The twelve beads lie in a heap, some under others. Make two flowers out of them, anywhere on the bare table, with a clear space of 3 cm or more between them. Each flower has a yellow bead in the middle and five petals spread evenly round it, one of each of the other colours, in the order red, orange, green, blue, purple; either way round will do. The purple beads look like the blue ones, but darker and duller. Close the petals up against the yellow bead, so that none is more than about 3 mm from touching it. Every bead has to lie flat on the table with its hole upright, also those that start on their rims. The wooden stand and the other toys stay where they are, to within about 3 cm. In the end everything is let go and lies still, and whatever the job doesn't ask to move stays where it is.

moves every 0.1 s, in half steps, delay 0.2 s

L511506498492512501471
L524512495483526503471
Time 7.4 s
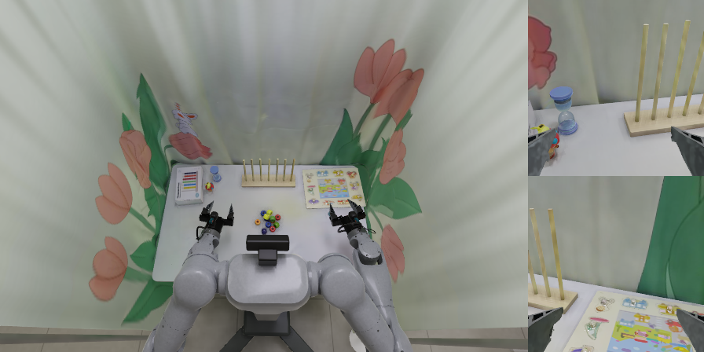C561 R578788377478525594597497524078e590753240 L452792377516529594599500484079e418761243

L529512494479538509484
L535516493473544513500
L535514496475546517500
L535514496477548518500
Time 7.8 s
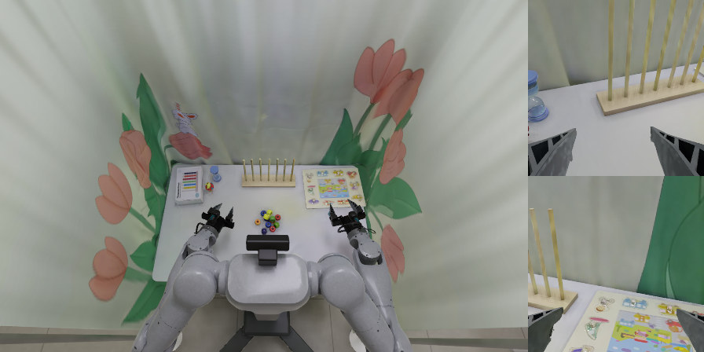C561 R578788377478525594597497524078e590753240 L459797374537546581591498459051e409759250

L535516496478548521500
L535516496479546522500
L535516496481546523500
L535518496482548524500
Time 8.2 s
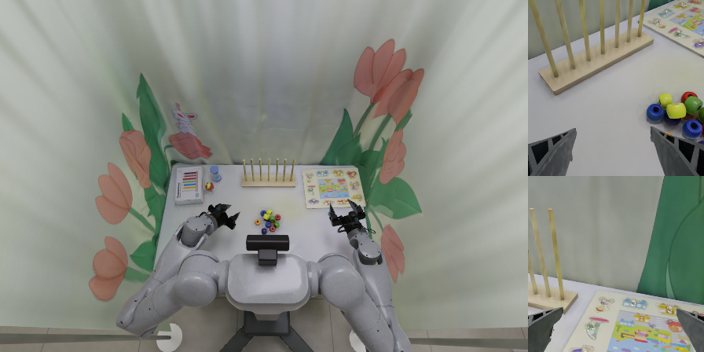C561 R578788377478525594597497524078e590753240 L469802371554567550569499428051e395756273

L536516499484548528500
L534516500488546531500
L539514501492548529500
L540514499492548529500
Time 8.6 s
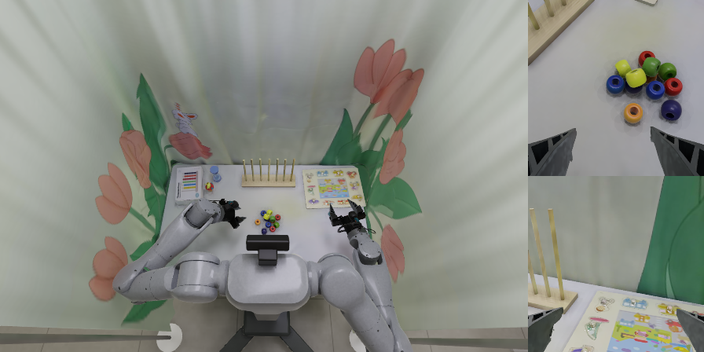C561 R578788377478525594597497524078e590753240 L476807369552583522540499408051e393753296

L534510500494540525500
L530508502498532520500
L518504503500518510500
L508498503
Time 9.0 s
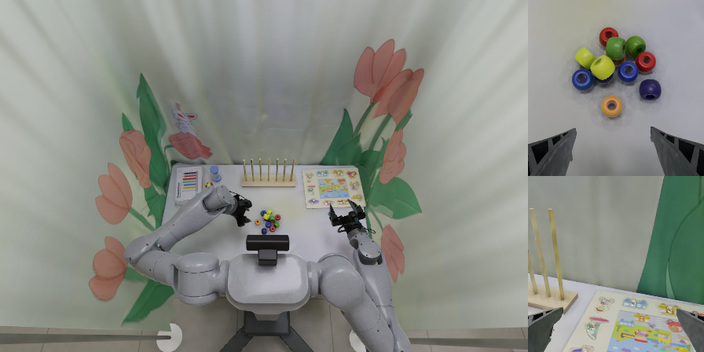C561 R578788377478525594597497524078e590753240 L482810368541591505514500401051e396752312

hold
hold
hold
L506504499503512510489
L514508498503524520489
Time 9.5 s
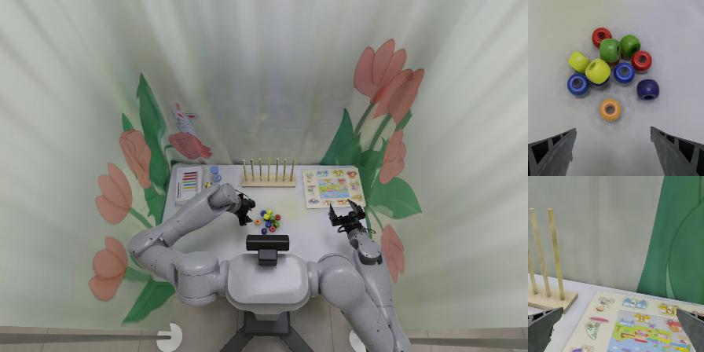C561 R578788377478525594597497524078e590753240 L482810368539592505512500401048e399750319

L527508497509540529494
L531508498514552535500
L535508496519556536500
L536510499524556535500
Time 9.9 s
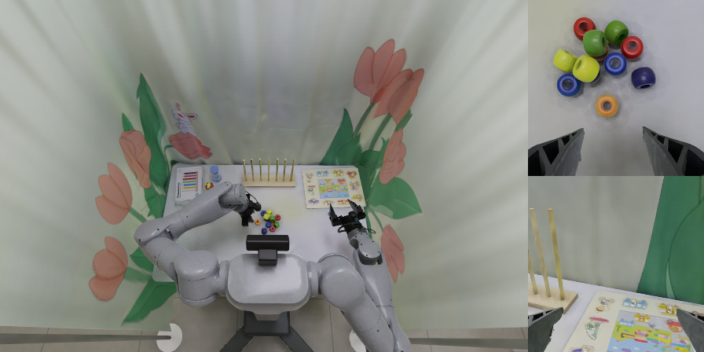C561 R578788377478525594597497524078e590753240 L486813367519598503481507402040e406747330

L535512496526556532500
L537510493528556530500
L537510493533554526500e563456556
L537512493535554523500e562456550
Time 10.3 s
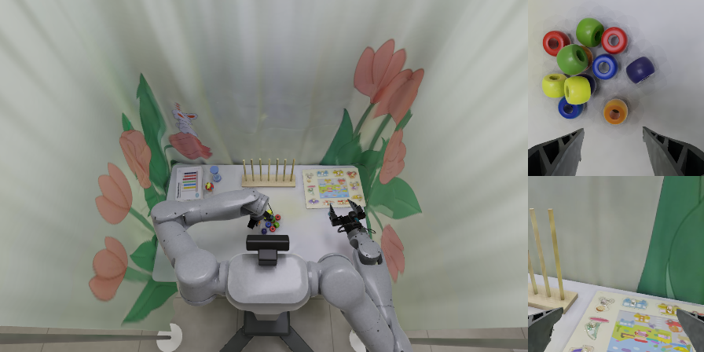C561 R578788377478525594597497524078e590753240 L493815367500598520443517420040e418740343

L532512494538552520500
L536512491538550515500
L535514489537550510500
L535514489537548507500
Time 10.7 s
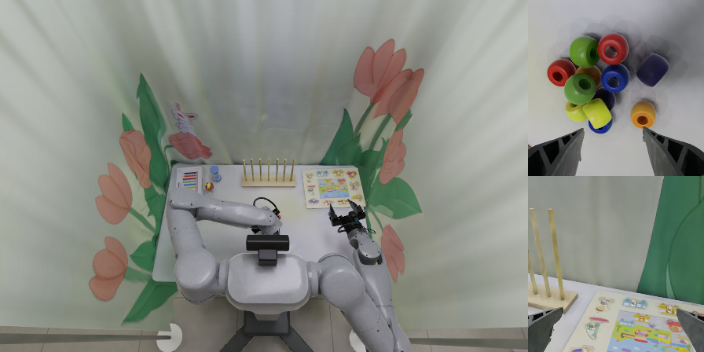C561 R578788377478525594597497524078e590753240 L499817367499590544418525448040e428735350

L525512489529538504500
L520510490522530501500
L509504494512514501500e501516496
L501502496e495516494
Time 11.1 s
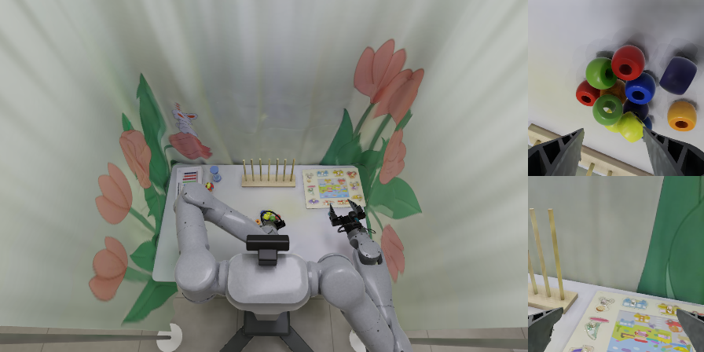C561 R578788377478525594597497524078e590753240 L505819366512577562407531480040e434734353

L501502496
hold
hold
L507528517498506499500
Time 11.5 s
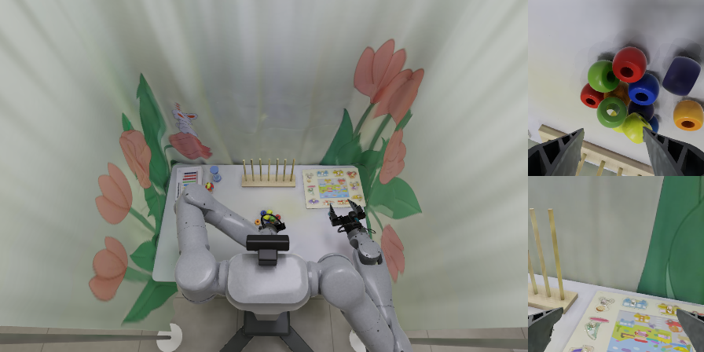C561 R578788377478525594597497524078e590753240 L505819366513577563407531481040e434736352

L511554535498512499500
L500552537
L498536526e485542479
L503522517e487538481
L500518507
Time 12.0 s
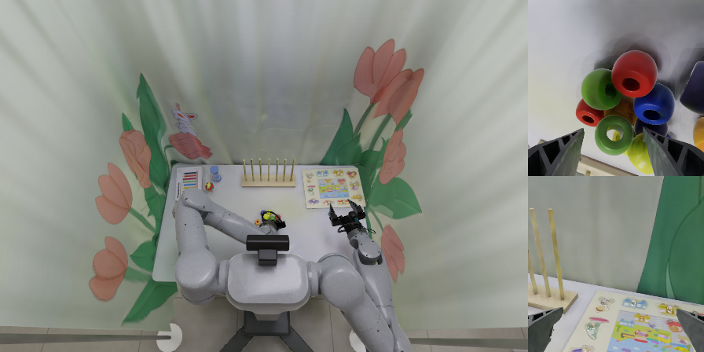C561 R578788377478525594597497524078e590753240 L507828372517577562406531487040e432741349

L501508506500500500476
L500504503500500500476
L502502501500500500487e496512492
L500500500500500500489e495512494
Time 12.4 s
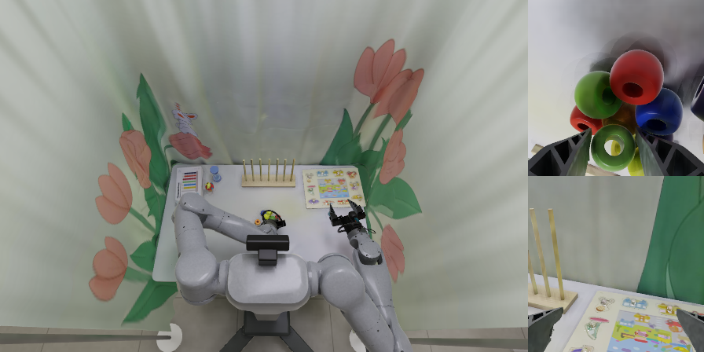C561 R578788377478525594597497524078e590753240 L507830373516577562406531486028e430744347

L498502499500498500489
L498502499500500500489
hold
L498490499
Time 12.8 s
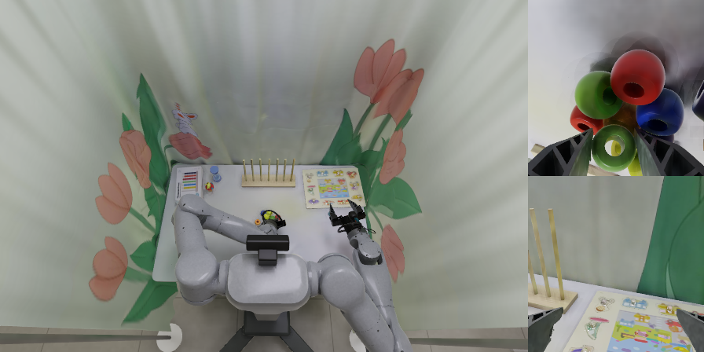C561 R578788377478525594597497524078e590753240 L508830373517577562406531486028e430745347

L498478499
L498462503498498499490
L496454505497498500490
L484462505483492500490e468486494
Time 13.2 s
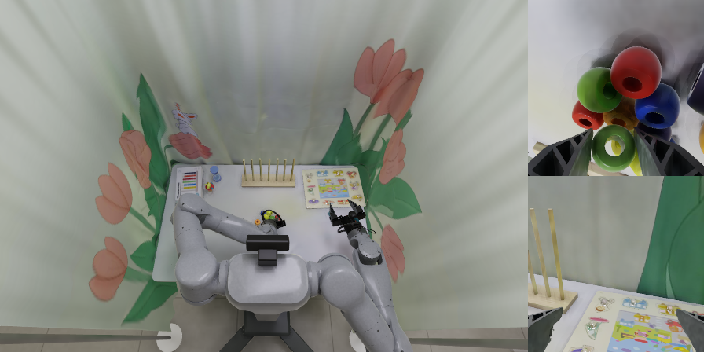C561 R578788377478525594597497524078e590753240 L507826373515578560406530485028e427743347

L471474506470486500490e455488487
L453482510460478498490
L443488510452476495490
L437490519453472490490
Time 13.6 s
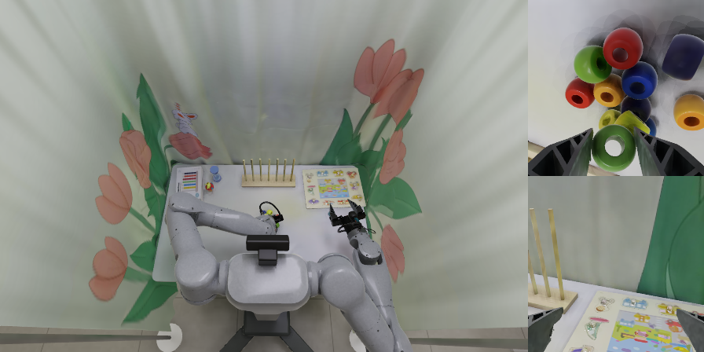C561 R578788377478525594597497524078e590753240 L501823371510590543407524472028e421740345

L435494517452468488490
L435502515452468485490
L434506516451468482490
L435510515454466479490
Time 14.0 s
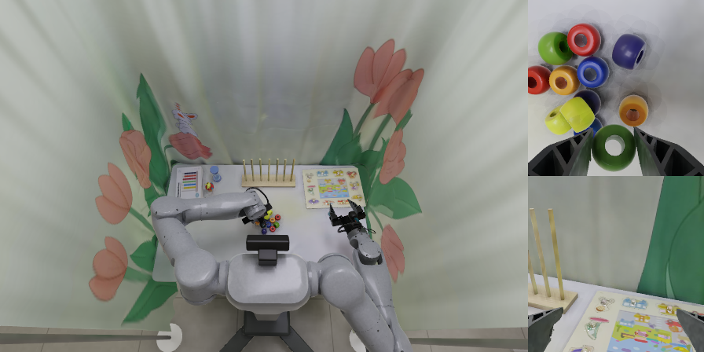C561 R578788377478525594597497524078e590753240 L487822372515599503419514443028e410738339

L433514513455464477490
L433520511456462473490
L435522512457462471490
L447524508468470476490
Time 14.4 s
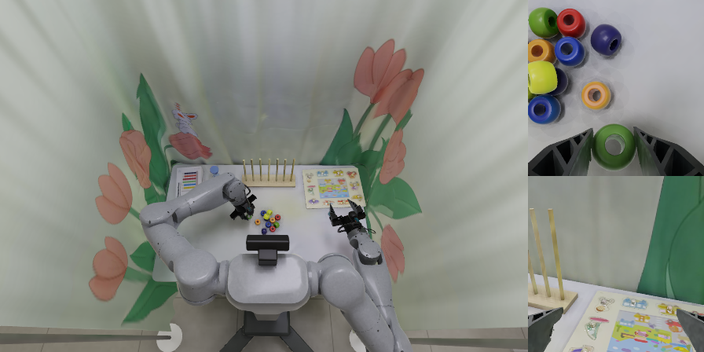C561 R578788377478525594597497524078e590753240 L476824373537590476437505422028e405740334

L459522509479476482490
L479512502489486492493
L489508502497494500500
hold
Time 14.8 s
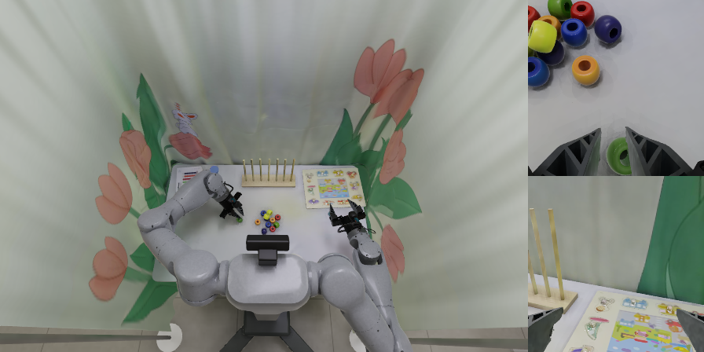C561 R578788377478525594597497524078e590753240 L469827374550581470449500414016e404742331

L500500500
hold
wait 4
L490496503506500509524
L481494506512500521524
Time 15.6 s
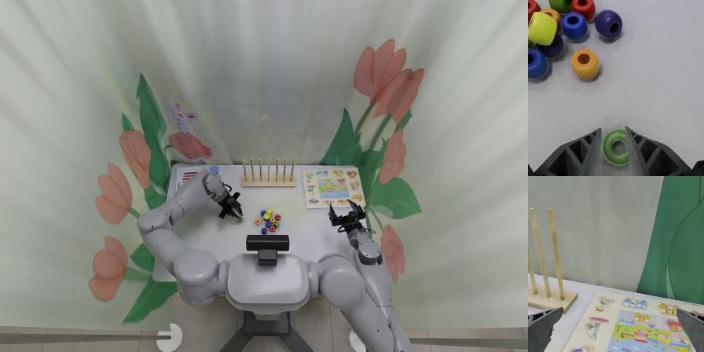C561 R578788377478525594597497524078e590753240 L469827374550581470449500414016e403742331

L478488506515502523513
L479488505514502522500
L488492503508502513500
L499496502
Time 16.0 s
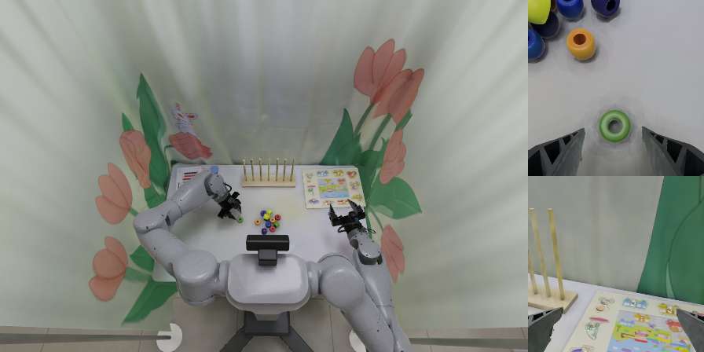C561 R578788377478525594597497524078e590753240 L465826375536591478450499414039e401740330

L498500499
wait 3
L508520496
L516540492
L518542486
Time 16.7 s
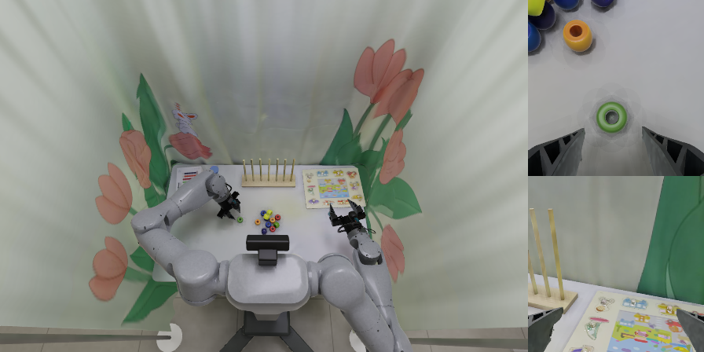C561 R578788377478525594597497524078e590753240 L465828375535592480449500414039e401740330

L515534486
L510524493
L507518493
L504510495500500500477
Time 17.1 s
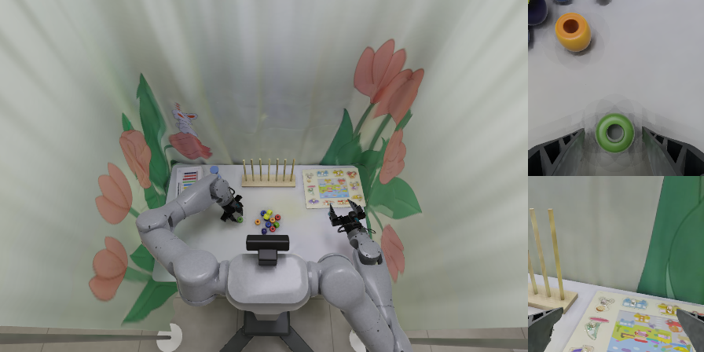C561 R578788377478525594597497524078e590753240 L468834373534592479449500414039e403742331

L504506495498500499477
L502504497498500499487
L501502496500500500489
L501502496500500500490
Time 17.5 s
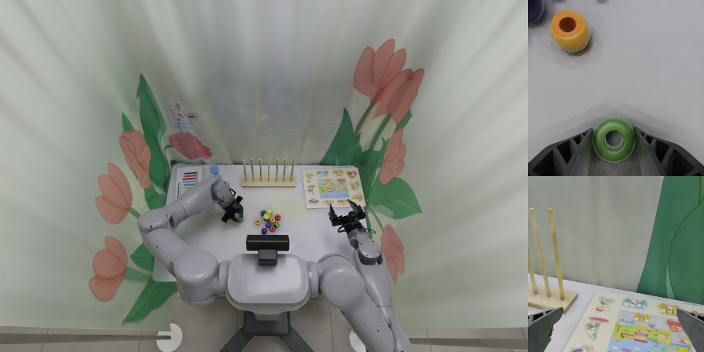C561 R578788377478525594597497524078e590753240 L468835373535591479449500414027e403743331

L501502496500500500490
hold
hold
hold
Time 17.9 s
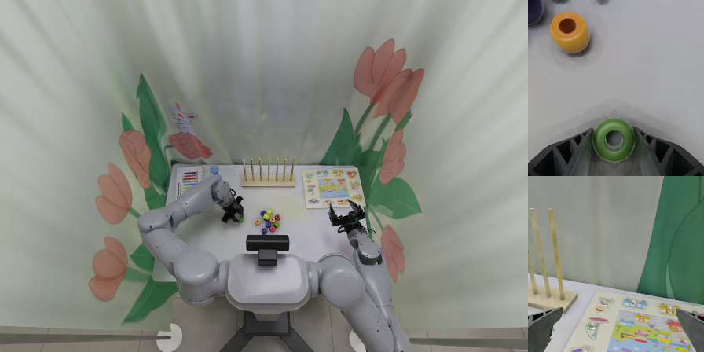C561 R578788377478525594597497524078e590753240 L468835373535592480449500414027e403742331

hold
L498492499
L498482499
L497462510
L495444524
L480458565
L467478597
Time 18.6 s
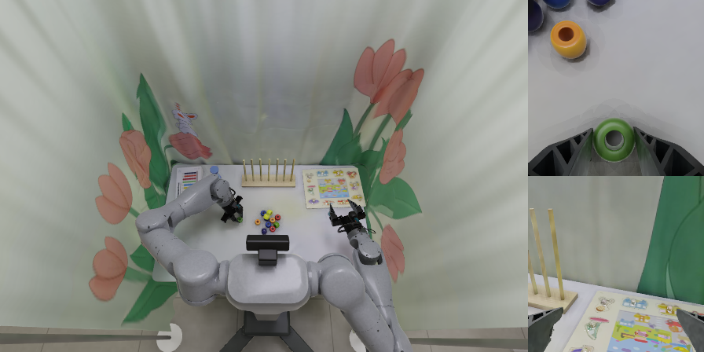C561 R578788377478525594597497524078e590753240 L467828375534591478449499414027e404741333

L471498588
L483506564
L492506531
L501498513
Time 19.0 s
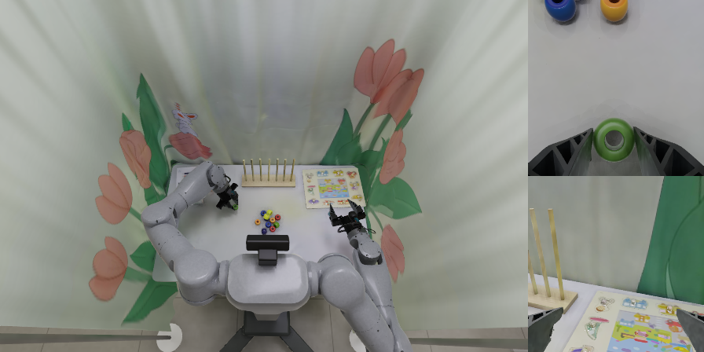C561 R578788377478525594597497524078e590753240 L461828389534592479449500414027e408740336

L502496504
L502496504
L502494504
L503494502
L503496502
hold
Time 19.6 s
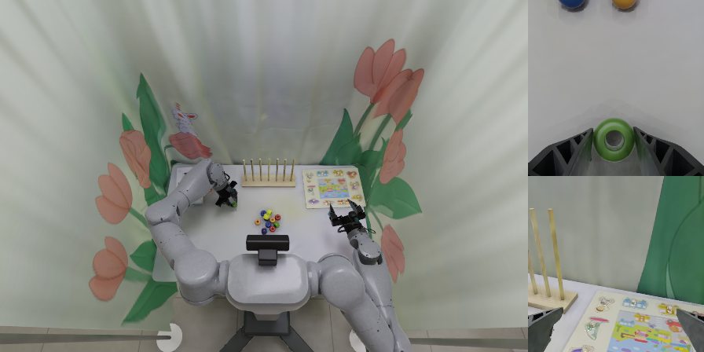C561 R578788377478525594597497524078e590753240 L461828390535592479449500414027e410740338

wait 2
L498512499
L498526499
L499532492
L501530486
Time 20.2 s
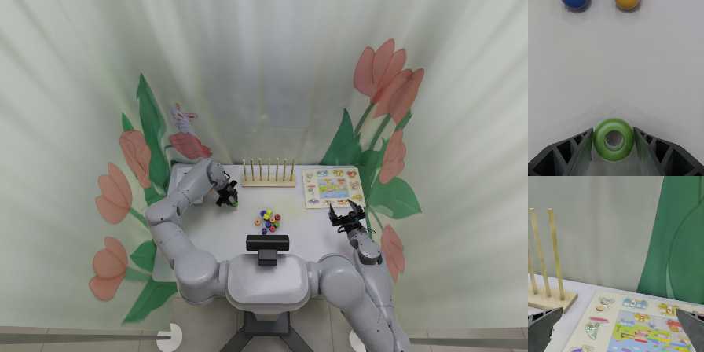C561 R578788377478525594597497524078e590753240 L461830391535592480449501414027e410741338

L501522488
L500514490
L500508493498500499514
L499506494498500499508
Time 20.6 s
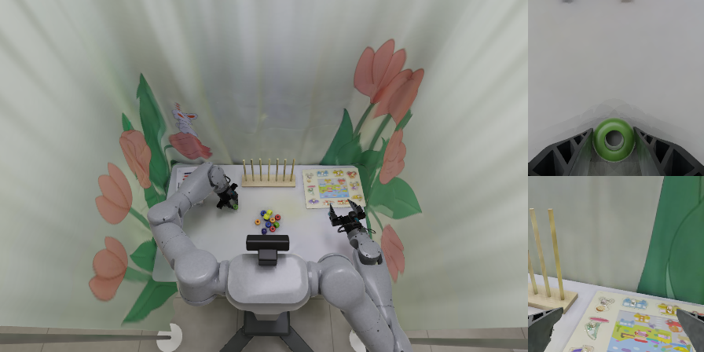C561 R578788377478525594597497524078e590753240 L462834389535591480449500414029e411743338

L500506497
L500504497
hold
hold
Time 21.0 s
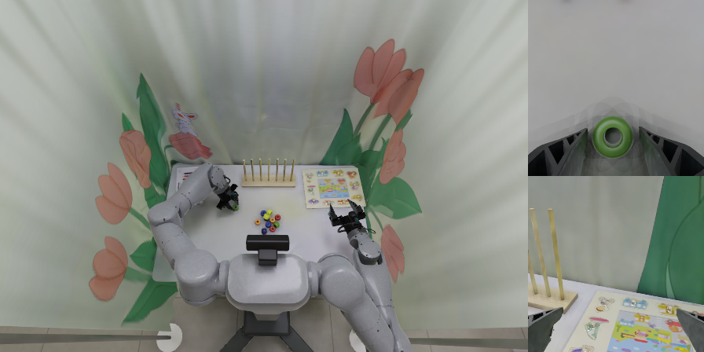C561 R578788377478525594597497524078e590753240 L462834389535591479449500414035e410743337

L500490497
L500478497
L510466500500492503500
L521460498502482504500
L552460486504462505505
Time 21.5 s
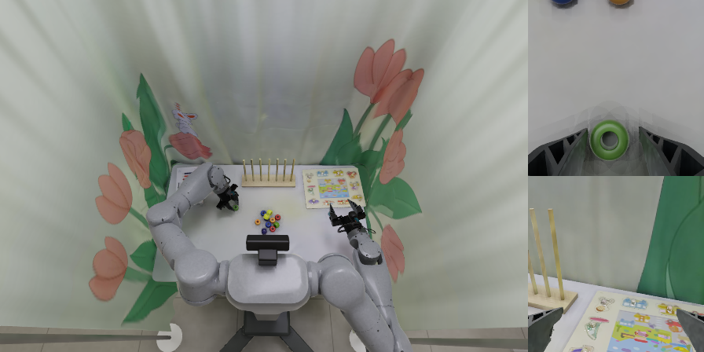C561 R578788377478525594597497524078e590753240 L462831388535592480452499412035e409742336

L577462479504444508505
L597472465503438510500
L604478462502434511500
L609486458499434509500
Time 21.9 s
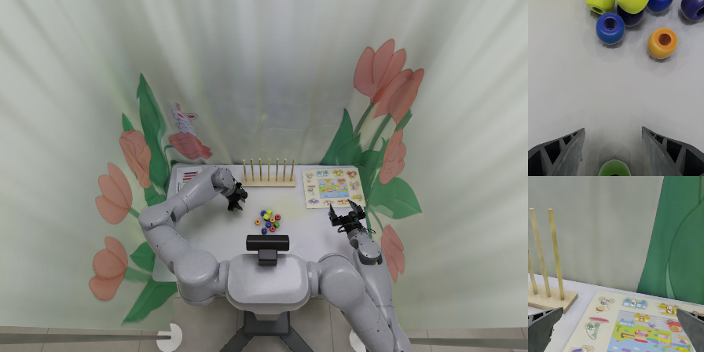C561 R578788377478525594597497524078e590753240 L476824386533594497490500401039e406742334

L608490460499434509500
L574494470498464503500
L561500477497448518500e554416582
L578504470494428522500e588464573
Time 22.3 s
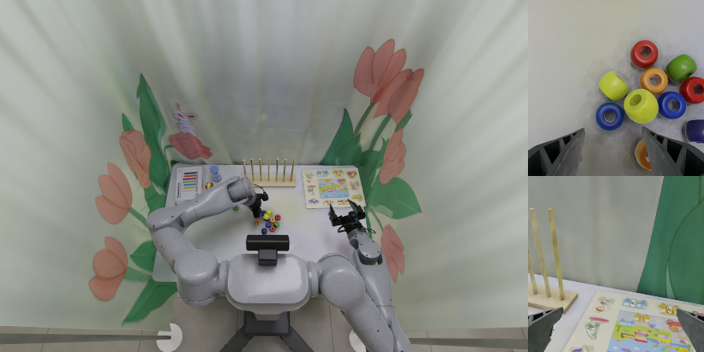C561 R578788377478525594597497524078e590753240 L497821379532595508529498404039e412744337

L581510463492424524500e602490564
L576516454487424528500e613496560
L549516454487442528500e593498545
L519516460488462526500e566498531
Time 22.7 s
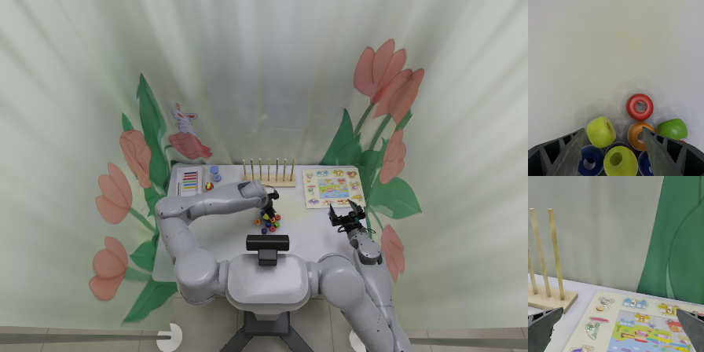C561 R578788377478525594597497524078e590753240 L510821378527595514556497417039e421740345

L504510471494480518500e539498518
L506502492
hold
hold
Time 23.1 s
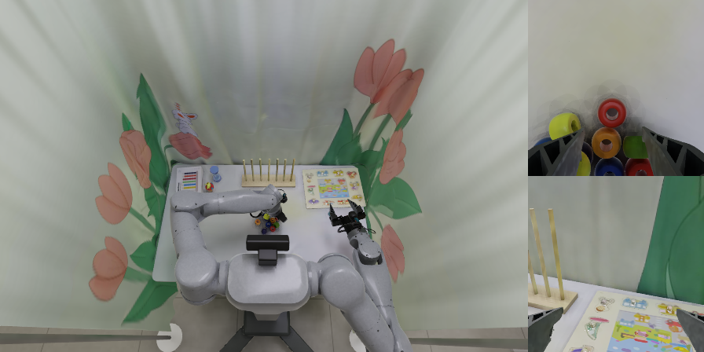C561 R578788377478525594597497524078e590753240 L512822374516598514566500425039e428740348

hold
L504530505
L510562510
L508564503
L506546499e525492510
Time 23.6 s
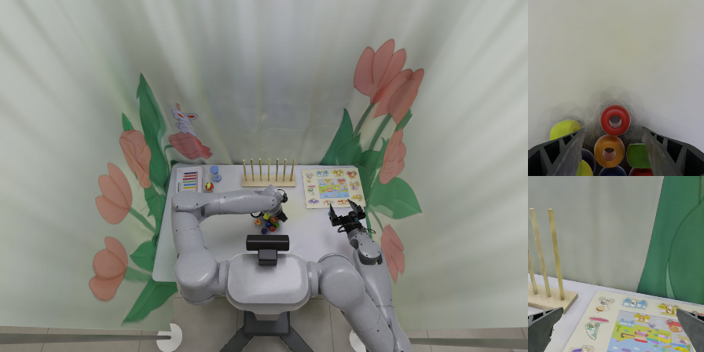C561 R578788377478525594597497524078e590753240 L513829376516598515566501425039e430741349

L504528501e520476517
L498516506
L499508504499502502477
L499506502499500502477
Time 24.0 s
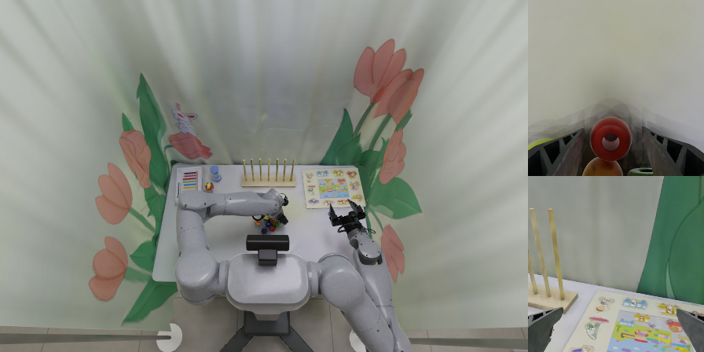C561 R578788377478525594597497524078e590753240 L514835376516598514566500425034e434741350

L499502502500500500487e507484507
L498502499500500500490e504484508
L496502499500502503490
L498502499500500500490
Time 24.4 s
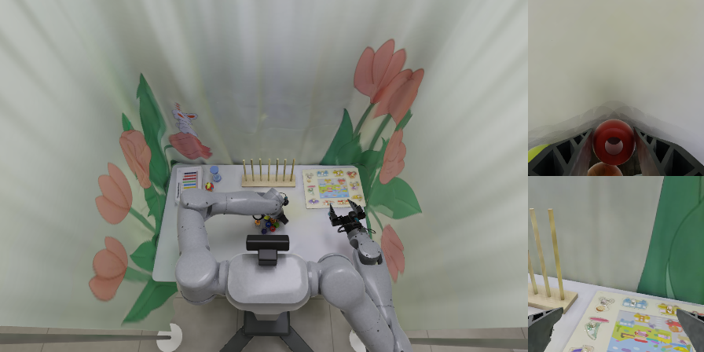C561 R578788377478525594597497524078e590753240 L514835376516598514566500425027e434740350

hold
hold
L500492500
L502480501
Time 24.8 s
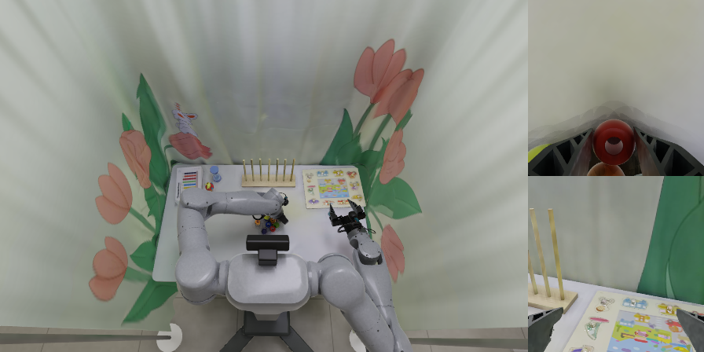C561 R578788377478525594597497524078e590753240 L514835376516598513566500425027e434739351

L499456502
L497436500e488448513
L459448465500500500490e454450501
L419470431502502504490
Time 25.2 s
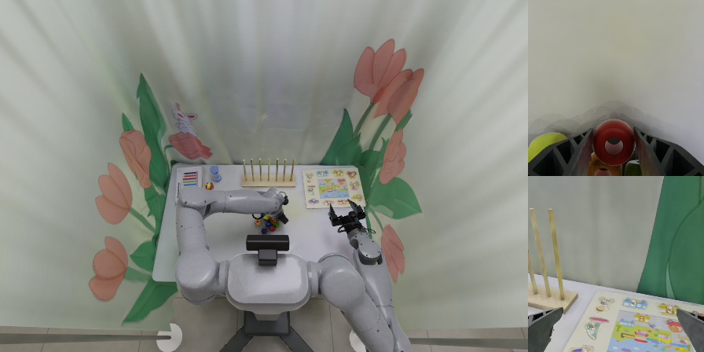C561 R578788377478525594597497524078e590753240 L514828374516598512566498425027e430736350

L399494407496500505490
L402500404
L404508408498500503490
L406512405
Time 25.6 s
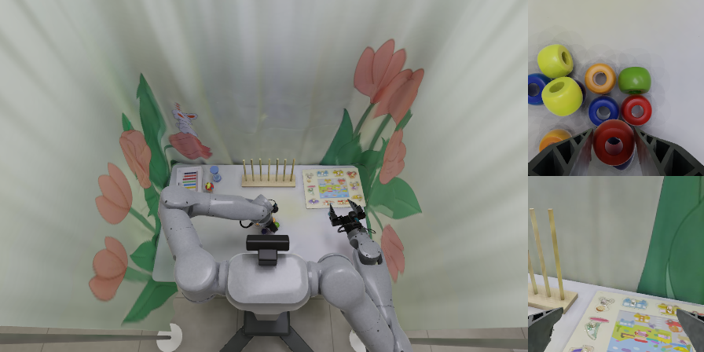C561 R578788377478525594597497524078e590753240 L496825359514598512566500425027e416730346

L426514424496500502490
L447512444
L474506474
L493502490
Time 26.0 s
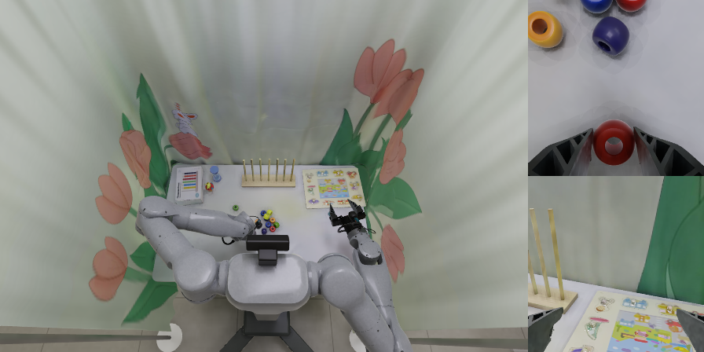C561 R578788377478525594597497524078e590753240 L480828343512599511565501424027e403730337

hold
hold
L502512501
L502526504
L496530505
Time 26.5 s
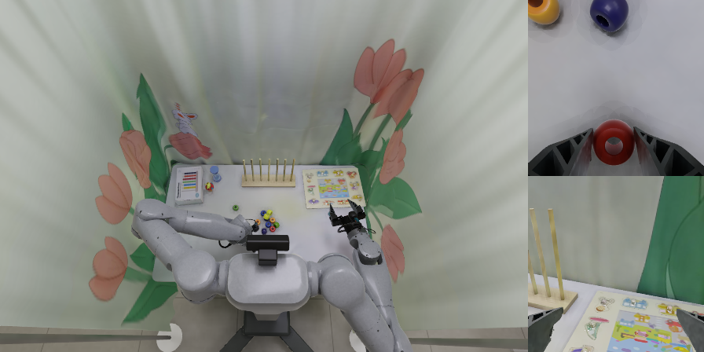C561 R578788377478525594597497524078e590753240 L480829343512599511566500424027e402730335

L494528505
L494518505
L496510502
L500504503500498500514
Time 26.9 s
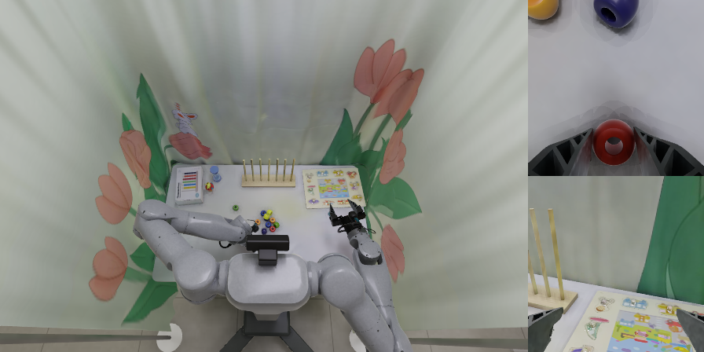C561 R578788377478525594597497524078e590753240 L479834344512599510566500425027e403732335

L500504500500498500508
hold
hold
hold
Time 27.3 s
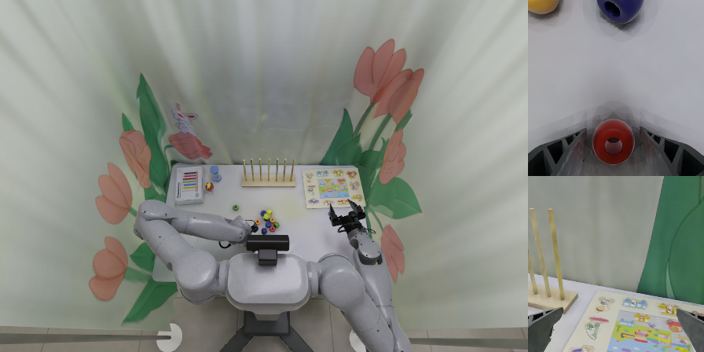C561 R578788377478525594597497524078e590753240 L479834344512599510566500425035e403732335

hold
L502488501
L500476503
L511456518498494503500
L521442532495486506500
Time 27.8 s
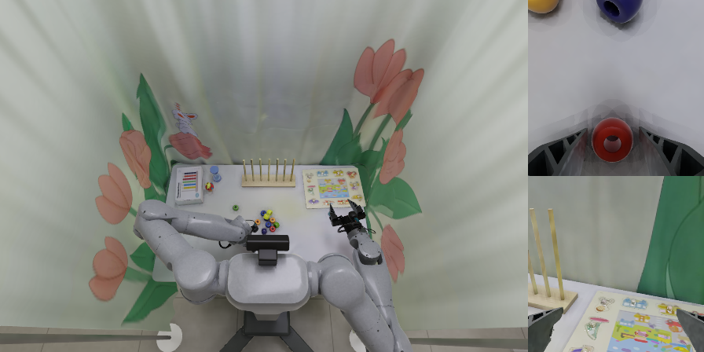C561 R578788377478525594597497524078e590753240 L479832344510599509567500426035e405730337

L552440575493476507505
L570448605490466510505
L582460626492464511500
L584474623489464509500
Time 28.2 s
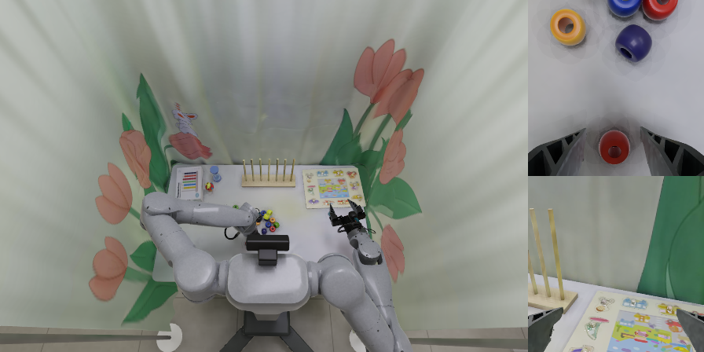C561 R578788377478525594597497524078e590753240 L486822355503600502579499439039e413728344

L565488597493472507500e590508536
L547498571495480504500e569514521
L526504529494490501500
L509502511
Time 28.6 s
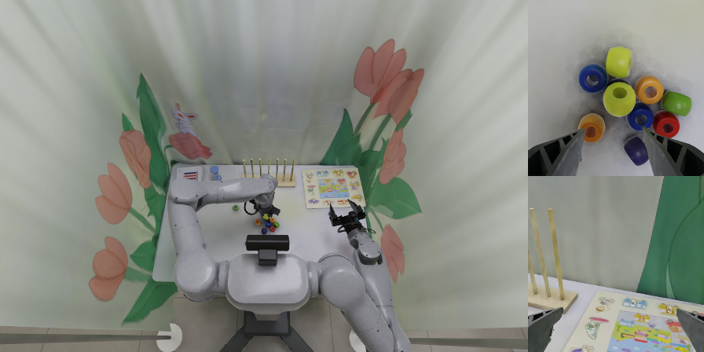C561 R578788377478525594597497524078e590753240 L499820375498600495591500458039e430727353

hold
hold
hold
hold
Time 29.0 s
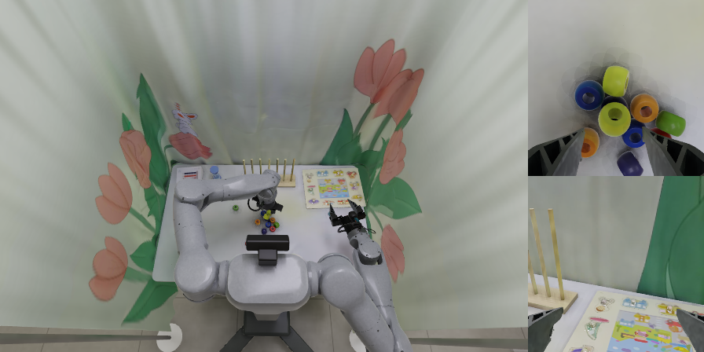C561 R578788377478525594597497524078e590753240 L500820376498600495591500458039e434729353

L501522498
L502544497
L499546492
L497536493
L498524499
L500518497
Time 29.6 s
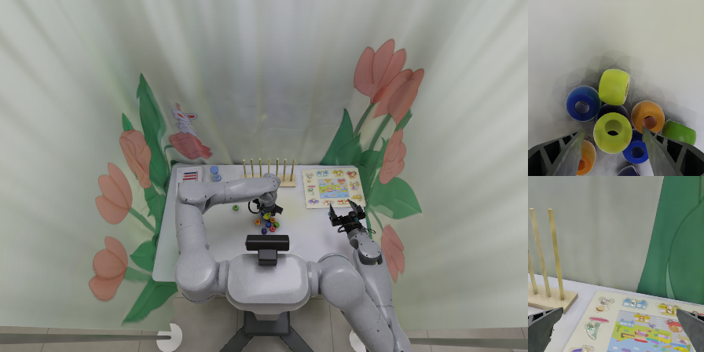C561 R578788377478525594597497524078e590753240 L500828375498600495591500458039e435732353

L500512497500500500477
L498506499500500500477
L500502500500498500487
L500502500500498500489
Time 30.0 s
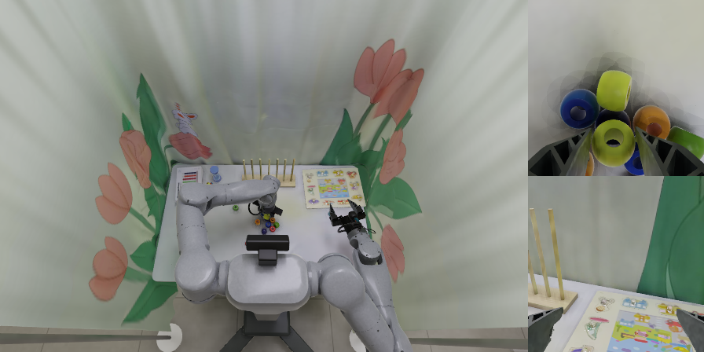C561 R578788377478525594597497524078e590753240 L500830375498600495591500458028e435733353

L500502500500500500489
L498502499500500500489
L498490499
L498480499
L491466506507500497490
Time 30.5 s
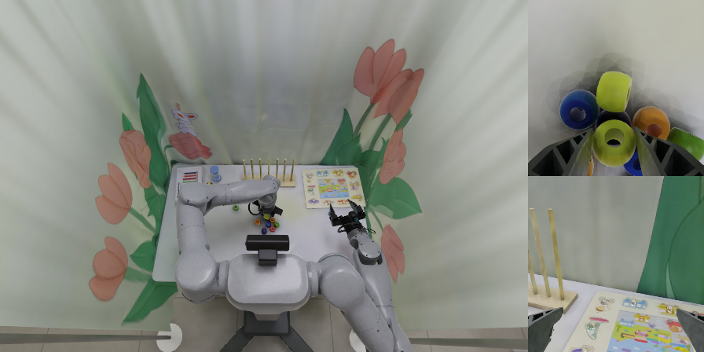C561 R578788377478525594597497524078e590753240 L500830374498600494591500458028e434733353

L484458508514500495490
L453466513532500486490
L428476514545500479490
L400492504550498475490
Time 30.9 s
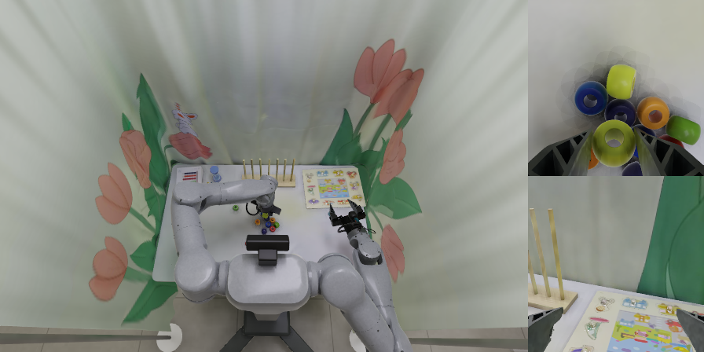C561 R578788377478525594597497524078e590753240 L496823377503600508591501458028e424730348

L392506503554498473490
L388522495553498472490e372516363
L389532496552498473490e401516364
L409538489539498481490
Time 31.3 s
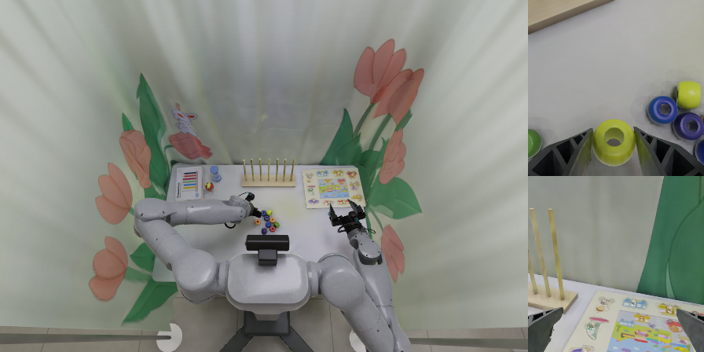C561 R578788377478525594597497524078e590753240 L475822382525581553590500457028e397731328

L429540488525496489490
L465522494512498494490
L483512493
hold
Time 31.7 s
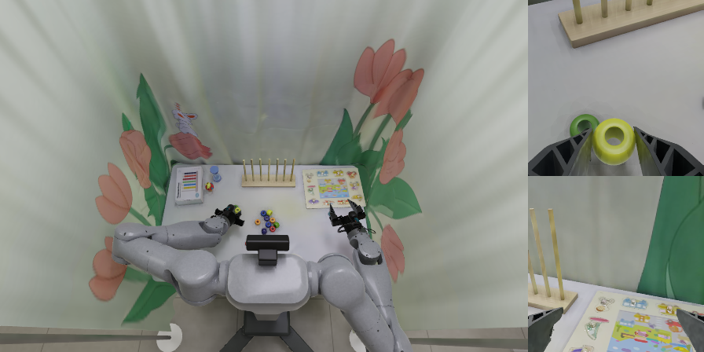C561 R578788377478525594597497524078e590753240 L464828381531569566591500458028e389732315

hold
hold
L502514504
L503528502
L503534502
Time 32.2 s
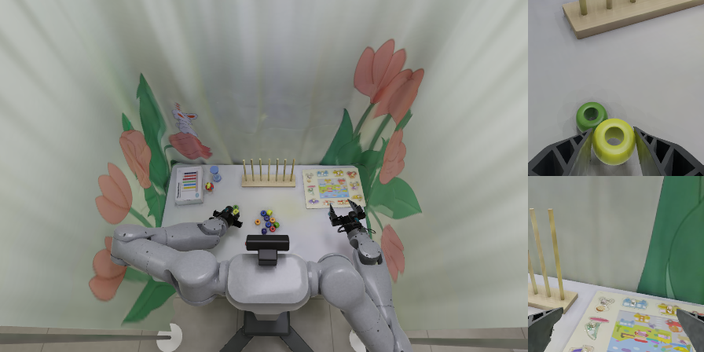C561 R578788377478525594597497524078e590753240 L464829381531568566591500458028e389733315

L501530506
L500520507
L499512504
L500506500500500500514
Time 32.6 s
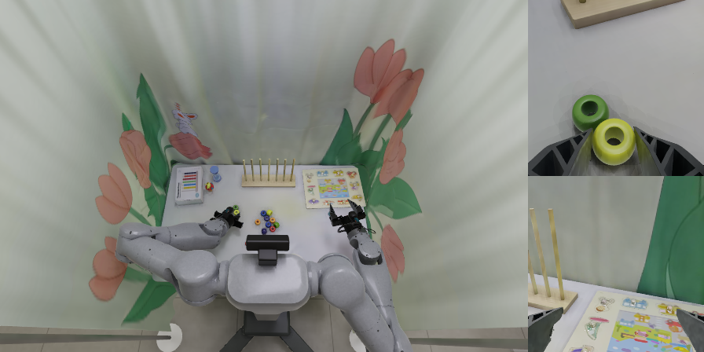C561 R578788377478525594597497524078e590753240 L464834383531569566591500458028e391735318

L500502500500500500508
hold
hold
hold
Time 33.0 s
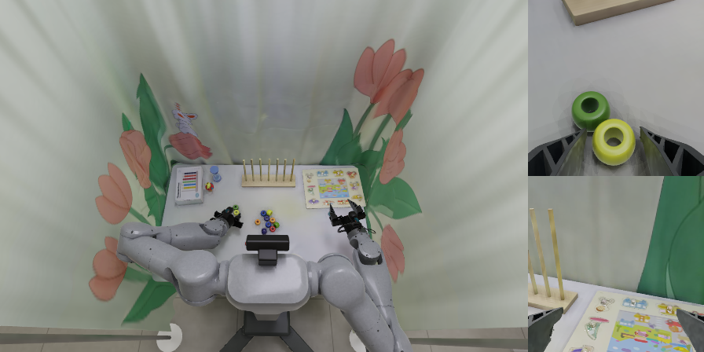C561 R578788377478525594597497524078e590753240 L464835383531568566591500458035e391736318

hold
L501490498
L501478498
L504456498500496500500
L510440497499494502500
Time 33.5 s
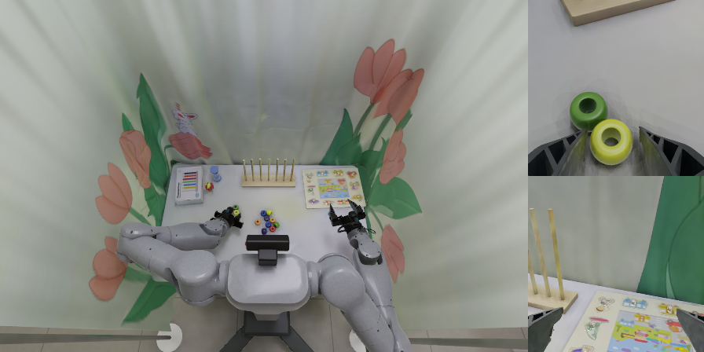C561 R578788377478525594597497524078e590753240 L464832382530569566591500458035e391735318

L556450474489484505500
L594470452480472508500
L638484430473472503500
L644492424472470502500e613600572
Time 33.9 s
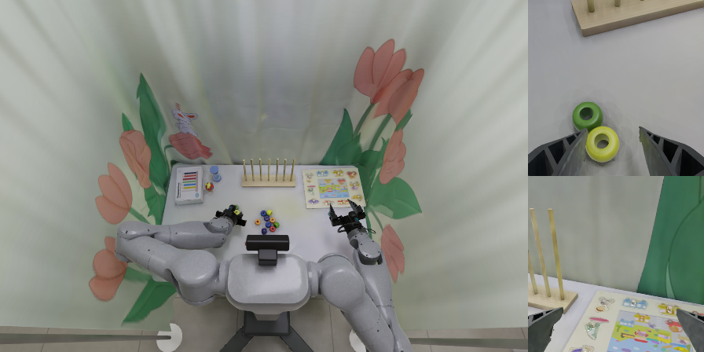C561 R578788377478525594597497524078e590753240 L474825375514578562597502475035e398740324

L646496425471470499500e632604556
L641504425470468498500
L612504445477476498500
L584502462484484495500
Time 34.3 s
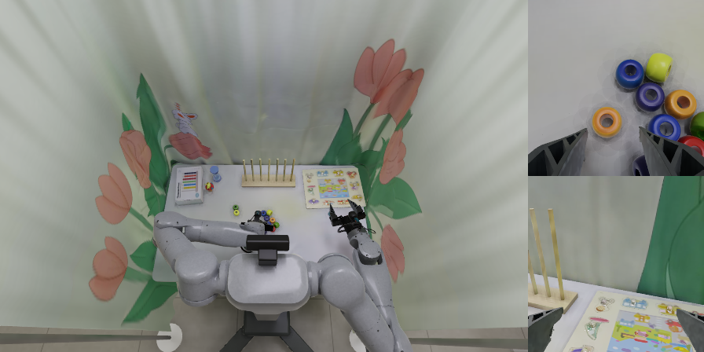C561 R578788377478525594597497524078e590753240 L497825362500588547600502497035e416752335

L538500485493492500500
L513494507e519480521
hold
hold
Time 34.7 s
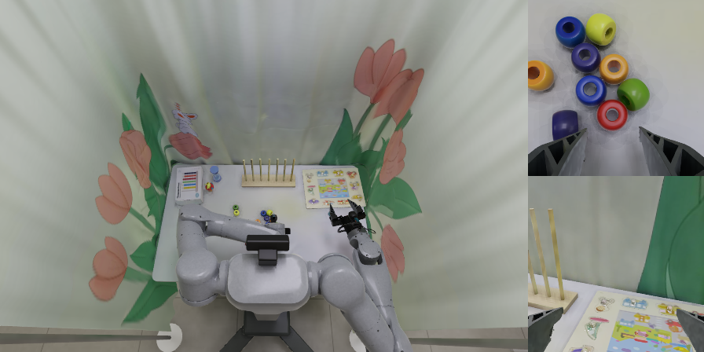C561 R578788377478525594597497524078e590753240 L507826357498592540600500504035e431754342

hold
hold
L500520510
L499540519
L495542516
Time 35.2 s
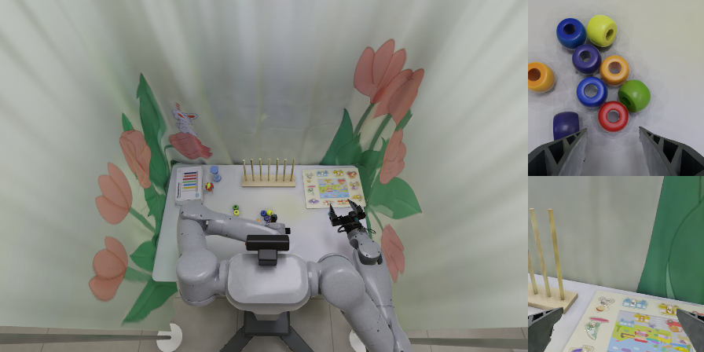C561 R578788377478525594597497524078e590753240 L508827358499591541600500504035e432754342

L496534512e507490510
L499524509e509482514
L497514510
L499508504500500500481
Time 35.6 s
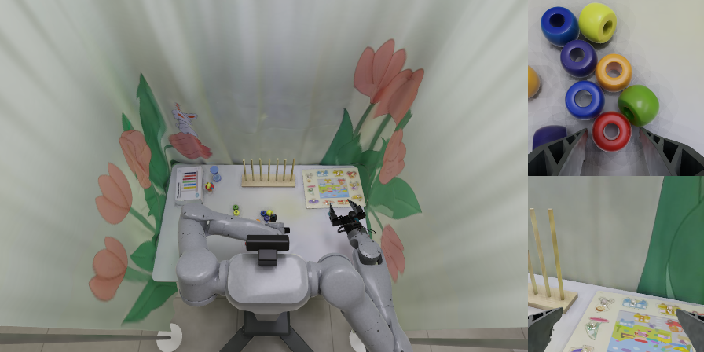C561 R578788377478525594597497524078e590753240 L507835361498591541600500504035e433754343

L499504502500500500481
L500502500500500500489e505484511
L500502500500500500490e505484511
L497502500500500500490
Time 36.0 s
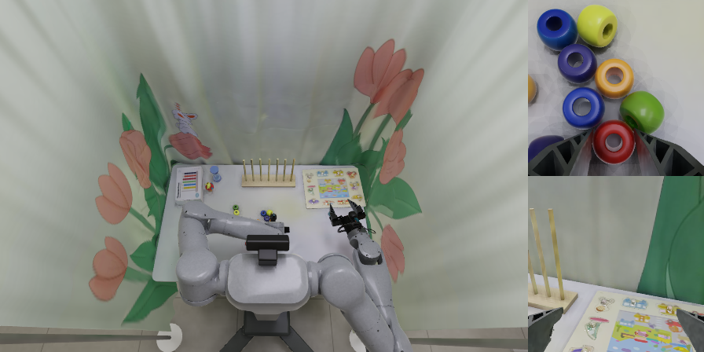C561 R578788377478525594597497524078e590753240 L507835362498591541600500504027e433752344

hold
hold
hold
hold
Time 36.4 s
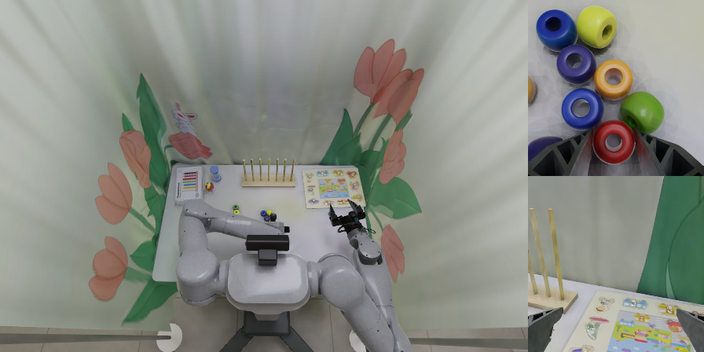C561 R578788377478525594597497524078e590753240 L507835361498591540600500504027e433751345

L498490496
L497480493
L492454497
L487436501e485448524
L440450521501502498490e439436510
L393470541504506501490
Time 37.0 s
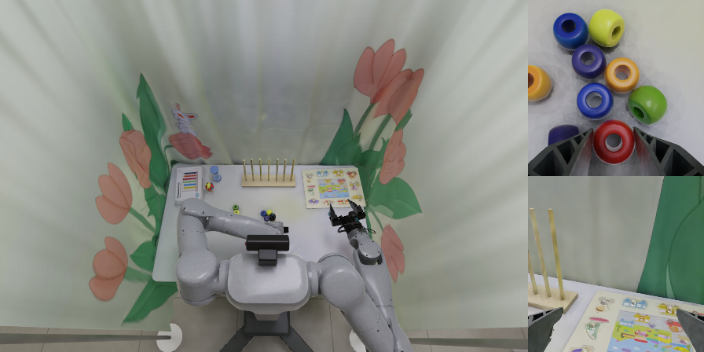C561 R578788377478525594597497524078e590753240 L504827360499592539600500504027e426745344

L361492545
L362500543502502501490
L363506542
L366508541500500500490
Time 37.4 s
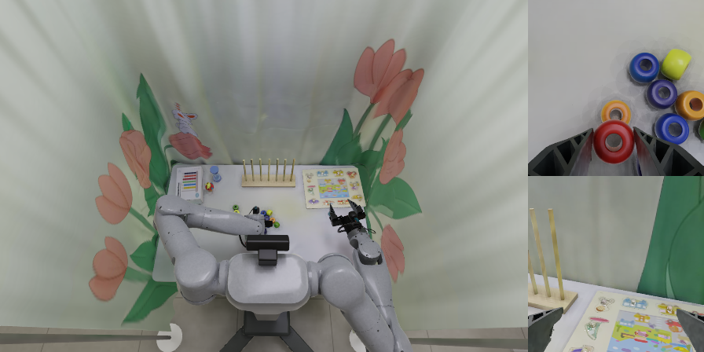C561 R578788377478525594597497524078e590753240 L482826367500592540600500500027e410736339

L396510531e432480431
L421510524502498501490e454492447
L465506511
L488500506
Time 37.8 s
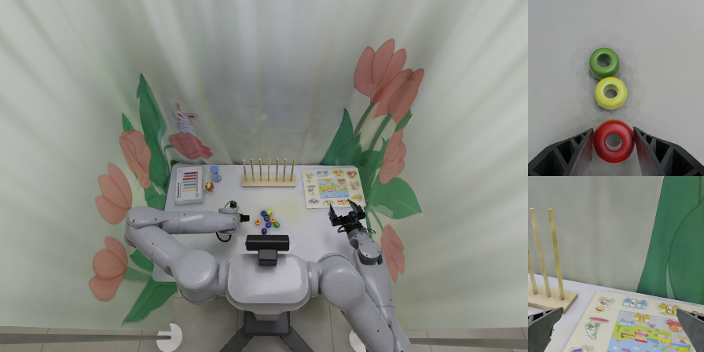C561 R578788377478525594597497524078e590753240 L461828373501592540600500498027e396730328

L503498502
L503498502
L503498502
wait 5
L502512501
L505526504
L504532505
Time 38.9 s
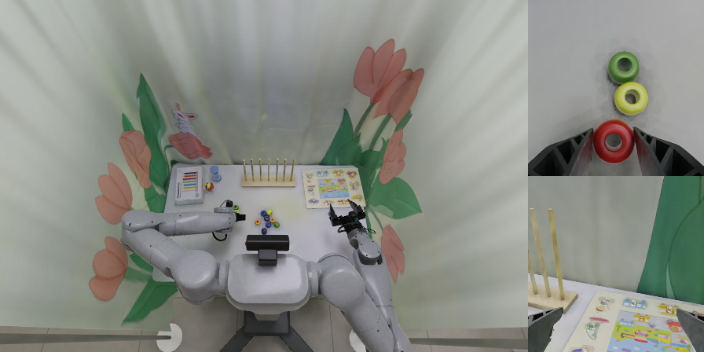C561 R578788377478525594597497524078e590753240 L460829375501591541600500499027e395731326

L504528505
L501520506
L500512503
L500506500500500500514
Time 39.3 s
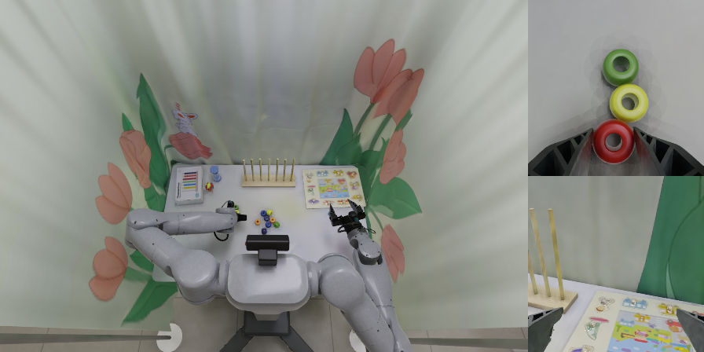C561 R578788377478525594597497524078e590753240 L460834376501591541600500499027e396733328

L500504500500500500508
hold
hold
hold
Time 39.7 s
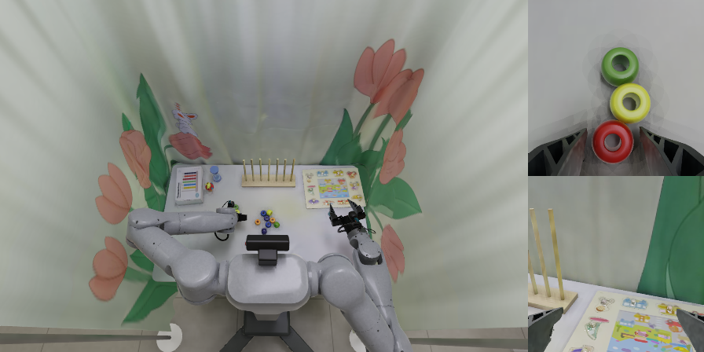C561 R578788377478525594597497524078e590753240 L460834376501591541600500499035e397733328

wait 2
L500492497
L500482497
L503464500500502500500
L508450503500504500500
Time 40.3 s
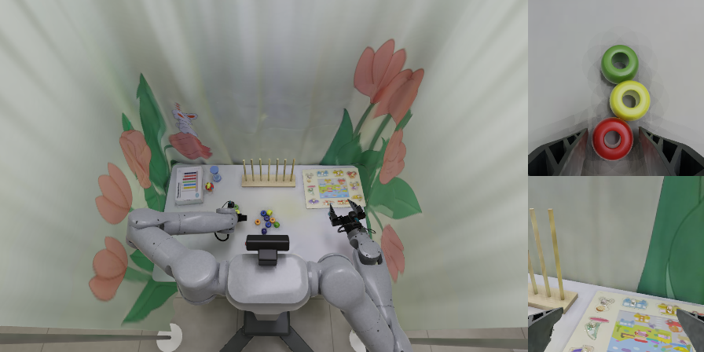C561 R578788377478525594597497524078e590753240 L460833375501592540600500499035e397732328

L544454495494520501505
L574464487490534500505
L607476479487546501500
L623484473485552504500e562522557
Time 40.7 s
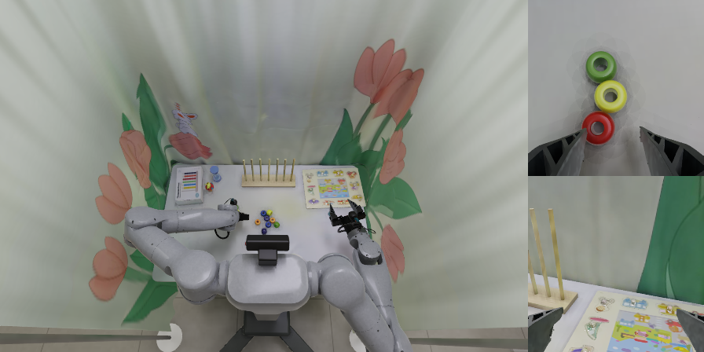C561 R578788377478525594597497524078e590753240 L471825372506594533598500481039e400731333

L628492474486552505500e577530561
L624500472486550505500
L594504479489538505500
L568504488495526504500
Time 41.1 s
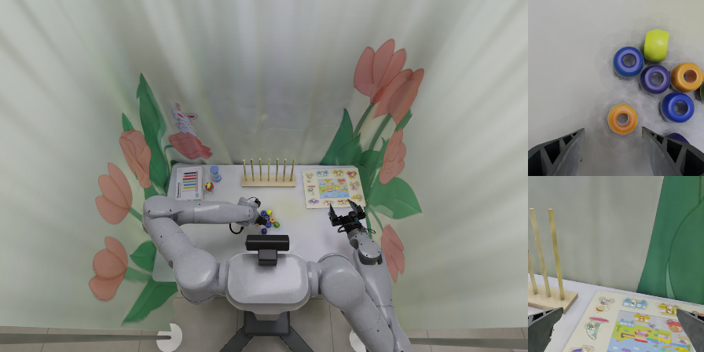C561 R578788377478525594597497524078e590753240 L492825366511597520587500450039e411733341

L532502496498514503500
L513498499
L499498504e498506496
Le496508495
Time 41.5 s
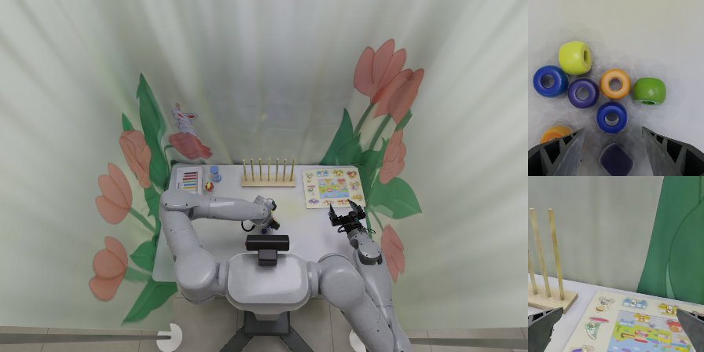C561 R578788377478525594597497524078e590753240 L501825365512598516580500440039e420735347

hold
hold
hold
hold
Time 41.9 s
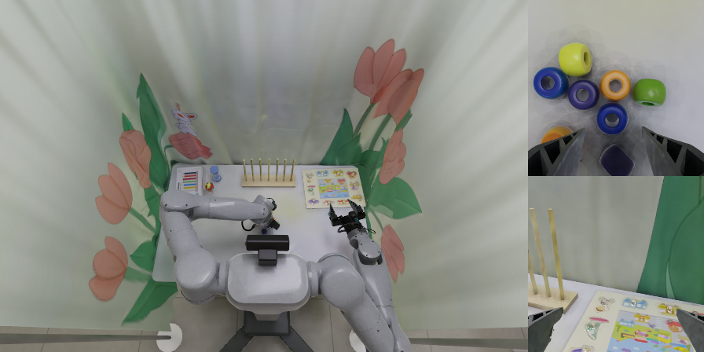C561 R578788377478525594597497524078e590753240 L501826366512598517580500440039e421736347

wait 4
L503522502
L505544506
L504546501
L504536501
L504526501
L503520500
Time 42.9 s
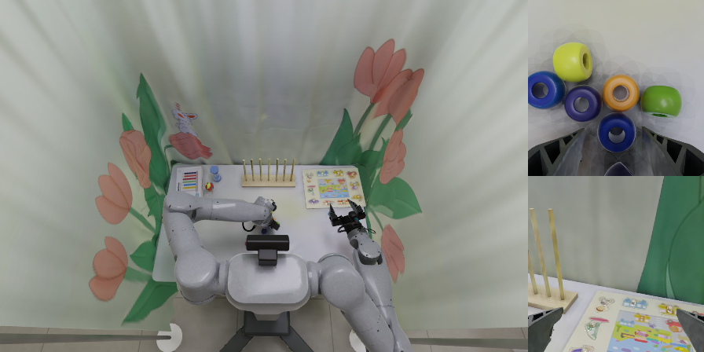C561 R578788377478525594597497524078e590753240 L501833367512598517580501440039e422739346

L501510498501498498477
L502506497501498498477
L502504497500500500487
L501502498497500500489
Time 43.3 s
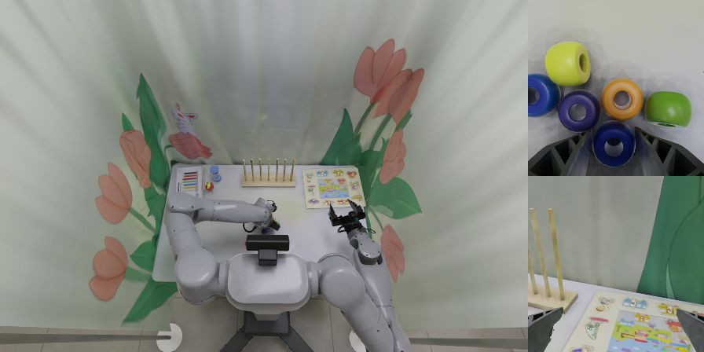C561 R578788377478525594597497524078e590753240 L502835367512598517580500441028e423740346

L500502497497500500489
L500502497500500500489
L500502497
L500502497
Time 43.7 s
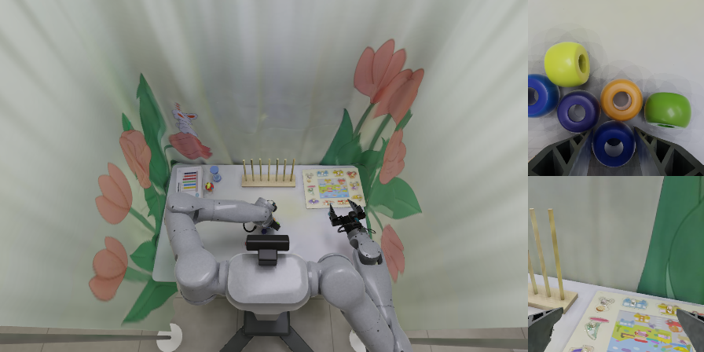C561 R578788377478525594597497524078e590753240 L502835367512598517581500441028e423740346

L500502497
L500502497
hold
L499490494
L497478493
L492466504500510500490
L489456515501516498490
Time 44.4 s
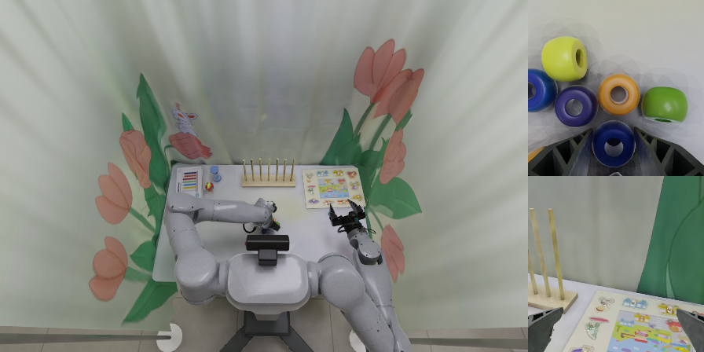C561 R578788377478525594597497524078e590753240 L501834366512598516581500441028e422739346

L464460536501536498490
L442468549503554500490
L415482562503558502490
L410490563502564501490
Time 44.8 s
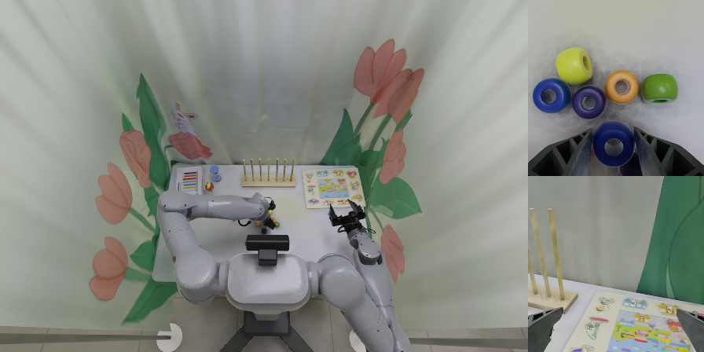C561 R578788377478525594597497524078e590753240 L494827371518598511557499418028e416731345

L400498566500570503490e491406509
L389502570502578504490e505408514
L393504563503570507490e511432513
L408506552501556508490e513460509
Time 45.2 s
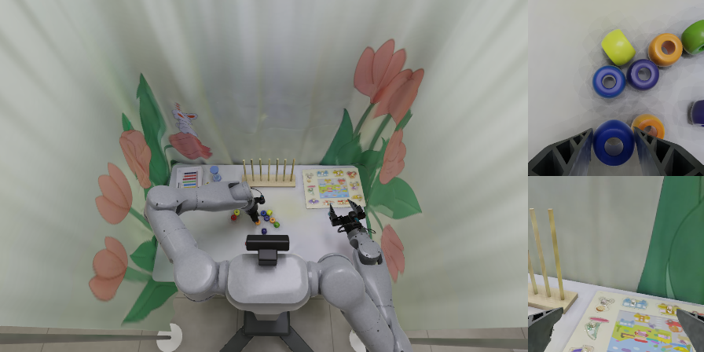C561 R578788377478525594597497524078e590753240 L483827380524597505523499403028e412722345

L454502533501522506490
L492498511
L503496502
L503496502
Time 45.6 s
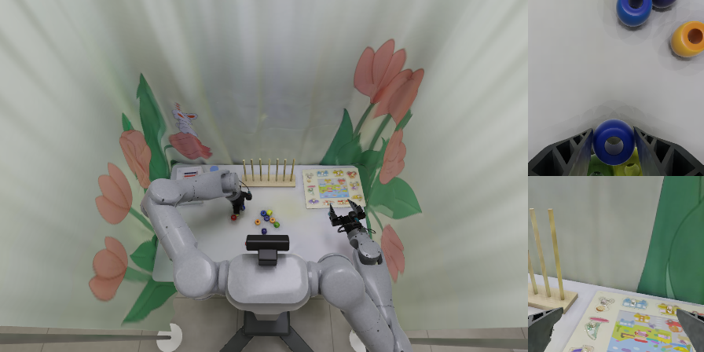C561 R578788377478525594597497524078e590753240 L471828386520598499499499400028e414715347

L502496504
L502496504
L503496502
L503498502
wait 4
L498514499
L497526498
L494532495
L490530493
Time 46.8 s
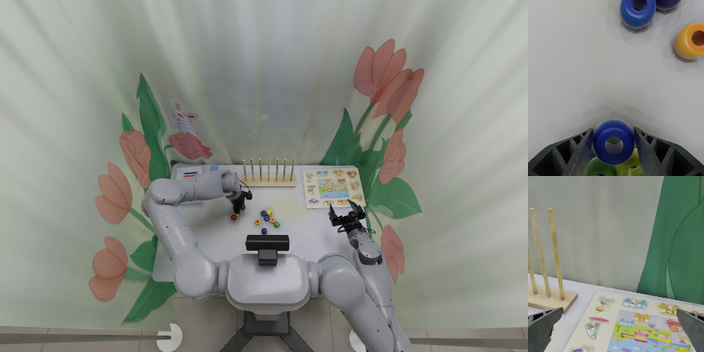C561 R578788377478525594597497524078e590753240 L471831386521598500499500400028e414716347

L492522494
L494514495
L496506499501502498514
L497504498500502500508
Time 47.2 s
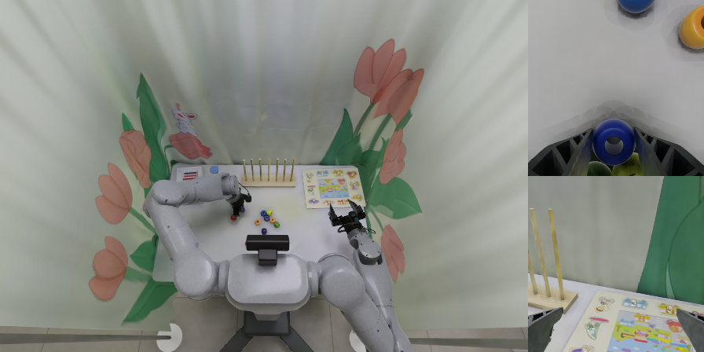C561 R578788377478525594597497524078e590753240 L470834386521598499499500400028e415718347

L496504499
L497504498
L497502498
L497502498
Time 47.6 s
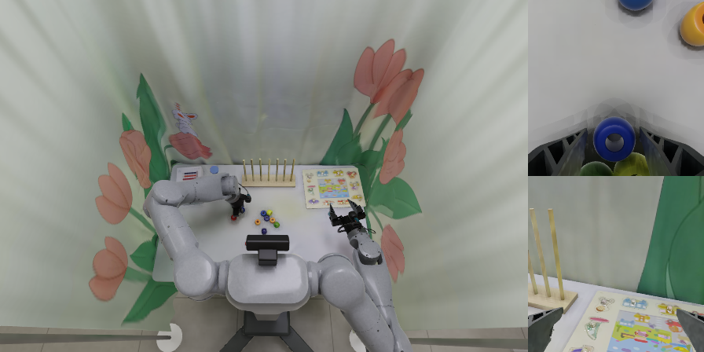C561 R578788377478525594597497524078e590753240 L470834386521598499498500400035e414718347

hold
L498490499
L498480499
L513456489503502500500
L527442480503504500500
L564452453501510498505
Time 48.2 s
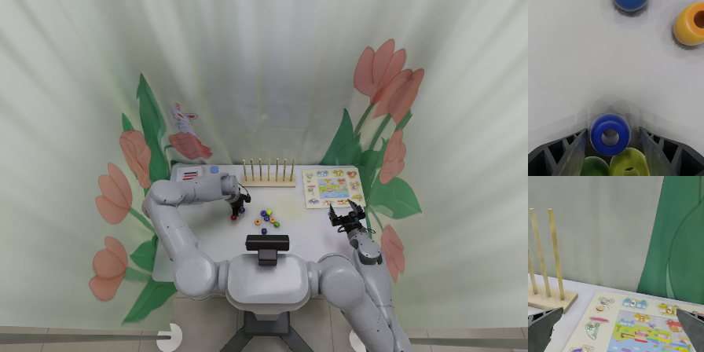C561 R578788377478525594597497524078e590753240 L470829383520598499498500400035e414716347

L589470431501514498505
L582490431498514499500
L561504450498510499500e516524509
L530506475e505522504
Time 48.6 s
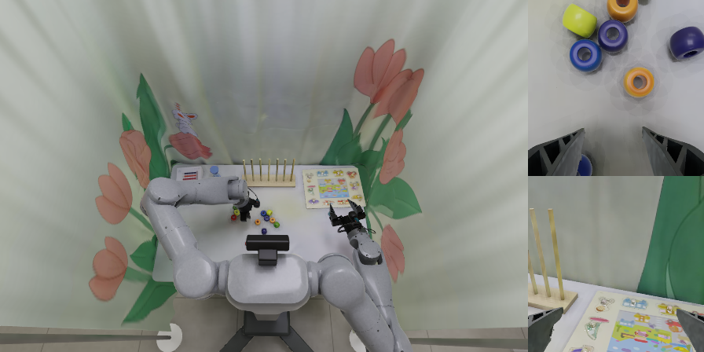C561 R578788377478525594597497524078e590753240 L483824373520598498491500400040e414714347

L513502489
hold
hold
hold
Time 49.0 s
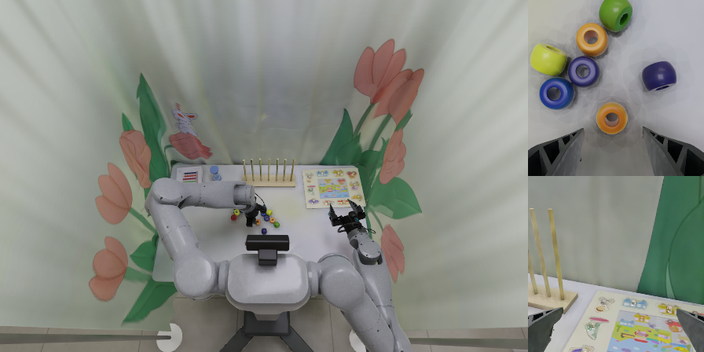C561 R578788377478525594597497524078e590753240 L487825370520598498489500401040e417717348

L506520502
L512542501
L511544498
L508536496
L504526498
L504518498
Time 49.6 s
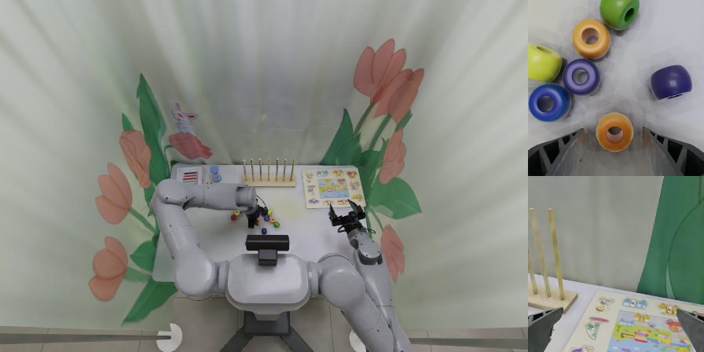C561 R578788377478525594597497524078e590753240 L489833370520598498489500401040e419721349

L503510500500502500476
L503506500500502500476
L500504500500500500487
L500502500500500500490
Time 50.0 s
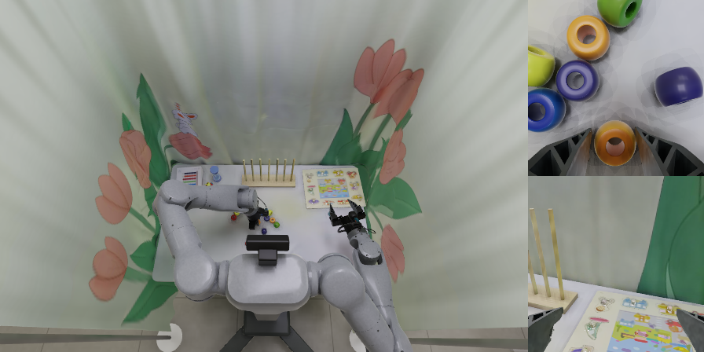C561 R578788377478525594597497524078e590753240 L489835370520598498488500401027e420723349

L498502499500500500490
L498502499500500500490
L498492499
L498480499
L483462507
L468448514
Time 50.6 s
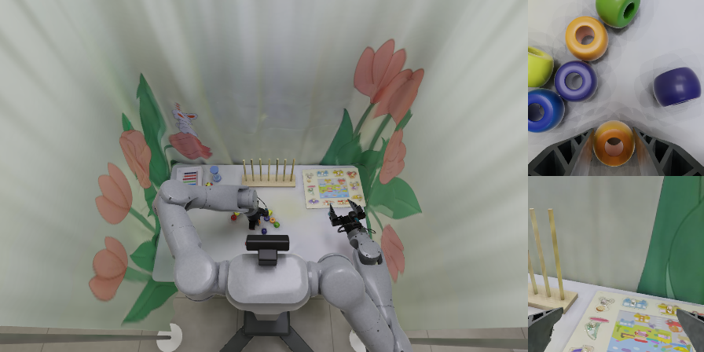C561 R578788377478525594597497524078e590753240 L489833370520598497488500401027e418720348

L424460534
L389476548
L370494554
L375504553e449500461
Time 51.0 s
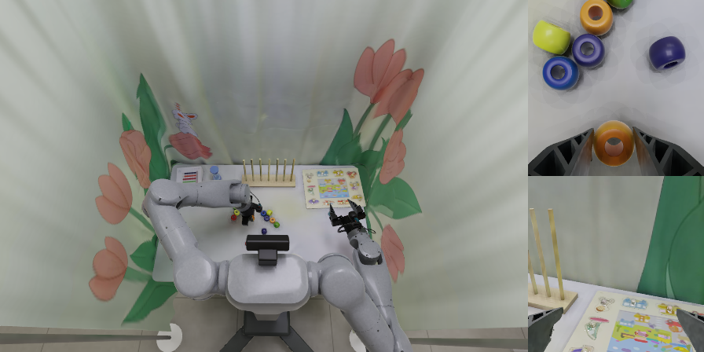C561 R578788377478525594597497524078e590753240 L476826374521598497487500401027e412716345

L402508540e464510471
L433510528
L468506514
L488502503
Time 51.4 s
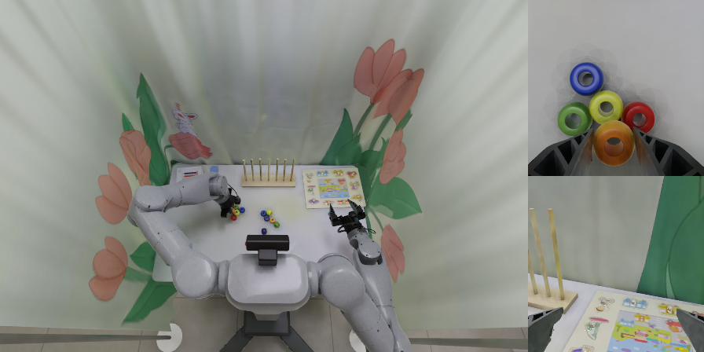C561 R578788377478525594597497524078e590753240 L455828383521598498488500401027e404715339

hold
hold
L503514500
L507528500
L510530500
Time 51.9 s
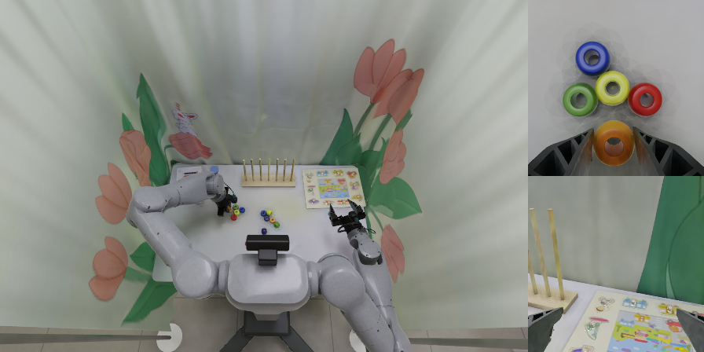C561 R578788377478525594597497524078e590753240 L455829383520598498489500401027e404716339

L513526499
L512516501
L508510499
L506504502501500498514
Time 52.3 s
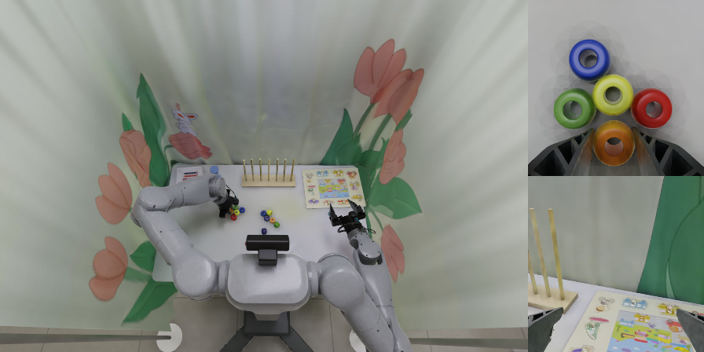C561 R578788377478525594597497524078e590753240 L456834383520598497488500401027e406718341

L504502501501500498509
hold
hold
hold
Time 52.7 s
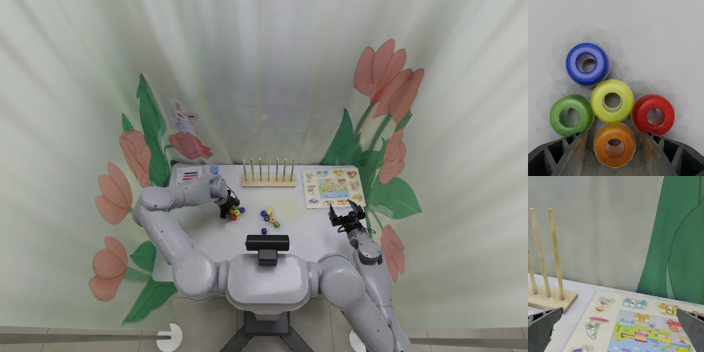C561 R578788377478525594597497524078e590753240 L457835383520598498488500401035e406719341

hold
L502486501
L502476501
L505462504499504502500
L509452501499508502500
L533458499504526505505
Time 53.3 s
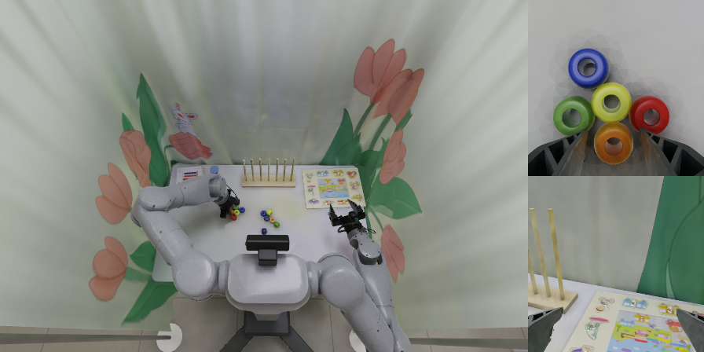C561 R578788377478525594597497524078e590753240 L457831382521598497487499401035e407716341

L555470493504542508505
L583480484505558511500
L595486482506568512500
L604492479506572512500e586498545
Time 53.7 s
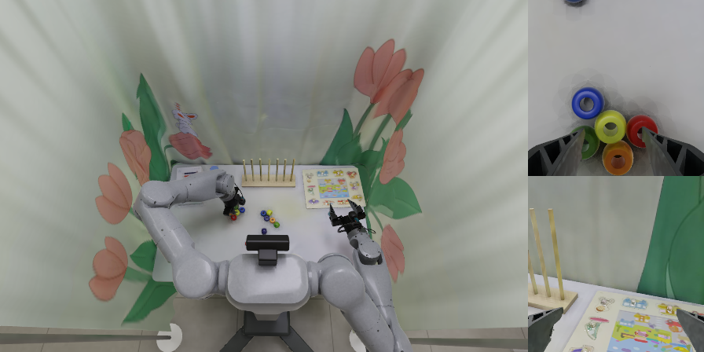C561 R578788377478525594597497524078e590753240 L470824381513599494455501411039e415712347

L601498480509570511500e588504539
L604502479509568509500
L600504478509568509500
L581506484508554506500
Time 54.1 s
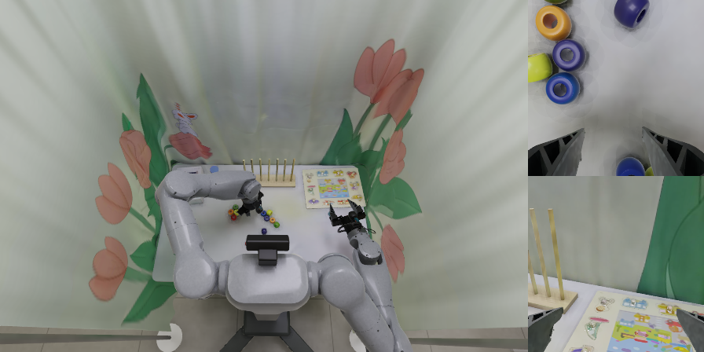C561 R578788377478525594597497524078e590753240 L490824377503600496417500444039e432711354

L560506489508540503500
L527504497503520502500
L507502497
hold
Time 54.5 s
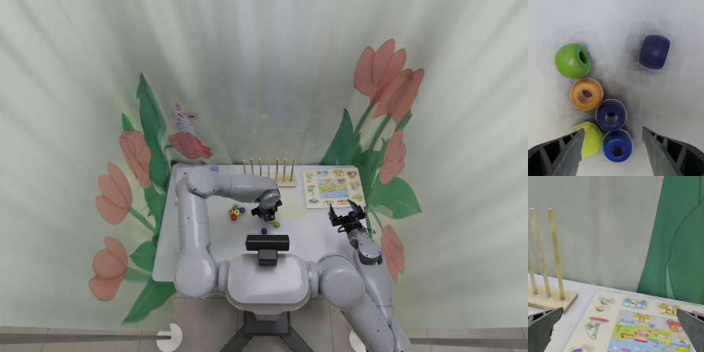C561 R578788377478525594597497524078e590753240 L501825375501600500406501466039e442711356

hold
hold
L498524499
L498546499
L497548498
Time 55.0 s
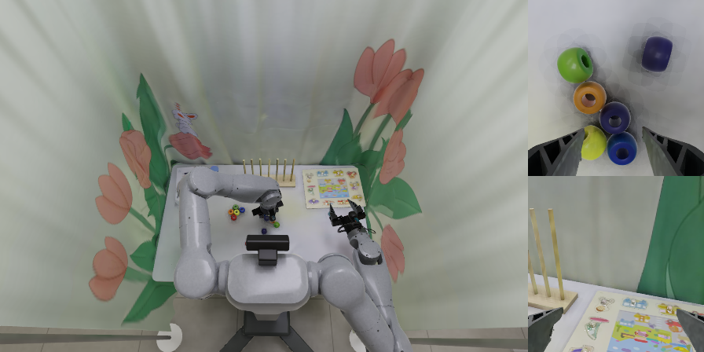C561 R578788377478525594597497524078e590753240 L501827375500600500406500465039e444713357

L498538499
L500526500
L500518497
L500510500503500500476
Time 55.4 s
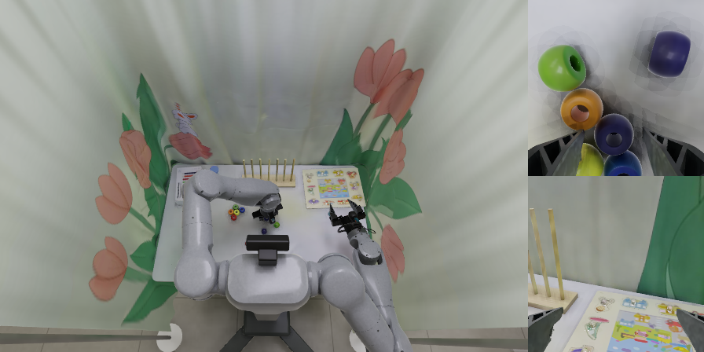C561 R578788377478525594597497524078e590753240 L500834375500600500406500465039e446717357

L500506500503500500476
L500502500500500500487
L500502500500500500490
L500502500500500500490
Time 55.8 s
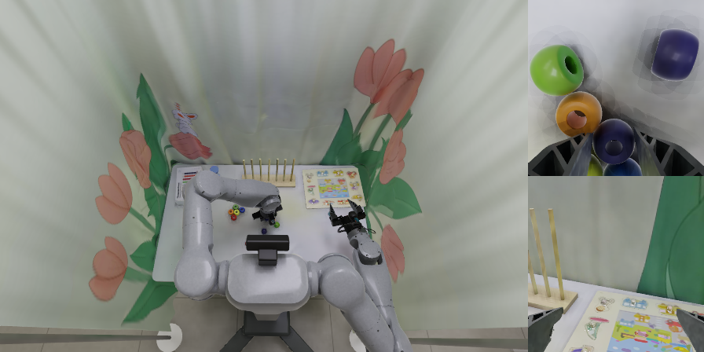C561 R578788377478525594597497524078e590753240 L500835375500600501406500465027e446718357

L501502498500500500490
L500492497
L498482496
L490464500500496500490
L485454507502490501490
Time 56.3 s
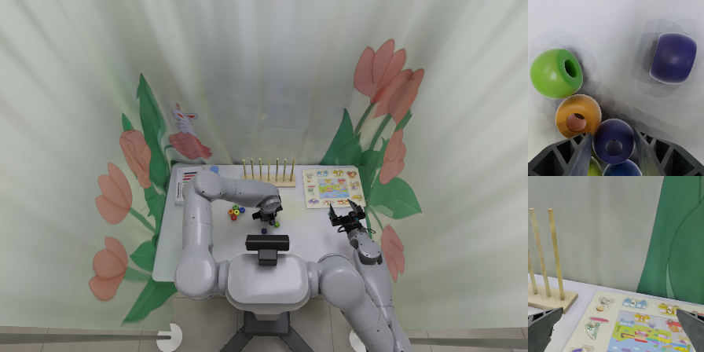C561 R578788377478525594597497524078e590753240 L500834374500600500406500465027e444716357

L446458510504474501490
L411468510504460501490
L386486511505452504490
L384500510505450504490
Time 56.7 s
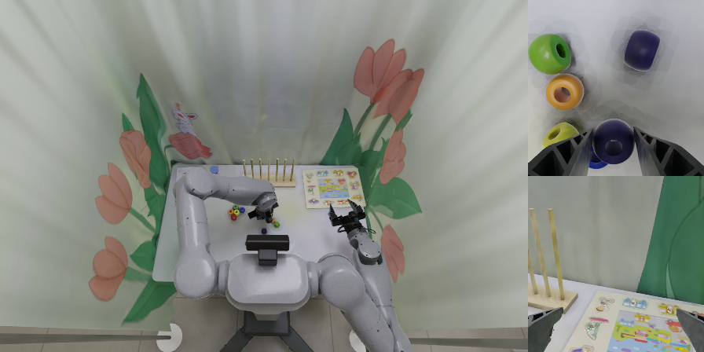C561 R578788377478525594597497524078e590753240 L487826375498600502416500446027e433712354

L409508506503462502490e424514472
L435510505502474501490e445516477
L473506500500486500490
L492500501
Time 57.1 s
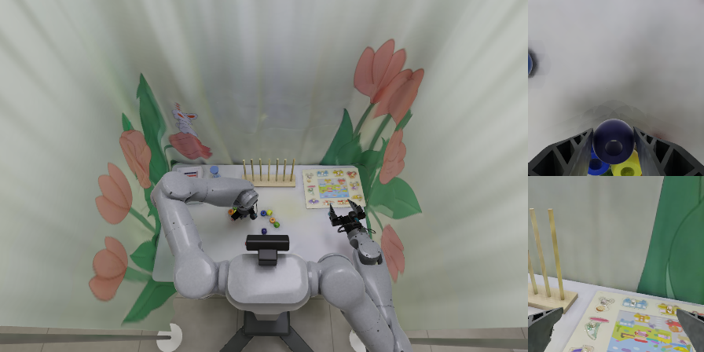C561 R578788377478525594597497524078e590753240 L471828376496600504431500428027e422711351

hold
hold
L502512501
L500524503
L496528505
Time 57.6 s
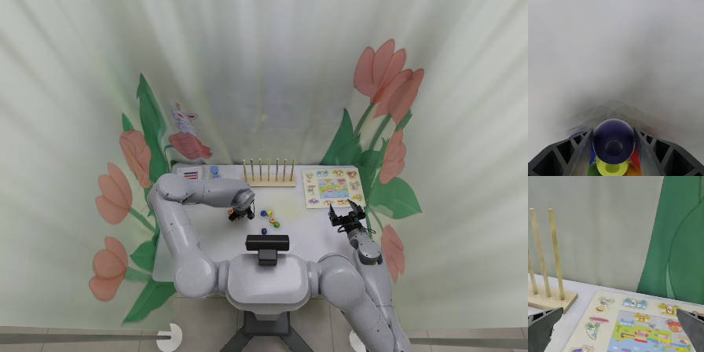C561 R578788377478525594597497524078e590753240 L470829376496600504432500426027e420713350

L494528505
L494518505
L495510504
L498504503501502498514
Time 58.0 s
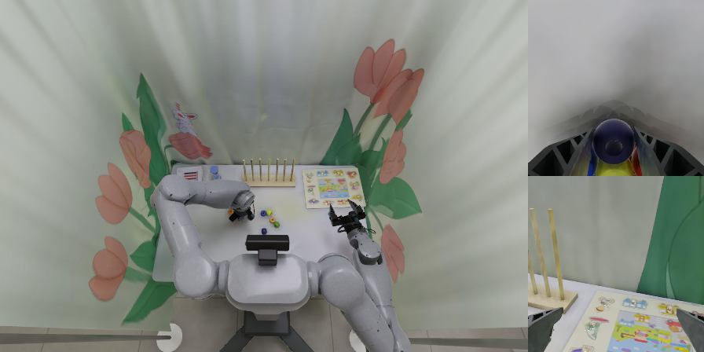C561 R578788377478525594597497524078e590753240 L469834377496600504433500426027e421716350

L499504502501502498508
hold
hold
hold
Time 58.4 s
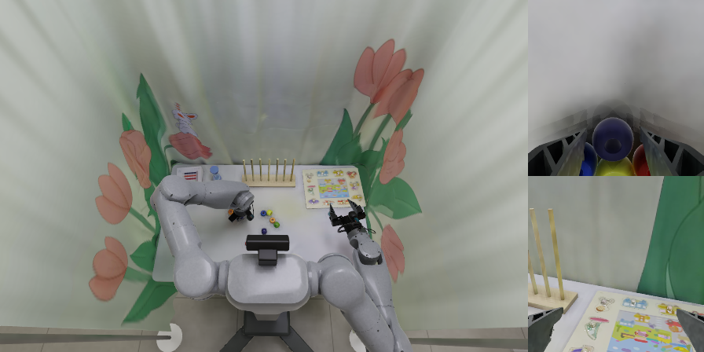C561 R578788377478525594597497524078e590753240 L469834378496600504432501427035e421716350

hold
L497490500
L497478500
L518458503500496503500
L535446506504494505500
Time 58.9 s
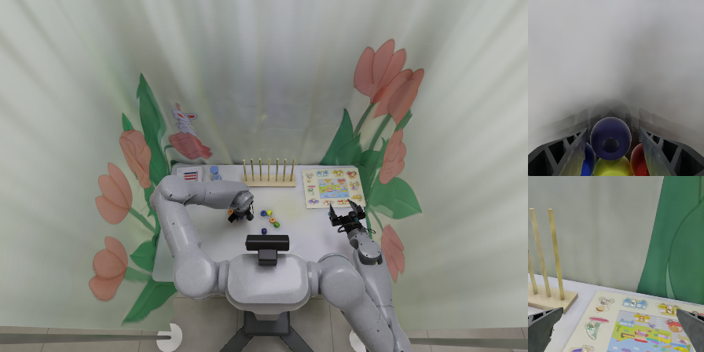C561 R578788377478525594597497524078e590753240 L468833377496600504432500427035e422715351

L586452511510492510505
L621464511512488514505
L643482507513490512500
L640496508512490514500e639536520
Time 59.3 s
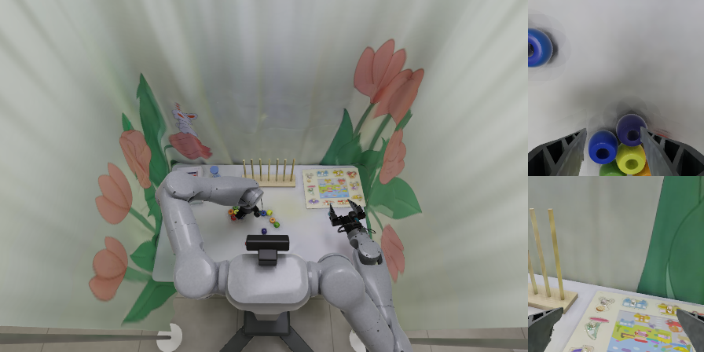C561 R578788377478525594597497524078e590753240 L485823380486599510440500420039e435714354

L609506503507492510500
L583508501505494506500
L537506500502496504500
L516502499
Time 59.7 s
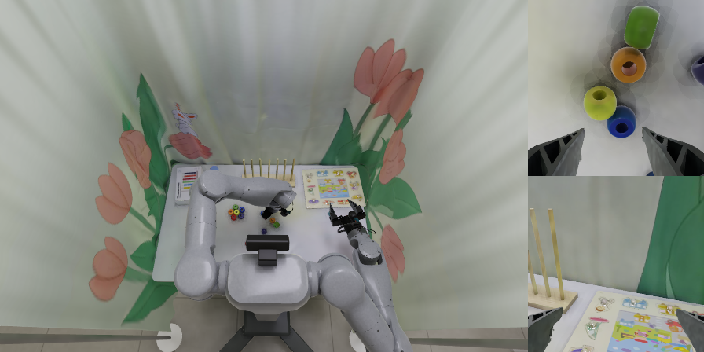C561 R578788377478525594597497524078e590753240 L503824381479597514444500417039e453718357

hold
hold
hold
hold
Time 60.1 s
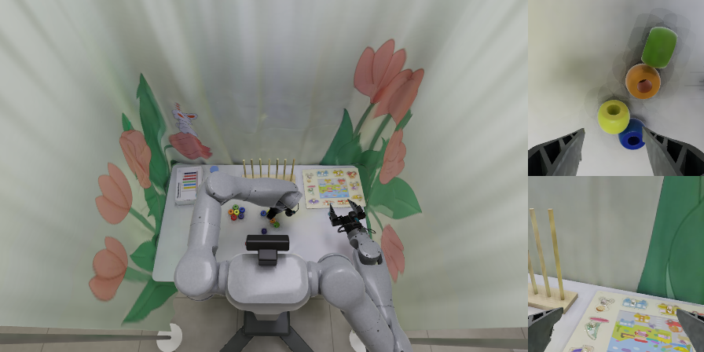C561 R578788377478525594597497524078e590753240 L505825381479597514445500417039e457721357

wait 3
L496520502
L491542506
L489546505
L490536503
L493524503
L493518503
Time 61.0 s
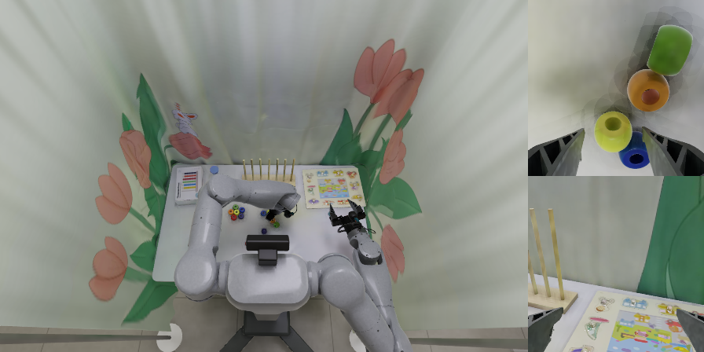C561 R578788377478525594597497524078e590753240 L504832381479597514445500417039e457724356

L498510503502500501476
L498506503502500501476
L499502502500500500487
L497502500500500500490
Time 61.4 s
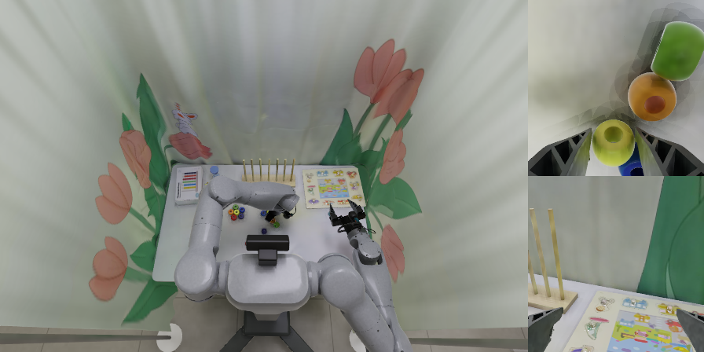C561 R578788377478525594597497524078e590753240 L504834382478597514445500417027e458726356

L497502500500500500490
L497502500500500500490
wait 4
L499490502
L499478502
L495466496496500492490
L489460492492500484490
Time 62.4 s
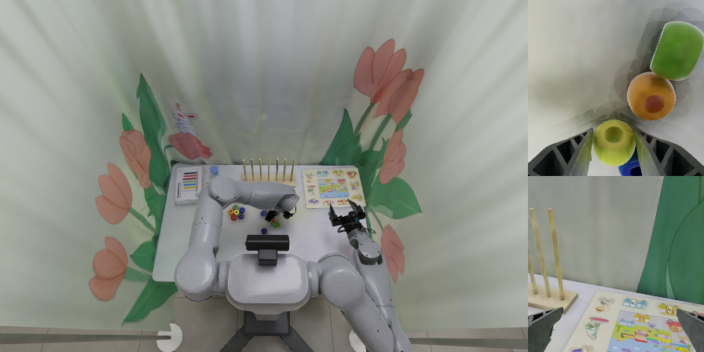C561 R578788377478525594597497524078e590753240 L503832381478597514445499417027e454725356

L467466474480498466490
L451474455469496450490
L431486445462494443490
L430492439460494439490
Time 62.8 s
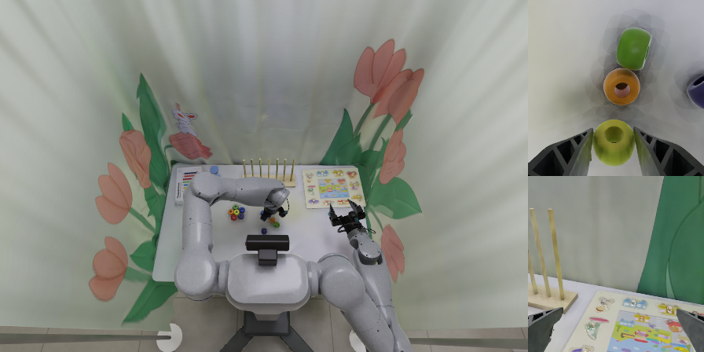C561 R578788377478525594597497524078e590753240 L499826375501600499444500417027e437722354

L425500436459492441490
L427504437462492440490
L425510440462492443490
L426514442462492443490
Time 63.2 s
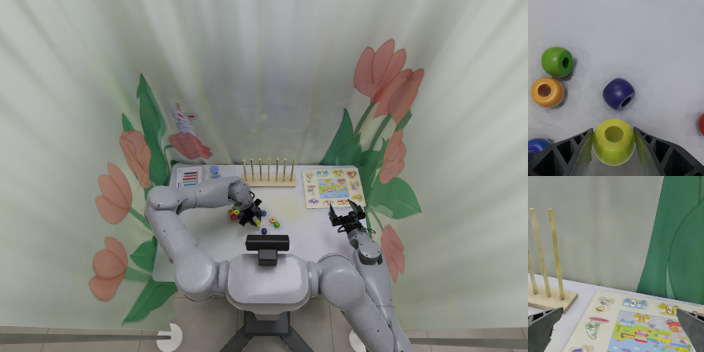C561 R578788377478525594597497524078e590753240 L485825360550581468446501416027e408728340

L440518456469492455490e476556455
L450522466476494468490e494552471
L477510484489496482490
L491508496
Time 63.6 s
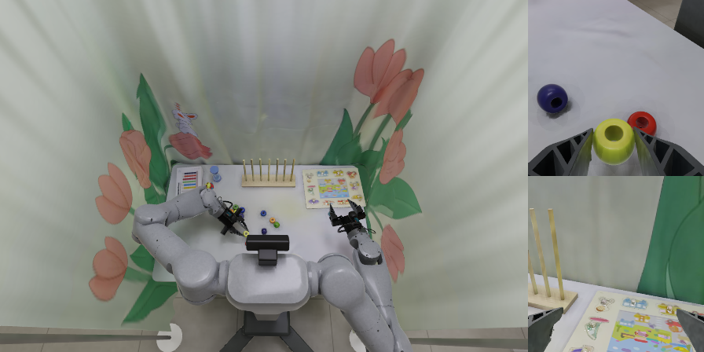C561 R578788377478525594597497524078e590753240 L475826351572554457448501414027e401735332

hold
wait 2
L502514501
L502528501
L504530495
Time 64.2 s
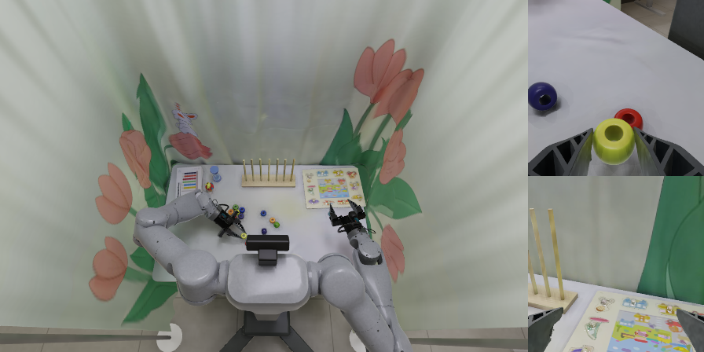C561 R578788377478525594597497524078e590753240 L474829351573553457449500414027e401739331

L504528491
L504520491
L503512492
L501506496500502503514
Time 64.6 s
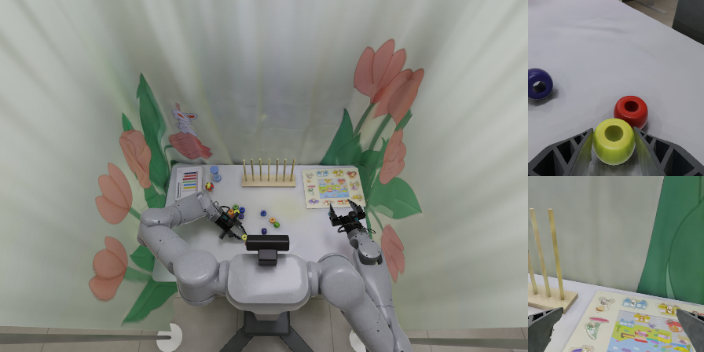C561 R578788377478525594597497524078e590753240 L475833350573553457449500414027e403741332

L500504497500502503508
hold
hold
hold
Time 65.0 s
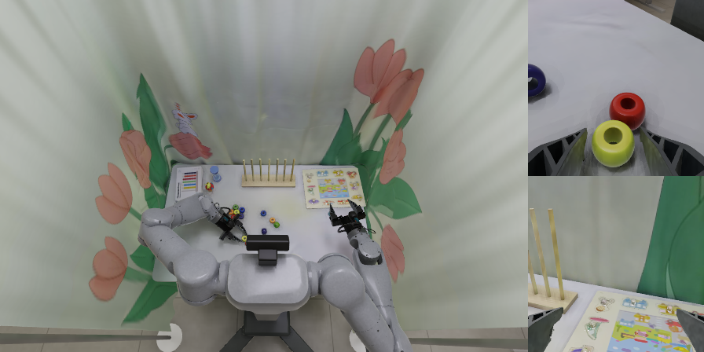C561 R578788377478525594597497524078e590753240 L475834349572553456449500414035e403741332

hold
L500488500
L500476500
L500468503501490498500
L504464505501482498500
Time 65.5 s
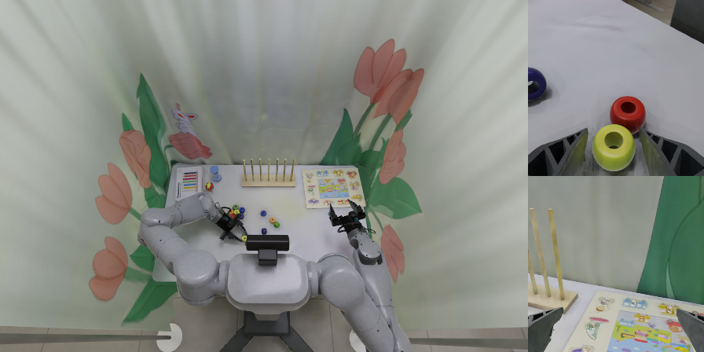C561 R578788377478525594597497524078e590753240 L476831349573554457450500414035e401739330

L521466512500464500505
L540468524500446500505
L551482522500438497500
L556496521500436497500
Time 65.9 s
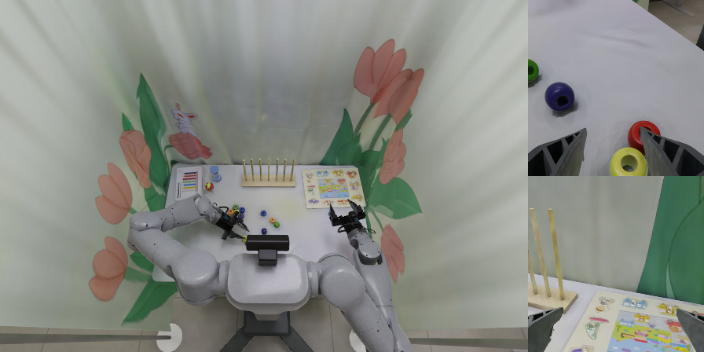C561 R578788377478525594597497524078e590753240 L480826353581554478473500404039e395736325

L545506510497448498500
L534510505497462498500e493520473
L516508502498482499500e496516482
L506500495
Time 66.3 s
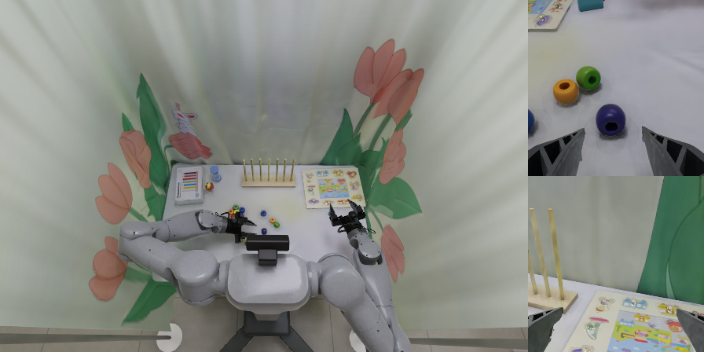C561 R578788377478525594597497524078e590753240 L490827358584553511513500401039e391736318

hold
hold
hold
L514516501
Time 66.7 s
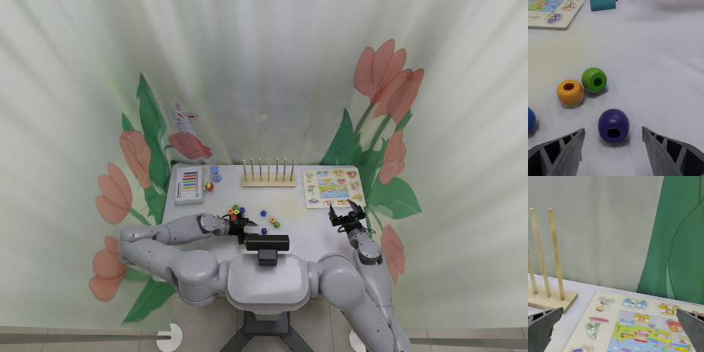C561 R578788377478525594597497524078e590753240 L490827358584553512514500401039e392739317

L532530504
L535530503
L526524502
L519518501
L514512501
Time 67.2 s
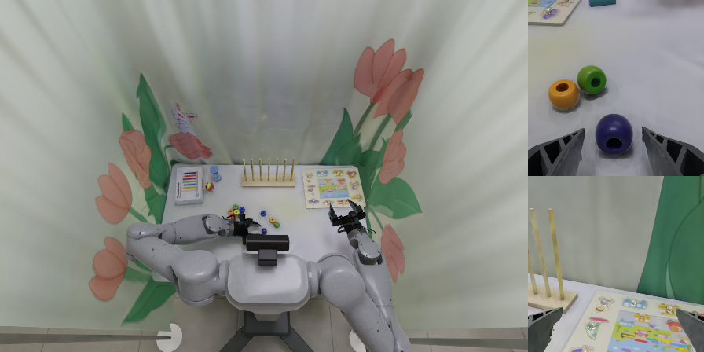C561 R578788377478525594597497524078e590753240 L496832358584553512514500401039e395742320

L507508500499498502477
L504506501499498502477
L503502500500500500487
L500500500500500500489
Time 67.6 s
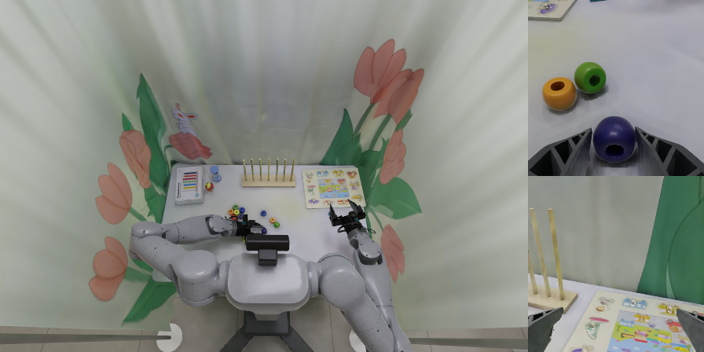C561 R578788377478525594597497524078e590753240 L498834359584553512515500401028e396744321

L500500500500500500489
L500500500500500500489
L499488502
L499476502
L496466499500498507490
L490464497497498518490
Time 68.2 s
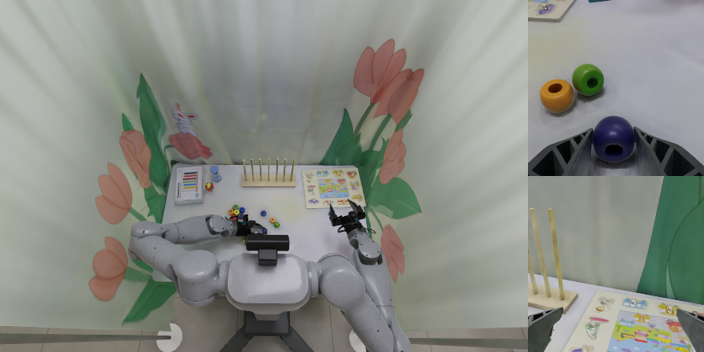C561 R578788377478525594597497524078e590753240 L497831358583555512515500401028e395741321

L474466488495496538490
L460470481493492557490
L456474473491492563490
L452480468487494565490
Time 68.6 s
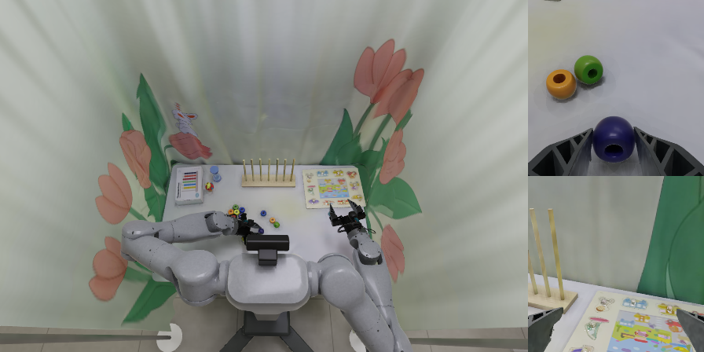C561 R578788377478525594597497524078e590753240 L491828355563576512519499402028e393736321

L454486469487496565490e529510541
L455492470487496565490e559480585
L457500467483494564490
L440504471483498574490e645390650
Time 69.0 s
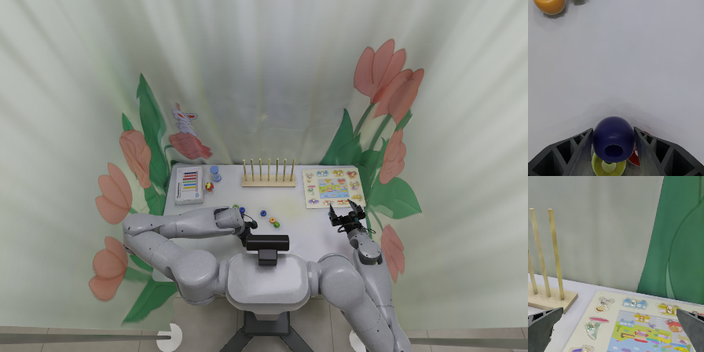C561 R578788377478525594597497524078e590753240 L479826347517599502527498404028e401729332

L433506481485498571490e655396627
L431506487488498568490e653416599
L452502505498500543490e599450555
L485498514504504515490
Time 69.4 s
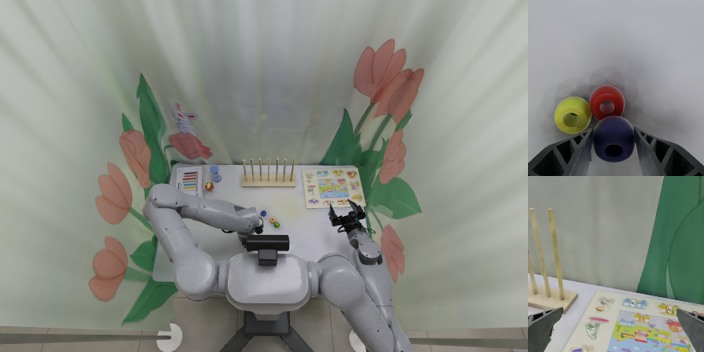C561 R578788377478525594597497524078e590753240 L470828341479597491531498405027e417720348

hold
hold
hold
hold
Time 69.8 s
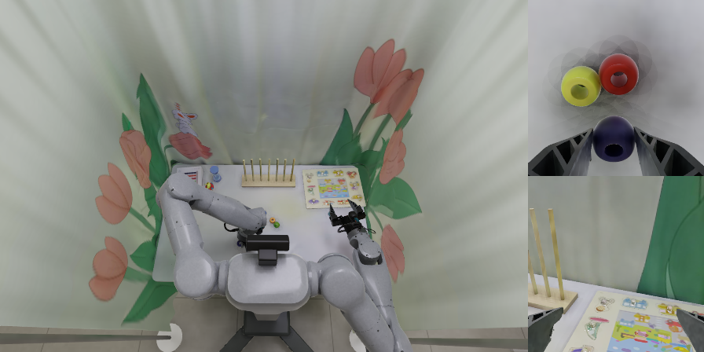C561 R578788377478525594597497524078e590753240 L469828342475597492530500405027e426717352

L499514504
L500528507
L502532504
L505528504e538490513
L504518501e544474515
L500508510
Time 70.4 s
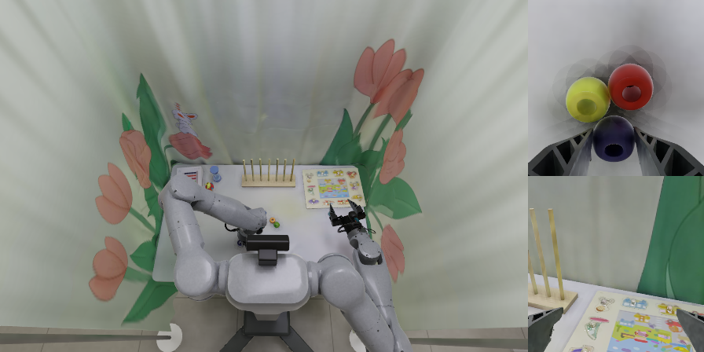C561 R578788377478525594597497524078e590753240 L470833343476597491531499405027e428718353

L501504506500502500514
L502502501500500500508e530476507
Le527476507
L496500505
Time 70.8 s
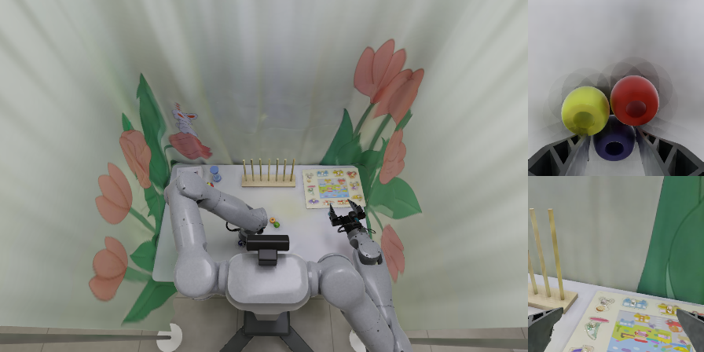C561 R578788377478525594597497524078e590753240 L470835344475596492530500405036e433715355

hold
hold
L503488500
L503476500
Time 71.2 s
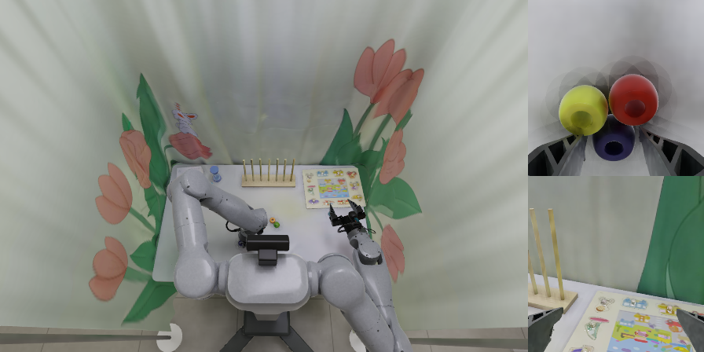C561 R578788377478525594597497524078e590753240 L469834344475596492530500405035e435712355

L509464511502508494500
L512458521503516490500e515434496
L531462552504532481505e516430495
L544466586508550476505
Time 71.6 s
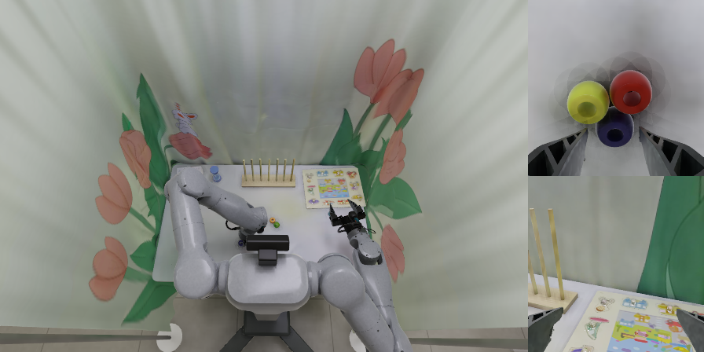C561 R578788377478525594597497524078e590753240 L472829345479598493525498403035e435707355

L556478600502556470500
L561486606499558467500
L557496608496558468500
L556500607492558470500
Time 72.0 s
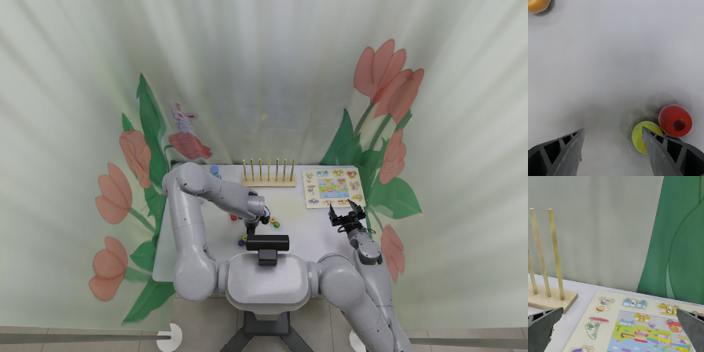C561 R578788377478525594597497524078e590753240 L486824366504600498477499403039e438699354

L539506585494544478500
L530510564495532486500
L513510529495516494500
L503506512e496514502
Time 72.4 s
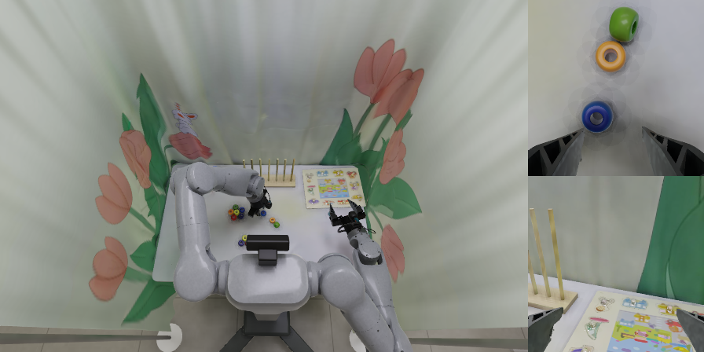C561 R578788377478525594597497524078e590753240 L494824382518598490450500414039e442702355

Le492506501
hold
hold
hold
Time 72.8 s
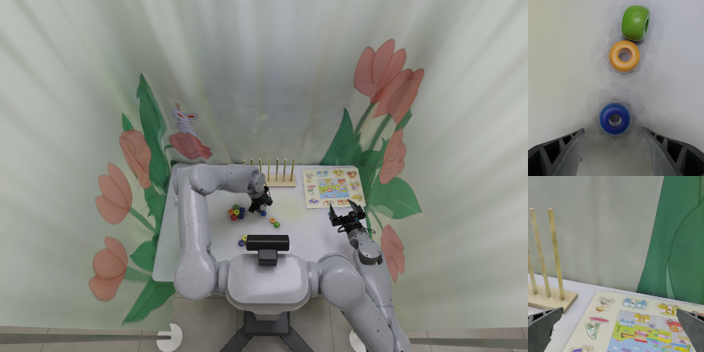C561 R578788377478525594597497524078e590753240 L495825383518598489449500414039e444705356

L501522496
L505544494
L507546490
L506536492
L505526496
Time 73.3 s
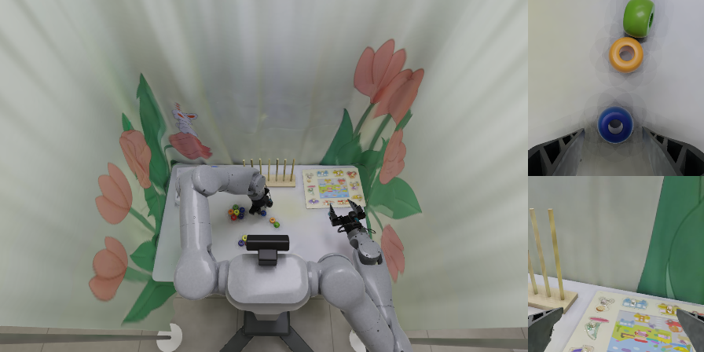C561 R578788377478525594597497524078e590753240 L495831382518598489449500414039e445708356

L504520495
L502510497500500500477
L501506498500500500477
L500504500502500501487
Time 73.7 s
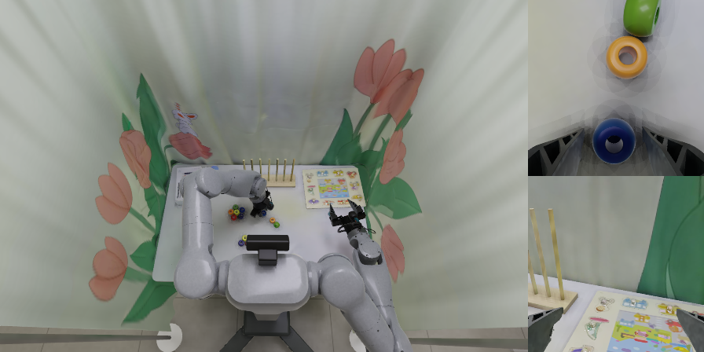C561 R578788377478525594597497524078e590753240 L496835381518598489449500414029e446711357

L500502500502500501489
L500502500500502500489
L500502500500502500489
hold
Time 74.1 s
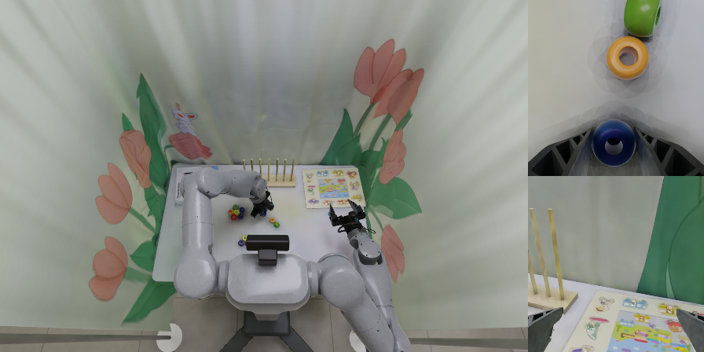C561 R578788377478525594597497524078e590753240 L496835381518598489449500414028e446712357

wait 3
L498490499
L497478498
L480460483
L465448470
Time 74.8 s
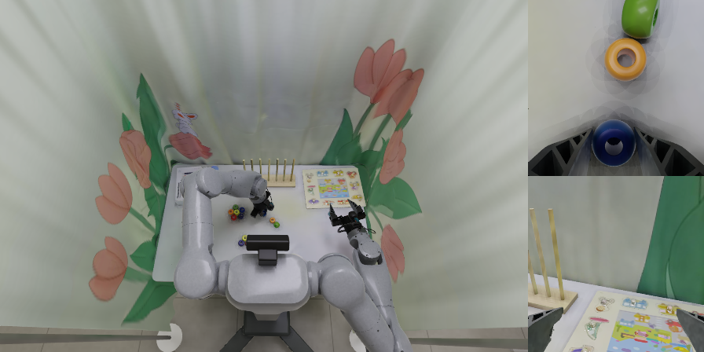C561 R578788377478525594597497524078e590753240 L496833381517598489449500414028e444709356

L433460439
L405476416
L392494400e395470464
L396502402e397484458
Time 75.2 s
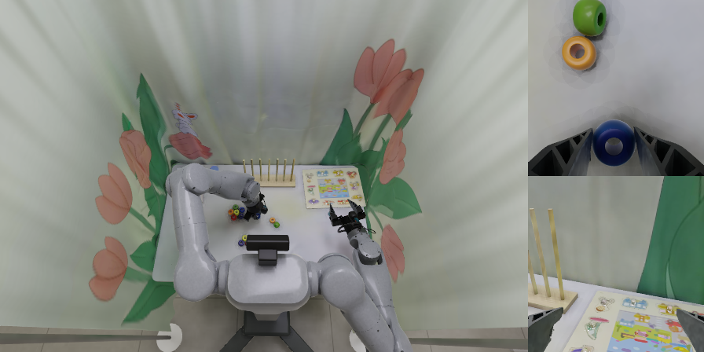C561 R578788377478525594597497524078e590753240 L484827369518598490448500414028e434701353

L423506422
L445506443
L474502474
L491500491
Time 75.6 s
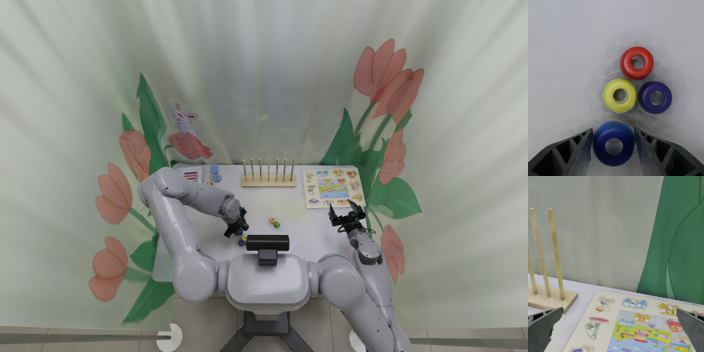C561 R578788377478525594597497524078e590753240 L466828353517598489449500414028e419697347

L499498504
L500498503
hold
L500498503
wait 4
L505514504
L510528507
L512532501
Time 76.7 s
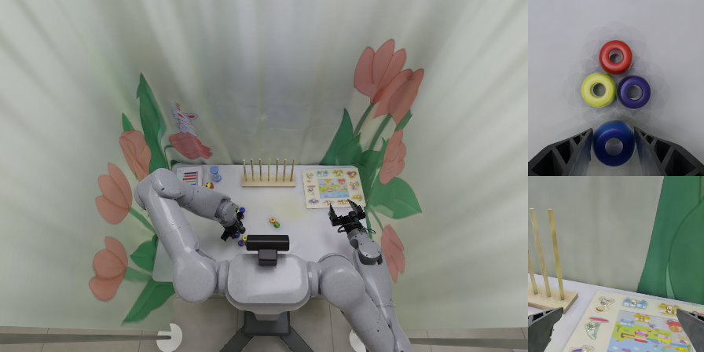C561 R578788377478525594597497524078e590753240 L466830353518598490449500414028e418699347

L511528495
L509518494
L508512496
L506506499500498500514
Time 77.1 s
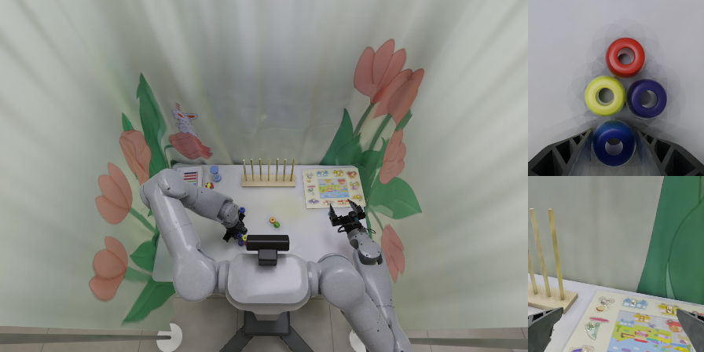C561 R578788377478525594597497524078e590753240 L468834353518598489449500414028e420702349

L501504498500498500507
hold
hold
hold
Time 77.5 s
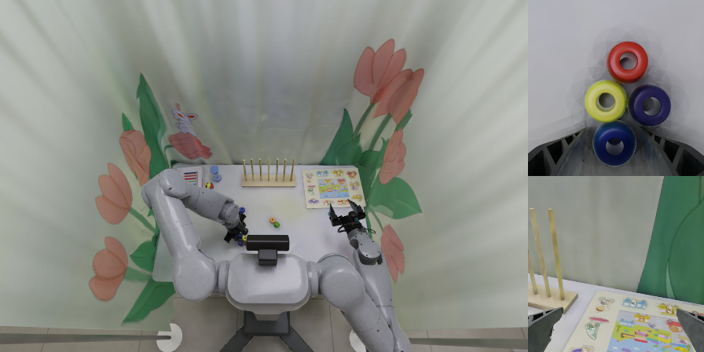C561 R578788377478525594597497524078e590753240 L468835353518598490449500414035e420703349

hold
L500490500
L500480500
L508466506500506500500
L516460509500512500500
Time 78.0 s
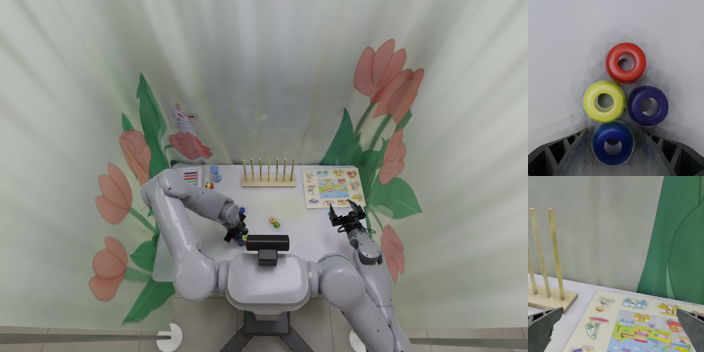C561 R578788377478525594597497524078e590753240 L468832352518598489449500414035e421701349

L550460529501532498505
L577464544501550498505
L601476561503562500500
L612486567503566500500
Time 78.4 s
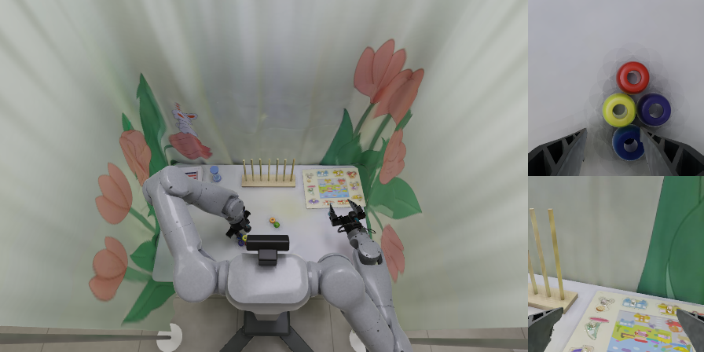C561 R578788377478525594597497524078e590753240 L479825358515598484428499431039e431699351

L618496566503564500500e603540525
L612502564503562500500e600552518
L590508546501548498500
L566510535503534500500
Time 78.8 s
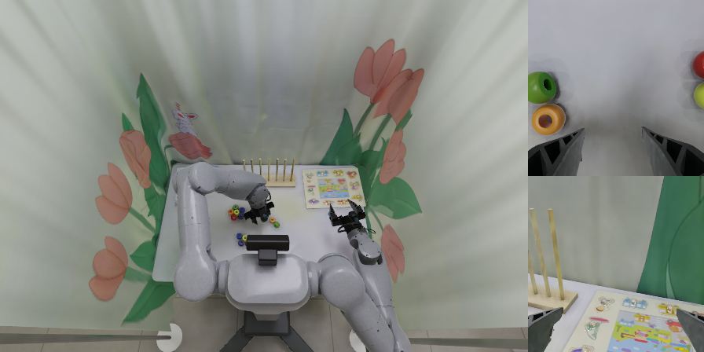C561 R578788377478525594597497524078e590753240 L501824371507598480405500469039e449703356

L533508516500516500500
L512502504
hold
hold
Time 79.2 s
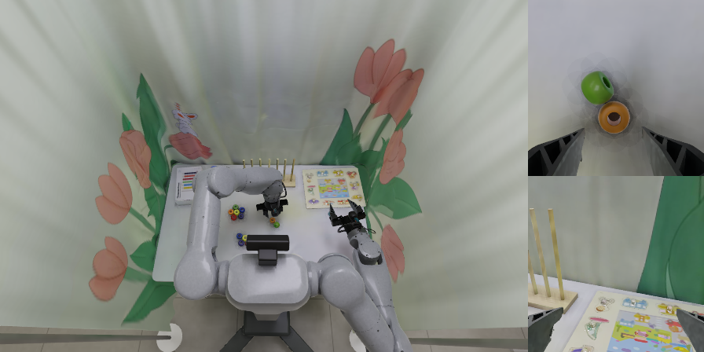C561 R578788377478525594597497524078e590753240 L507825374505598480402501480039e457707356

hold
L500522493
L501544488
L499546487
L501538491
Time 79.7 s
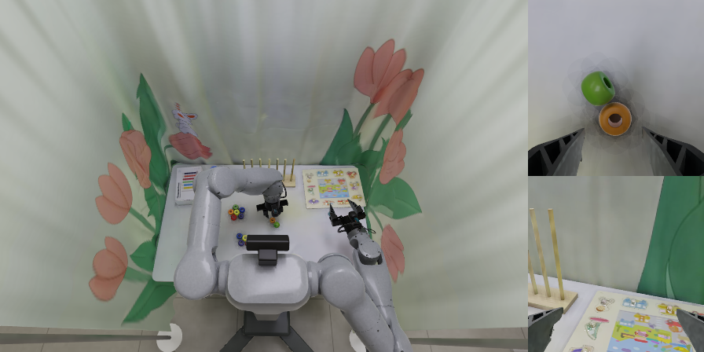C561 R578788377478525594597497524078e590753240 L507830373505598480402501480039e458710357

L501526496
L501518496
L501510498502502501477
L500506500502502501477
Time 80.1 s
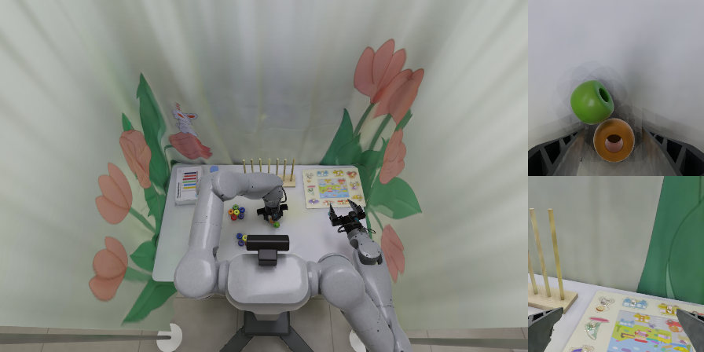C561 R578788377478525594597497524078e590753240 L507835372504598480402500480034e459714357

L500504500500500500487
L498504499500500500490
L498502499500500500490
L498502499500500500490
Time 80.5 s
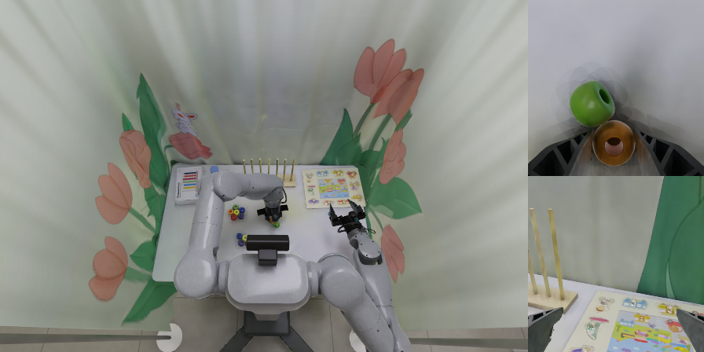C561 R578788377478525594597497524078e590753240 L507835372504598480402500481027e459713357

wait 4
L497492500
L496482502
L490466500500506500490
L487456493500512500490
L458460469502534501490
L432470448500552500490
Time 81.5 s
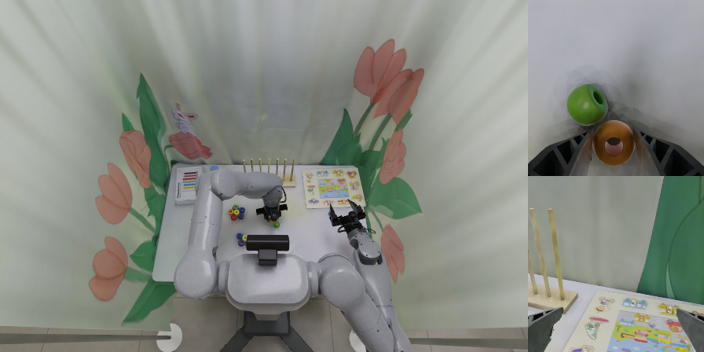C561 R578788377478525594597497524078e590753240 L504829370502598480401500489027e456708356

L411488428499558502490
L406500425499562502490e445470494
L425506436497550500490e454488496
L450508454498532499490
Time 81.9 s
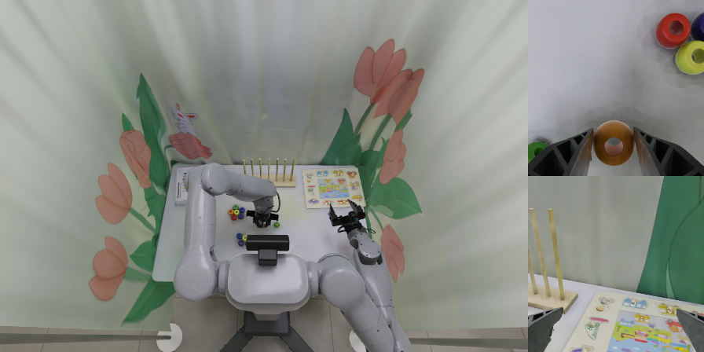C561 R578788377478525594597497524078e590753240 L489827358494598481404499528027e451701356

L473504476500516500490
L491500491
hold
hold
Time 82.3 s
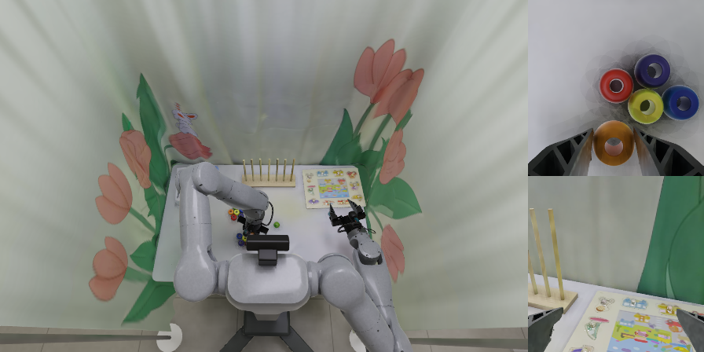C561 R578788377478525594597497524078e590753240 L483828352491598481409500542027e446700355

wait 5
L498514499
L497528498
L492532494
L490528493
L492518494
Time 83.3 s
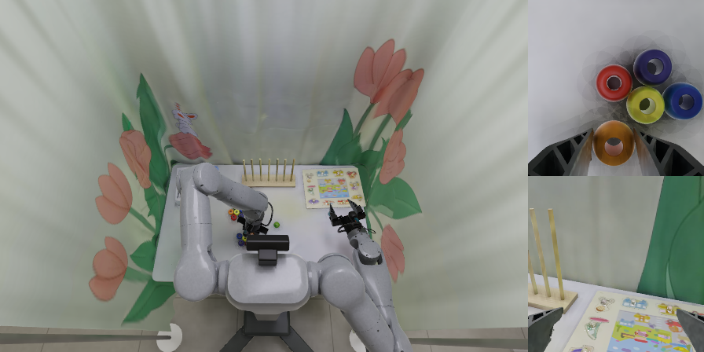C561 R578788377478525594597497524078e590753240 L482832352492598482409500542027e446702356

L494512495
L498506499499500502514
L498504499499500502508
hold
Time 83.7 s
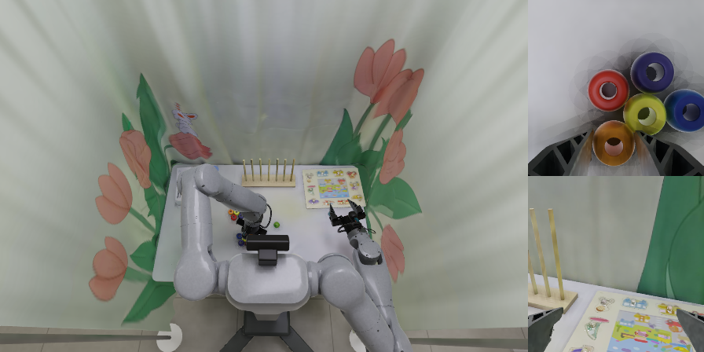C561 R578788377478525594597497524078e590753240 L481834352491598482409500542030e446704356

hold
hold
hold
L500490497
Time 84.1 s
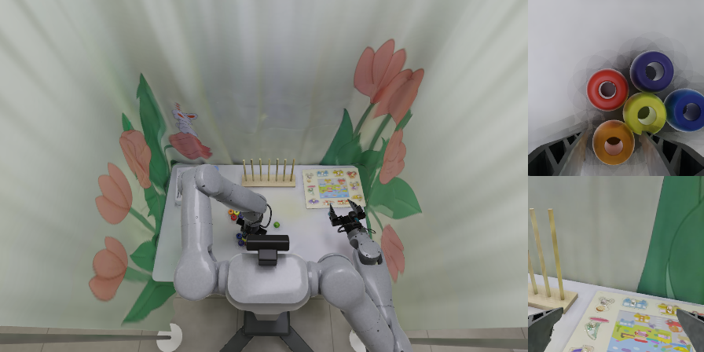C561 R578788377478525594597497524078e590753240 L481834352491598481409500542035e446703356

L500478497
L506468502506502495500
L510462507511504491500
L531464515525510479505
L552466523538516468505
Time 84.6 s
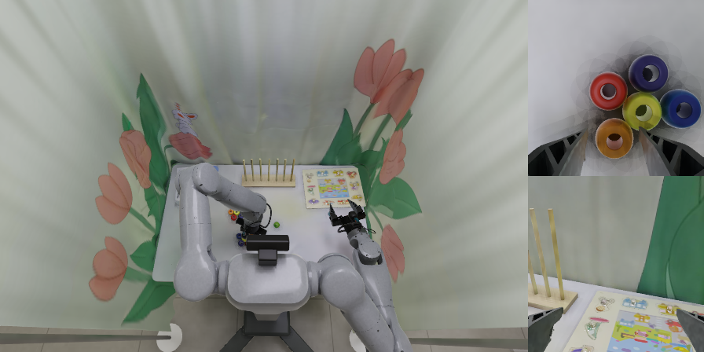C561 R578788377478525594597497524078e590753240 L482829352493599485410500544035e444700355

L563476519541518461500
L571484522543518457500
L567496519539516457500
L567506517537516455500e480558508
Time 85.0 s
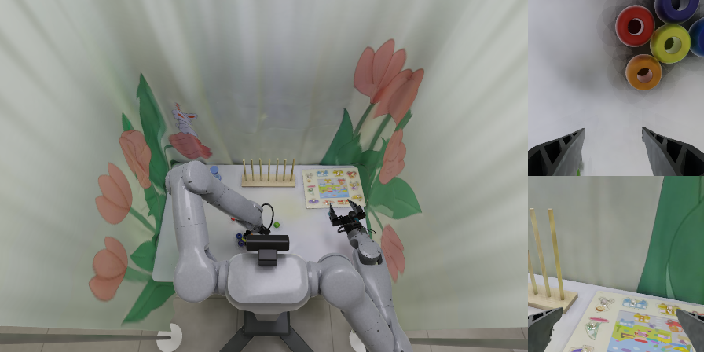C561 R578788377478525594597497524078e590753240 L497824360526594521419509558039e439699354

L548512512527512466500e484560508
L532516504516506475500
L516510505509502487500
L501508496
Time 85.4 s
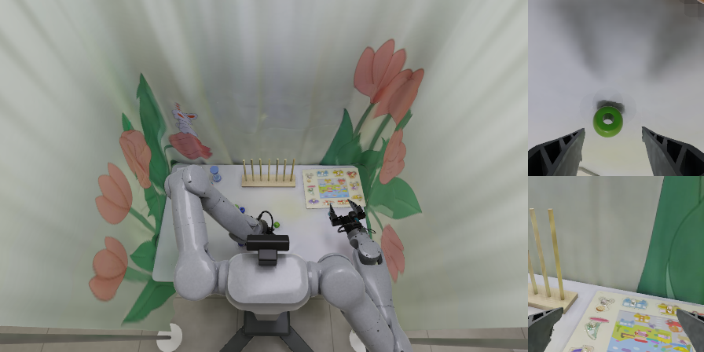C561 R578788377478525594597497524078e590753240 L507825364548581534427515567039e437706355

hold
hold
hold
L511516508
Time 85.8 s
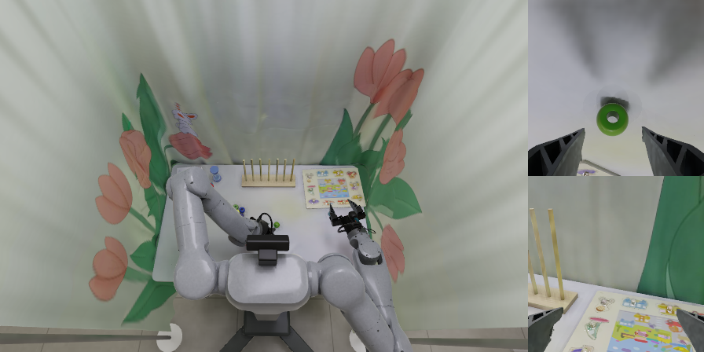C561 R578788377478525594597497524078e590753240 L508826363549580535427515567039e438710356

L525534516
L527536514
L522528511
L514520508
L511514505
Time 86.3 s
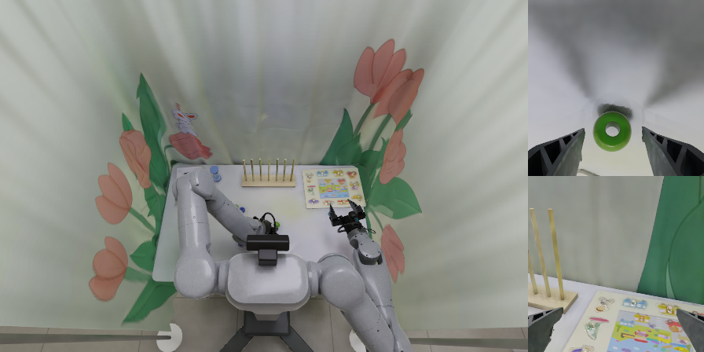C561 R578788377478525594597497524078e590753240 L512832366549580535427515567039e441714356

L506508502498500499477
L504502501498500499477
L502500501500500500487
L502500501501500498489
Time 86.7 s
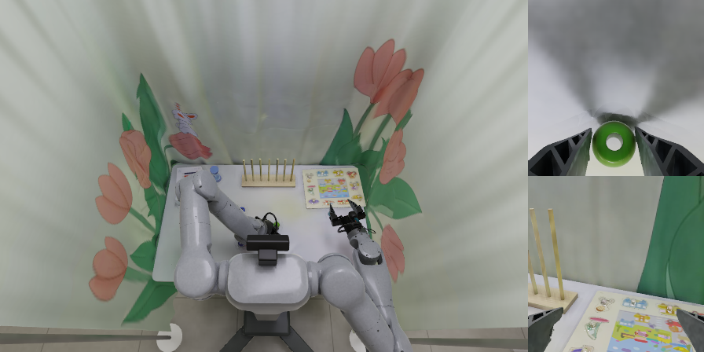C561 R578788377478525594597497524078e590753240 L513834367549580535427516567028e442716356

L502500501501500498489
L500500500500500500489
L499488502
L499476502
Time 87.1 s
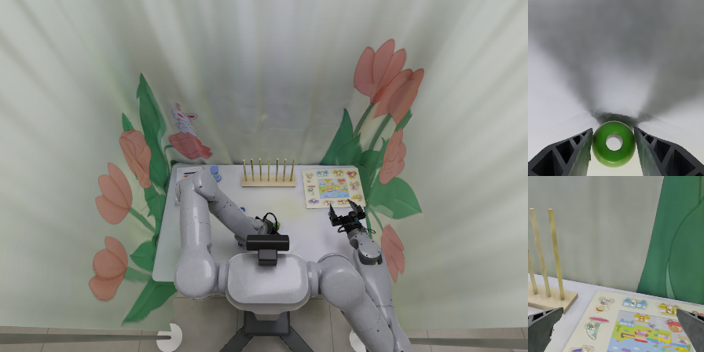C561 R578788377478525594597497524078e590753240 L513834367549580535427516567028e441715356

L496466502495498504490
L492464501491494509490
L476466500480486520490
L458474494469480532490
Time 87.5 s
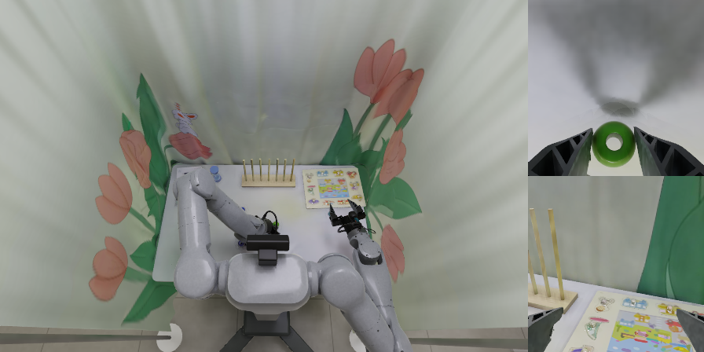C561 R578788377478525594597497524078e590753240 L510829366542585530424515563028e440709356

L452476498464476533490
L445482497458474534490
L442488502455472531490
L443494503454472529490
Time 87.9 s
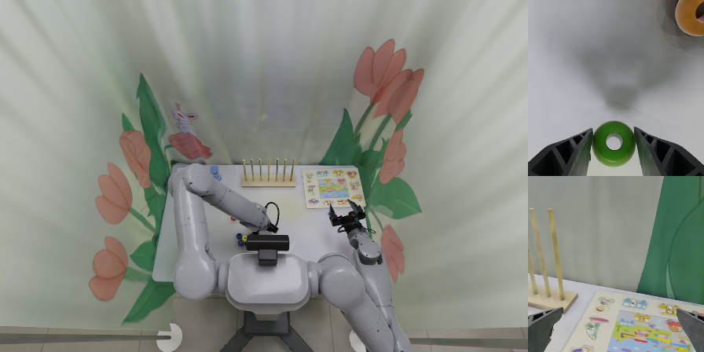C561 R578788377478525594597497524078e590753240 L499826362517598509412511546028e440703355

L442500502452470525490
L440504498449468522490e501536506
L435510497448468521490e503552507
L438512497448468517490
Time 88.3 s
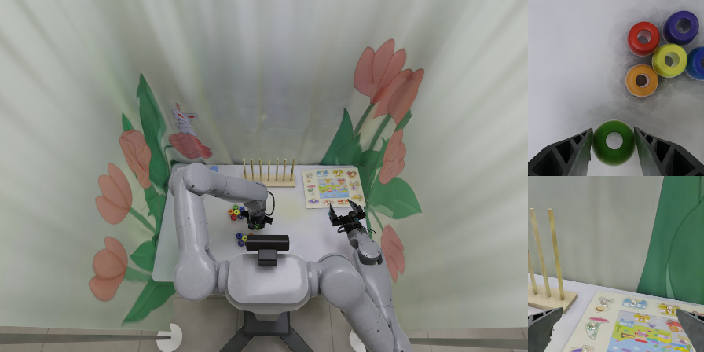C561 R578788377478525594597497524078e590753240 L485825359498595468402505519028e441706356

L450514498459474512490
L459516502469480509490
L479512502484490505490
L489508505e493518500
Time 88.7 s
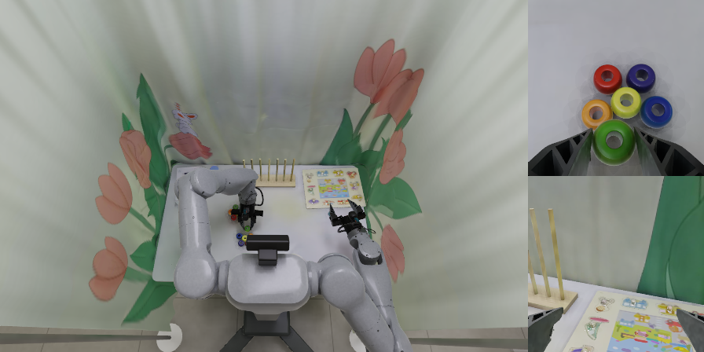C561 R578788377478525594597497524078e590753240 L476826358500581442400501502028e442713356

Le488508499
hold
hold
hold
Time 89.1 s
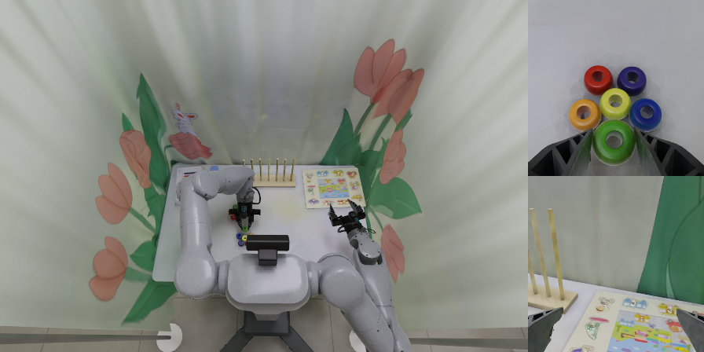C561 R578788377478525594597497524078e590753240 L475827358499581441400500501028e442717356

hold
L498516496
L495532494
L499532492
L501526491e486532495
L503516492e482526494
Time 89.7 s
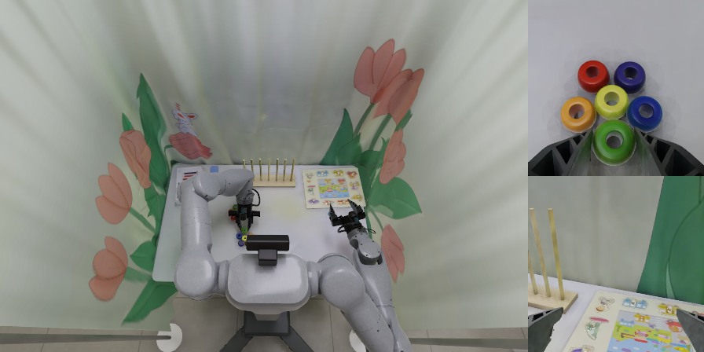C561 R578788377478525594597497524078e590753240 L474833357499581441400499502028e441721356

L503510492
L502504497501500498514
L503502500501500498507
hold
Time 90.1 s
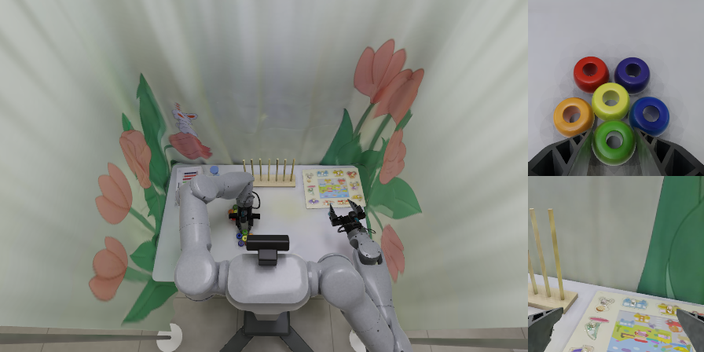C561 R578788377478525594597497524078e590753240 L474835356499581442400500501031e440723356

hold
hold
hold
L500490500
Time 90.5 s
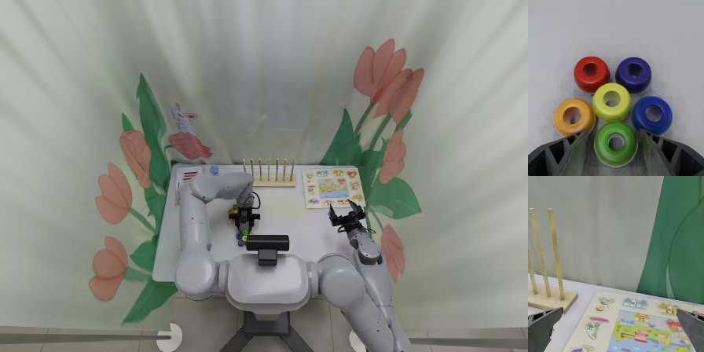C561 R578788377478525594597497524078e590753240 L475835356499581442400500501035e439723356

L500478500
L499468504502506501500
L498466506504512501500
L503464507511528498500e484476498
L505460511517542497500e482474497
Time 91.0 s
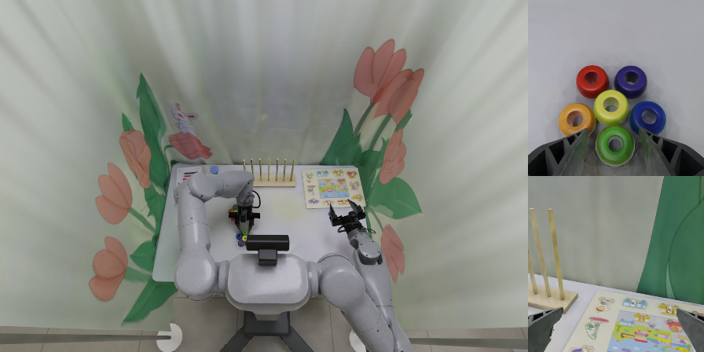C561 R578788377478525594597497524078e590753240 L474830356497582442400500505035e438719356

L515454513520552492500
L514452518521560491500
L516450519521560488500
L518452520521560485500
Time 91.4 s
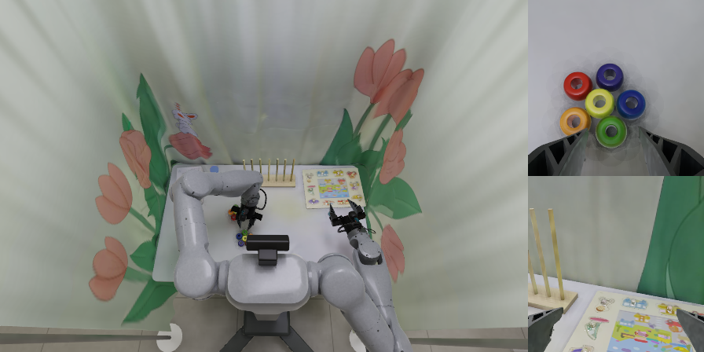C561 R578788377478525594597497524078e590753240 L475821360481589460409499542035e436713355

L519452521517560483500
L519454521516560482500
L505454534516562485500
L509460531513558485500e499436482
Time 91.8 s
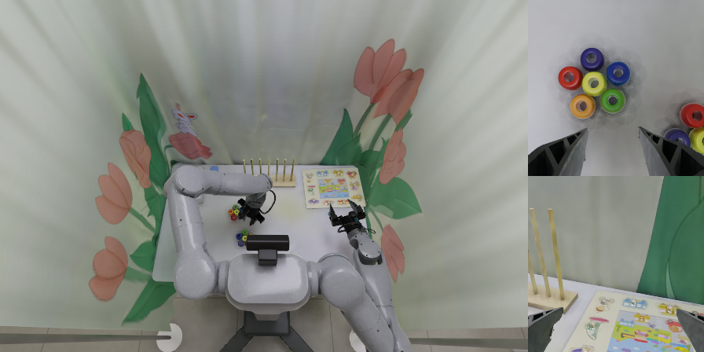C561 R578788377478525594597497524078e590753240 L480812365481597484441501580035e434702353

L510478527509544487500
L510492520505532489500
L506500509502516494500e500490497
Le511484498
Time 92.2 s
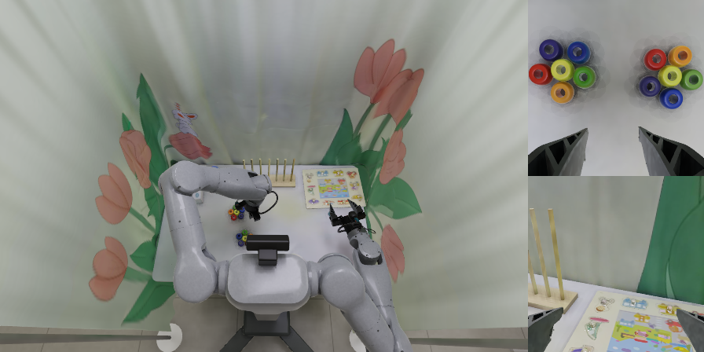C561 R578788377478525594597497524078e590753240 L482808371486599496467499594035e435693352

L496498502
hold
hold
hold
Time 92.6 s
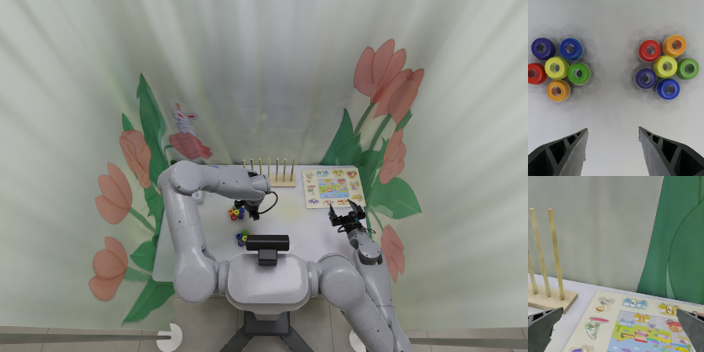C561 R578788377478525594597497524078e590753240 L482808371487599496468500595035e434693351

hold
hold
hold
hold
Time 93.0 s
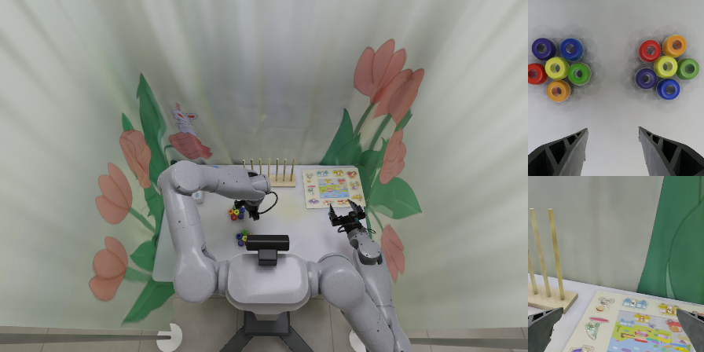C561 R578788377478525594597497524078e590753240 L482808371487599496468500595035e434693351

hold
hold
hold
hold
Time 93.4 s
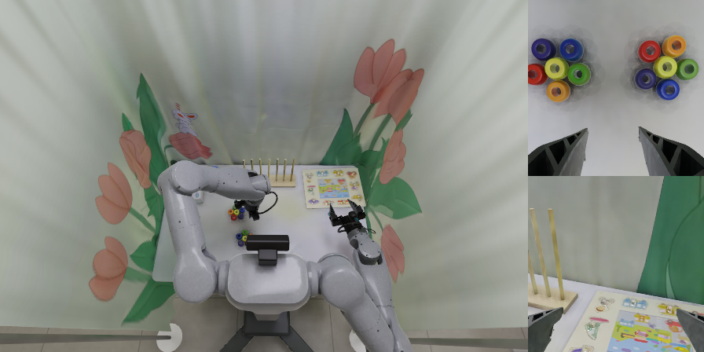C561 R578788377478525594597497524078e590753240 L482808371487599496468500595035e435693351

hold
hold
hold
hold
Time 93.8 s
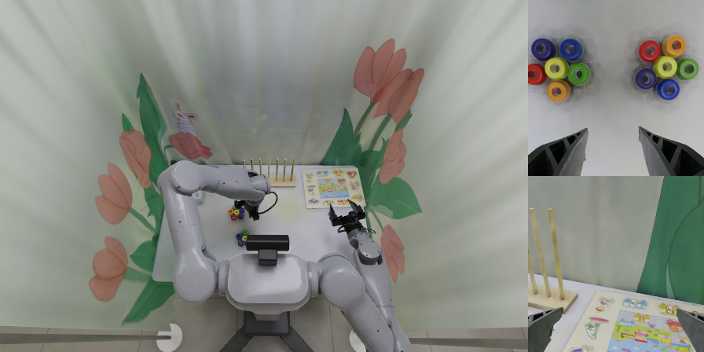C561 R578788377478525594597497524078e590753240 L482808371487599496468500595035e435693351

done
